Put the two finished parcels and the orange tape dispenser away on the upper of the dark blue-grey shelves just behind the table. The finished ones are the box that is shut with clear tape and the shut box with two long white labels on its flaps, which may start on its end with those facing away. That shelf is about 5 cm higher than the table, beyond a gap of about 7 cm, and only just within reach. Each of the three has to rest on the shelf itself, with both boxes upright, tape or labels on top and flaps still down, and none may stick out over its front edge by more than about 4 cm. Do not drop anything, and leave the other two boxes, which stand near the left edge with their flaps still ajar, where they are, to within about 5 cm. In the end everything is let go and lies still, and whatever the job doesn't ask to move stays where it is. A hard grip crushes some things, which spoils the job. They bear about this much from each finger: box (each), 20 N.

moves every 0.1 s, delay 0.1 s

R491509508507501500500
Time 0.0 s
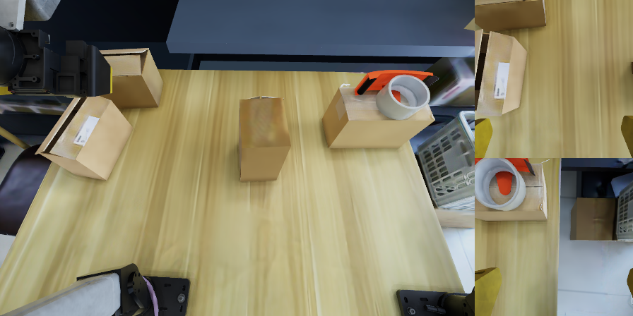C563 R614563299501588547600499499095 L436562306502587548600500496094

R481518515515501499500
R483514514515502499500
R482506521522503499500
R484501530527505498500
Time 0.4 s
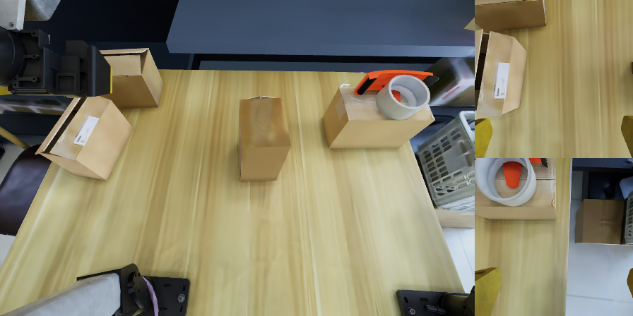C563 R608572299500586551600500501095 L436562306502587548600500496094

R486502525522504499500
R485502527523505499500
R485501531528506499500
R478509530530506499500
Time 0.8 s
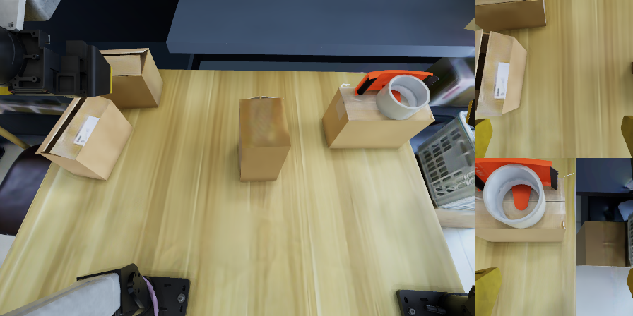C563 R602579304502576565600498500095 L436562306502587548600500496094

R477507530532506500500
R488492528528507501500
R490486527528507502500
R491483525527507502500
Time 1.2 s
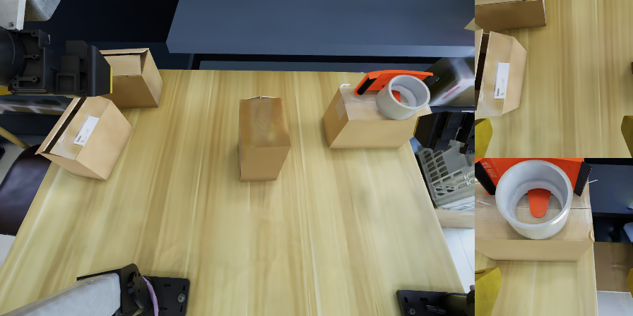C563 R594589309503563577600497499095 L436562306502587548600500496094

R488489521526506502500
R492488517521505502500
R494485515519506502500
R495484514518505502500
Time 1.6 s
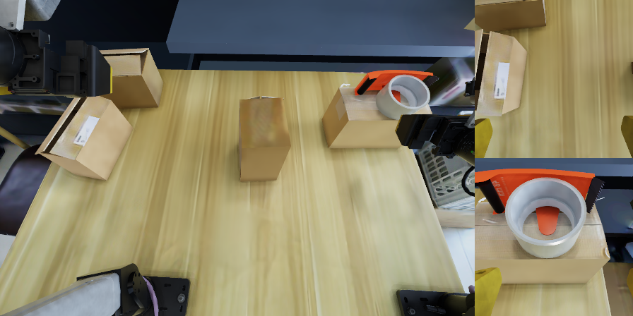C563 R590592313505550587600497496095 L436562306502587548600500496094

R494489512515504502500
R496492510513504502500
R496491509512504502500
R495490508512503502500
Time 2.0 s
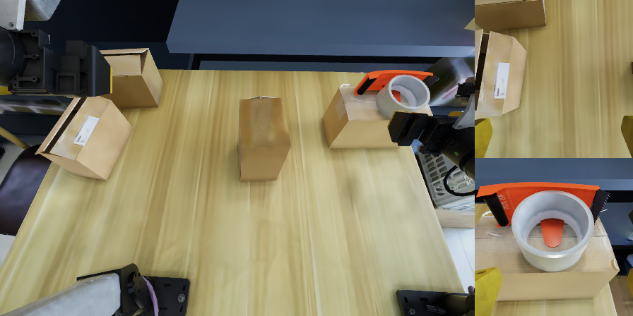C563 R588593315506541591600497495095 L436562306502587548600500496094

R495492507511503502500
R497491506510503502500
R499490505508503502500
R500488504507503502500
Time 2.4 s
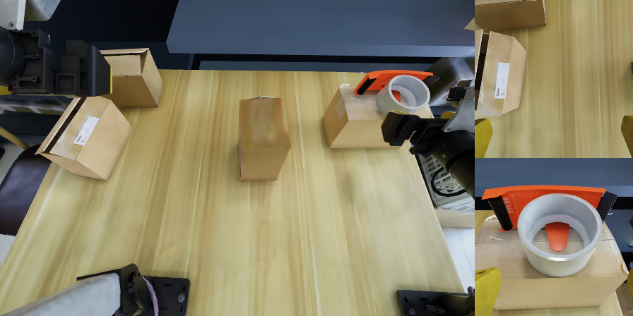C563 R586593317507536593600498494095 L436562306502587548600500496094

R500489503506502502500
R500492503505502502500
R500493502504502501500
R500495502503502501500
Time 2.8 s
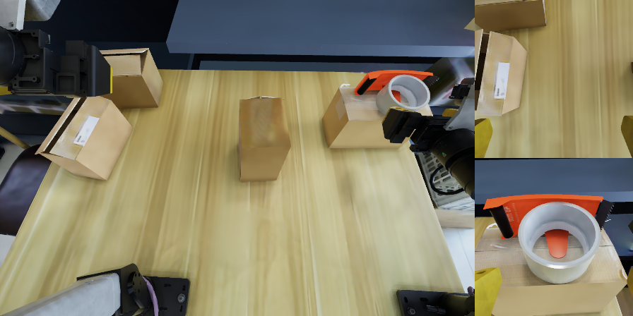C563 R586592317507533594600499493095 L436562306502587548600500496094

R500496501
hold
hold
hold
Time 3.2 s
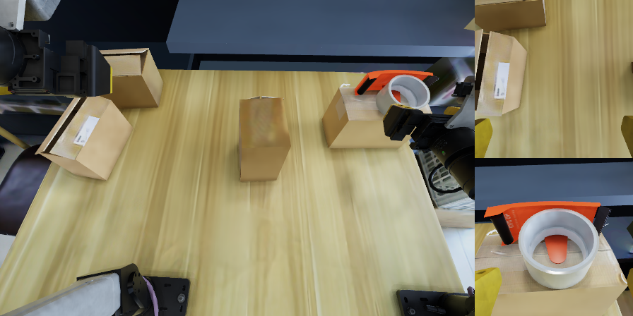C563 R587590318509531595600500491095 L436562306502587548600500496094

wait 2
R498511507500501500500
R497521515500503500500
R498522521
R500514523502503501500
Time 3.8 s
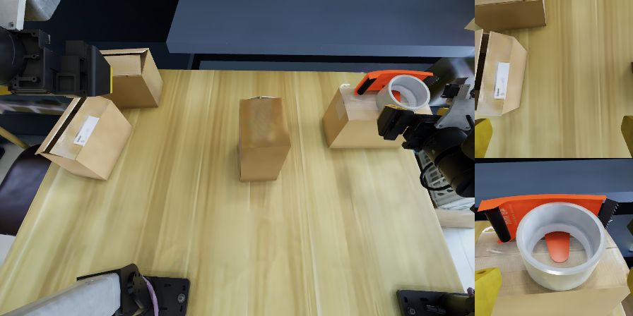C563 R586596320510533594599499490095 L436562306502587548600500496094

R503498523505502502500
R504489525506501502500
R505484527506501502500
R503482528506500502500
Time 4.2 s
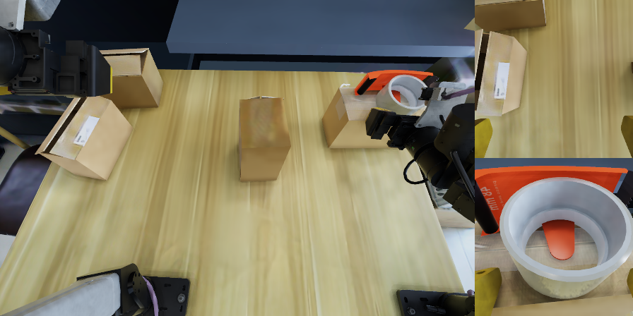C563 R586602326512534593599498487095 L436562306502587548600500496094

R500485520505498501500
R499489512503498501500
R499491507502498500495
R499491506502498500495
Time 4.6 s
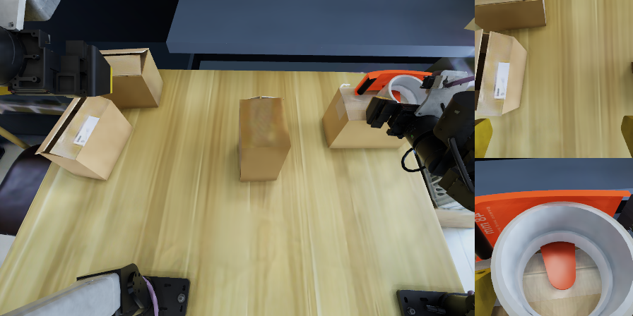C563 R587600330513532594599500487094 L436562306502587548600500496094

R500491506502498500490
R500492506502498500490
R500493505502499499490
R499494503501499499490
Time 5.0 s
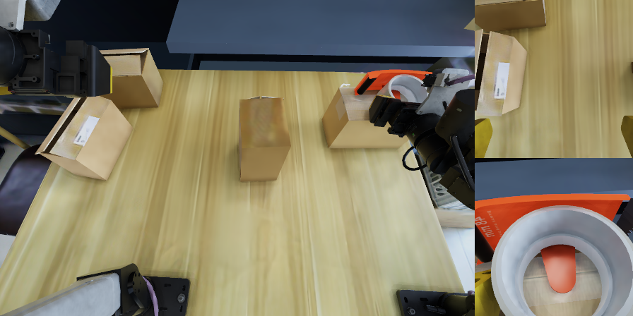C563 R587599331512532594599500487084 L436562306502587548600500496094

R499494502502499500495
R500495502502500500495
R500495501502500500495
R500495501502500500505
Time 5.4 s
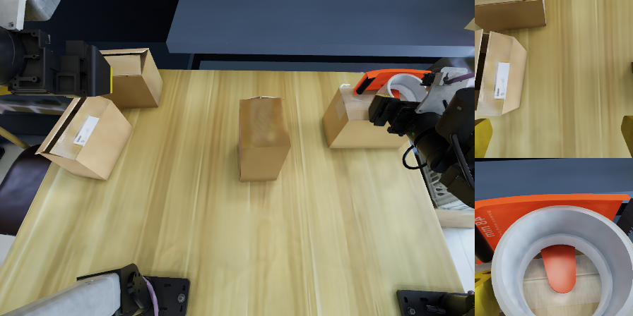C563 R586599332511532594599500489084 L436562306502587548600500496094

R500491501
R500487501
R500478501
R501470499
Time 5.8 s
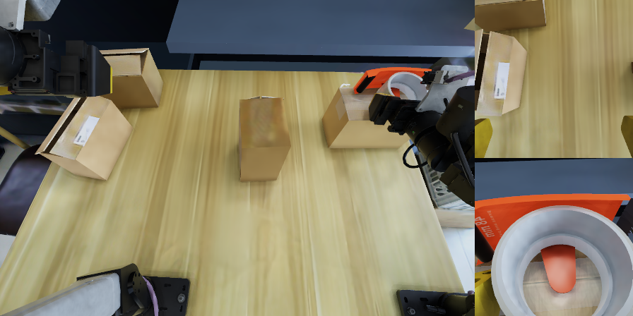C563 R586598332511531594599499489084 L436562306502587548600500496094

R501459497
R502453496
R502468496
R502487495
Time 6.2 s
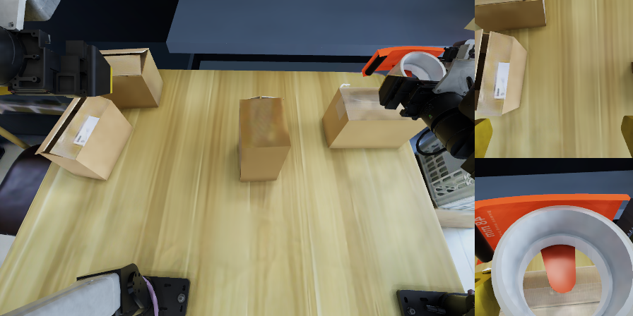C563 R586584333510528596599501489084 L436562306502587548600500496094

R502504494496501500500
R502509494495501499500
R502505495
R502501497
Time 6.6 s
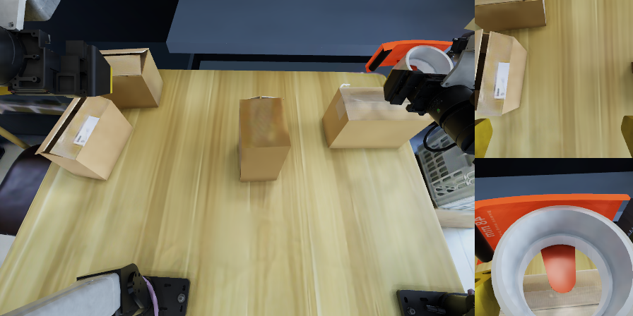C563 R586584333511530595599500489084 L436562306502587548600500496094

R501498498
R501496498
R501496499
R501498499
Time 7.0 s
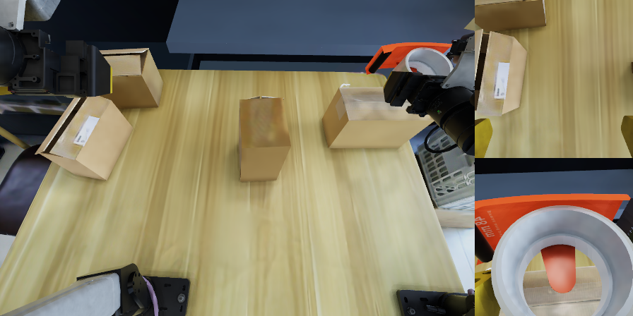C563 R586584332511531594599499489084 L436562306502587548600500496094

hold
hold
hold
hold
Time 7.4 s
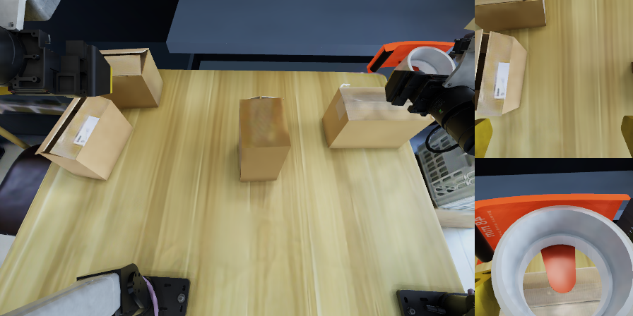C563 R587583332511530595599499488084 L436562306502587548600500496094

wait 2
R507503513
R515505526
R518506537
R517503543
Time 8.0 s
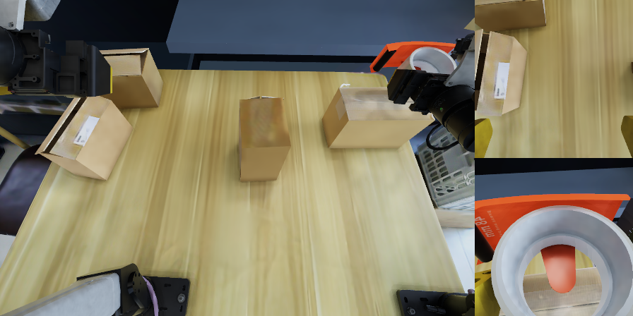C563 R591586335514532593599500485084 L436562306502587548600500496094

R512496545503495500500
R511492545505494499500
R512493545505494499500
R513496545505495499500
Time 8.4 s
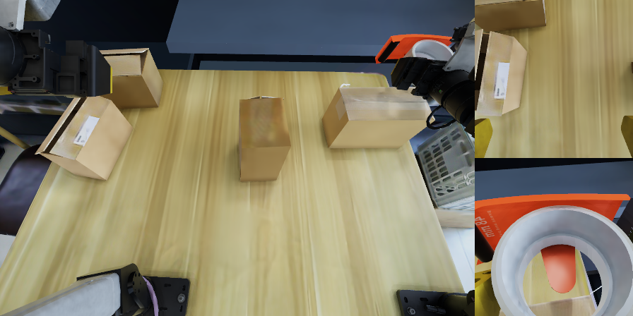C563 R598589347516534593599500483084 L436562306502587548600500496094

R512498544505495499500
R513499544505495498500
R514500544505494498500
R514500543505494498500
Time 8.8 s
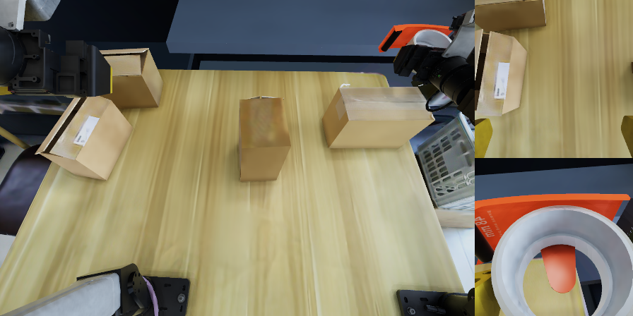C563 R605592359516533593599501483084 L436562306502587548600500496094

R515501543504494498500
R515502543504494498500
R514503542504494498500
R514507542504494498500
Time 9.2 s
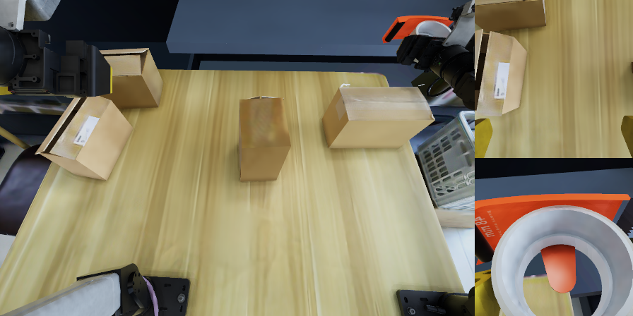C563 R612594371516531594599501483084 L436562306502587548600500496094

R514510542503495498500
R514511541503495498500
R513513541504495498500
R512515541505496498500
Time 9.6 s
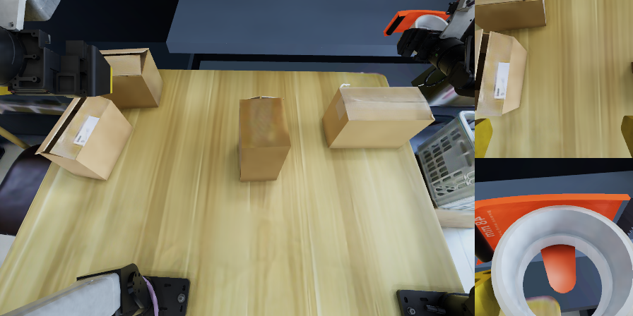C563 R619598383516530594599501483084 L436562306502587548600500496094

R511516539505496497500
R508515542504496497500
R505512544503496497500
R502507537503496498500
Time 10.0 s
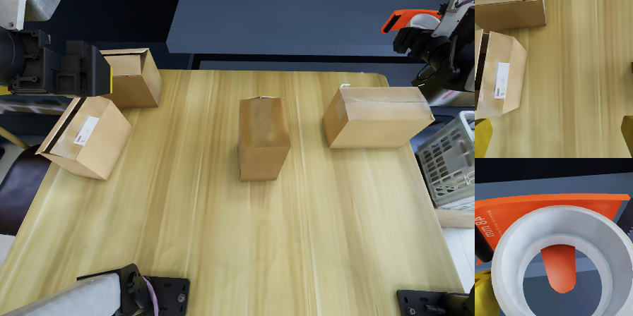C563 R623603395516527595599501483084 L436562306502587548600500496094

R501510536501496498500
R501516536498496499500
R501519532497496499500
R500525527496496499500
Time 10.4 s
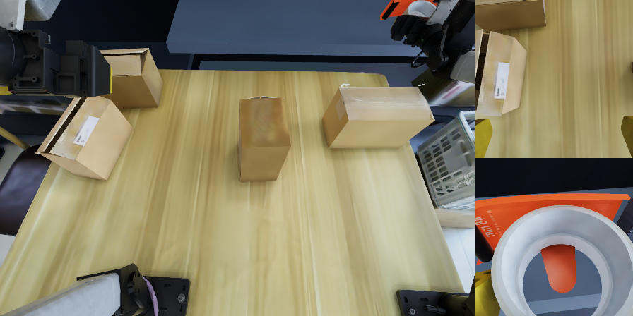C563 R625602408516521597599501483084 L436562306502587548600500496094

R500529522494496499500
R500527522495496499500
R500527518495496499500
R499526513496497499500
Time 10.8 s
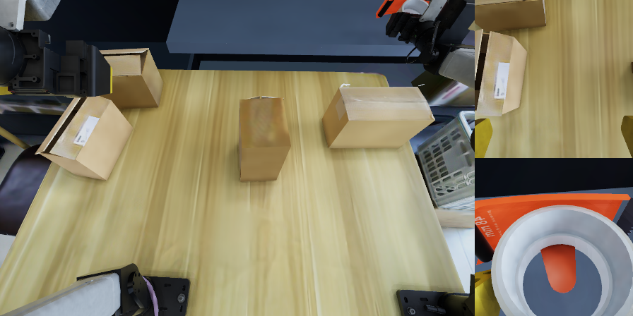C563 R626605416515521597599501484084 L436562306502587548600500496094

R499525510496497499500
R499523508496497499500
R499520507496497499500
R499519504497497499500
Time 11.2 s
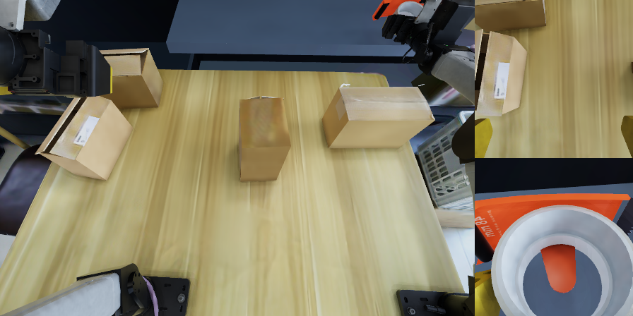C563 R626609419515522596599501484084 L436562306502587548600500496094

R499520503497497499500
R498522502497497499500
R498522502497497499500
R498520501497497499500
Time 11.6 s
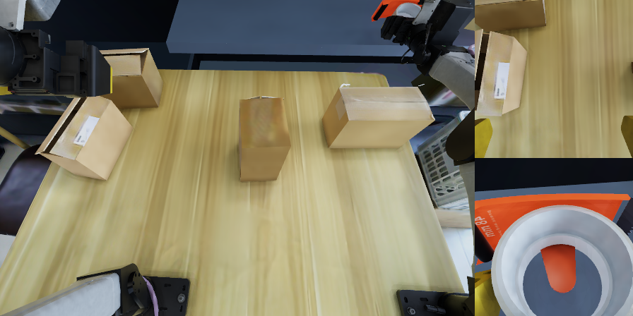C563 R626611420515523596599501484084 L436562306502587548600500496094

R498515501498497498500
R498511502499497498500
R498511502499497498500
R498511502499497498500
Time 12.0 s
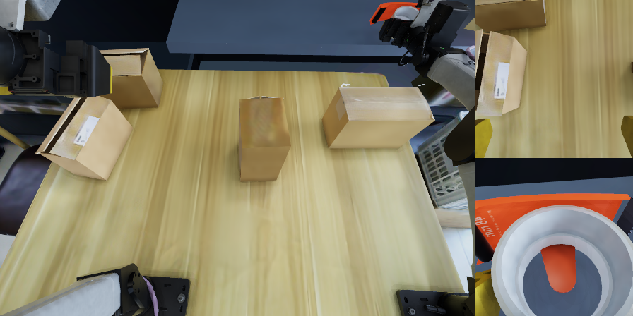C563 R626612420515524596599501484084 L436562306502587548600500496094

R499510501499497499500
R499507501
hold
R500498500
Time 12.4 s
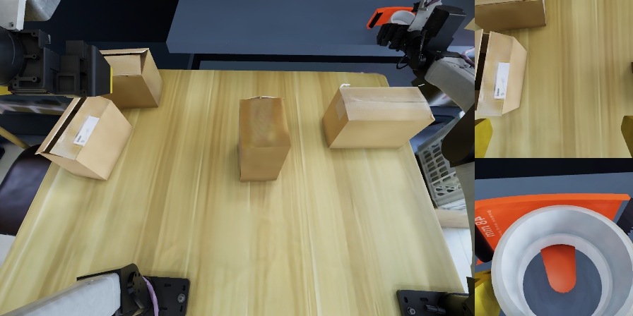C563 R626616420513525596599500486084 L436562306502587548600500496094

R500497500
R499497500
R499497500
R500497500
R500497500
R500498500
R500497500
R500497500
R500498500500500500514
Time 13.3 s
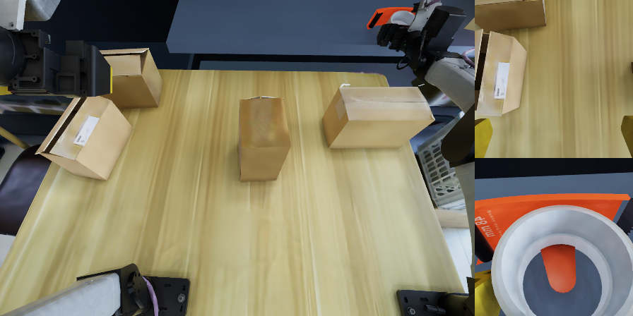C563 R626616420513525596599500487084 L436562306502587548600500496094

R500498500500500500511
R500498500500500500508
hold
R500503499
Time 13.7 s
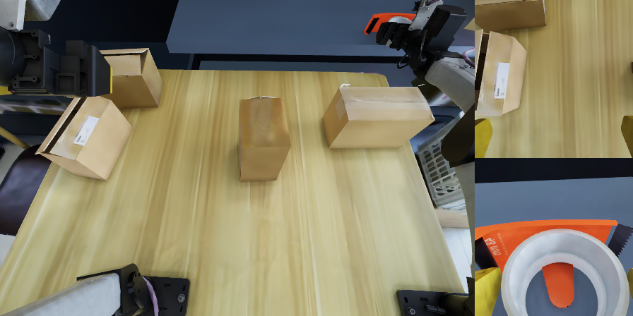C563 R626615420513523596599500487093 L436562306502587548600500496094

R500503499
R498502489
R497501479
R496497471
R496481471504500499500
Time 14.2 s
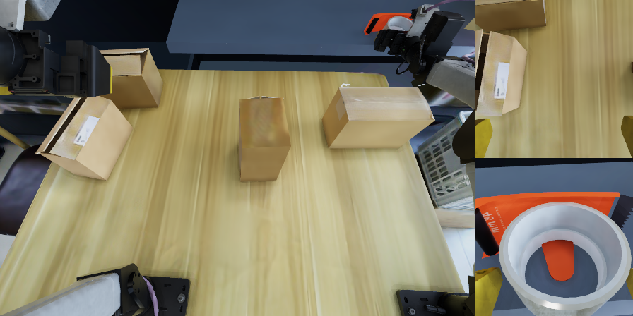C563 R625620415513530595599500487093 L436562306502587548600500496094

R496471472507500499500
R496471473507500499500
R497476477506500499500
R497482481505500499500
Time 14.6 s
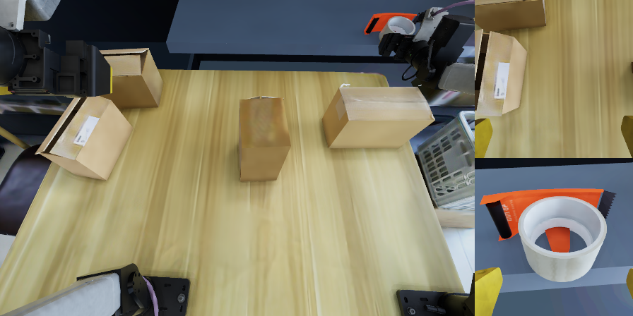C563 R624615406513528595599500487093 L436562306502587548600500496094

R497489483
R498493485
R498495486
R498494488
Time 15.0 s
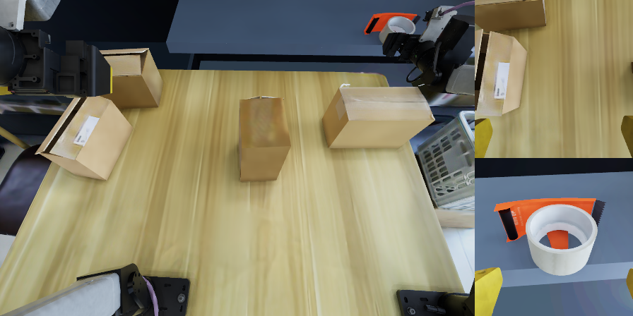C563 R623611401513525596599500487093 L436562306502587548600500496094

R498494488
R498494489
R498495488
R498497491
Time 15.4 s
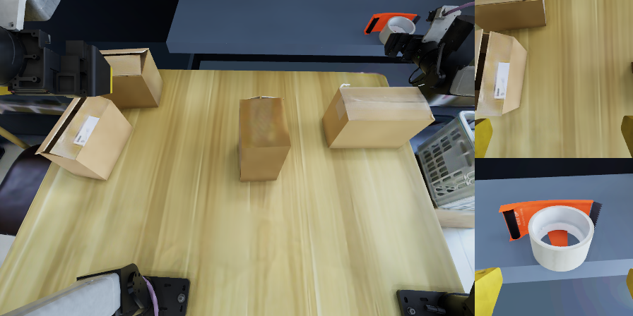C563 R623609399513525596599500487093 L436562306502587548600500496094

R499499493
R499500495
R499502495
R499502495
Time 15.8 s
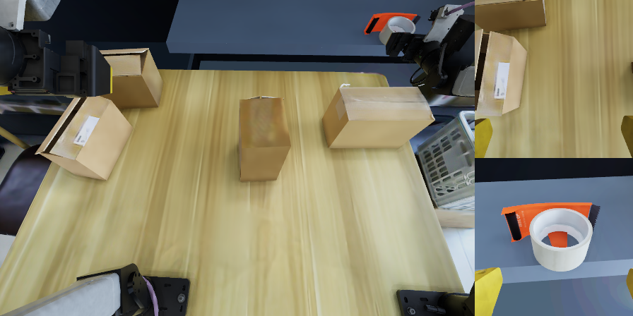C563 R623608398513524596599500487093 L436562306502587548600500496094

R499501496
R499500497
hold
hold
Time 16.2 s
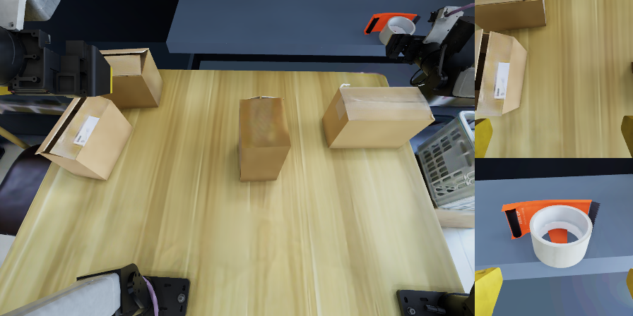C563 R623608397513525596599500487093 L436562306502587548600500496094

hold
hold
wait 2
R489494492498500505495 L506506500500498496490
R478487484496500510495 L512512500501495492490
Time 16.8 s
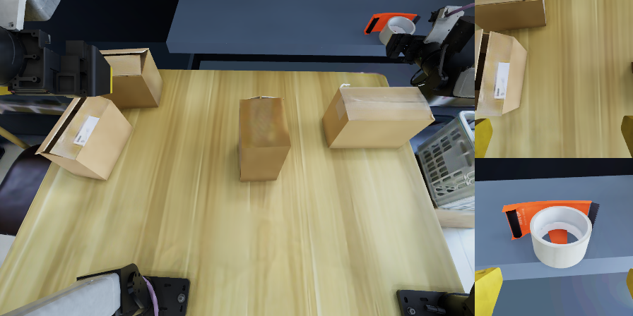C563 R623608396513524596599500487093 L436562306502587548600500496093

R471481478495500514493 L518517500501493489494
R473483485497500513495 L516509500503494490500
R471490485496501514490 L518505502505494489489
R471501481494502515490 L518506503505493488489
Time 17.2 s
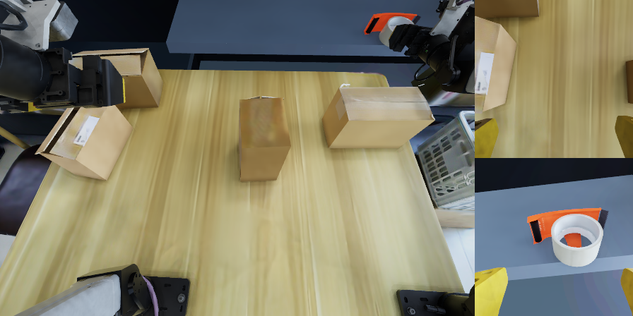C563 R615599391509525596599508489083 L439568305506588546600493502083

R467507476491502517494 L523512502504492486494
R474506482493502514500 L518507502504494488500
R473500483495502514490 L518506503505493488490
R473500480495503515495 L518506504505492487490
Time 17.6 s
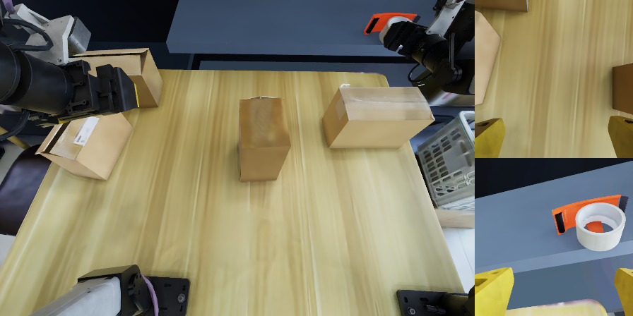C563 R606596385505529596597520489074 L444573305511587548598483508074

R468502475494503516494 L522511503505492486494
R474503482495502513500 L517506503504494488500
R473502482496502513495 L517506504504493488489
R473504480496503514490 L518505505505493487489
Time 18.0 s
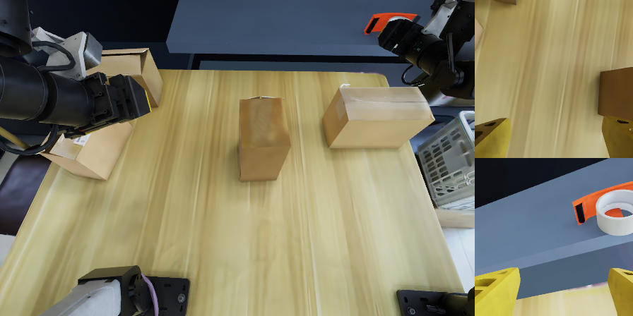C563 R596593379501530595594532489066 L449578305517585550595473515064

R468506475495503516491 L522510503504492485493
R474505482495502513495 L517506502504494488500
R474503482496502513490 L517504504504494488489
R475505480496503514495 L518505505505493487490
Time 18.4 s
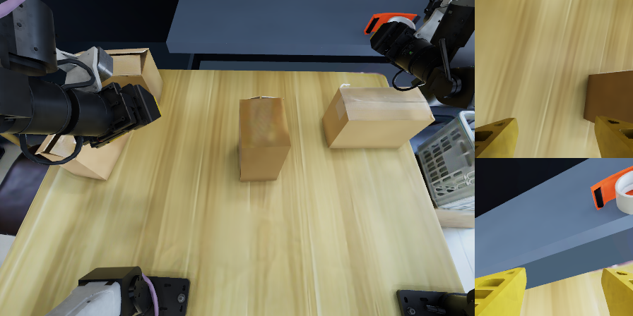C563 R586591372496531595590543489054 L453583305522582552591463521053

R470508474495503516494 L521509503505492485494
R474507481496502513500 L517506502504494488500
R474506480496502513495 L516503504504494488489
R475506478496503514490 L517503506505493487489
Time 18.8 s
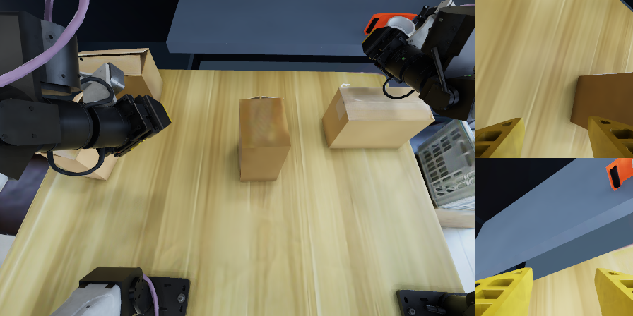C563 R577590365492532594584553489046 L458588305526579555585454526044

R471508473496503516490 L520509504504492485494
R476506480497502513495 L516505502504494488500
R477506481497503514490 L516503504504494487489
R478507479497503515495 L517502505505493487489
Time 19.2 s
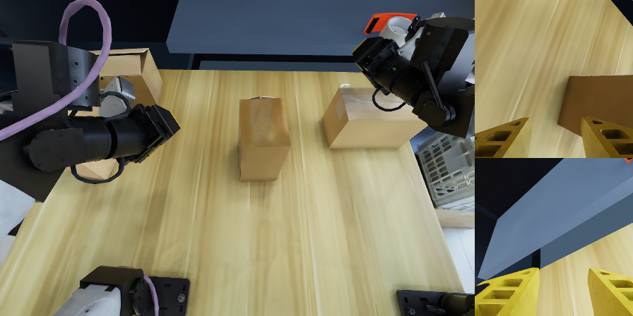C563 R568591357487533593577563488034 L462593305531576557578445531034

R472509473496503517493 L520508504505493485494
R477507480497502514500 L515504503504494488500
R478507480498502514495 L514502505504493488489
R479509478497503515490 L515501506505493487489
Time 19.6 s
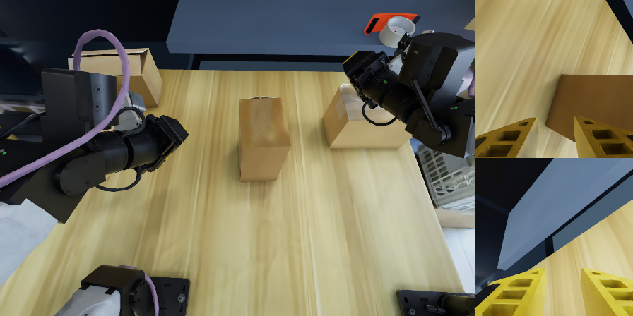C563 R559592349482534592568572487025 L467597305535572560569437535024

R474513471496502517495 L518506504505492485494
R478509479497502514494 L512504503504493488500
R481510480497502515491 L512502505505493488492
R482512479496503516495 L513500506506492487492
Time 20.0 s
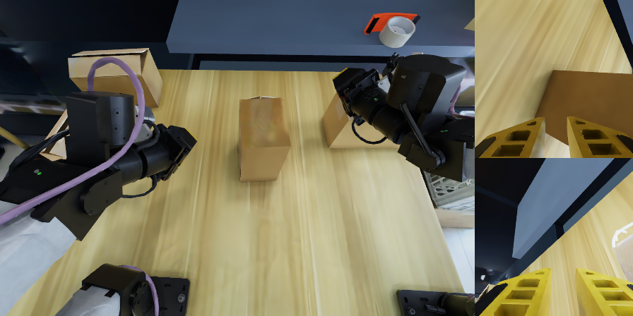C563 R551595341476533591558580486015 L472602304539568562560430539014

R478517471495502517495 L516505504505492486500
R482513479496502514500 L511502504504493489500
R484514480496502514500 L510500506505492488500
R484516479496503516500 L511500507506491487500
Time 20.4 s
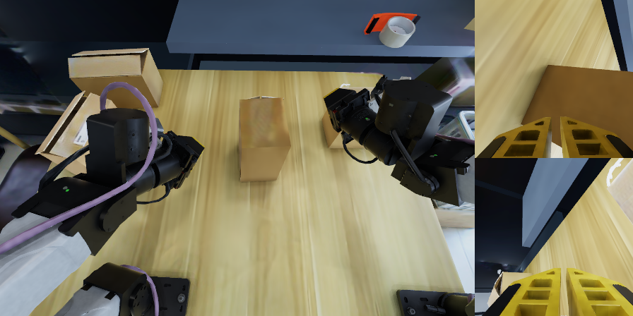C563 R545599332470534589547587483004 L476606303543563565550424541006

R480521472495501517500 L515505504505491485500
R484517479496501513500 L510501505505492489500
R486516481496502514500 L510498506505492488500
R486517480496502516500 L510499507506491487500
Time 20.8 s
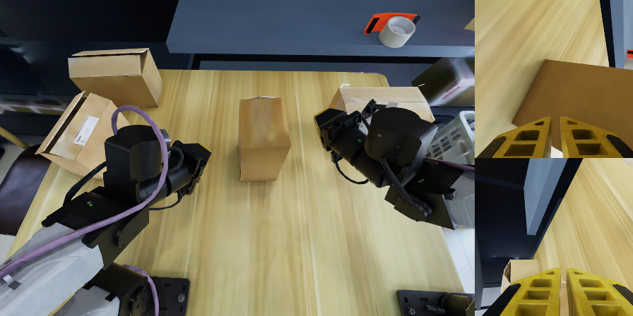C563 R539604323464533587535591480004 L480610303545558568539419543006

R483525473494501517500 L513505504504491485500
R483531471493500518500 L513508502503490484500
R485531475493500517500 L512503504504490484500
R488528480494500515500 L511498506505490485500
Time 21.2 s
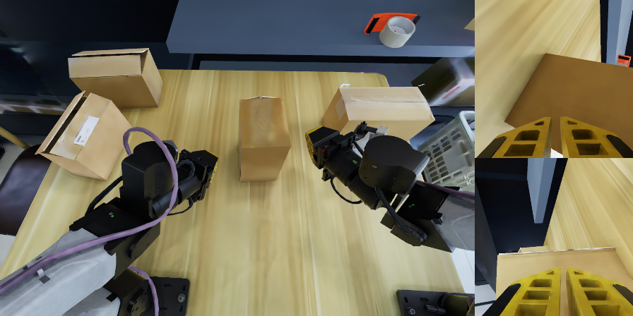C563 R534609314457531585521595477004 L484616301547553570527415546006

R490521484495501513500 L508495507506491486500
R493513491497501510500 L505491507506492489500
R495513492497501508500 L504492506505493490500
R497515493497501506500 L505493505505494490500
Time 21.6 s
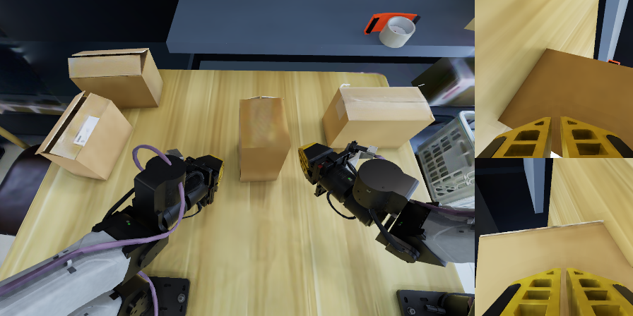C563 R531614308452528583510596474004 L486618301547547574515413546006

R496518491496500505500 L505498502503494491500
R496519491496500504500 L504499501503495492500
R496517492496500504500 L504496502503495492500
R497517492496500503500 L504495503504495493500
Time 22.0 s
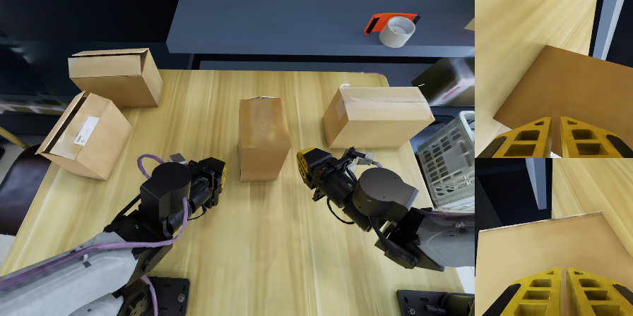C563 R530615306449525582504596473004 L488619301548544576508412546006

R497517492496500503500 L504496502503495493500
R498518492496500502500 L503497502503496493500
R498517494496501501500 L501496502503496495500
R499515497497501500500 L500494503503497496500
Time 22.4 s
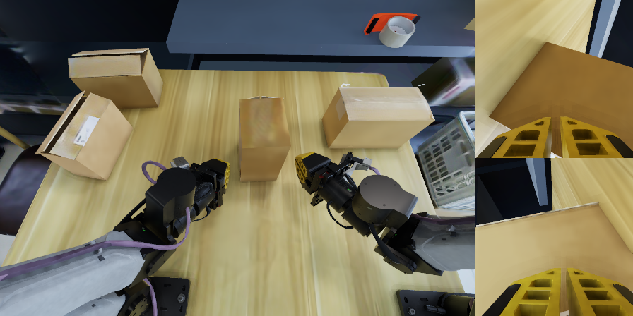C563 R529616304447524582500596472004 L489620301547542578503411546006

R500514499497501499500 L500493502503498497500
R501515499497502498500 L500495502502498498500
R501516499496502497500 L499496501
R502517499496502497500 L500498501
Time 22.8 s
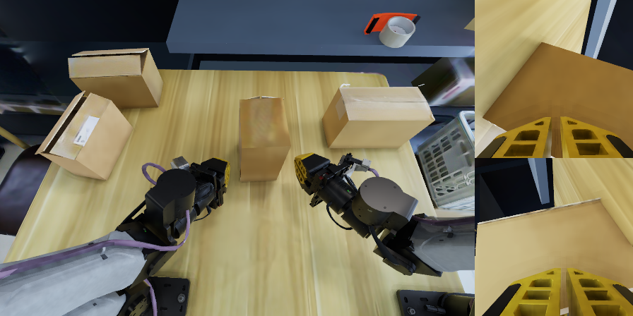C563 R528616303447522582498596473004 L490619301547539579500410545006

R501514499497501497500
R501510500498501498500
R500505500
hold
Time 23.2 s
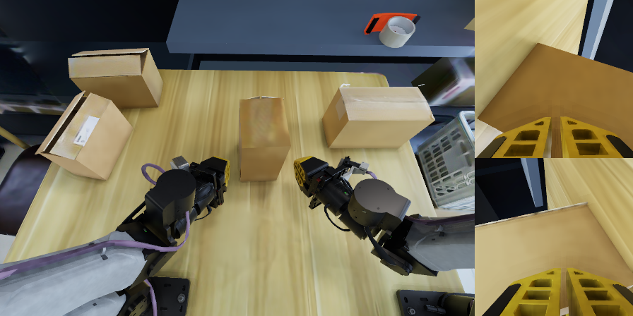C563 R529620303448526582500595470004 L490618302547538580499410544006

hold
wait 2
R495504511 L501507509
R492508519 L502512517
R490507522 L504511519
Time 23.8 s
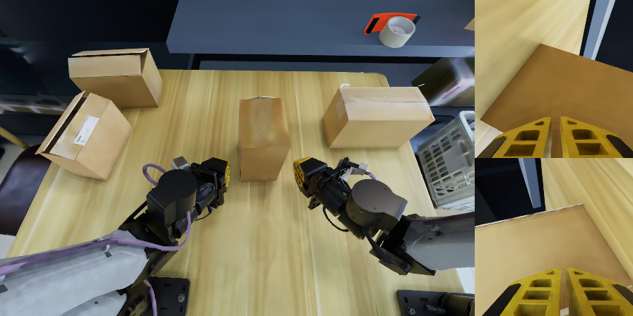C563 R528622304449527581501595469004 L490622302546541579500411546006

R488500519 L510496520504501497500
R486496514502498502500 L517484521508502495500
R488495509502498502500 L515484517507502496500
R489496505 L515488511505502497500
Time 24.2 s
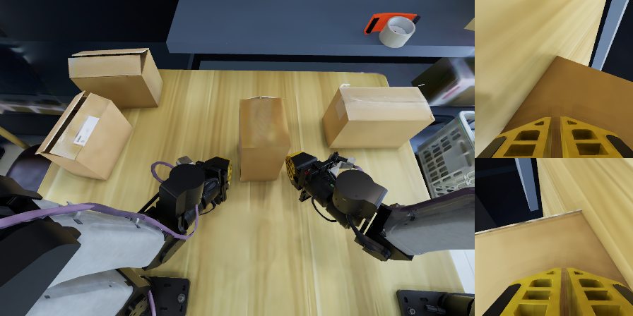C563 R525624309449527582500595469004 L491626306544543579500412548006

R489497503 L514490507504502498500
R488497503 L515491505503502498500
R490499502 L511493505
R492501500 L509493506
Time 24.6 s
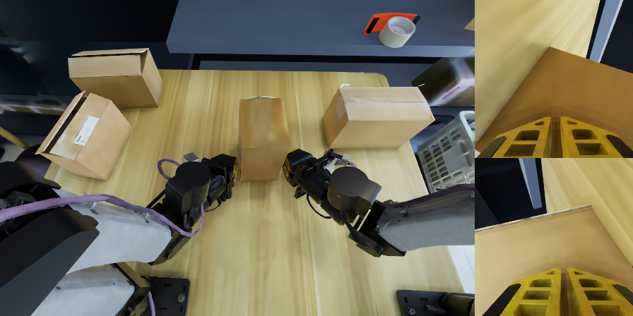C563 R522622310448525582499595470004 L494625307547541578500411546006

R493502500 L509494506
R491502501 L511494506
R490501501 L511493505
R490501499 L511493505
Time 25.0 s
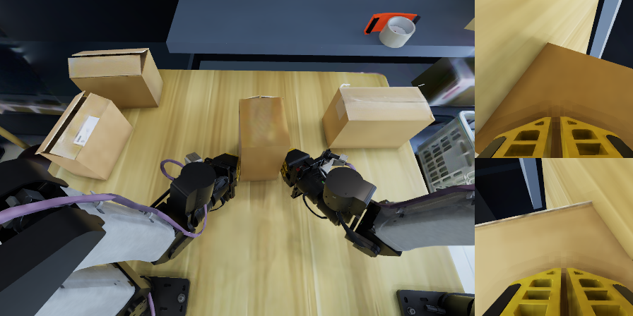C563 R521623311450525583499596471004 L495625307545540579500411545006

R491501498499497500500 L510493504
R491500497499496500500 L510493504501502498500
R491500497499496500500 L510493503501502498500
R490500497499496500500 L510493503501502498500
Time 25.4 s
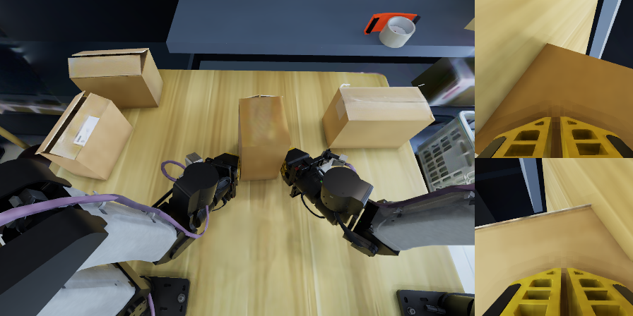C563 R521623311452525584499596471004 L495625307544540580500411545006

R490500497499496500500 L510493503501503498500
R491500496499495500500 L510493503501503498500
R491500496499495500500 L509494501501504497500
R491500495499495501500 L509494501502504497500
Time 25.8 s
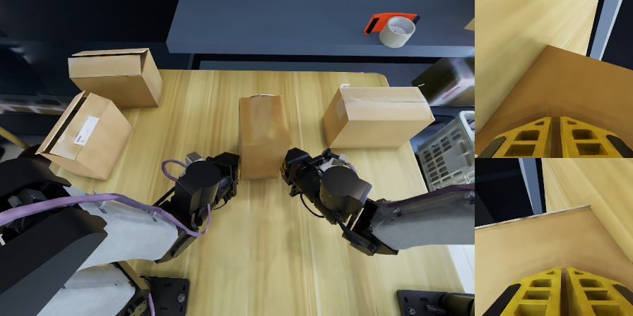C563 R521623312453526584500596470004 L495625308542541581500411545006

R491500495499495501500 L509493500502504497500
R491500495499495501500 L509494500502504497500
R491500495499495501500 L509493500501504497500
R491500495499495501500 L509494500501504497500
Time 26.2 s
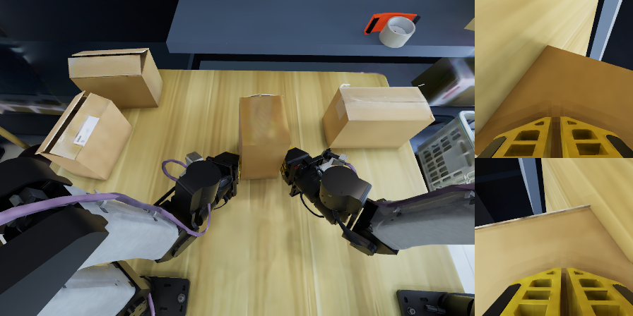C563 R521623312453526584499596470004 L496625308542541581500411545006

R491499495499495501500 L508494500501504497500
R491500495499495501500 L508494500502504497500
R491499495499495501500 L508494500502504497500
R491500495499495501500 L508493500502504497500
R491499495499494501500 L508494499501504497500
R491499495499494501500 L508494499501504497500
R490499510499494501500 L508493514501504497500
R490498525499494501500 L507493529501504497500
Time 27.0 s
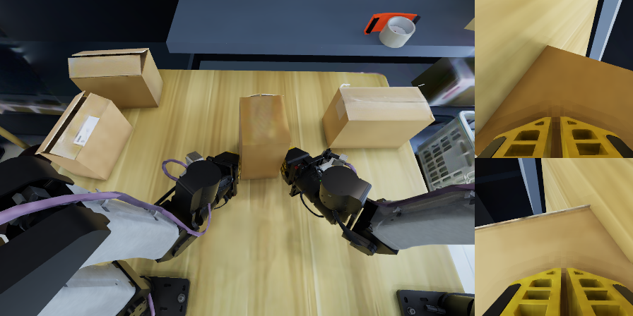C563 R521623312453526585499595470004 L496625309542541581500411545006

R490499522500494501500 L508493526502504497500
R491499519500494500500 L508493523502506498500
R491500516501493499500 L508494518502507499500
R491498521501494499500 L508493524502506499500
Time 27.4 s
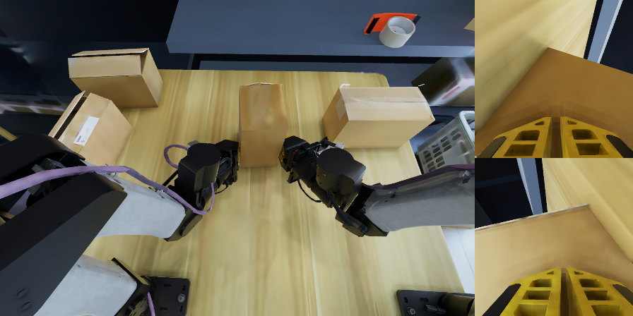C563 R521623321454527584498595469004 L495625318541541581498411546006

R491498524501494500500 L509493526503506499500
R492498524501494499500 L508494526503506499500
R491499523501494499500 L508495525502507499500
R491499523501493499500 L508495525502507499500
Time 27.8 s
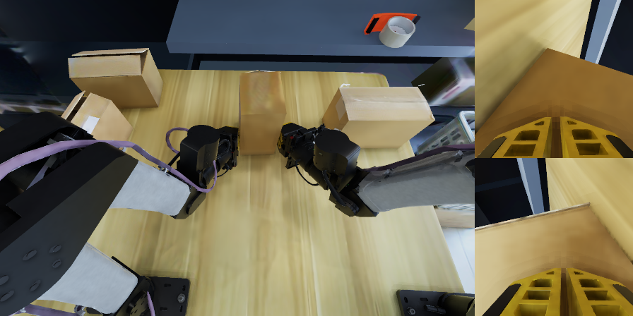C563 R521623330454527585498595469004 L495624328541540582497411545006

R491499523502494499500 L508495524502507499500
R491500523501494499500 L508496524502507499500
R491501523501494499500 L508497524501507499500
R492501522501494499500 L508497523501507500500
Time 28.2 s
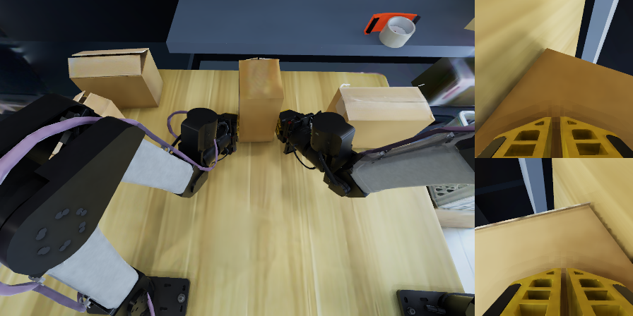C563 R520622340453526585498595469004 L495624338541539582497410544006

R492501522501494499500 L508497523501506500500
R492502516501494498500 L508498517501506500500
R492503511501494498500 L508499512500506500500
R492504507500494498500 L507500508500506500500
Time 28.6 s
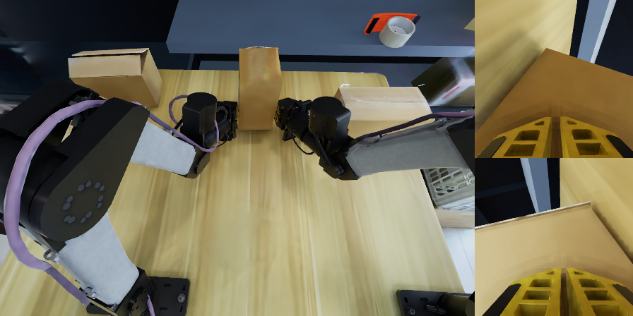C563 R520621349453525585497595470004 L495623347542539582497410544006

R492504507500494498500 L507500507500506500500
R492503507501495499500 L507500508501506500500
R494502507501495499500 L506499508501506500500
R501503503501495499500 L500500503501506500500
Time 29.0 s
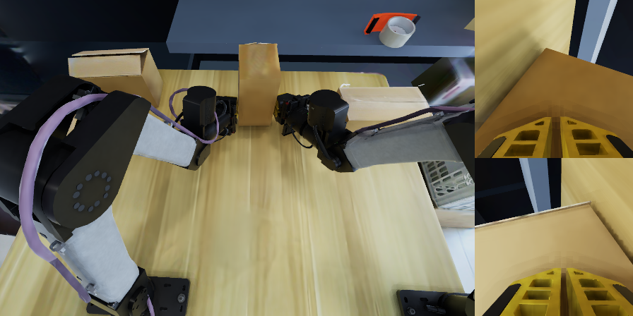C563 R520622353452526584498595469004 L494623351542539582497410544006

R508503500501495498500 L493500499501506500500
R517494499499496498505 L484492497500505500500
R527486500496498498505 L476484497500503501500
R527479503489500498511 L478479498499501502500
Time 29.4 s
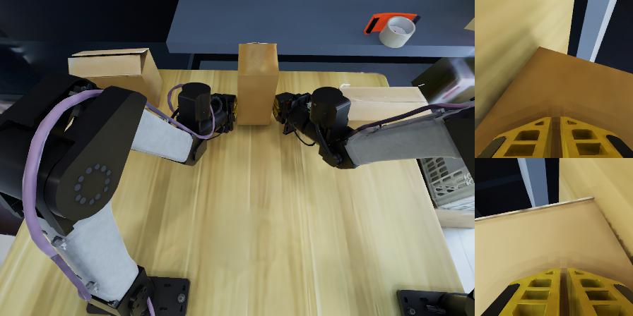C563 R519623352446528579499594466006 L494622351547538579497411545006

R525469508485502499509 L480476501498499503500
R524467514481504499515 L482482502495497504500
R523471515477505499510 L482489503493496504500
R524480511473506498515 L480493501491495505500
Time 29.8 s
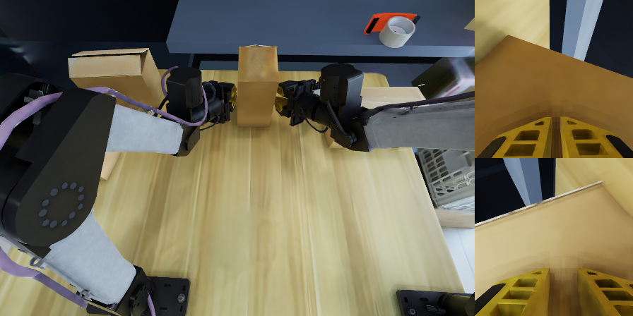C563 R519614353440538570502588453023 L494612352552535577497410543006

R525487507471506497510 L479494502491494505500
R525488505470505497515 L479492502491494505500
R525487504470505496510 L479491502492494505500
R525491504470505496515 L479491501492494505500
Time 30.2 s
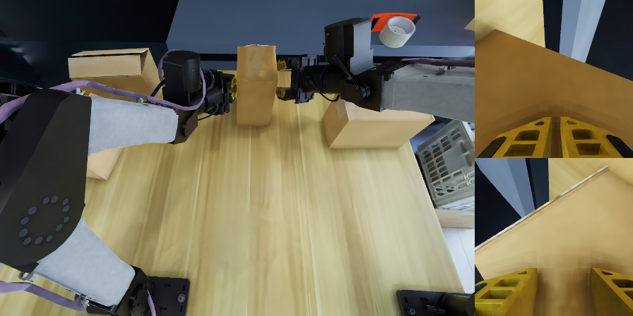C563 R519604355438553558502574433042 L494607354553539575498412547006

R525503503468505494510 L479491501492494504500
R527515500465504493515 L479491501492494504500
R528518498463504492510 L478491501491494504500
R528521495471505492506 L479496500493494504500
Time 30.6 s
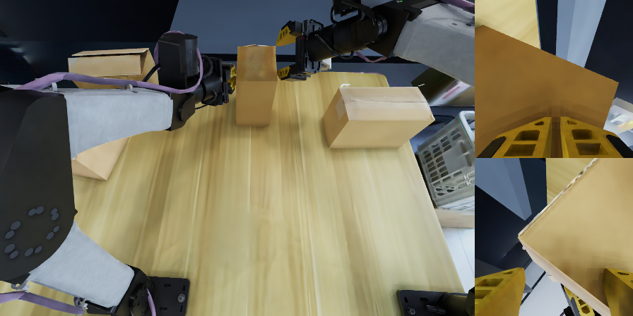C563 R519594359435564542503557418060 L494602355553543573499414551006

R528523492479506492500 L479501498494493504500
R527527489485506492500 L479506496495493504500
R525522498491506493500 L479507497495493504500
R522517505495506494500 L480505498496493504500
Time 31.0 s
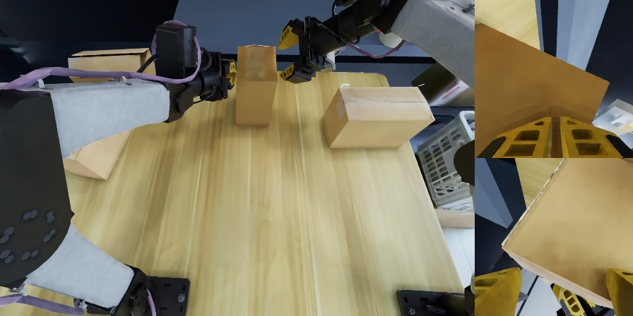C563 R520595356436571529505542409063 L493600356553545572499415553006

R522516507497507494500 L480503499497493504500
R520514508498506494500 L482502500498494503500
R516511508500505495500 L487503500499495503500
R509505506501503497500 L492505499499497502500
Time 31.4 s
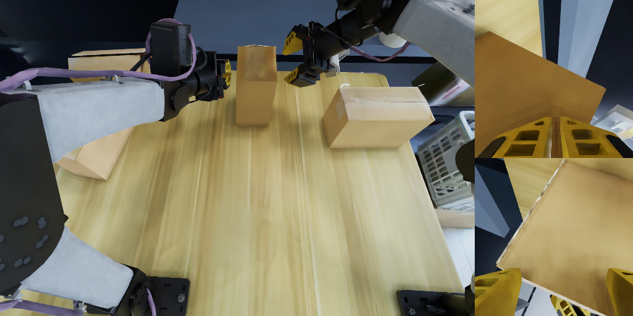C563 R524598356439574528503538407063 L490599355550547573499416555006

R502502503 L497507498
R499499502 L499506498
R498498501 L500504498
R498498501 L501502499
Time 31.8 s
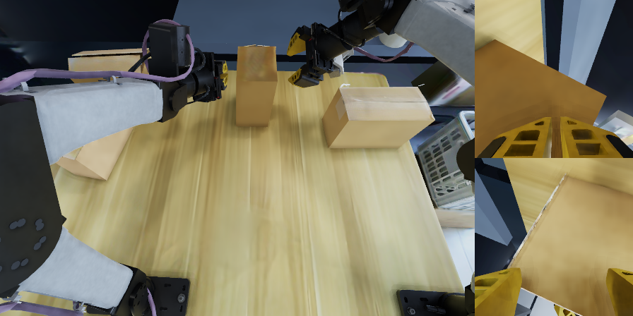C563 R526599357442576529502537407063 L488600355547549574499417556006

R498498501
R498498501
hold
hold
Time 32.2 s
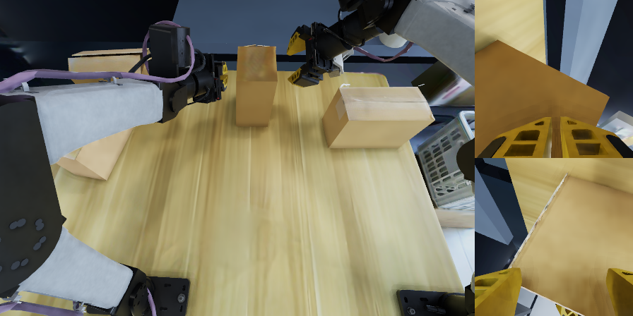C563 R526599357442576530502538408063 L488601355547549573499417556006

hold
R495506500506503501500 L502502506501504500500
R490511500511505503500 L503504511500507500500
R490506499510505503500 L502504512500507500500
R483481507513503505500 L507506513500505500500
R479464515515502506500 L513509509499504500500
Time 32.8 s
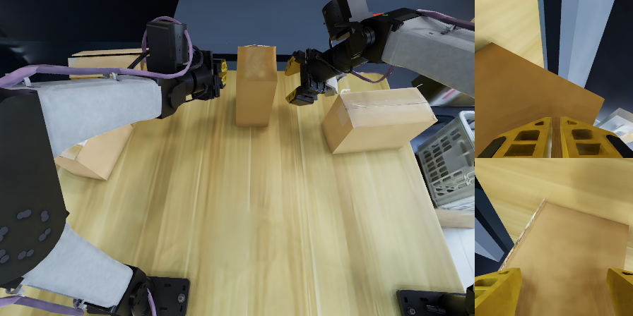C563 R526612354445578530500536407063 L488600357549548573501416555006

R481465511512501505500 L517509506498503500500
R483469506508501504500 L517507506
R484471504506501503500 L518504504
R485476502505501503500 L517504504
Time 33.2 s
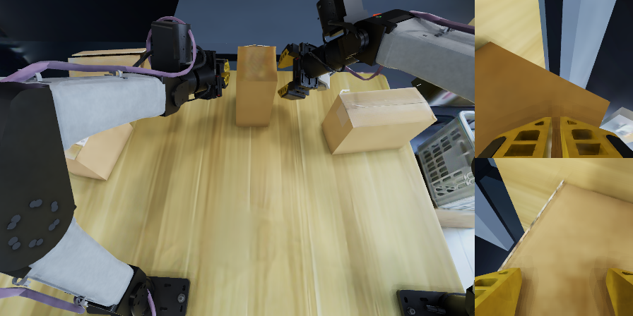C563 R521608357443573537498544410064 L490601358550548572502417555006

R487483501503500502500 L515505504
R488488500 L514506505
R489489500 L512506505
R491493499 L509506506
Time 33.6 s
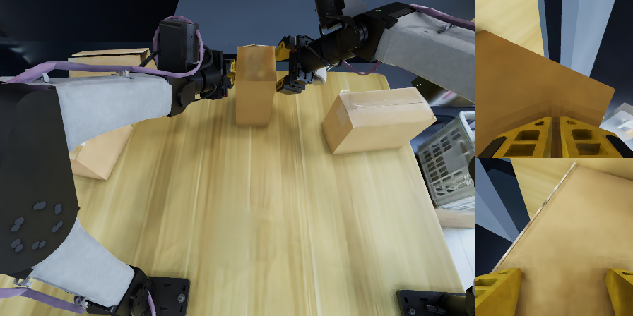C563 R519604358442571540497547412064 L493601357551548571503416554006

R492498497 L508506505
R492498497 L508506505
R492498497 L509506504
R492498496 L509506504
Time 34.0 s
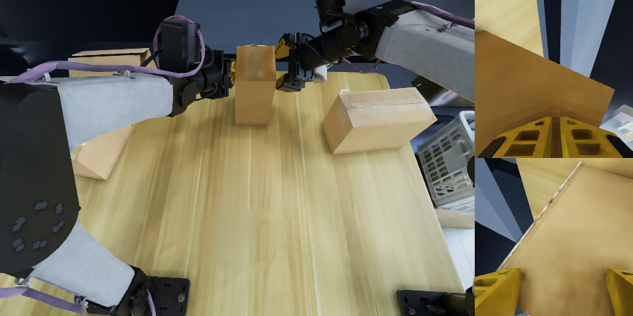C563 R519603359442571541496547412064 L493601358550548572503416554006

R492498496 L508505502
R492499496 L507504500
R492499496 L507503498
R492499496 L506502497
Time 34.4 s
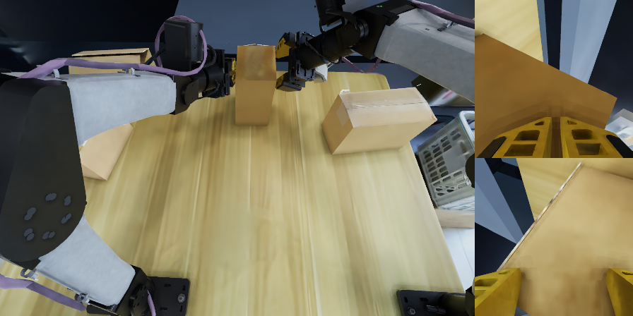C563 R519603359443571541495547412064 L494602360549549572501417555006

R492499496 L506501497499503499500
R492499496 L506501497499503499500
R492499496 L506501497
R493499496 L506501497
R493499496 L506501497
R493499496 L505501497
R493499496 L505501497
R494499496 L505501497
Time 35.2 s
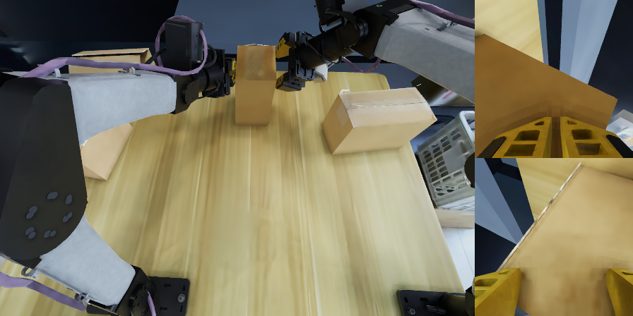C563 R519603359444571541495547412064 L494602360548549572501417556006

R494499497 L505501497
R494499497 L505501497
R494499497 L505501497
R494499497 L505501497
R495499497 L505501497
R495499497 L505501497
R495499497 L505501497
R494499497 L505501497
R494499497 L505501497
R495499497 L505501497
R493494489507499501500 L506492489506502499500
R491489481513499501500 L507484480513502499500
R491484472520499501500 L507480470520502499500
R491471472527499501500 L507472464525503499500
R491464474532498502500 L508468464527503499500
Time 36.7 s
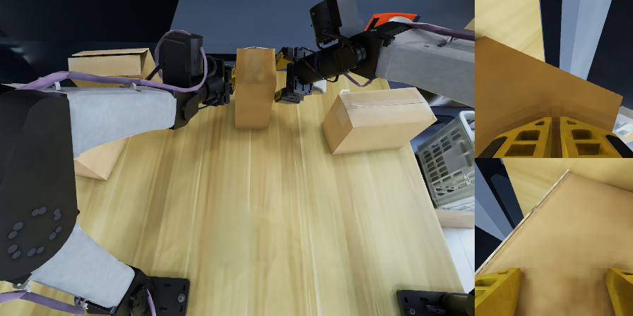C563 R518608351446571545496552415064 L493604354548544576501413550006

R491461477536498503500 L507465466527503498500
R490462477538497503500 L507467466523503498500
R489465475538496503500 L506471464519503498500
R489470474538496503500 L506478463512503498500
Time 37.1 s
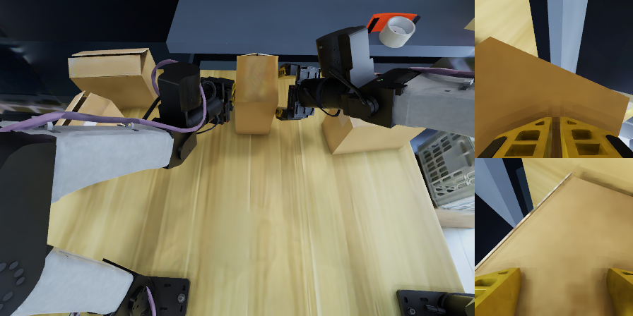C563 R519606341448559562496571430064 L493602343548532582502407536006

R489475472538495502500 L506483462507503498500
R489479470536495502500 L507489460503504498500
R489483467534495502500 L508494458500504498500
R489488465527494502500 L508502457498505498500
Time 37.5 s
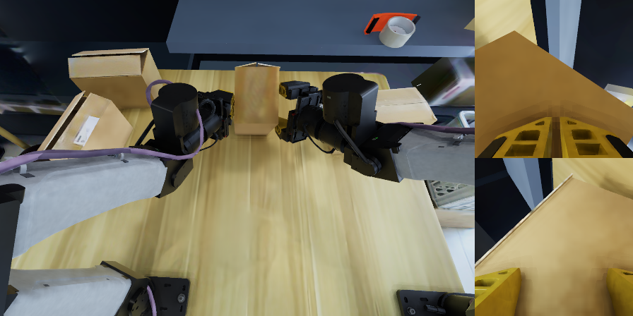C563 R518605332448538576497589454064 L493601333546530584502405532006

R490494464520494502500 L509509456495505497500
R490501468512493501500 L509516460494506497500
R490506472508492502500 L510522464492506498500
R490512479504491502500 L510528470491506498500
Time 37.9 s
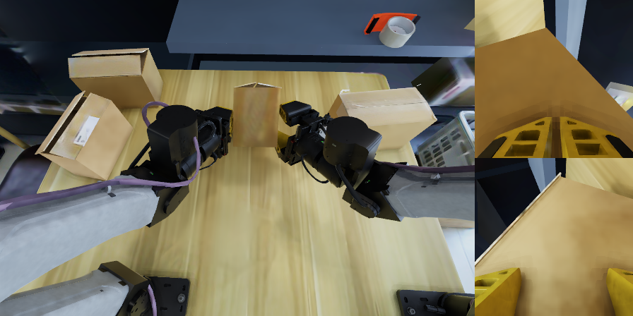C563 R517608323448525582497595469064 L492603324545531584501406535006

R489518483502491502500 L510533473489507498500
R490519487500491501500 L511535476489508498500
R491519489499492501500 L512535478489509499500
R491515490499491501500 L513530480491509498500
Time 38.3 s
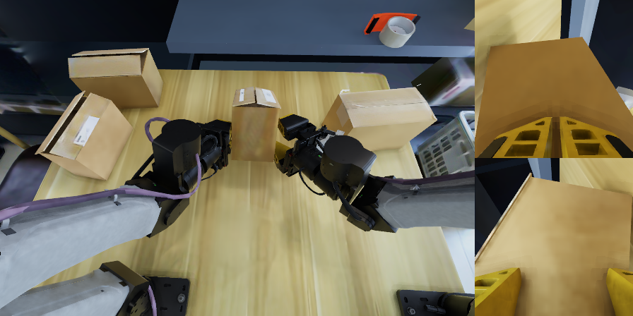C563 R517614319447524581498595470064 L492611320544537582500409541005

R491510492500491503500 L512522483494508497500
R490505494501492504500 L511516487496508496500
R490501495502492505500 L511511490498507496500
R490498497502492505500 L511506492500507495500
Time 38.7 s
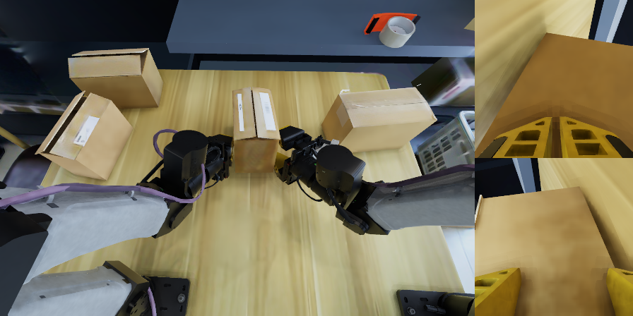C563 R517623318446530579501594466064 L492621317544546577502414550005

R490496497503492506500 L511503493501507495500
R496492498503493506500 L506497494502507495500
R502492497503493506500 L500497492501508496500
R511491496502493505500 L492494490501508496500
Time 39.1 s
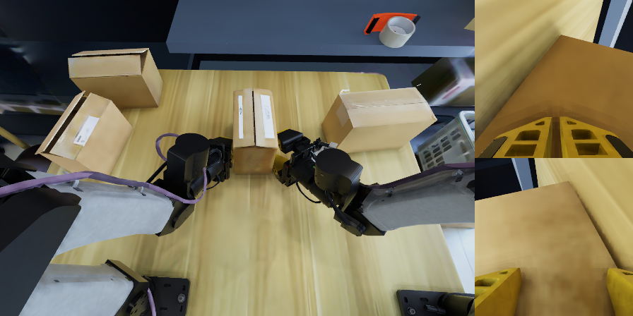C563 R517625317445528579500594467064 L492624317544546577501414551005

R519489496501493504500 L484491490501508497500
R523489494501496503500 L481488486502506498500
R527489495 L479486486504502499500
R530488498502505500500 L478488488505498501500
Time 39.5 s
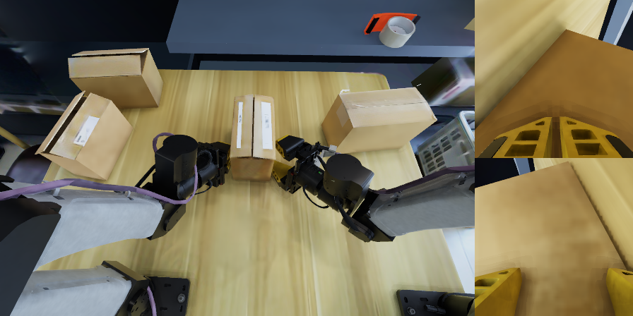C563 R516625311435527571501594465064 L491623312554546570503416554005

R528487507503508500500 L477492496505495502500
R527487510503510500500 L475497499504492504500
R527488512504512500500 L474499500503491504500
R528488511504512500500 L473500499503490504500
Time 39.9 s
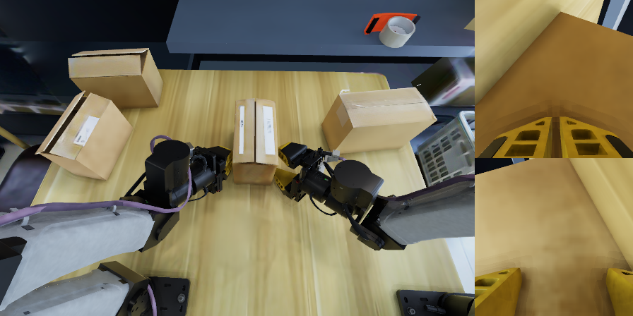C563 R517625306431528567503593464064 L492621308559544567503415553005

R528488511504513501500 L473499499504490504500
R529487513504513501500 L473500500504489505500
R529487514504514501500 L473500500504489505500
R530487517504515501500 L474499502504489505500
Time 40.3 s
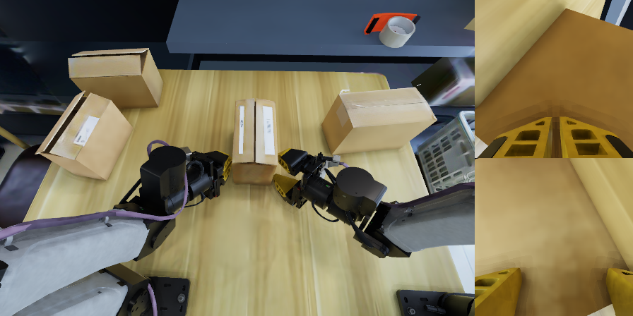C563 R517625302430528565504593464064 L491621305560544567504415553005

R529487520504515501500 L475500505504489505500
R529487523505515500500 L475501508503489505500
R529487524505515500500 L475501509503489505500
R529487524505515500500 L476501509503489505500
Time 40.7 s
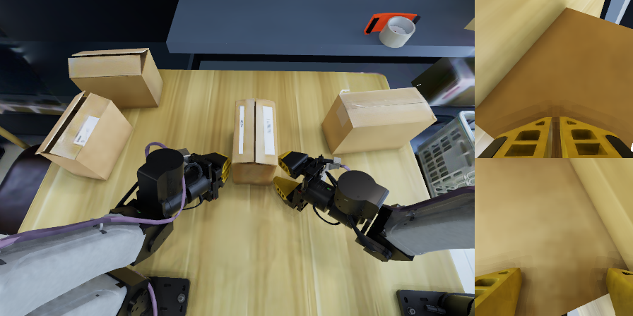C563 R517625301429528565504593463064 L490621304560544567504415553005

R529487524505515500500 L477499508504489504500
R526489521504514500500 L479499508504490504500
R521493518503511499500 L483500507503491504500
R513499510502507499500 L489500507502494503500
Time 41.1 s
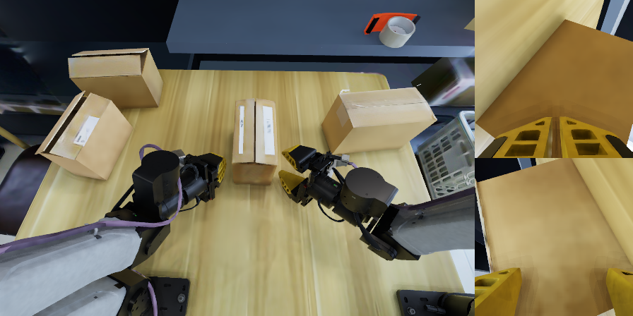C563 R521622304434525571500594466064 L487621304556544570503414551005

R506501505501504499500 L494500504501496501500
R502502501 L497500502
R500503500
R499503499
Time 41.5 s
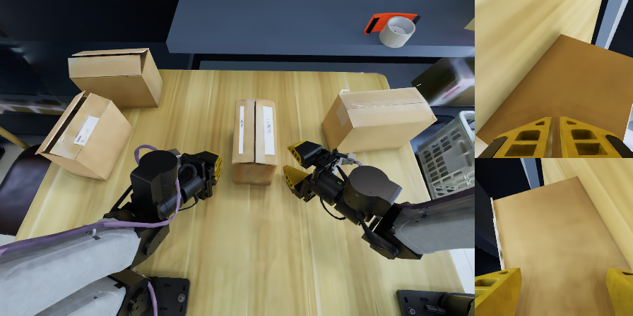C563 R524621307438524575498595468064 L485621306551544573503414550005

R499503499
R499503499
R499503499
R499503499
R499503499
R499503499
R499503499
hold
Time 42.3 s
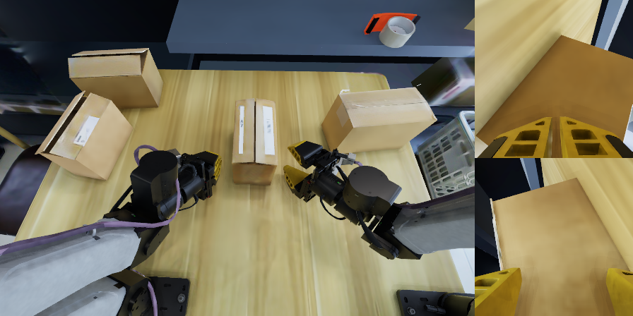C563 R524621307439524575498595468064 L484621306551544574502414550005

hold
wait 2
R494500491 L505501492495501501500
R490500483 L509501485490501501500
R490500483 L509501485489501501500
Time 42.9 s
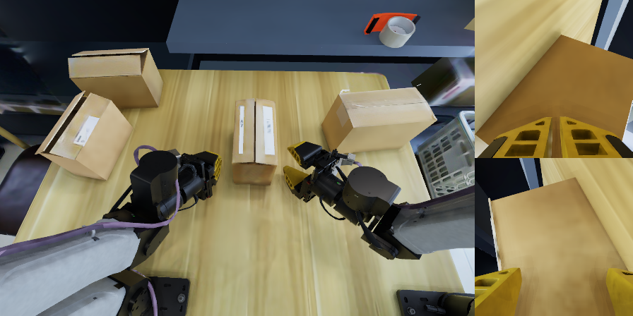C563 R523621306438525575499595468064 L485621305552545573502414552005

R491500491 L509504493491500501500
R493499503500504501500 L508509500493498502500
R491499506499504501500 L510508502495498502500
R488498505499503502500 L511503503497498502500
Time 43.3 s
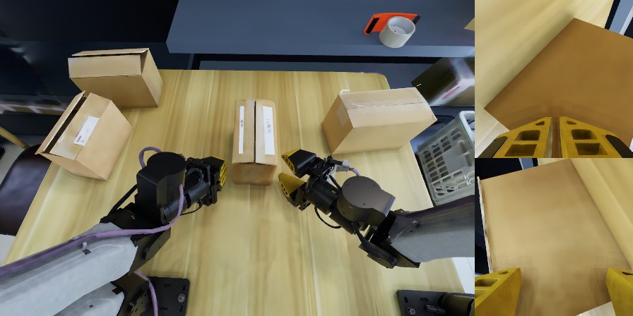C563 R520622302437525574500595468064 L489622301554550568503418558005

R488499502499503501500 L511496506
R490502501498503500500 L510495506
R491503501498503500500 L509497505
R491503501497502500500 L509497505
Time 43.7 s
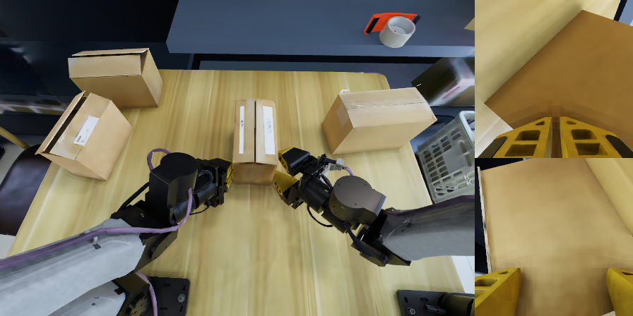C563 R517621303438523575499595470064 L492622301552552568503419559005

R490502500 L510495504
R490501499 L510494504
R490501498 L509494503
R490500497 L509494502
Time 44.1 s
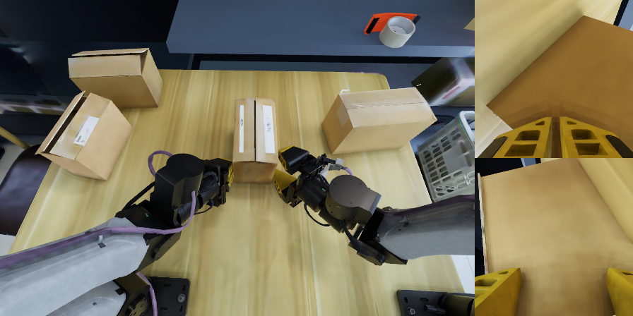C563 R517621304441524577499595469064 L492623301549553569502419559005

R490500496 L510494502501503498500
R490500496498498502500 L510494502501503498500
R489500496498498502500 L509494501501503498500
R489500495498497502500 L509494500501503498500
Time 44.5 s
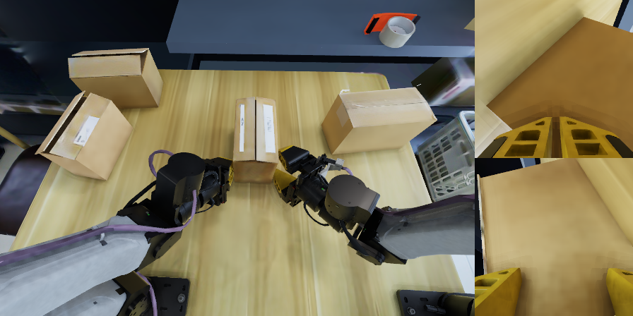C563 R517622305442524578499595469064 L492623302548553570502419559005

R489499495499497502500 L508495499501503498500
R490499494499496501500 L508495498500503498500
R490498494499495501500 L508495498500504498500
R490499494499495501500 L508495498500504498500
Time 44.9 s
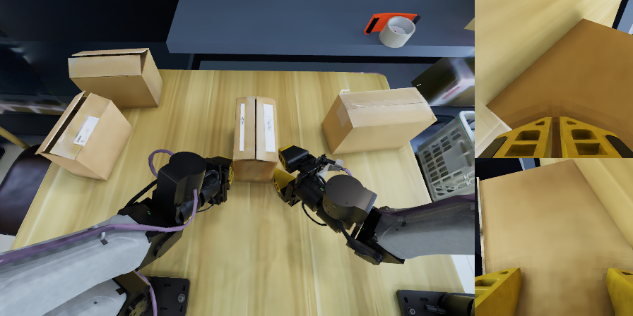C563 R517622305443525579498595468064 L492623302547553570502419559005

R490498493499495501500 L509495497501504497500
R490498493499495501500 L509495497501504497500
R491498493500495501500 L509495497501504497500
R490498493500494501500 L508495497501504497500
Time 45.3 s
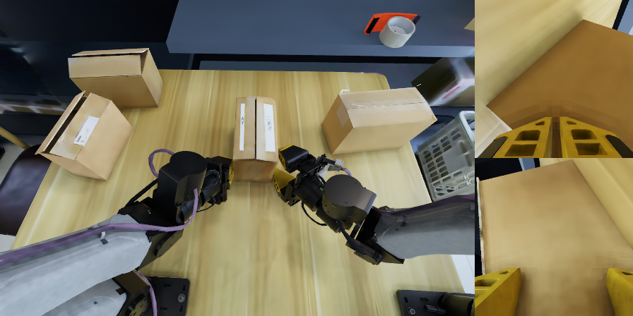C563 R517622305444525579498595468064 L492623303547553570502420559005

R490498493500494501500 L508495497501504497500
R490492493499494501500 L508488497501504497500
R490485493499494501500 L508482497501504497500
R490477493500494502500 L508474498501504497500
R491469493500494502500 L508466499502504496500
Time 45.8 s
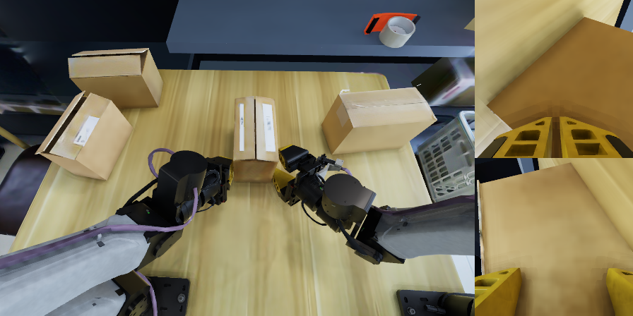C563 R517622305444526579498594467064 L492622302547555570503420560005

R491463493501494502500 L508461501502504496500
R490461493502494502500 L508460501503504496500
R490462493502494501500 L508461500502504496500
R489463493502493501500 L507463499502504496500
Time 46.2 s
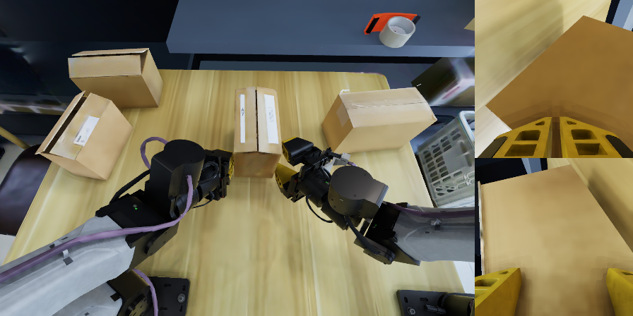C563 R517613305445526579497594467064 L492613302547554570503420560005

R489467493501493501500 L507467499502504496500
R489470492501493502500 L507470499502504496500
R489486492502493502500 L507486499502504496500
R489497492502492502500 L507497499503504496500
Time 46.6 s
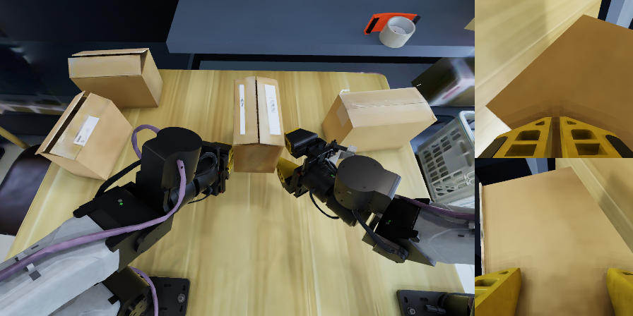C563 R517607306445527579498594466064 L492607302547555569504421561005

R488504492502492502500 L507504500503504496500
R488508492502492502500 L507508500503504496500
R489506491503492503500 L508506500504504495500
R490502491503492504500 L508502501505504494500
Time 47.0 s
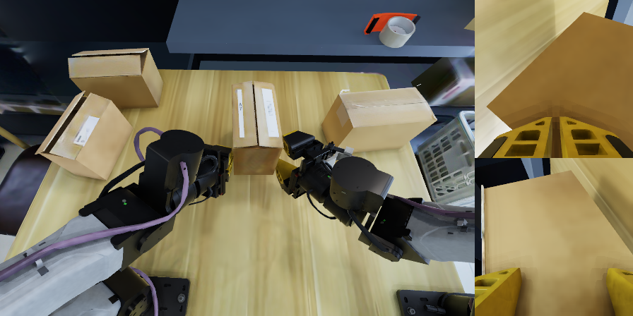C563 R517610306446529579499594465064 L492610302546557568505422562005

R490499491504492504500 L509499502505504494500
R490499491503492504500 L509499502505504494500
R490499491503492504500 L509499501505504494500
R490497491504492504500 L508497501505504494500
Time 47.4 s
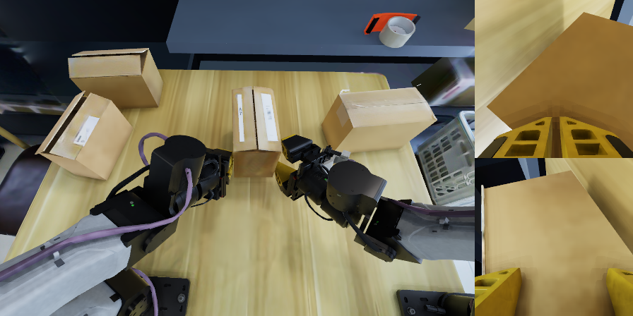C563 R517614306446529579499594465064 L492614302546557568505422563005

R490494491504492504500 L508493501505504494500
R490492491504492504500 L508491501505504494500
R490491491503492504500 L508491501505504494500
R490490491503492504500 L508490501505504494500
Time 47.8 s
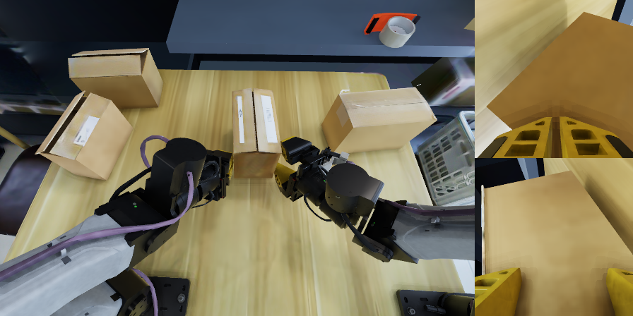C563 R517615306446529579499594465064 L492615302546557568505422562005

R490491491503492504500 L508491501505504494500
R490491491503492504500 L508491501505504494500
R490490491503492504500 L508490501505504494500
R490491491503492504500 L508490501505504494500
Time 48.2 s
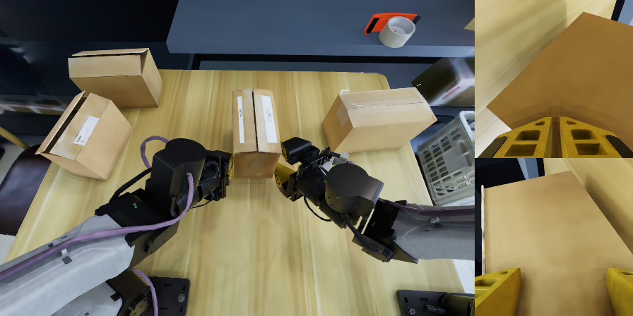C563 R517615306446529579499594465064 L492615302546557568504422562005

R490490491503492504500 L508490501505504495500
R490490491503492504500 L508490501504504495500
R490490491503492504500 L508490501505504494500
R490490491503492504500 L508490501505504494500
R490490491503492504500 L508490501505504495500
R491476494503493504500 L510476504505504495500
R491462496504493504500 L511462507506504495500
R494449505504494503500 L515449516509503495500
R497440515504494503500 L517440524512503495500
R500443526504495502500 L520444535515502496500
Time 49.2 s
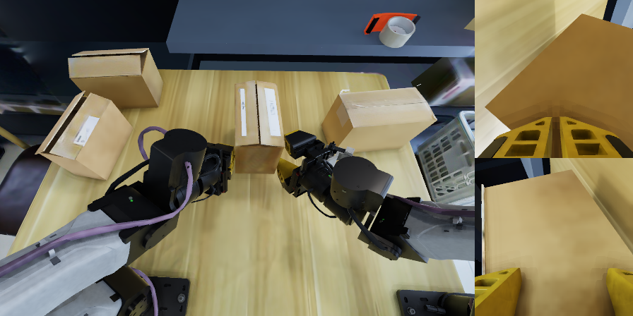C563 R519608308448528580497594466064 L493608304546555570503420560005

R501451531503493500500 L521454541516502498500
R500463530503492499500 L520467544515502499500
R499468528503491499500 L519472543516502500500
R496470522504491500500 L517474537516503500500
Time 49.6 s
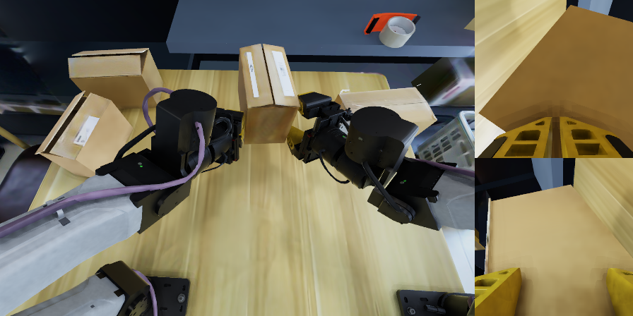C563 R524597322453528584496594466064 L499596317546546576501414551005

R496473524504491500500 L516476538516502500500
R496475527504491501500 L516478540516501500500
R495478526504491501500 L515480538515501500500
R496478527505491501500 L516481539515501500500
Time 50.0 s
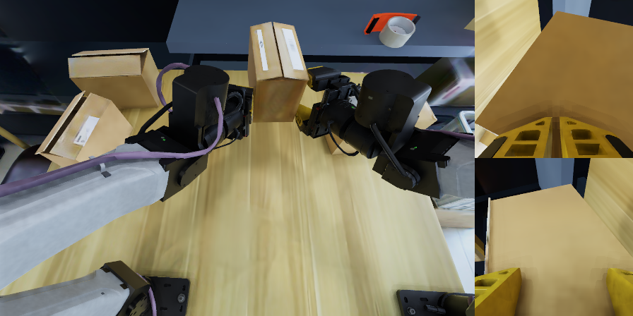C563 R529592333456529585497594466064 L504592329546537581501409541005

R496479528505492501500 L516481539515501500500
R496480527505492501500 L515483537514501500500
R496482528505492501500 L515484538514501500500
R496483530505491501500 L516485539514501500500
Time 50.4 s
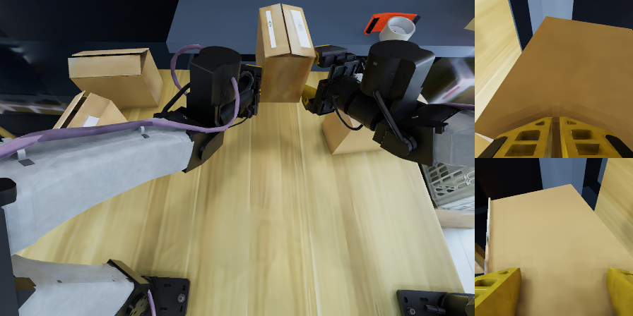C563 R534590345459529586496594466064 L508589342544529585501405532005

R496484528505491500500 L515487537513501500500
R496486529505491500500 L516489537512501500500
R497488529504492500500 L516491538511501500500
R496489527504492500500 L515492536510501501500
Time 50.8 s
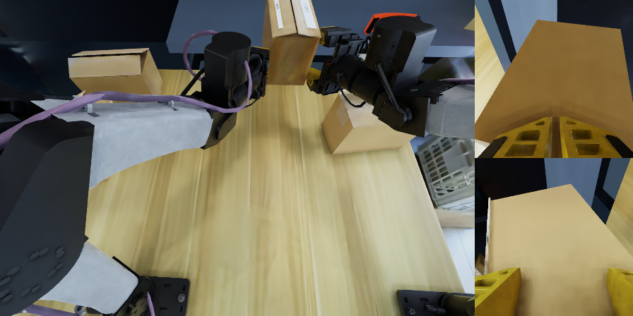C563 R538588357461528587496595468064 L512588354543521588500403523005

R496492528504491500500 L515495536509502501500
R496494529503491499500 L514497537507502501500
R495495527503491499500 L514498535506502501500
R496498528503491499500 L515502535504502502500
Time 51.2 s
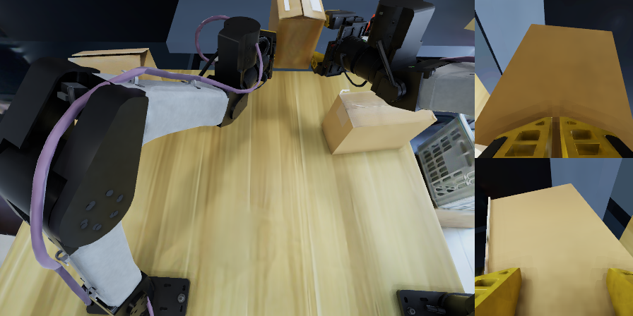C563 R542587370462527589495595469064 L516586367542515589499401517005

R497501529502490499500 L515505536503503502500
R496503527501490499500 L513507534501503502500
R495507527501490498500 L513511534500503502500
R495509528500490498500 L513515535499503502500
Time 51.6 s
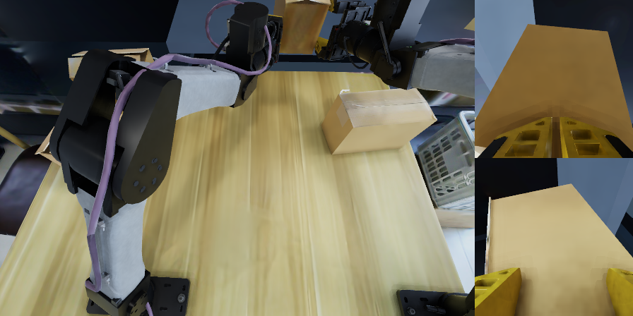C563 R547586382462525589494596471064 L521586380542511590499401513005

R494510526500490498500 L512515534499503503500
R494514527500490498500 L511519535499503503500
R494517527499491498500 L511523535498503503500
R493516524499491498500 L509522531498502503500
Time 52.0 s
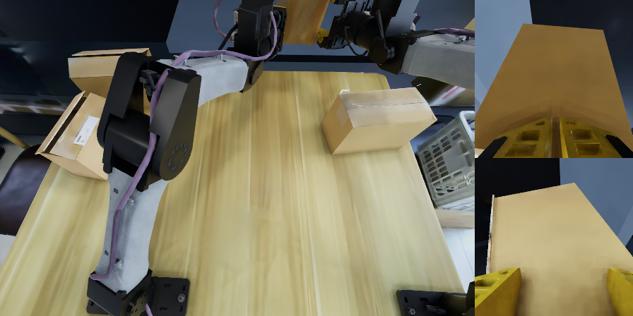C563 R550588394461524589494596472064 L524587392542510590498401511005

R492519523499491498500 L509526530497502503500
R492520523499491498500 L508529530497502504500
R491520521500492498500 L507530528497503503500
R489522517499492497500 L505533524496503504500
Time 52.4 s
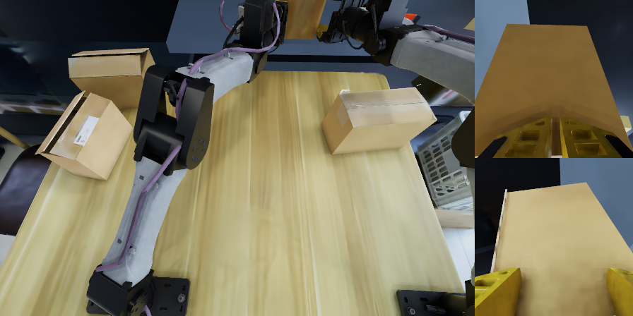C563 R553592405460523589494596472064 L527590403542508590497401510005

R488525510498492497500 L503538516495502504500
R487525507498492497500 L502538512496502504500
R487527503499493498500 L502540507496502504500
R488527501500493498500 L502540506496502504500
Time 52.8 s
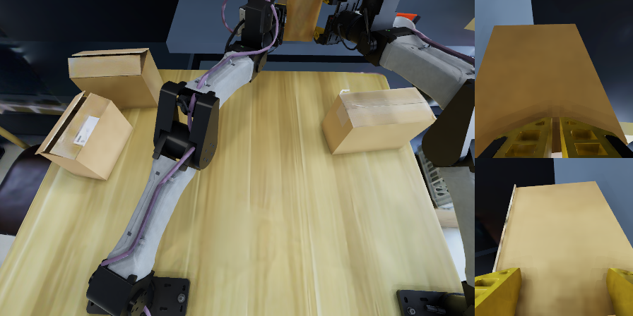C563 R553599411460525588495595471064 L527596409543509590498401511005

R488525498501493498500 L502538503497502503500
R488521498502493498500 L502535501498502503500
R487520497502493499500 L502533500498502503500
R487522497502494499500 L502535499498502503500
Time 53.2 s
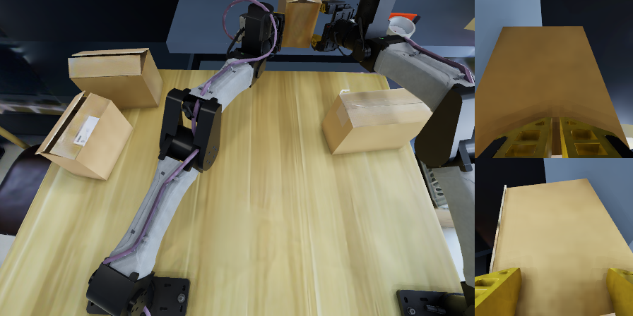C563 R553604412459526588496595470064 L528602410543510590498401512005

R488522496501494499500 L502535499498502503500
R488520496501494499500 L501533499497502503500
R491517495500494499500 L498530499497502503500
R494515495500494499500 L495528498497502503500
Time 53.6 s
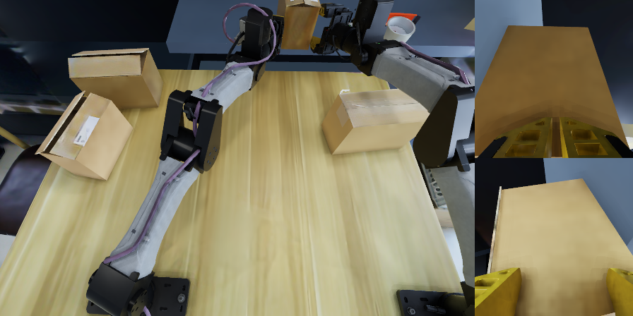C563 R553607412459525588496596471064 L528604411543509590498401511005

R498514494500494499500 L491527499497502503500
R502509495501494499500 L487521499497501503500
R507501497502495499500 L484510500498501503500
R511494498503497499500 L481502501
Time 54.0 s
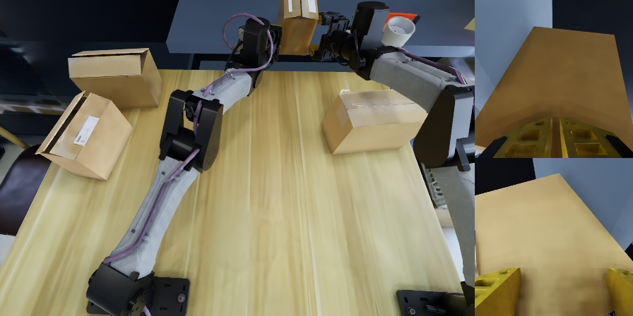C563 R552612411456528585497595468064 L527611410545511589499401513005

R514492499504498499500 L479493503
R517491500504499498500 L477487504501498502500
R520486501504500498500 L474484506502496502500
R523482502505501498500 L471483507502495502500
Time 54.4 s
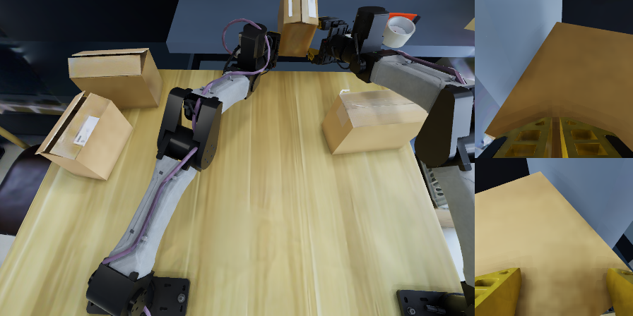C563 R552615410452529583497594466064 L527615408549514586500401516005

R525481502505502498500 L470483508503495502500
R524480503505503498500 L471484509503494502500
R521476504506503498500 L471485510503494502500
R520472504507504498500 L471486510503493502500
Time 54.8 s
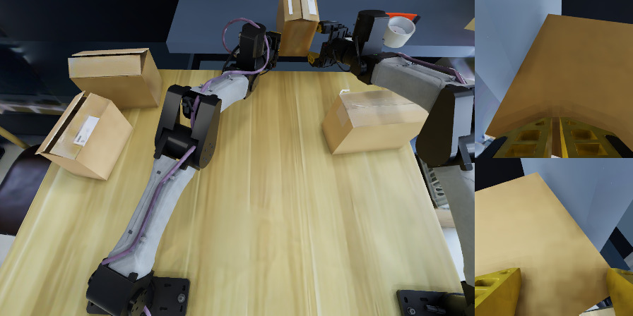C563 R553617409450530581497593464064 L527614407551514585500401516005

R520472505507504497500 L471487510502493502500
R521472505507504497500 L471487510502492502500
R521472505507504497500 L471486511502492502500
R519474505507504498500 L474486511502493502500
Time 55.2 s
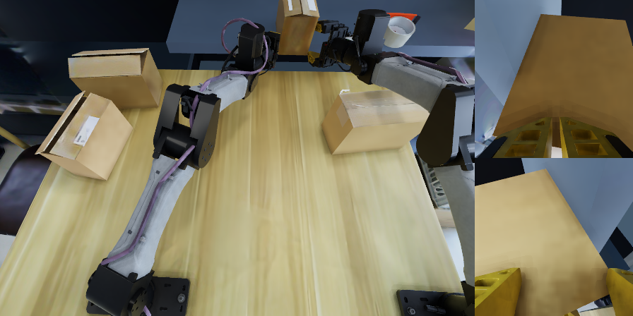C563 R553616408450529582498594465064 L526614407551514585500401516005

R516481505506504498500 L480490509502494502500
R509492503503503499500 L489497504501496502500
R502504501 L499504500
R499510500 L504507498
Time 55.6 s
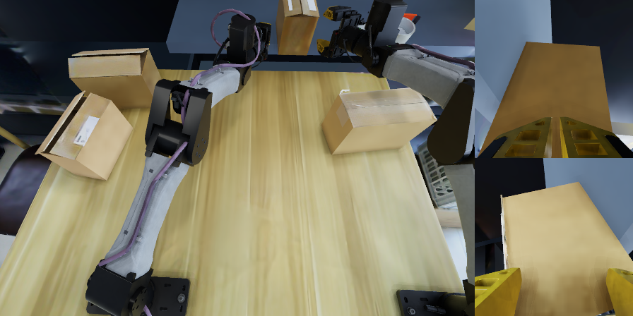C563 R558608410453524585498596472064 L519609410546512588501401513005

R499509500 L504505498
R499508500 L503505499
R499507500 L502505499
R499507499 L501505500
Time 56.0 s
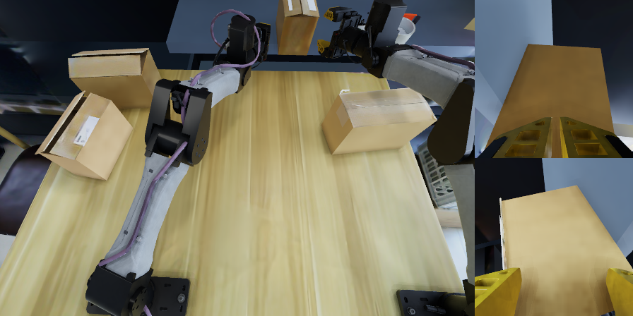C563 R559608410454524585498596472064 L519609410545512589501401513005

R499507499 L501505500
R499507499 L501505500
R499505499 L501504500
R499505500 L501504500
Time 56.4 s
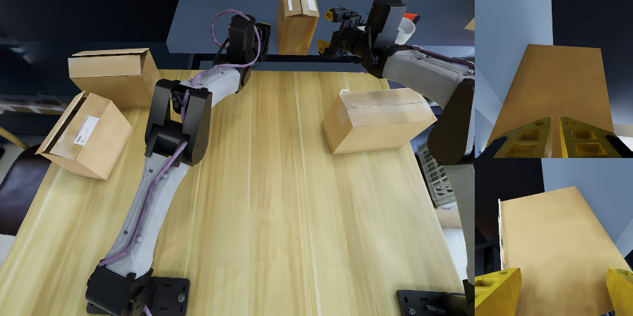C563 R559608410454525585498596471064 L519609410545512589501401513005

R497505485499500500495 L501503494
R495504470499500500495 L501502489
R495498471500500500490 L501500489
R487471474507500501490 L502485488
R482453476513502501490 L503469487505500497500
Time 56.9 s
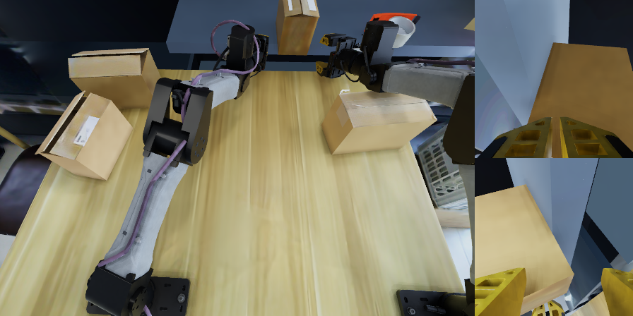C563 R559621400455536582500592460054 L518617407545519588504402519005

R472456482513505497490 L502463484506500497500
R462462494512508494490 L502462483507500496500
R459470507512511492490 L501465483507500496500
R461479511509512490490 L500471483506499497500
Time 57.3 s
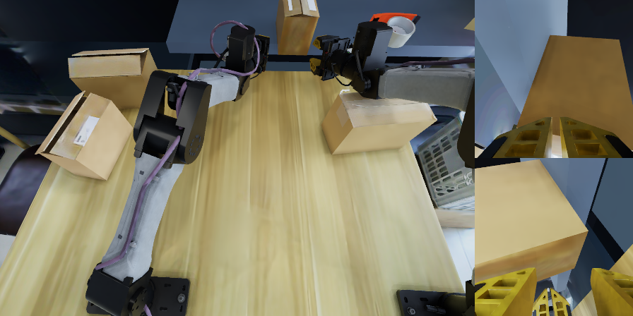C563 R549615394459532585503594466039 L518614402545518587504402518005

R478484520507511492490 L498474483505499497500
R495499525503509493490 L497473483504499497500
R507515526498507495490 L496469483505500497500
R514524527496506495490 L494467483505500497500
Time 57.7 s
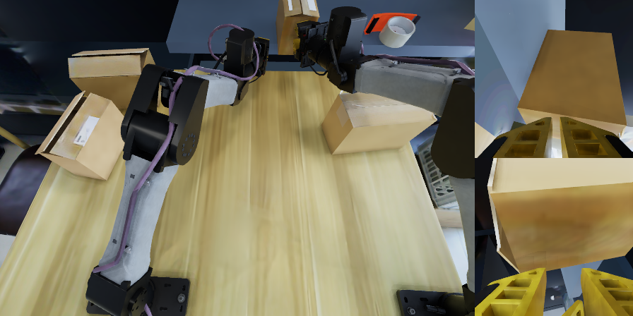C563 R537604399466524591506597477024 L517612396545518587504402518005

R512521526495504496490 L493466483505500497500
R510516526496502497491 L492467484505500497500
R508513520497501497493 L492469484504500497500
R508514515496501497500 L491472484504500497500
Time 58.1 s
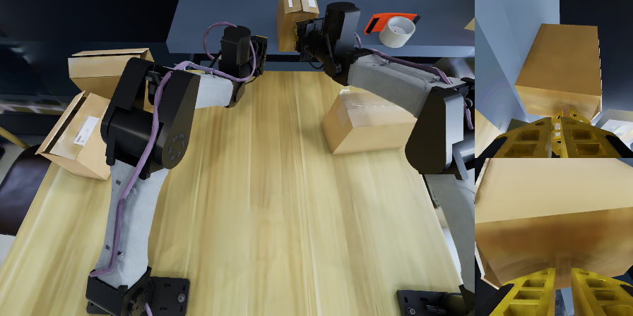C563 R539606407469525592507597476009 L515606391545517588504402517005

R506516503495500497500 L497479482503503497505
R505515494496500498500 L503485481503505497505
R504513478496500498500 L508490479502508497510
R502496467 L511492478502510497508
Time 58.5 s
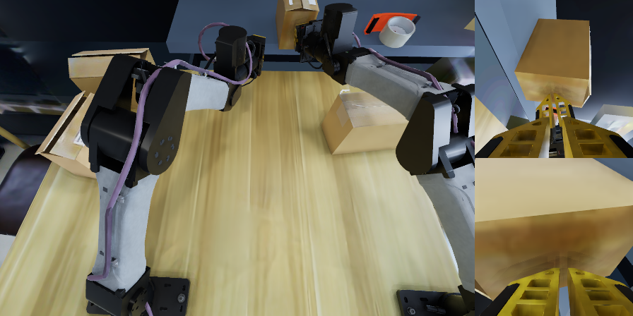C563 R540614407470531590509595470006 L513604386546517587503402517010

R507460465505501501500 L513491477502511497511
R510430471511501503500 L515488477503511497508
R505428485513501504500 L513485483503509497505
R505442491512501504500 L512484486504508497500
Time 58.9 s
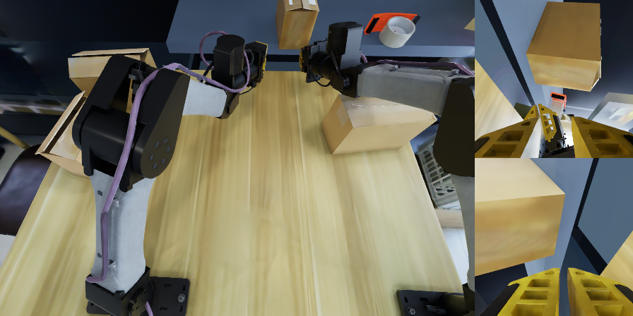C563 R544616394472540587512592462006 L515607380553519583504402519023

R510460485507501502500 L511485486504507497507
R517476474501501501500 L510488483503508498507
R521474469499501500500 L511490481502509498500
R522462469 L512489480502509498508
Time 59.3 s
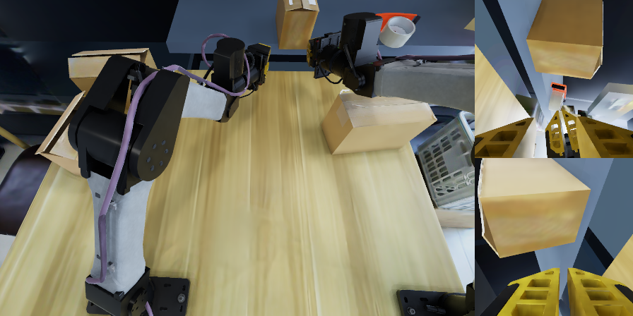C563 R547609387472538588511593464006 L517607376557518580505402519029

R524457468503501501500 L512488480503509497508
R526461468503501501500 L512489480503509497500
R518470479503501501500 L511488485503508498500
R516476477 L510488485503508498507
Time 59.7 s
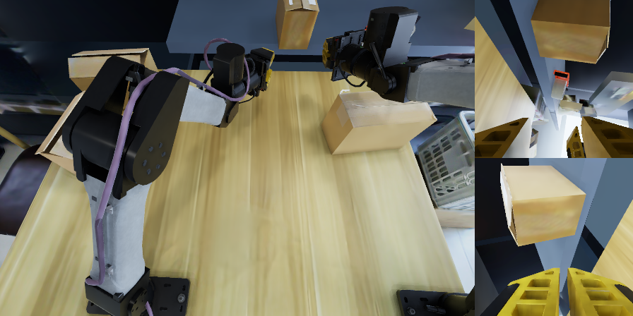C563 R554600376474538589511592463006 L519608372562519576505402520036

R517481473501499501500 L510488484503508498507
R522481465499500500500 L511490481503508498500
R518477476 L510489484503507498500
R517475475 L510489484503508498508
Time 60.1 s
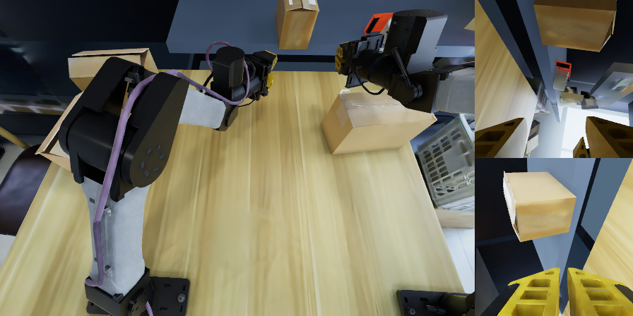C563 R559597367475540588510592462006 L521609368566519573506402520042

R517481471 L510489483503508498508
R521488463499499500500 L510490481503509498500
R517487474 L509489484503507498500
R517485474 L510489484503508498507
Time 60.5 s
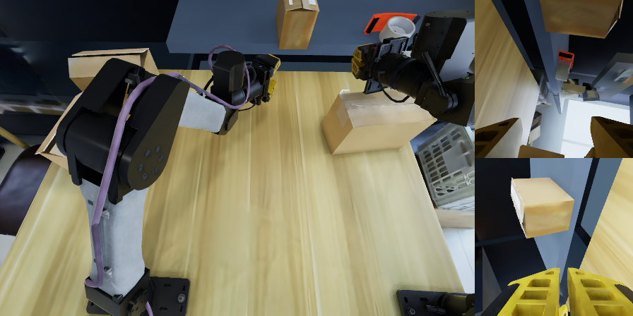C563 R565592358476540589509592461006 L522610364570519569507402521049

R517488470 L510489483503508498507
R521493462499499500500 L510490481503508498500
R516491472 L509490484503507498500
R516491473 L509490484503508498508
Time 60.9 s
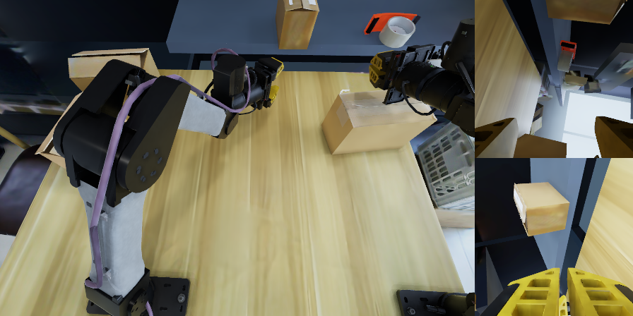C563 R571589348477540589509592461006 L524610360573519565507402521056

R517496470501499500500 L509490483503508497508
R521501462 L509491480503509497500
R515499471 L508490483503507498500
R514499473501500500500 L509490483503508498500
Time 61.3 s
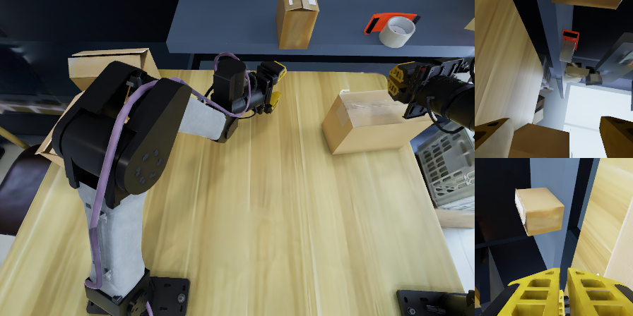C563 R578589338478539589508592461006 L525612357577519561508403521063

R515504471 L510489483503508498500
R520511464 L510490480503509498500
R515505473500500500500 L509491483502507498500
R513509476 L509491483502507498500
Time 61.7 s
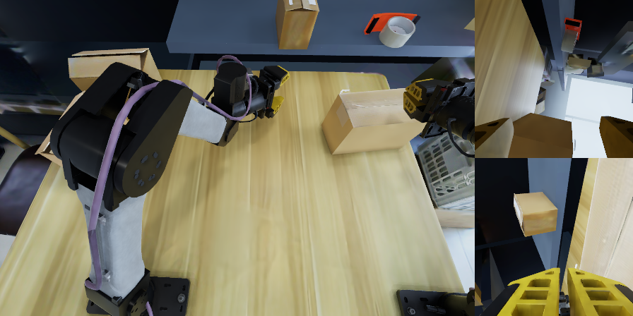C563 R584591328480539590507592461006 L527612353580519557509403521063

R513515476500500500500 L509491483502508497500
R516524470 L509491481502508497500
R513514479 L507491483502507498500
R511513486503500499500 L507491483502507498500
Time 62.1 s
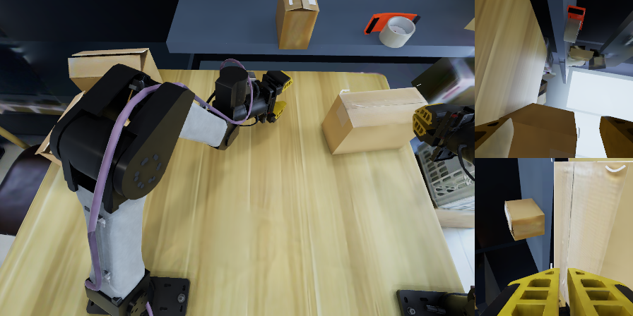C563 R589598318482542589506591458006 L529613349583520553509403521063

R511517490503500499500 L508490484503507497500
R515527487502501499500 L508491483503508497500
R511519491 L507492485503507498500
R509516498504500499500 L507493485502507498500
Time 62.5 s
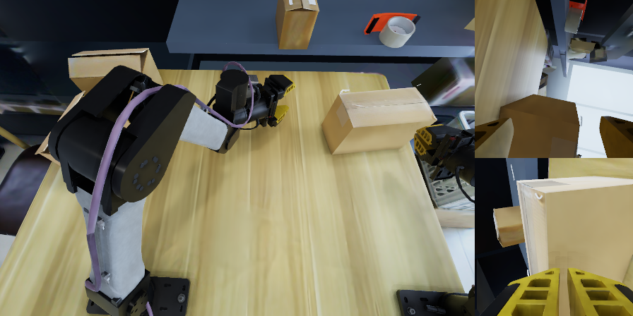C563 R594608313485545588505589455006 L530613346585519549510403521063

R507514505504499499500 L506493486502506498500
R510519505503500498500 L506492486502506498500
R508518504502500498500 L506492487502506498500
R505507505504499499500 L505490489503505498500
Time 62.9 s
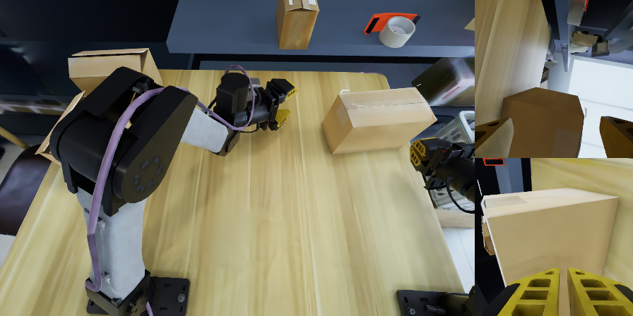C563 R597617311487548587505588453006 L531614343587519546510403521063

R504502507505499499500 L505490490503505498500
R503501508505499499500 L505491490503504498500
R502504507503499499500 L505491490502504498500
R502504505 L504491490502504498500
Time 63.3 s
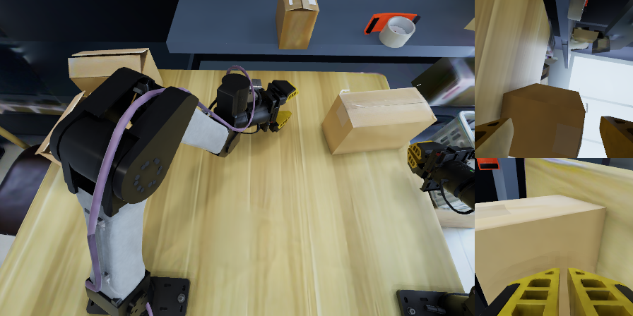C563 R599621312488547587505588453006 L532614342588519544510403521063

R503503505 L504491491502504498500
R503503504502499499500 L503490491502504498500
R502504504 L504490491502504498500
R501503504 L504491491502504498500
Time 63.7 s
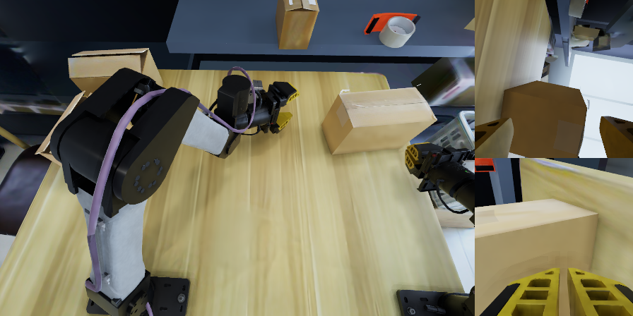C563 R600623313489548587505588452006 L532614341588519543511403521063

R501501503 L504491492502504498500
R501499502 L503491493502503498500
R500497502 L503491494502503498500
R500498502 L502492494502503498500
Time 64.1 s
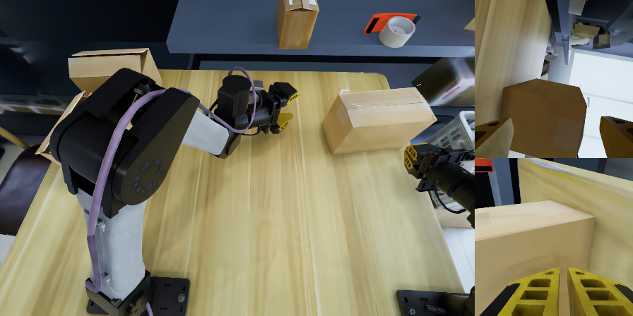C563 R600625313489548587506588453006 L532614340589519542511403521063

R499499502 L502492494502503498500
R499499501 L502492495502502499500
L502494497
L501496498
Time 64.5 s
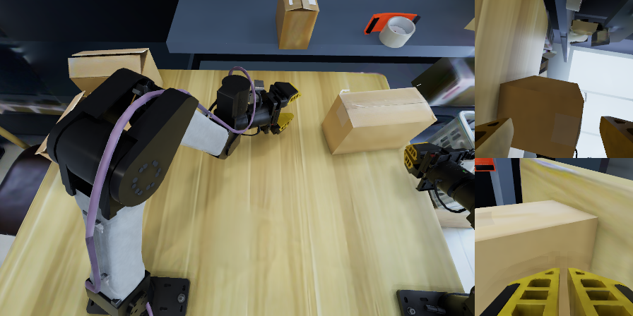C563 R600624314488547588506588454006 L533613339590517541510402519063

hold
L499502500
L499502501
hold
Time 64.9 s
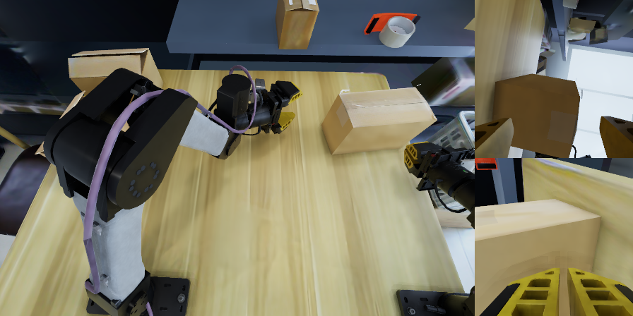C563 R600624314488546588506589454006 L533612339590516540510402518063

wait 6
R499503508
R497506517
R497505526
R498496535503498500500
R500487542506495499500
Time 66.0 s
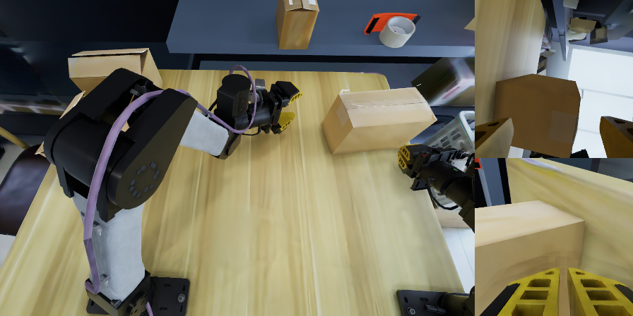C563 R600629317487551585506586450006 L533612339590517540510402518063

R501486543506493499500
R499489542504490499500
R498491540503489500500
R493495538501488500500
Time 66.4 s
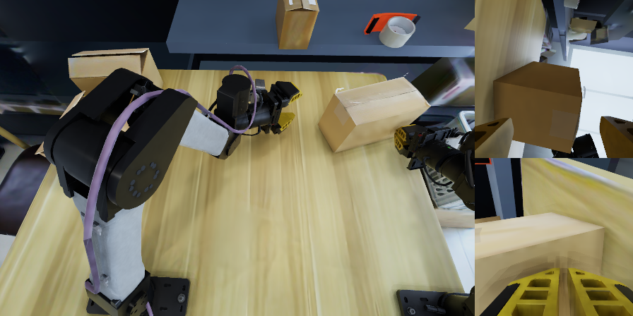C563 R600627330483547587510588454006 L533612338590517540510402519063

R490498536500487500500
R486500534499487500500
R484501533498487500500
R482501532498487500500
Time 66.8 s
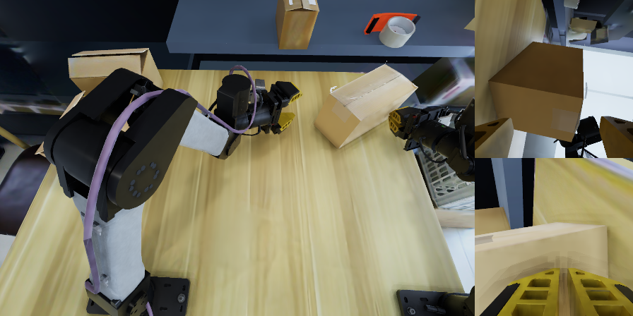C563 R599626342474545585515589458006 L533612338590517540510402519063

R480501531498487500500
R476502529498487500500
R472502528497486500500
R470503525497487500500
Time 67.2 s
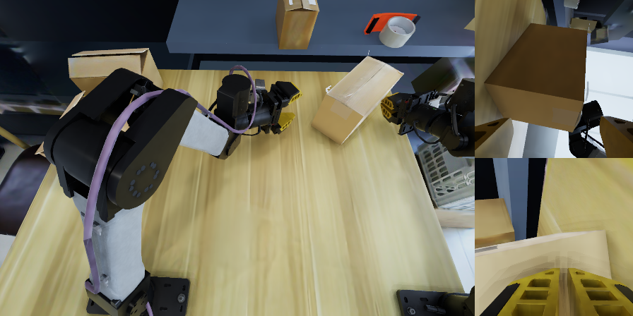C563 R596625353465545583519589460006 L533612338590517540510402519063

R470502522497488500500
R479502506497490501500
R488501493497492501500
R498499477497496501500
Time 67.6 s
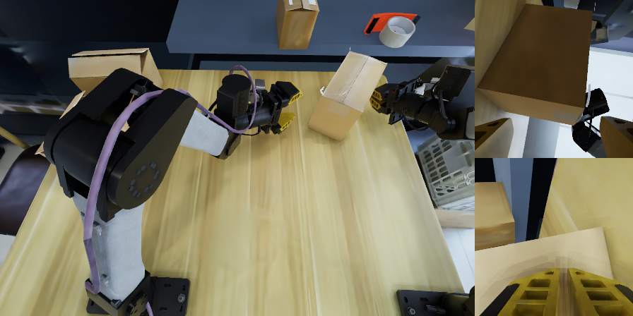C563 R589625359458545579524589461006 L533612338590517540510402519063

R504495466498498502500
R501486458501505504500
R497475461506511506500
R493471472509513506500
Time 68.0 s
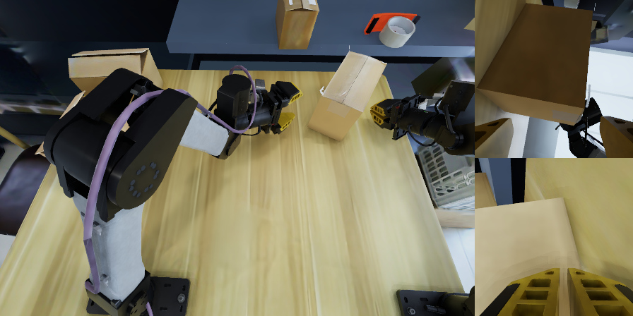C563 R590628347457549576521587456006 L533612338590517540510402519063

R491470476511516507500
R490469477511518508500
R493471478510518508500
R495469478511520509500
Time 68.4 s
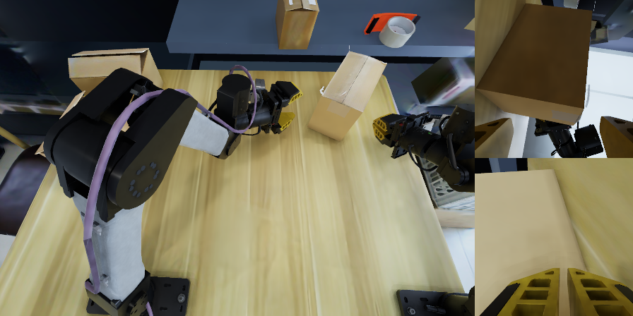C563 R586625334464544582512590457006 L533612339590517540510402519063

R497469480511520509500
R498473478510520509500
R501476489509516508500
R503478492508515507500
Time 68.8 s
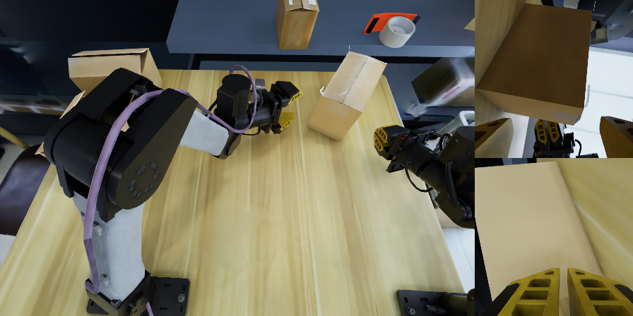C563 R583621324474538589501592461006 L533612339590517540510402519063

R503481492507514507500
R500483489506512506500
R501484491505511506500
R502485493505510505500
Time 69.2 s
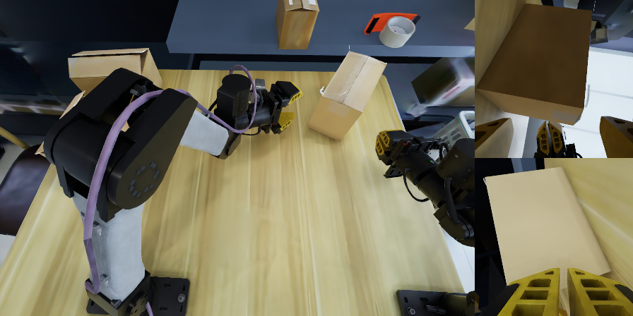C563 R582618321482533593494594465006 L533612339590517540510402519063

R502487494504509505500
R501489493504508504500
R501489494504507504500
R501490493504507504500
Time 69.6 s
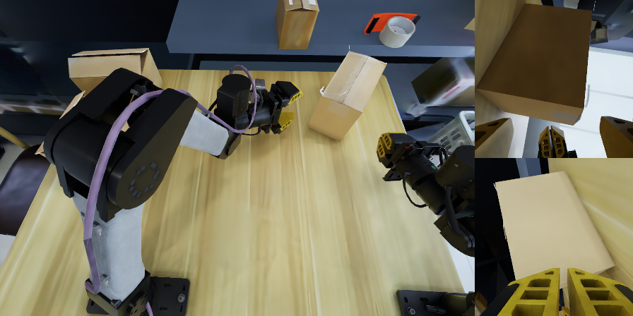C563 R582617318487531594490594468006 L533612339590517540510402519063

R501490496504506504500
R501490498503505503500
R501491501503504503500
R501491501502503503500
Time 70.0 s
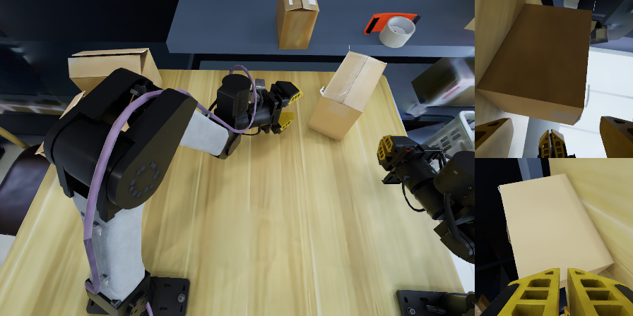C563 R582616316490530595488594469006 L533612339590517540510402519063

R500493501502502502500
R500494501502502502500
R500496501
R500497501
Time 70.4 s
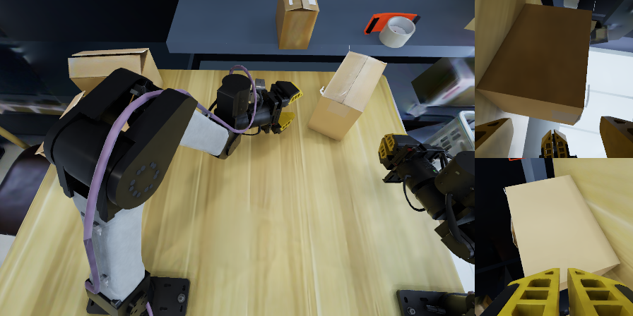C563 R582615316491528595487595471006 L533612339590517540510402519063

R500497501
R499497501
R499498501
hold
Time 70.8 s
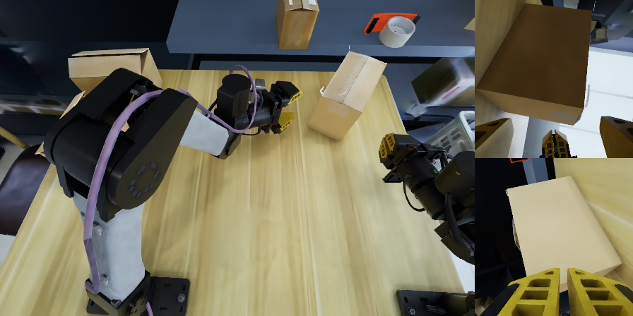C563 R582614316492528596485595471006 L533612339590517540510402519063

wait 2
R494503509500500501500 L509507508498503501500
R489508518501501501500 L517513516495506502500
R484512525501502502500 L524520523493508504500
R484512526502502502500 L524532519489510506500
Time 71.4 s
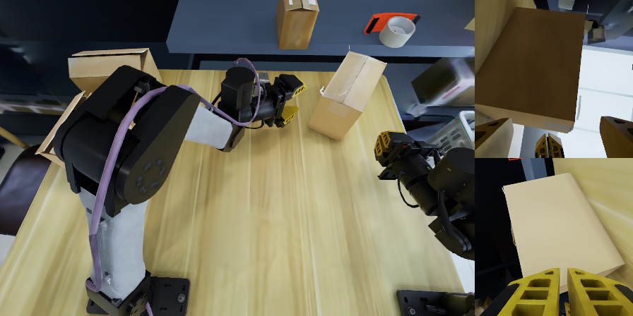C563 R580616319492529595485594470006 L537610344591515539509402517063

R491504518503503502500 L515534507489508506500
R493501518504503502500 L513534502489508506500
R493503517503503502500 L514531500490507506500
R494506515 L513525501493506504500
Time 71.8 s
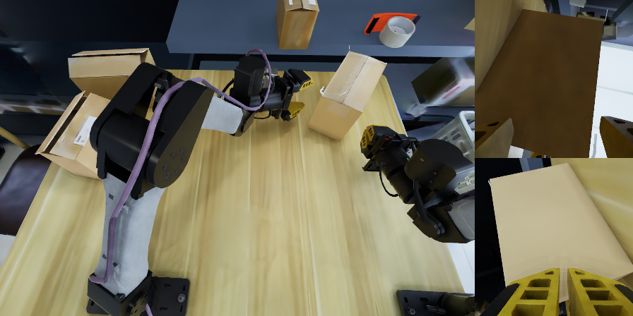C563 R576619326493527596484595472006 L542614350592520533514403522063

R494506512 L513521496494505503500
R495504510 L514520490495504503500
R493504509 L515519487496504503500
R492505507 L514516487496503502500
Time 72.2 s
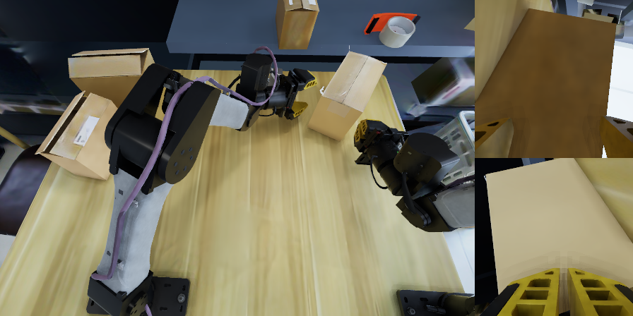C563 R573619330493525597482595474006 L546616351593523530516404524063

R493507505 L511515489497502502500
R494510504497501499500 L509515491497501502500
R494511504496501499500 L508515492497500502500
R493512503496500499500 L508515492497500502500
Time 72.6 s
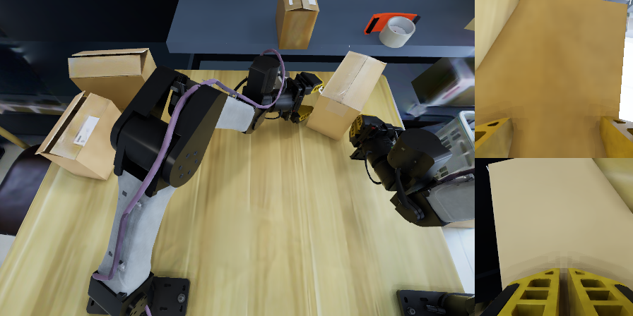C563 R571617333494523597481595477006 L549617348593523527517404524063

R493512502496500499500 L508514491497500501500
R494512501496499499500 L508514490497501501500
R495512500496498499500 L507514490496502501500
R495512500496498499500 L507514489496503501500
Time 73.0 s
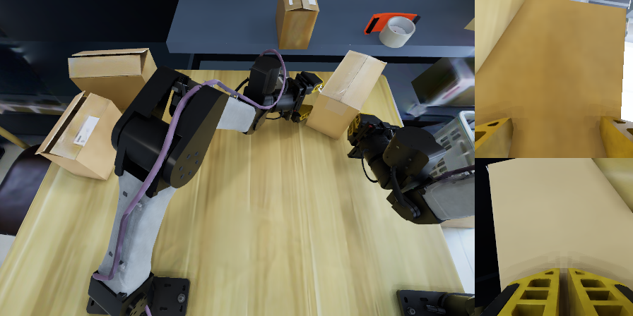C563 R570617333496523597481595477006 L549617349592524530517404524063

R495512500496497499500 L507513488496503501500
R495512500496497499500 L507513488496503501500
R495511499496497499500 L507513489496503501500
R495509499497497499500 L507513489496503501500
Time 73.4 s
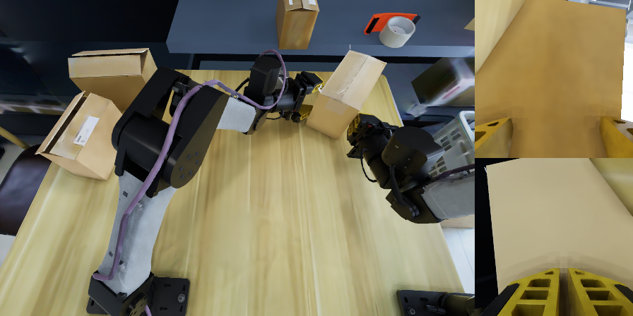C563 R570618334496523597481595476006 L549617349592524531516404524063

R496508499497498499500 L506512489497503501500
R496507498497498499500 L506511489497503501500
R496505498498498500500 L505511489497503501500
R496504498 L505510489497503501500
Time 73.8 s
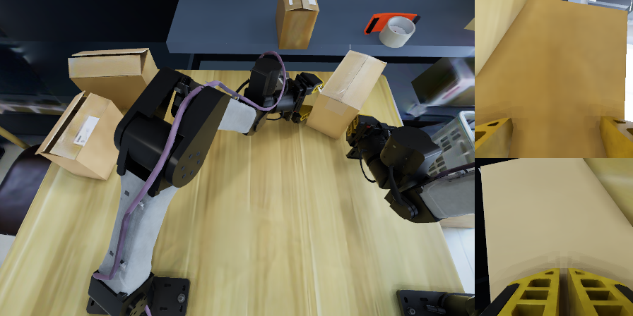C563 R570619334497525597482595475006 L550617349592523531516404524063

R496502499 L504509489497503501500
R496501499 L504509490497504502500
R496500499 L504508490497504501500
R496499499 L504507491497504501500
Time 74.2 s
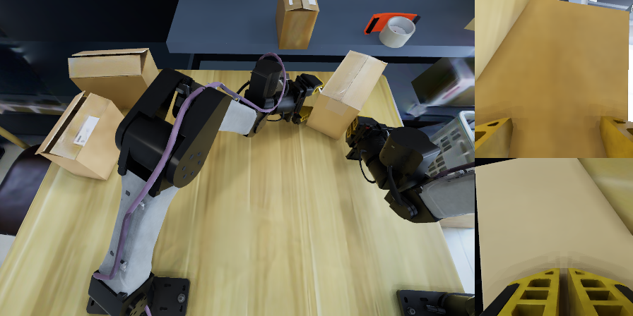C563 R570620334497526596482595474006 L550618349592523531516404525063

R496499499 L503506492497503501500
R496499499 L503506492497503501500
R497499499 L503506492497503501500
R497499499 L503506492497503501500
R497499499 L503506492497503501500
R497499500 L503506492497503501500
R497499500 L503506492497503501500
R497499500 L503506492497503501500
R497499500 L503506492497503501500
R497499500 L503506492497503501500
R497499500 L503506492497503501500
R496492500 L504500491497503501500
R495485501 L505493490497503501500
R495477501 L505485490497503501500
R496469501 L505476490497503501500
R497462503 L505466490498504501500
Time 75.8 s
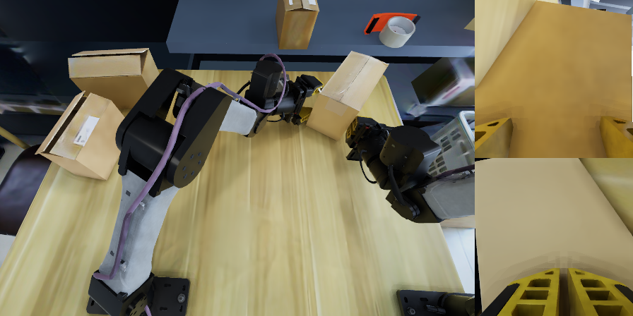C563 R570620332496529596483594470006 L550619348592525531517405526063

R499455506504500502500 L506456491499504500500
R500448508507501502500 L506446493502504498500
R500442511509502503500 L506438496504503496500
R500441513511503504500 L507435497507503495500
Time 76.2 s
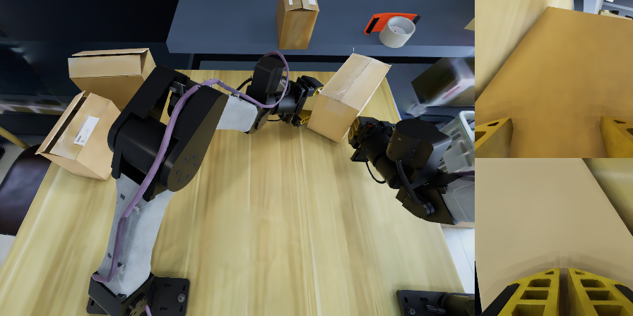C563 R569617330494536593486592463005 L549618347591531529521408534063

R501441514512503504500 L507435498508503495500
R501455514513503504500 L507449498509504494500
R501467513513503505500 L507461498509504494500
R501474513513503505500 L507468498509504494500
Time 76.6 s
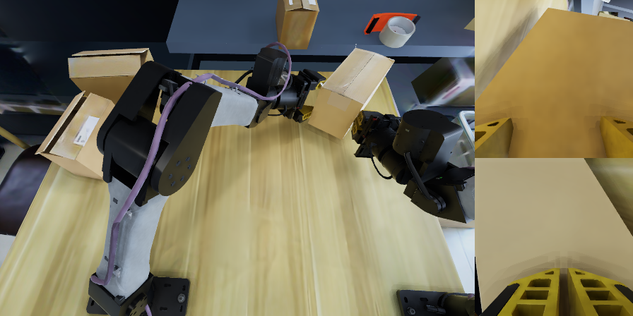C563 R569613330494537592487592462005 L549614347590532529522409535063

R501478513513503505500 L507472498509504494500
R501480512513503504500 L508475497509505494500
R502481510512503504500 L509476496509506493500
R503481510512503504500 L510476495510507493500
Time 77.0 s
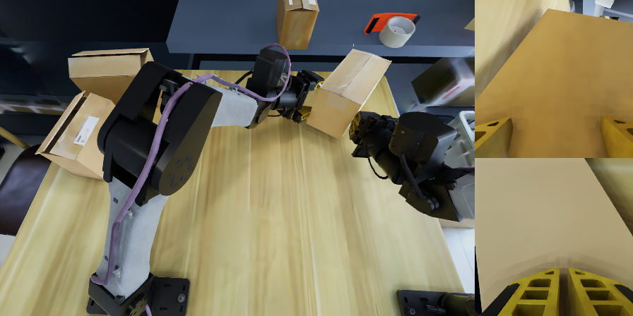C563 R568615331493536593486592463005 L549616347589534531522409536063

R503480510511503504500 L510475495510507492500
R503480509511503504500 L510475495510507492500
R503479509511503504500 L510474495510507492500
R503478509511503504500 L510473495509507493500
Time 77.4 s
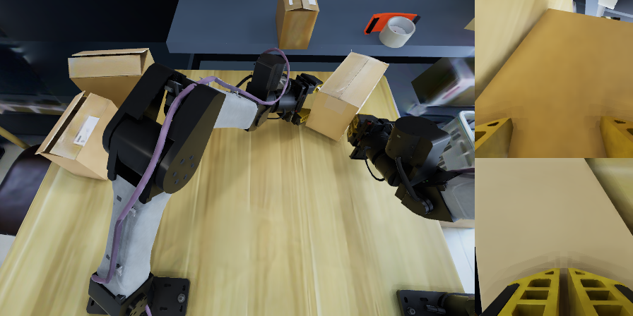C563 R568617331493535593486592464005 L549618347589533531522409535063

R503477509511503503500 L510472495509507493500
R503476509510503503500 L510471494509507493500
R503476509510503503500 L510471494508507493500
R503475509510503503500 L510471494508507493500
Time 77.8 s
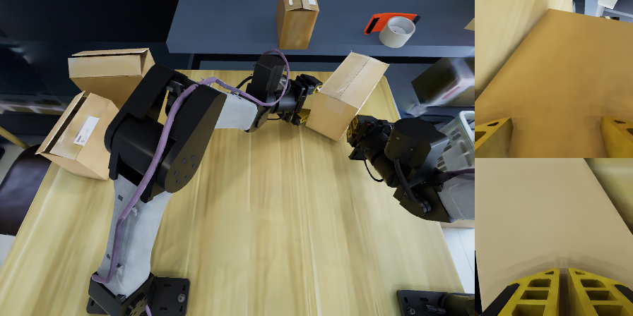C563 R568618331493535594485592465005 L549619348589533531521409535063

R503476509510503503500 L510471494508507493500
R503476509510503503500 L509471494508507493500
R503475509510503503500 L510471494508507493500
R503475509510503503500 L510471494508507493500
R503475509510503503500 L510471494508507493500
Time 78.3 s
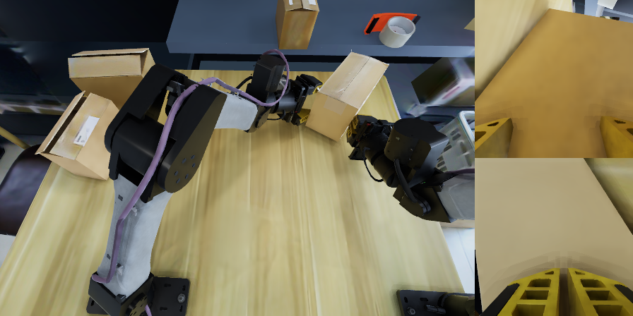C563 R568618331493534594485592465005 L549619348589533531521409535063

R503475509510503503500 L509471494508507493500
R503475509510503503500 L510471494508507493500
R503475509510503503500 L510471494508507493500
R500500500500500500500 L500500500500500500500
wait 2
R502495502 L501493500
R502494502 L501492500
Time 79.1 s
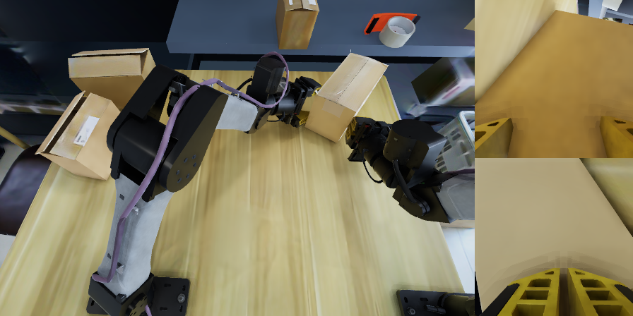C563 R568619331492536593486592463005 L548621347589534531522409536063

R502494502 L501492500
R501497504505505501500 L503491499504505497500
R499501505508509502500 L505491497506510494500
R498497506511512503500 L507489495508515492500
R496493506512513503500 L509486492510519490500
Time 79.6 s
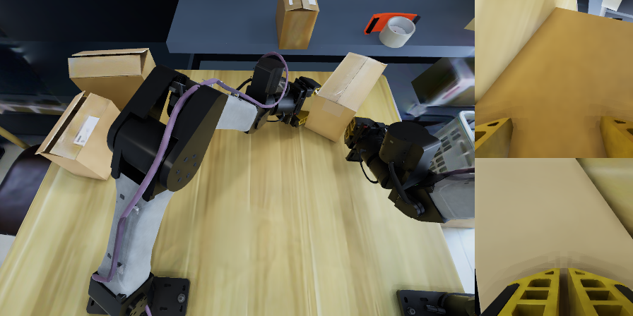C563 R568620332497533594484593467005 L548621348589533531522409534063

R496484504509509503500 L509479491508517492500
R496477504506505503500 L509473492507513493500
R495468505505502502500 L507464492505510494500
R495459506505501502500 L506456493505508494500
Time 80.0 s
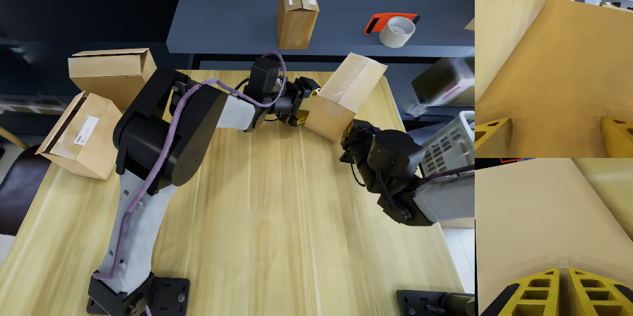C563 R568621331505529596482594473005 L548621347592530525522407529063

R493450508506500503500 L503446493505507494500
R492442511508499503500 L500436494506505494500
R488436514510498504500 L493429494507502494500
R484434515511495504500 L488426494507500493500
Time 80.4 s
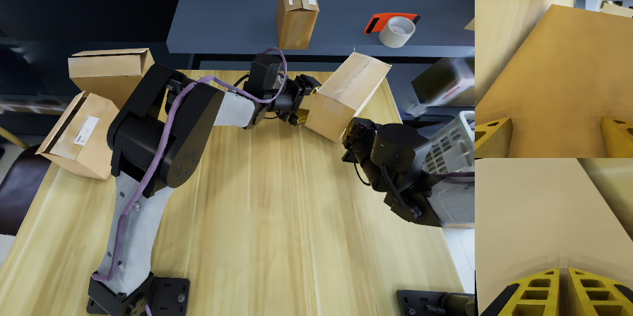C563 R566616330503533594484594468005 L548617347592531524523408531063

R478438515511492503500 L481432493507496494500
R474443515510489502500 L477438492506494494500
R468449515510487501500 L472444491506491495500
R463450515511484501500 L468446492507489494500
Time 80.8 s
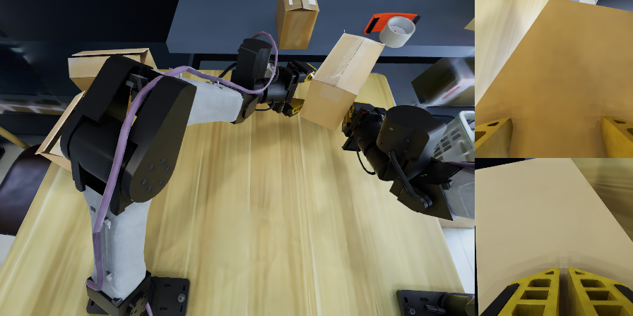C563 R561606332497530595485594469005 L540607347590531532520408533063

R458452515512482502500 L465449493508488494500
R455453515513481502500 L464451495509486494500
R453459516513480502500 L463457497510485494500
R452465516513479502500 L462463498510485495500
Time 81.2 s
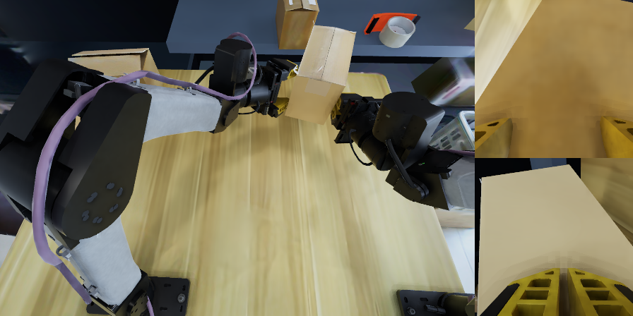C563 R551602335482530594491594469005 L527602344582532547515408537063

R452469515514479503500 L464469499510485495500
R452470514515480504500 L466470500511486495500
R463466511515485505500 L478467502512491494500
R465464510516487505500 L481465504513492494500
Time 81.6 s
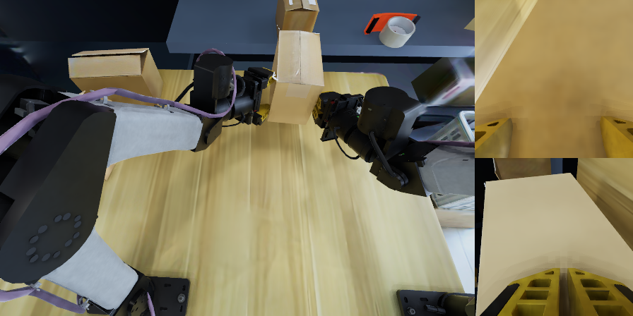C563 R541606338467531589497594467005 L515605342572535560510409541063

R467463509516488505500 L484464505513493494500
R467464509516488505500 L483465505513493494500
R468465508516488505500 L485466505513495494500
R471465507516489505500 L488466505513496494500
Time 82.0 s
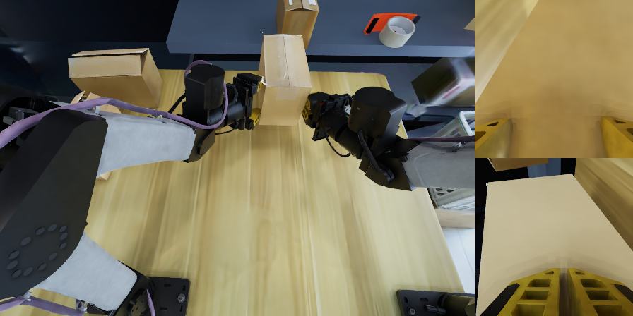C563 R535608340460529587500595468005 L510607341566535566507409541063

R473464506515490506500 L490465506513497494500
R475463506515491506500 L492464506513497494500
R478461505515493506500 L495462506513499494500
R479462505515493506500 L495462506513499494500
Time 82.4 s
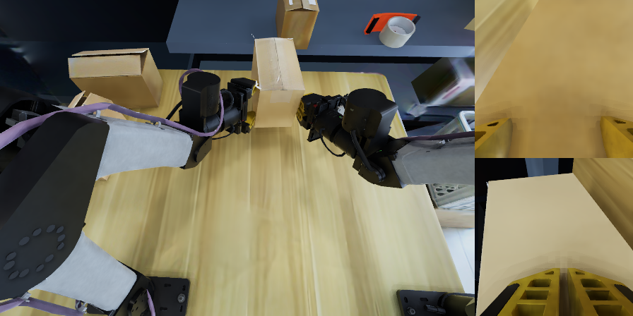C563 R532610341455529585501595468005 L506610341563535569505409542063

R479463505515494505500 L495464506513500494500
R478465505514493505500 L495466506513499494500
R480464504514494505500 L496466507513500494500
R482463504513495505500 L498465507513501495500
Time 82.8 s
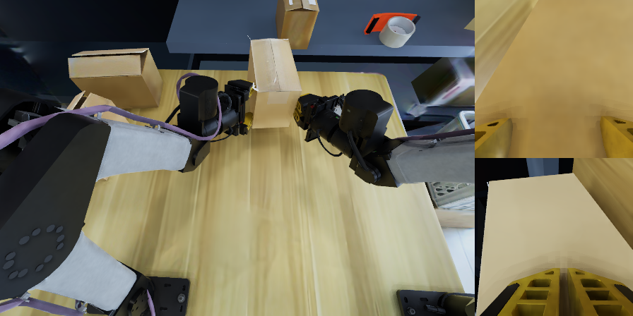C563 R530611341453527584501595470005 L505610340561535571504409541063

R484463503513496505500 L500464507512501495500
R484463503513496505500 L500464507512501495500
R484463503513496505500 L500464507512502495500
R484463503513496505500 L500464507512502495500
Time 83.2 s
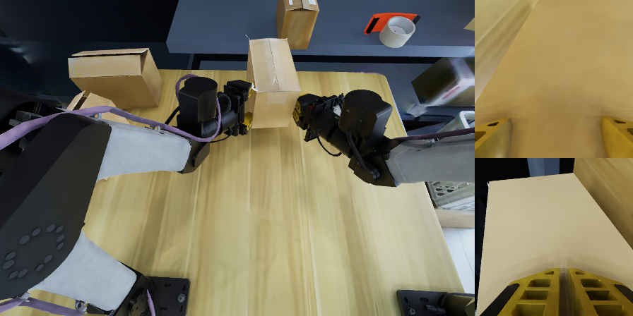C563 R530611341452527584501595470005 L505610340561534572503409541063

R484464503513496505500 L500464507512502495500
R484464503512496505500 L500465507512502495500
R484464503512496505500 L500465507512502495500
R484464502512496505500 L500465507512502495500
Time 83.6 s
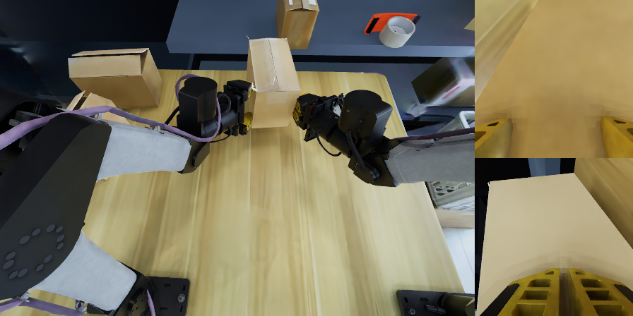C563 R530611341452526584501596471005 L504610340561534572503409540063

R485464502512496505500 L501465507512502495500
R485464502512496505500 L501465507512502495500
R484464502512496505500 L500465507512502495500
R484464502512496505500 L500465507512502495500
R484464502512496505500 L500465507512502495500
R485464502512496505500 L501465507512502495500
R500500500500500500500 L500500500500500500500
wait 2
R499493501 L501493502
R499488502504501502500 L501488504505501499500
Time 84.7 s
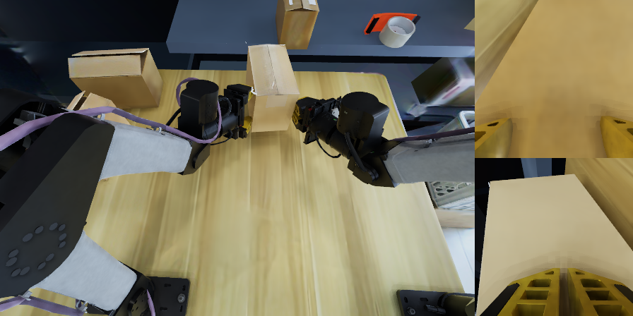C563 R530614341452530582503595468005 L504613339560537571504410544063

R499487503505501502500 L501487504505501499500
R499487503504501502500 L501487504505501499500
R495486502507498503500 L505488505508500498500
R490485502510496504500 L510489505510498497500
R490478502512494505500 L510481505513497496500
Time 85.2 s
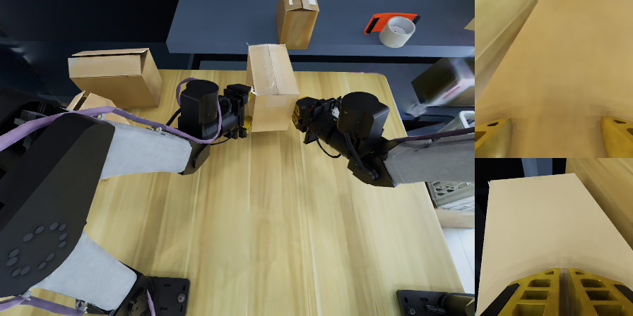C563 R530613341451528583502595469005 L504613340559536572503410543063

R491474500513491504500 L509476502513498495500
R490461500513490504500 L507463503512499494500
R488453500513489504500 L506454504511500494500
R485445504511491504500 L503446509509501495500
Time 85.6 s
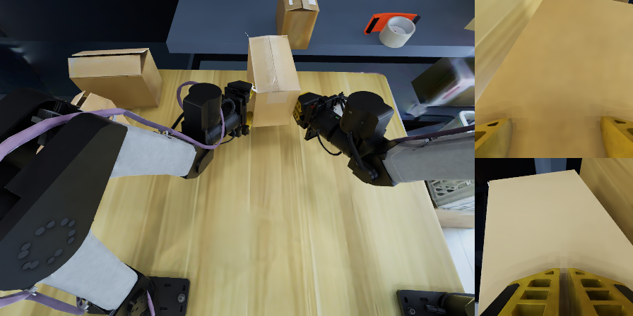C563 R530610343450522584501597475005 L505610341556530577501407536063

R483435508511493504500 L501436513508501495500
R482431515510494503500 L499431522508502496500
R480435517508494502500 L498435525506503497500
R481446521506495501500 L499446529504504498500
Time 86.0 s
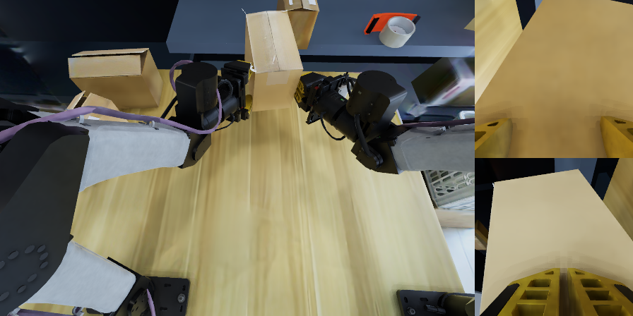C563 R529596348449513585498599484005 L503597346554525580498405531063

R482456524504495500500 L501455530502506498500
R483468528503495499500 L502465532500507499500
R482482533501495498500 L502478535499507499500
R483500524498495497500 L503495525497507500500
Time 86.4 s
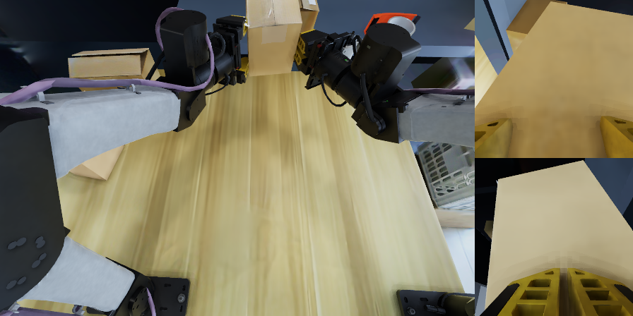C563 R526579359450503586495600493005 L501581359554519582496403525063

R484510525497495496500 L503505525495507501500
R484510528498495496500 L503504528496507501500
R485505525500495497500 L504499526498507500500
R486504527500495497500 L505499528499507500500
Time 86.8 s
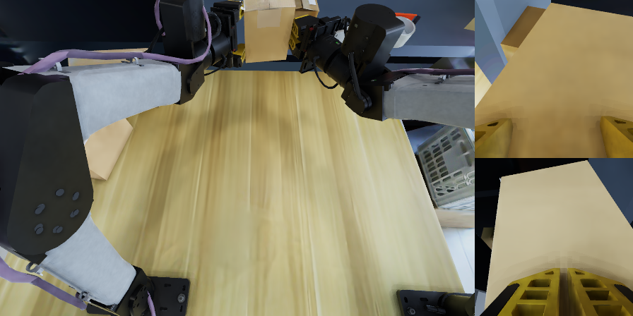C563 R525579370450504587496600493005 L499581370554521582497404527063

R487507530500496497500 L505501530499507500500
R487506526500496498500 L506501527500507500500
R488511528500496498500 L507506528499507500500
R489515529499496497500 L507509530498507500500
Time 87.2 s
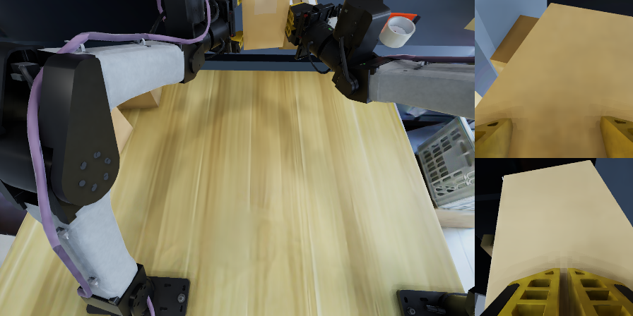C563 R524579380451502587496600496005 L499581381554521581497404527063

R489512525500496498500 L508507525499506500500
R490516526500496497500 L508511526499506500500
R491519528499497497500 L509514528498506500500
R491515521499497498500 L509509522499506500500
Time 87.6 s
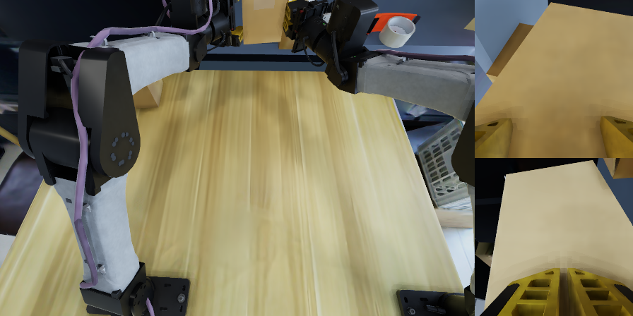C563 R524582391451500587496600498005 L499584391555521581498404527063

R492520521498497497500 L510514521498506500500
R492523522498496497500 L509517521498505500500
R493524526499497498500 L510518526499505500500
R494530524498496497500 L511524524498505500500
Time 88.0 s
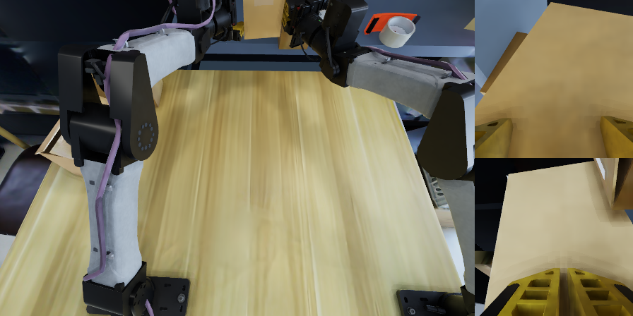C563 R525585400452498588496600500005 L500587401555520581498404526063

R493534518496497497500 L511529518497505500500
R492534514496497497500 L509529514497505500500
R491533509496497497500 L508527509498505500500
R491531505496497497500 L508525506498505500500
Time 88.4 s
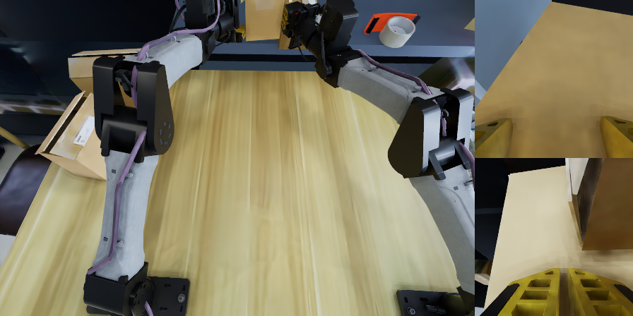C563 R526593407452497588496600501005 L501595408555521580498404527063

R491529502496497497500 L508523502499505500500
R491527500497497498500 L508521500499505500500
R490525498498497498500 L507519499500504499500
R490523497499497498500 L507518498501505499500
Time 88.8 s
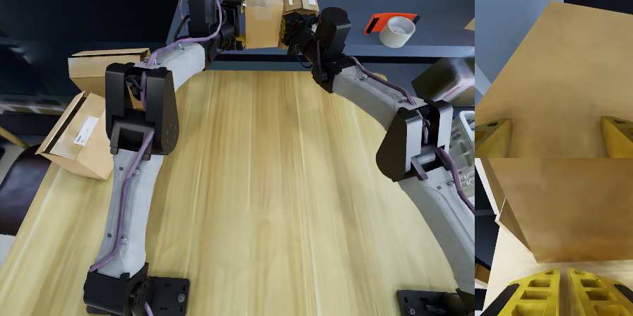C563 R526601409451500587497600498005 L501603410556524580498404530063

R490520497499497498500 L507515498502505499500
R490520496500497499500 L507515498502504499500
R491516496499497499500 L506511497502504499500
R491512496499497499500 L506507497502504499500
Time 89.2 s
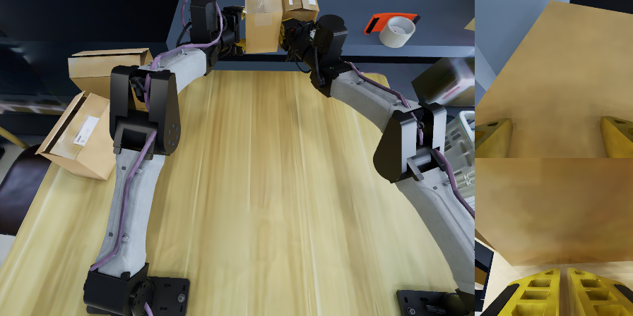C563 R526605410451500587497600498005 L501607410556524579499405530063

R495509496499497499500 L502504497502504499500
R499508496499497499500 L498503497501504499500
R503508496499497499500 L493502497501504499500
R507500497 L488496498502503499500
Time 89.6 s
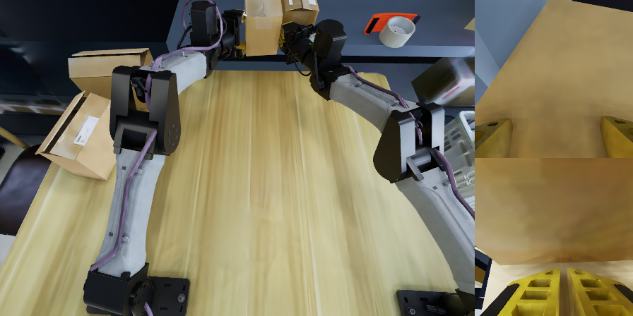C563 R527608409450500587497600498005 L501609409557524578499405530063

R510491498 L484490500503502498500
R513490500 L481489502
R515489502 L479487503
R518488503499503499500 L476486504502497500500
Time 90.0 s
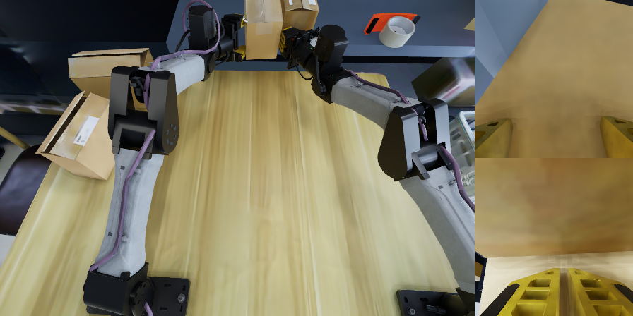C563 R527610407446500584497600498005 L501611407561524575500405530063

R521487505499504499500 L473486505502496500500
R524486506499505499500 L470484506502495500500
R525485507500506499500 L469483507502494500500
R525483508501507499500 L469481508502494500500
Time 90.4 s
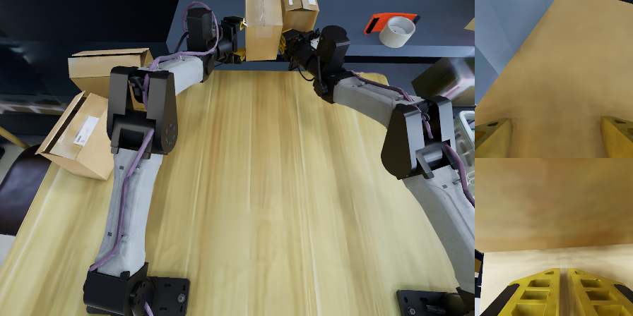C563 R526611406443502582498600496005 L501612406564524573500405531063

R525482510501507499500 L469479509503493500500
R525482510501508500500 L470478510503492501500
R526481511501508500500 L470478510503492501500
R526482511501509500500 L470478511503492501500
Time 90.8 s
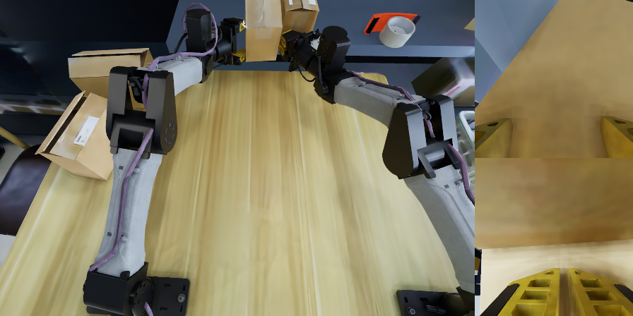C563 R526611405442502582498600496005 L501612406565524572500405531063

R526481511501509499500 L470478511503492501500
R525483511501509500500 L472479510503492501500
R522486510501508500500 L476482509503493501500
R517495508500507499500 L480490508502493501500
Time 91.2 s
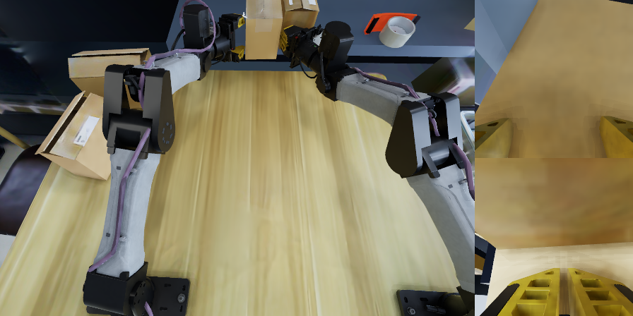C563 R527606406443500582497600498005 L499608406564523573500404529063

R515506507498506499500 L486501506500494501500
R511512505498504499500 L493508504499496500500
R505512503497502499500 L498509502
R499509500 L501506501
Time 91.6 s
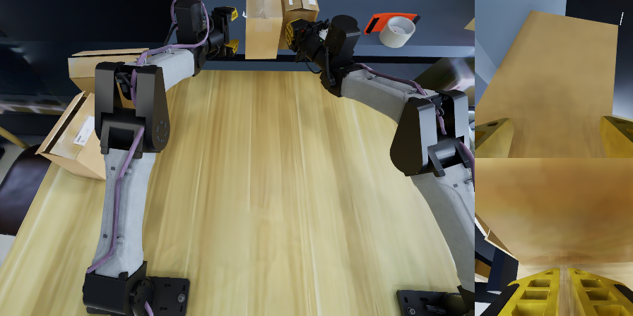C563 R532604408447500585497600498005 L495605408561522576499404528063

R497507499 L501505501
R496505499 L501505500
R497504499 L502505500
R498504500 L502505500
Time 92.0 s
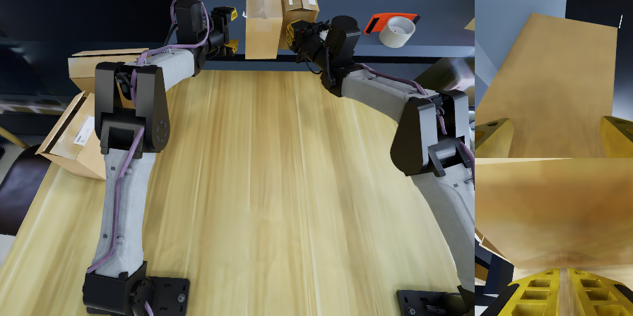C563 R532605408448501585498600497005 L495605408560522577499404528063

R499504500 L502505500
R499504500 L502505500
R499503500 L502506500
R499503500 L501506500
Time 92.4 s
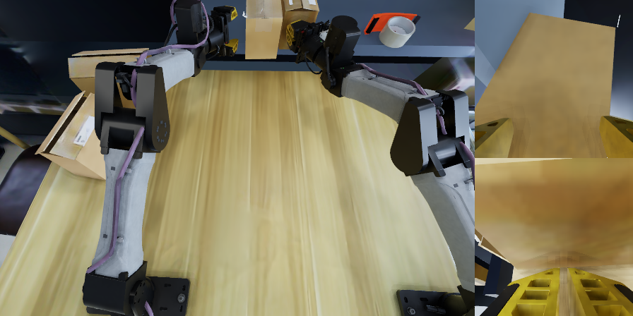C563 R532605408448501585498600497005 L495605408560521577499404527063

R499503500 L501506500
R499503500 L500506500
R500503500 L501506500
R500503500 L500506500
R499503500 L500505500
R499503500 L500503500
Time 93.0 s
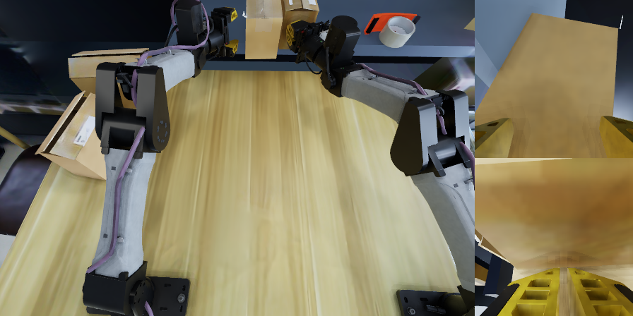C563 R532605408448501585498600497005 L495606408560521577498404528063

R500502500
R500502501
R500502500
hold
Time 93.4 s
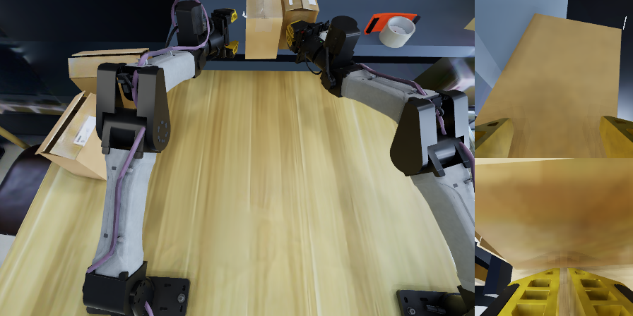C563 R532605408448501585498600497005 L495607408560522577499404528063

hold
hold
R502501493 L501501485499501501482
R503500485 L502503470498502501482
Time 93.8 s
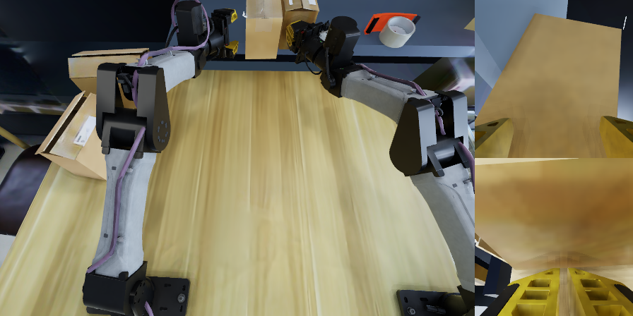C563 R532606408448501585498600497005 L495607408560522577499404528060

R502497486 L501500472498502501489
R502473484504500501500 L504475473505501501479
R501447483509500502500 L509453473513501500479
R502440478510500502500 L521449475519496501479
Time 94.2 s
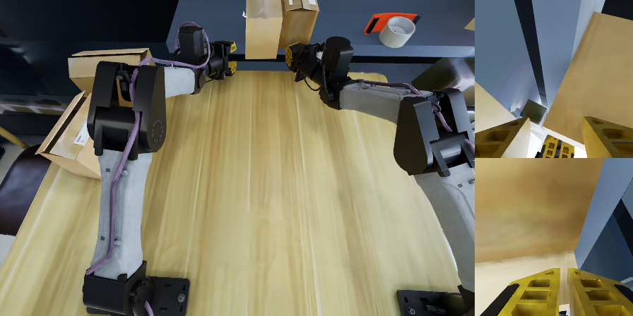C563 R534621403448513585501599486005 L493622398559533574501408540032

R502440477510500503500 L532451484524491502489
R503445476510500503500 L538457496527486503488
R503453475508500502500 L536463500527483504493
R505455475507500502500 L526465508525481504494
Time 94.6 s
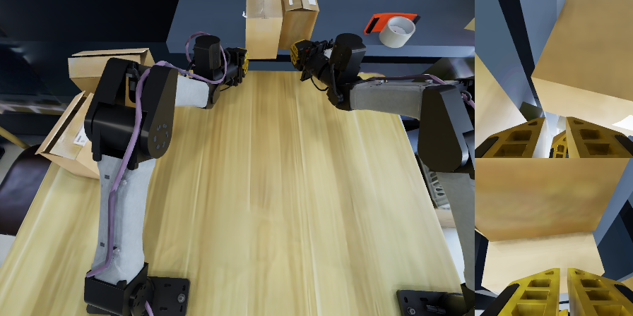C563 R536613396448511585501599488005 L505617391555523581501404526012

R507454475507500502500 L516474514523480504500
R509450475508500502500 L504487521515484503500
R510448475508500502500 L497491525510489502500
R507453483508500502500 L491488528506492502500
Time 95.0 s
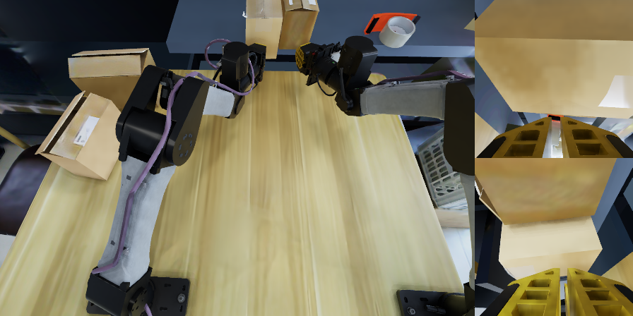C563 R538610388448512585501599487005 L515613393544508590501400509006

R504460491508500502500 L492485529505495502500
R501467496507499502500 L492489529503496502500
R502475496505500502500 L493497528501497503500
R501476496505500502500 L493504527498498503500
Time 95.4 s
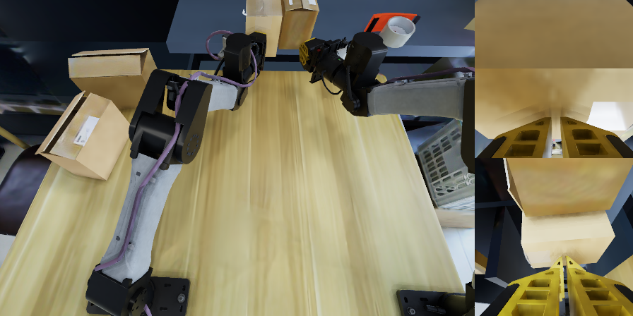C563 R539605386448509585501600490005 L515608401540501592500400502006

R501476496505500501500 L494505527498498504500
R501476497505500501500 L494505519497499504500
R501479498504500501500 L495505518497499504500
R500486498503500501500 L495505516497500503500
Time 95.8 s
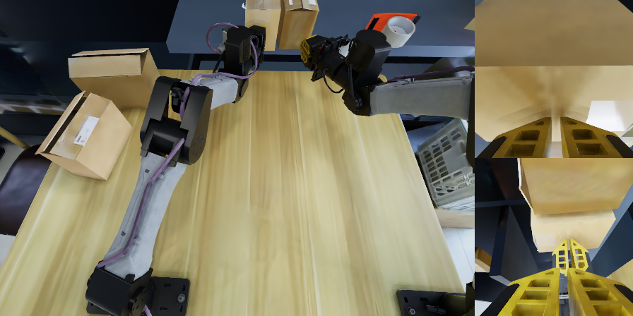C563 R539601386448506585500600493005 L514608408539501592500400502006

R500498499 L496503517498500503500
R500506500 L495505512498500503500
R500509500 L495504511498500503500
R500508500 L496504510498500503500
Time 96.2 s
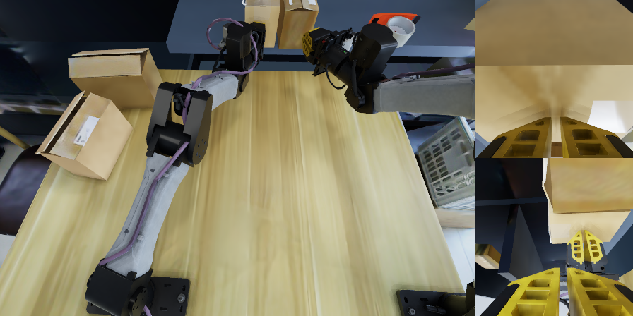C563 R539597385448503585499600496005 L514608413538502592500400502006

R500507500 L497502511499500503500
R500507501 L496503511498500503500
R500506501 L496502511498500503500
R500506501 L495503509498500503500
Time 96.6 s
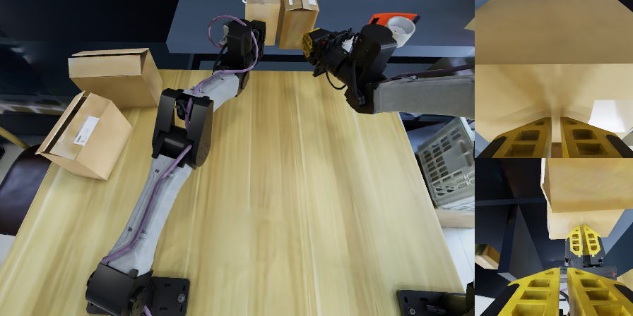C563 R539597385448503585499600496005 L515608415538501593500400502006

R500506501 L494504506498501503500
R499505501 L495504504498501503500
R499505501 L495504503498501503500
R500505501 L495502503499500503500
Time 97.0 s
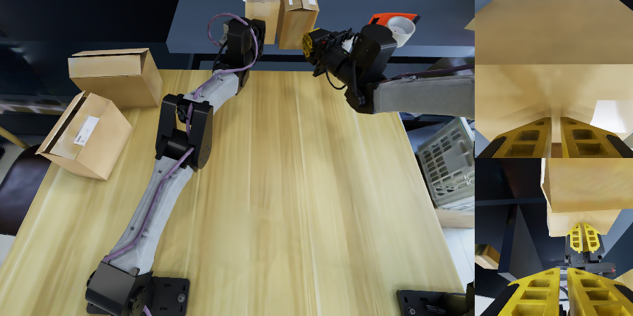C563 R539597385448503585499600496005 L515609417538502592500400503006

R500505501 L495501502
R500505501 L495500502
R499504501 L497499501
R500504501 L498498501
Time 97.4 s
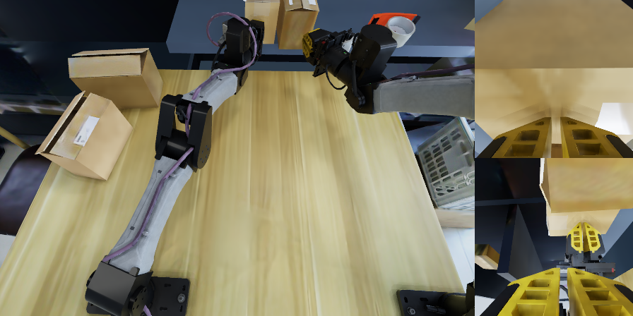C563 R539598385448503585499600495005 L514610417538504592502400504006

R500503501 L500497500
L502497500
L501498500
R500497500 L501498499
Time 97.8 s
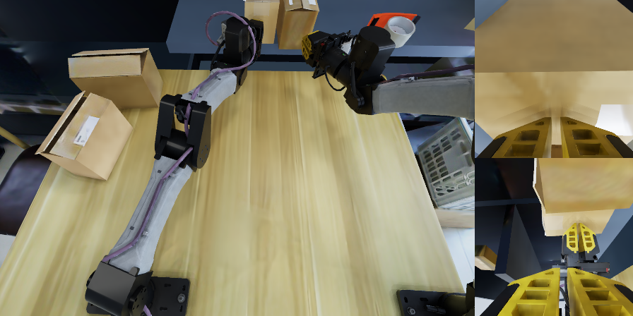C563 R539599385448505585500600494005 L513610418538505592503400504006

R500497500
R500497500
R500497500
R500497500 L501498499
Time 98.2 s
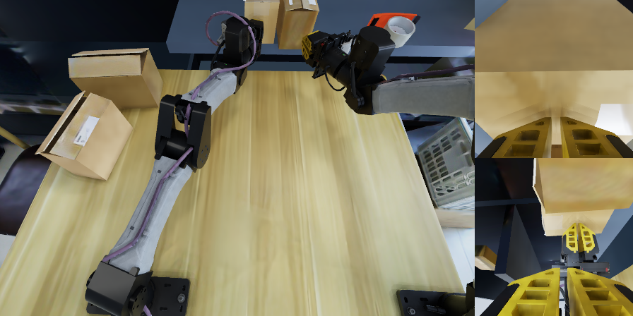C563 R539599385448505585500600494005 L513610418538505592503400504006

R500497500 L501496500
R500497500 L501494500
R500497500 L501493500
R500497500 L497493489
R500497500 L492493478
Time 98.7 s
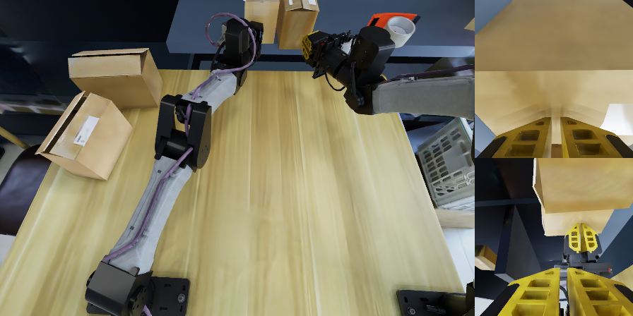C563 R539599385448505585500600494005 L513612417538506592503400505006

R500498500 L488485468
R500498500 L487456469507500497500
R500498500 L489437475512500495500
R500498500 L493437486513500495500
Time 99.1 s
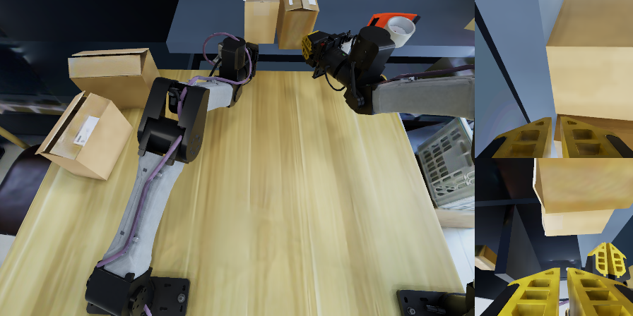C563 R539599385448505585500600494005 L509621406537516591507401514006

R500498500 L493448489511500496500
L493465488507500497500
L492478486503500499500
L492478488503500499500
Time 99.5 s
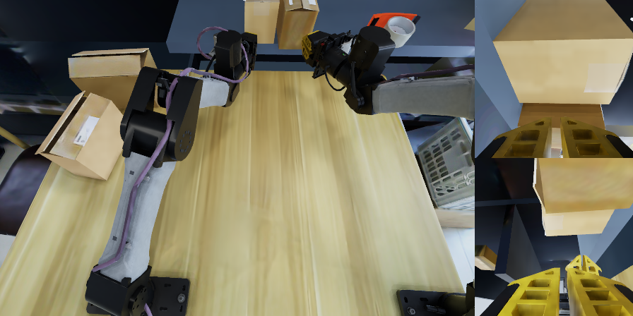C563 R539599385448505585500600494005 L508611402538508592504400507006

L493474491504500498500
L493470492505500498500
L493470493505500498500
L493472493504500498500
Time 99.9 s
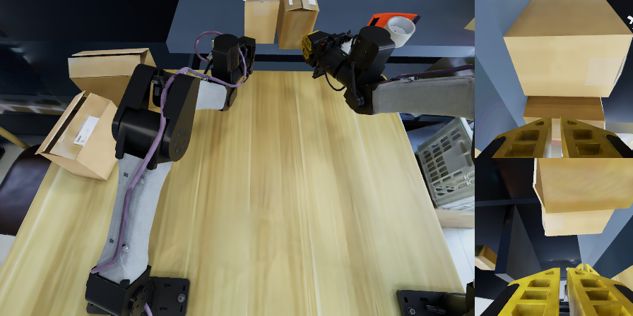C563 R539599385448505585500600494005 L507611398538508592504400507006

L494474493504499498500
L495476496503499499500
L496478498503499499500
L496479500503499499500
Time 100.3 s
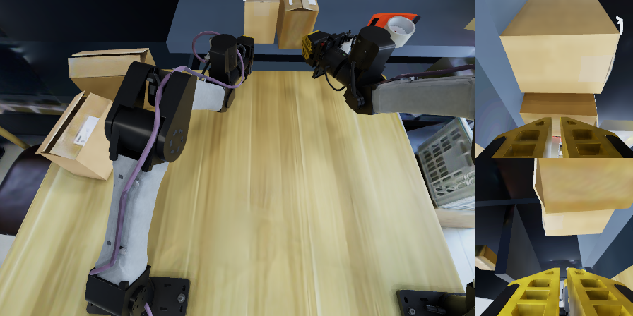C563 R539599385448505585500600494005 L506609396539507592504400506006

L496480500503499499500
L496480500503499499500
L496480500503499499500
L497482500
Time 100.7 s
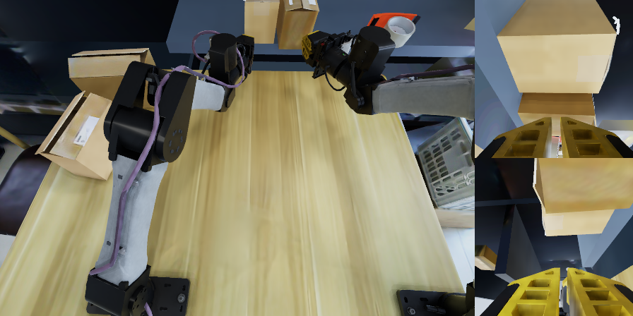C563 R539599385448505585500600494005 L506608396539507592504400506006

L497487500
L498496500
L499504500
L500507500
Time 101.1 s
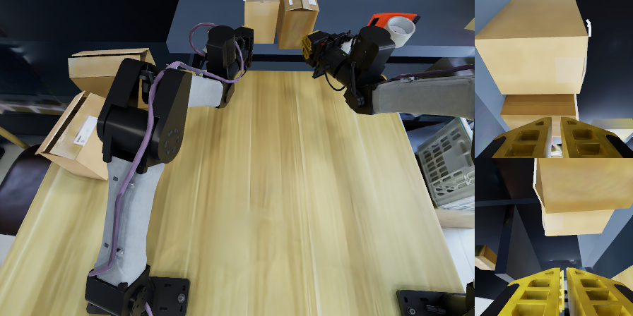C563 R539599385448505585500600494005 L505602396538503592503400503006

L500505500
L500505501
L500505500
L500505500
L500504500
L500505500
L500504501
R504496493500500500521 L496501492499500500521
R509494485500500500521 L493499484499500500521
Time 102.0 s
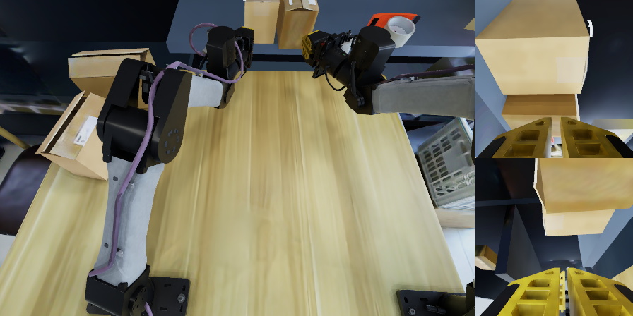C563 R539599385448504585499600495010 L505603396538504592503400503010

R513492478500499500534 L490493477499500500535
R516487474500499500523 L490476477503500499524
R513484482502500500513 L494465486507500497513
R511485483502500500524 L495462488508501497524
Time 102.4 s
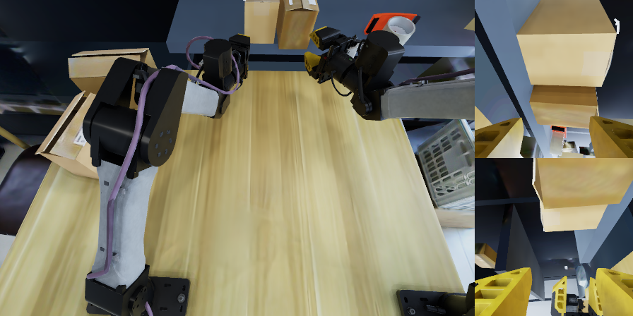C563 R542598380448506585500600493048 L502608389538511592505401510048

R509489484501499500523 L495470488506501498523
R509495482499499500512 L494479485504501498513
R508496487 L496481490504501498500
R508495488500500500523 L498480492504501498524
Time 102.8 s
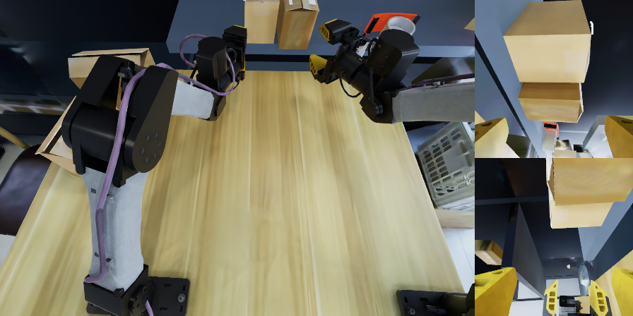C563 R545595376448505585499600494071 L500604385537509592504400508071

R507495489500500500523 L499480493504501498524
R507496487500500500512 L498480491504501498513
R507495488 L498479491504501498500
R507495488 L498479491504501498500
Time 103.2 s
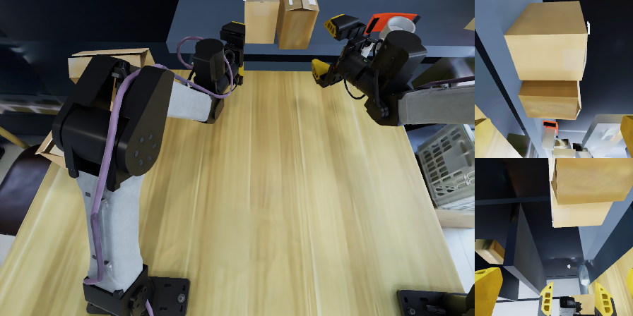C563 R546594374448505585499600494093 L499603383537508592504400507093

R507495488 L498480492504501498500
R506497490 L499481494504501498500
R504498493 L500483497504501498500
R503499495 L501484498503501499500
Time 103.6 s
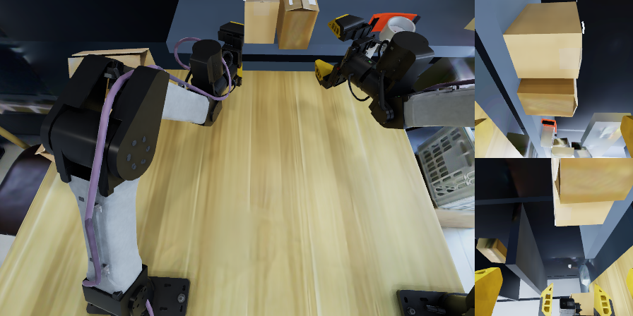C563 R548593372448504586499600495093 L498601381537508592504400507093

R503500495 L501485499503501499500
R503500495 L501485499503501499500
R503500495 L501486499503501499500
R502499496 L501487499503501499500
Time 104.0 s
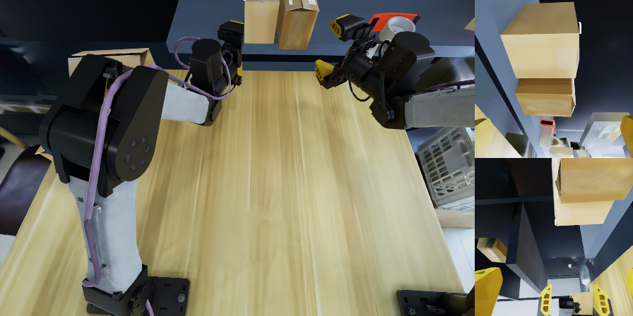C563 R548593371448504585499600495093 L498600381537507593504400506093

R501499497 L501491499
L501496499
hold
hold
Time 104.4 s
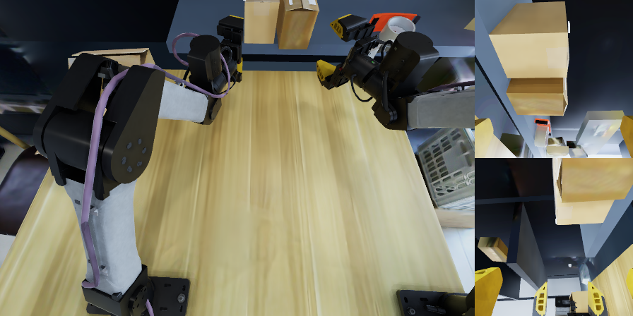C563 R548592370448504585499600495093 L498597380538504592503400504093

hold
hold
hold
hold
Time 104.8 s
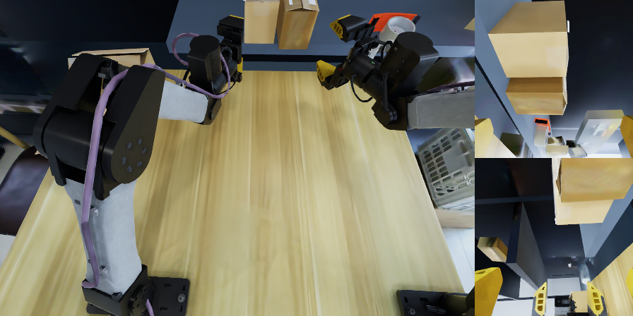C563 R548593370448504585499600495093 L498597380538504592503400503093

hold
hold
hold
hold
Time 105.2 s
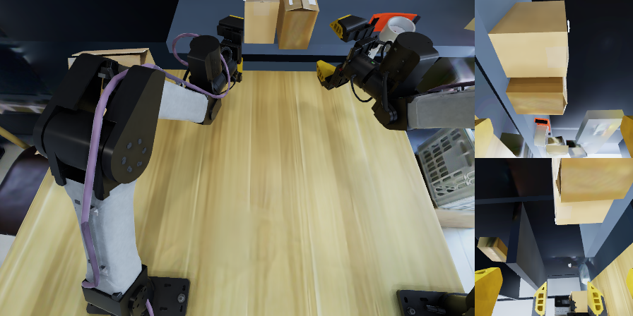C563 R548593370448504585499600495093 L498597380538504592503400503093

hold
hold
hold
hold
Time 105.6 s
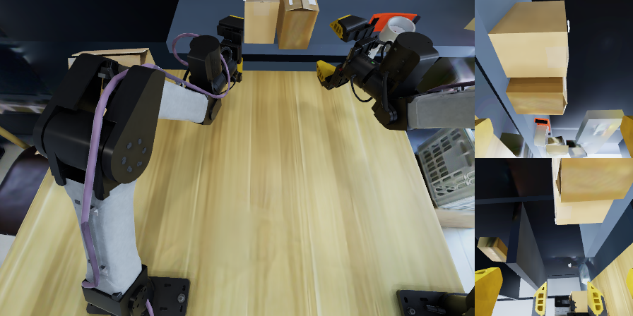C563 R548593370448504585499600495093 L498597380538504592503400503093

done
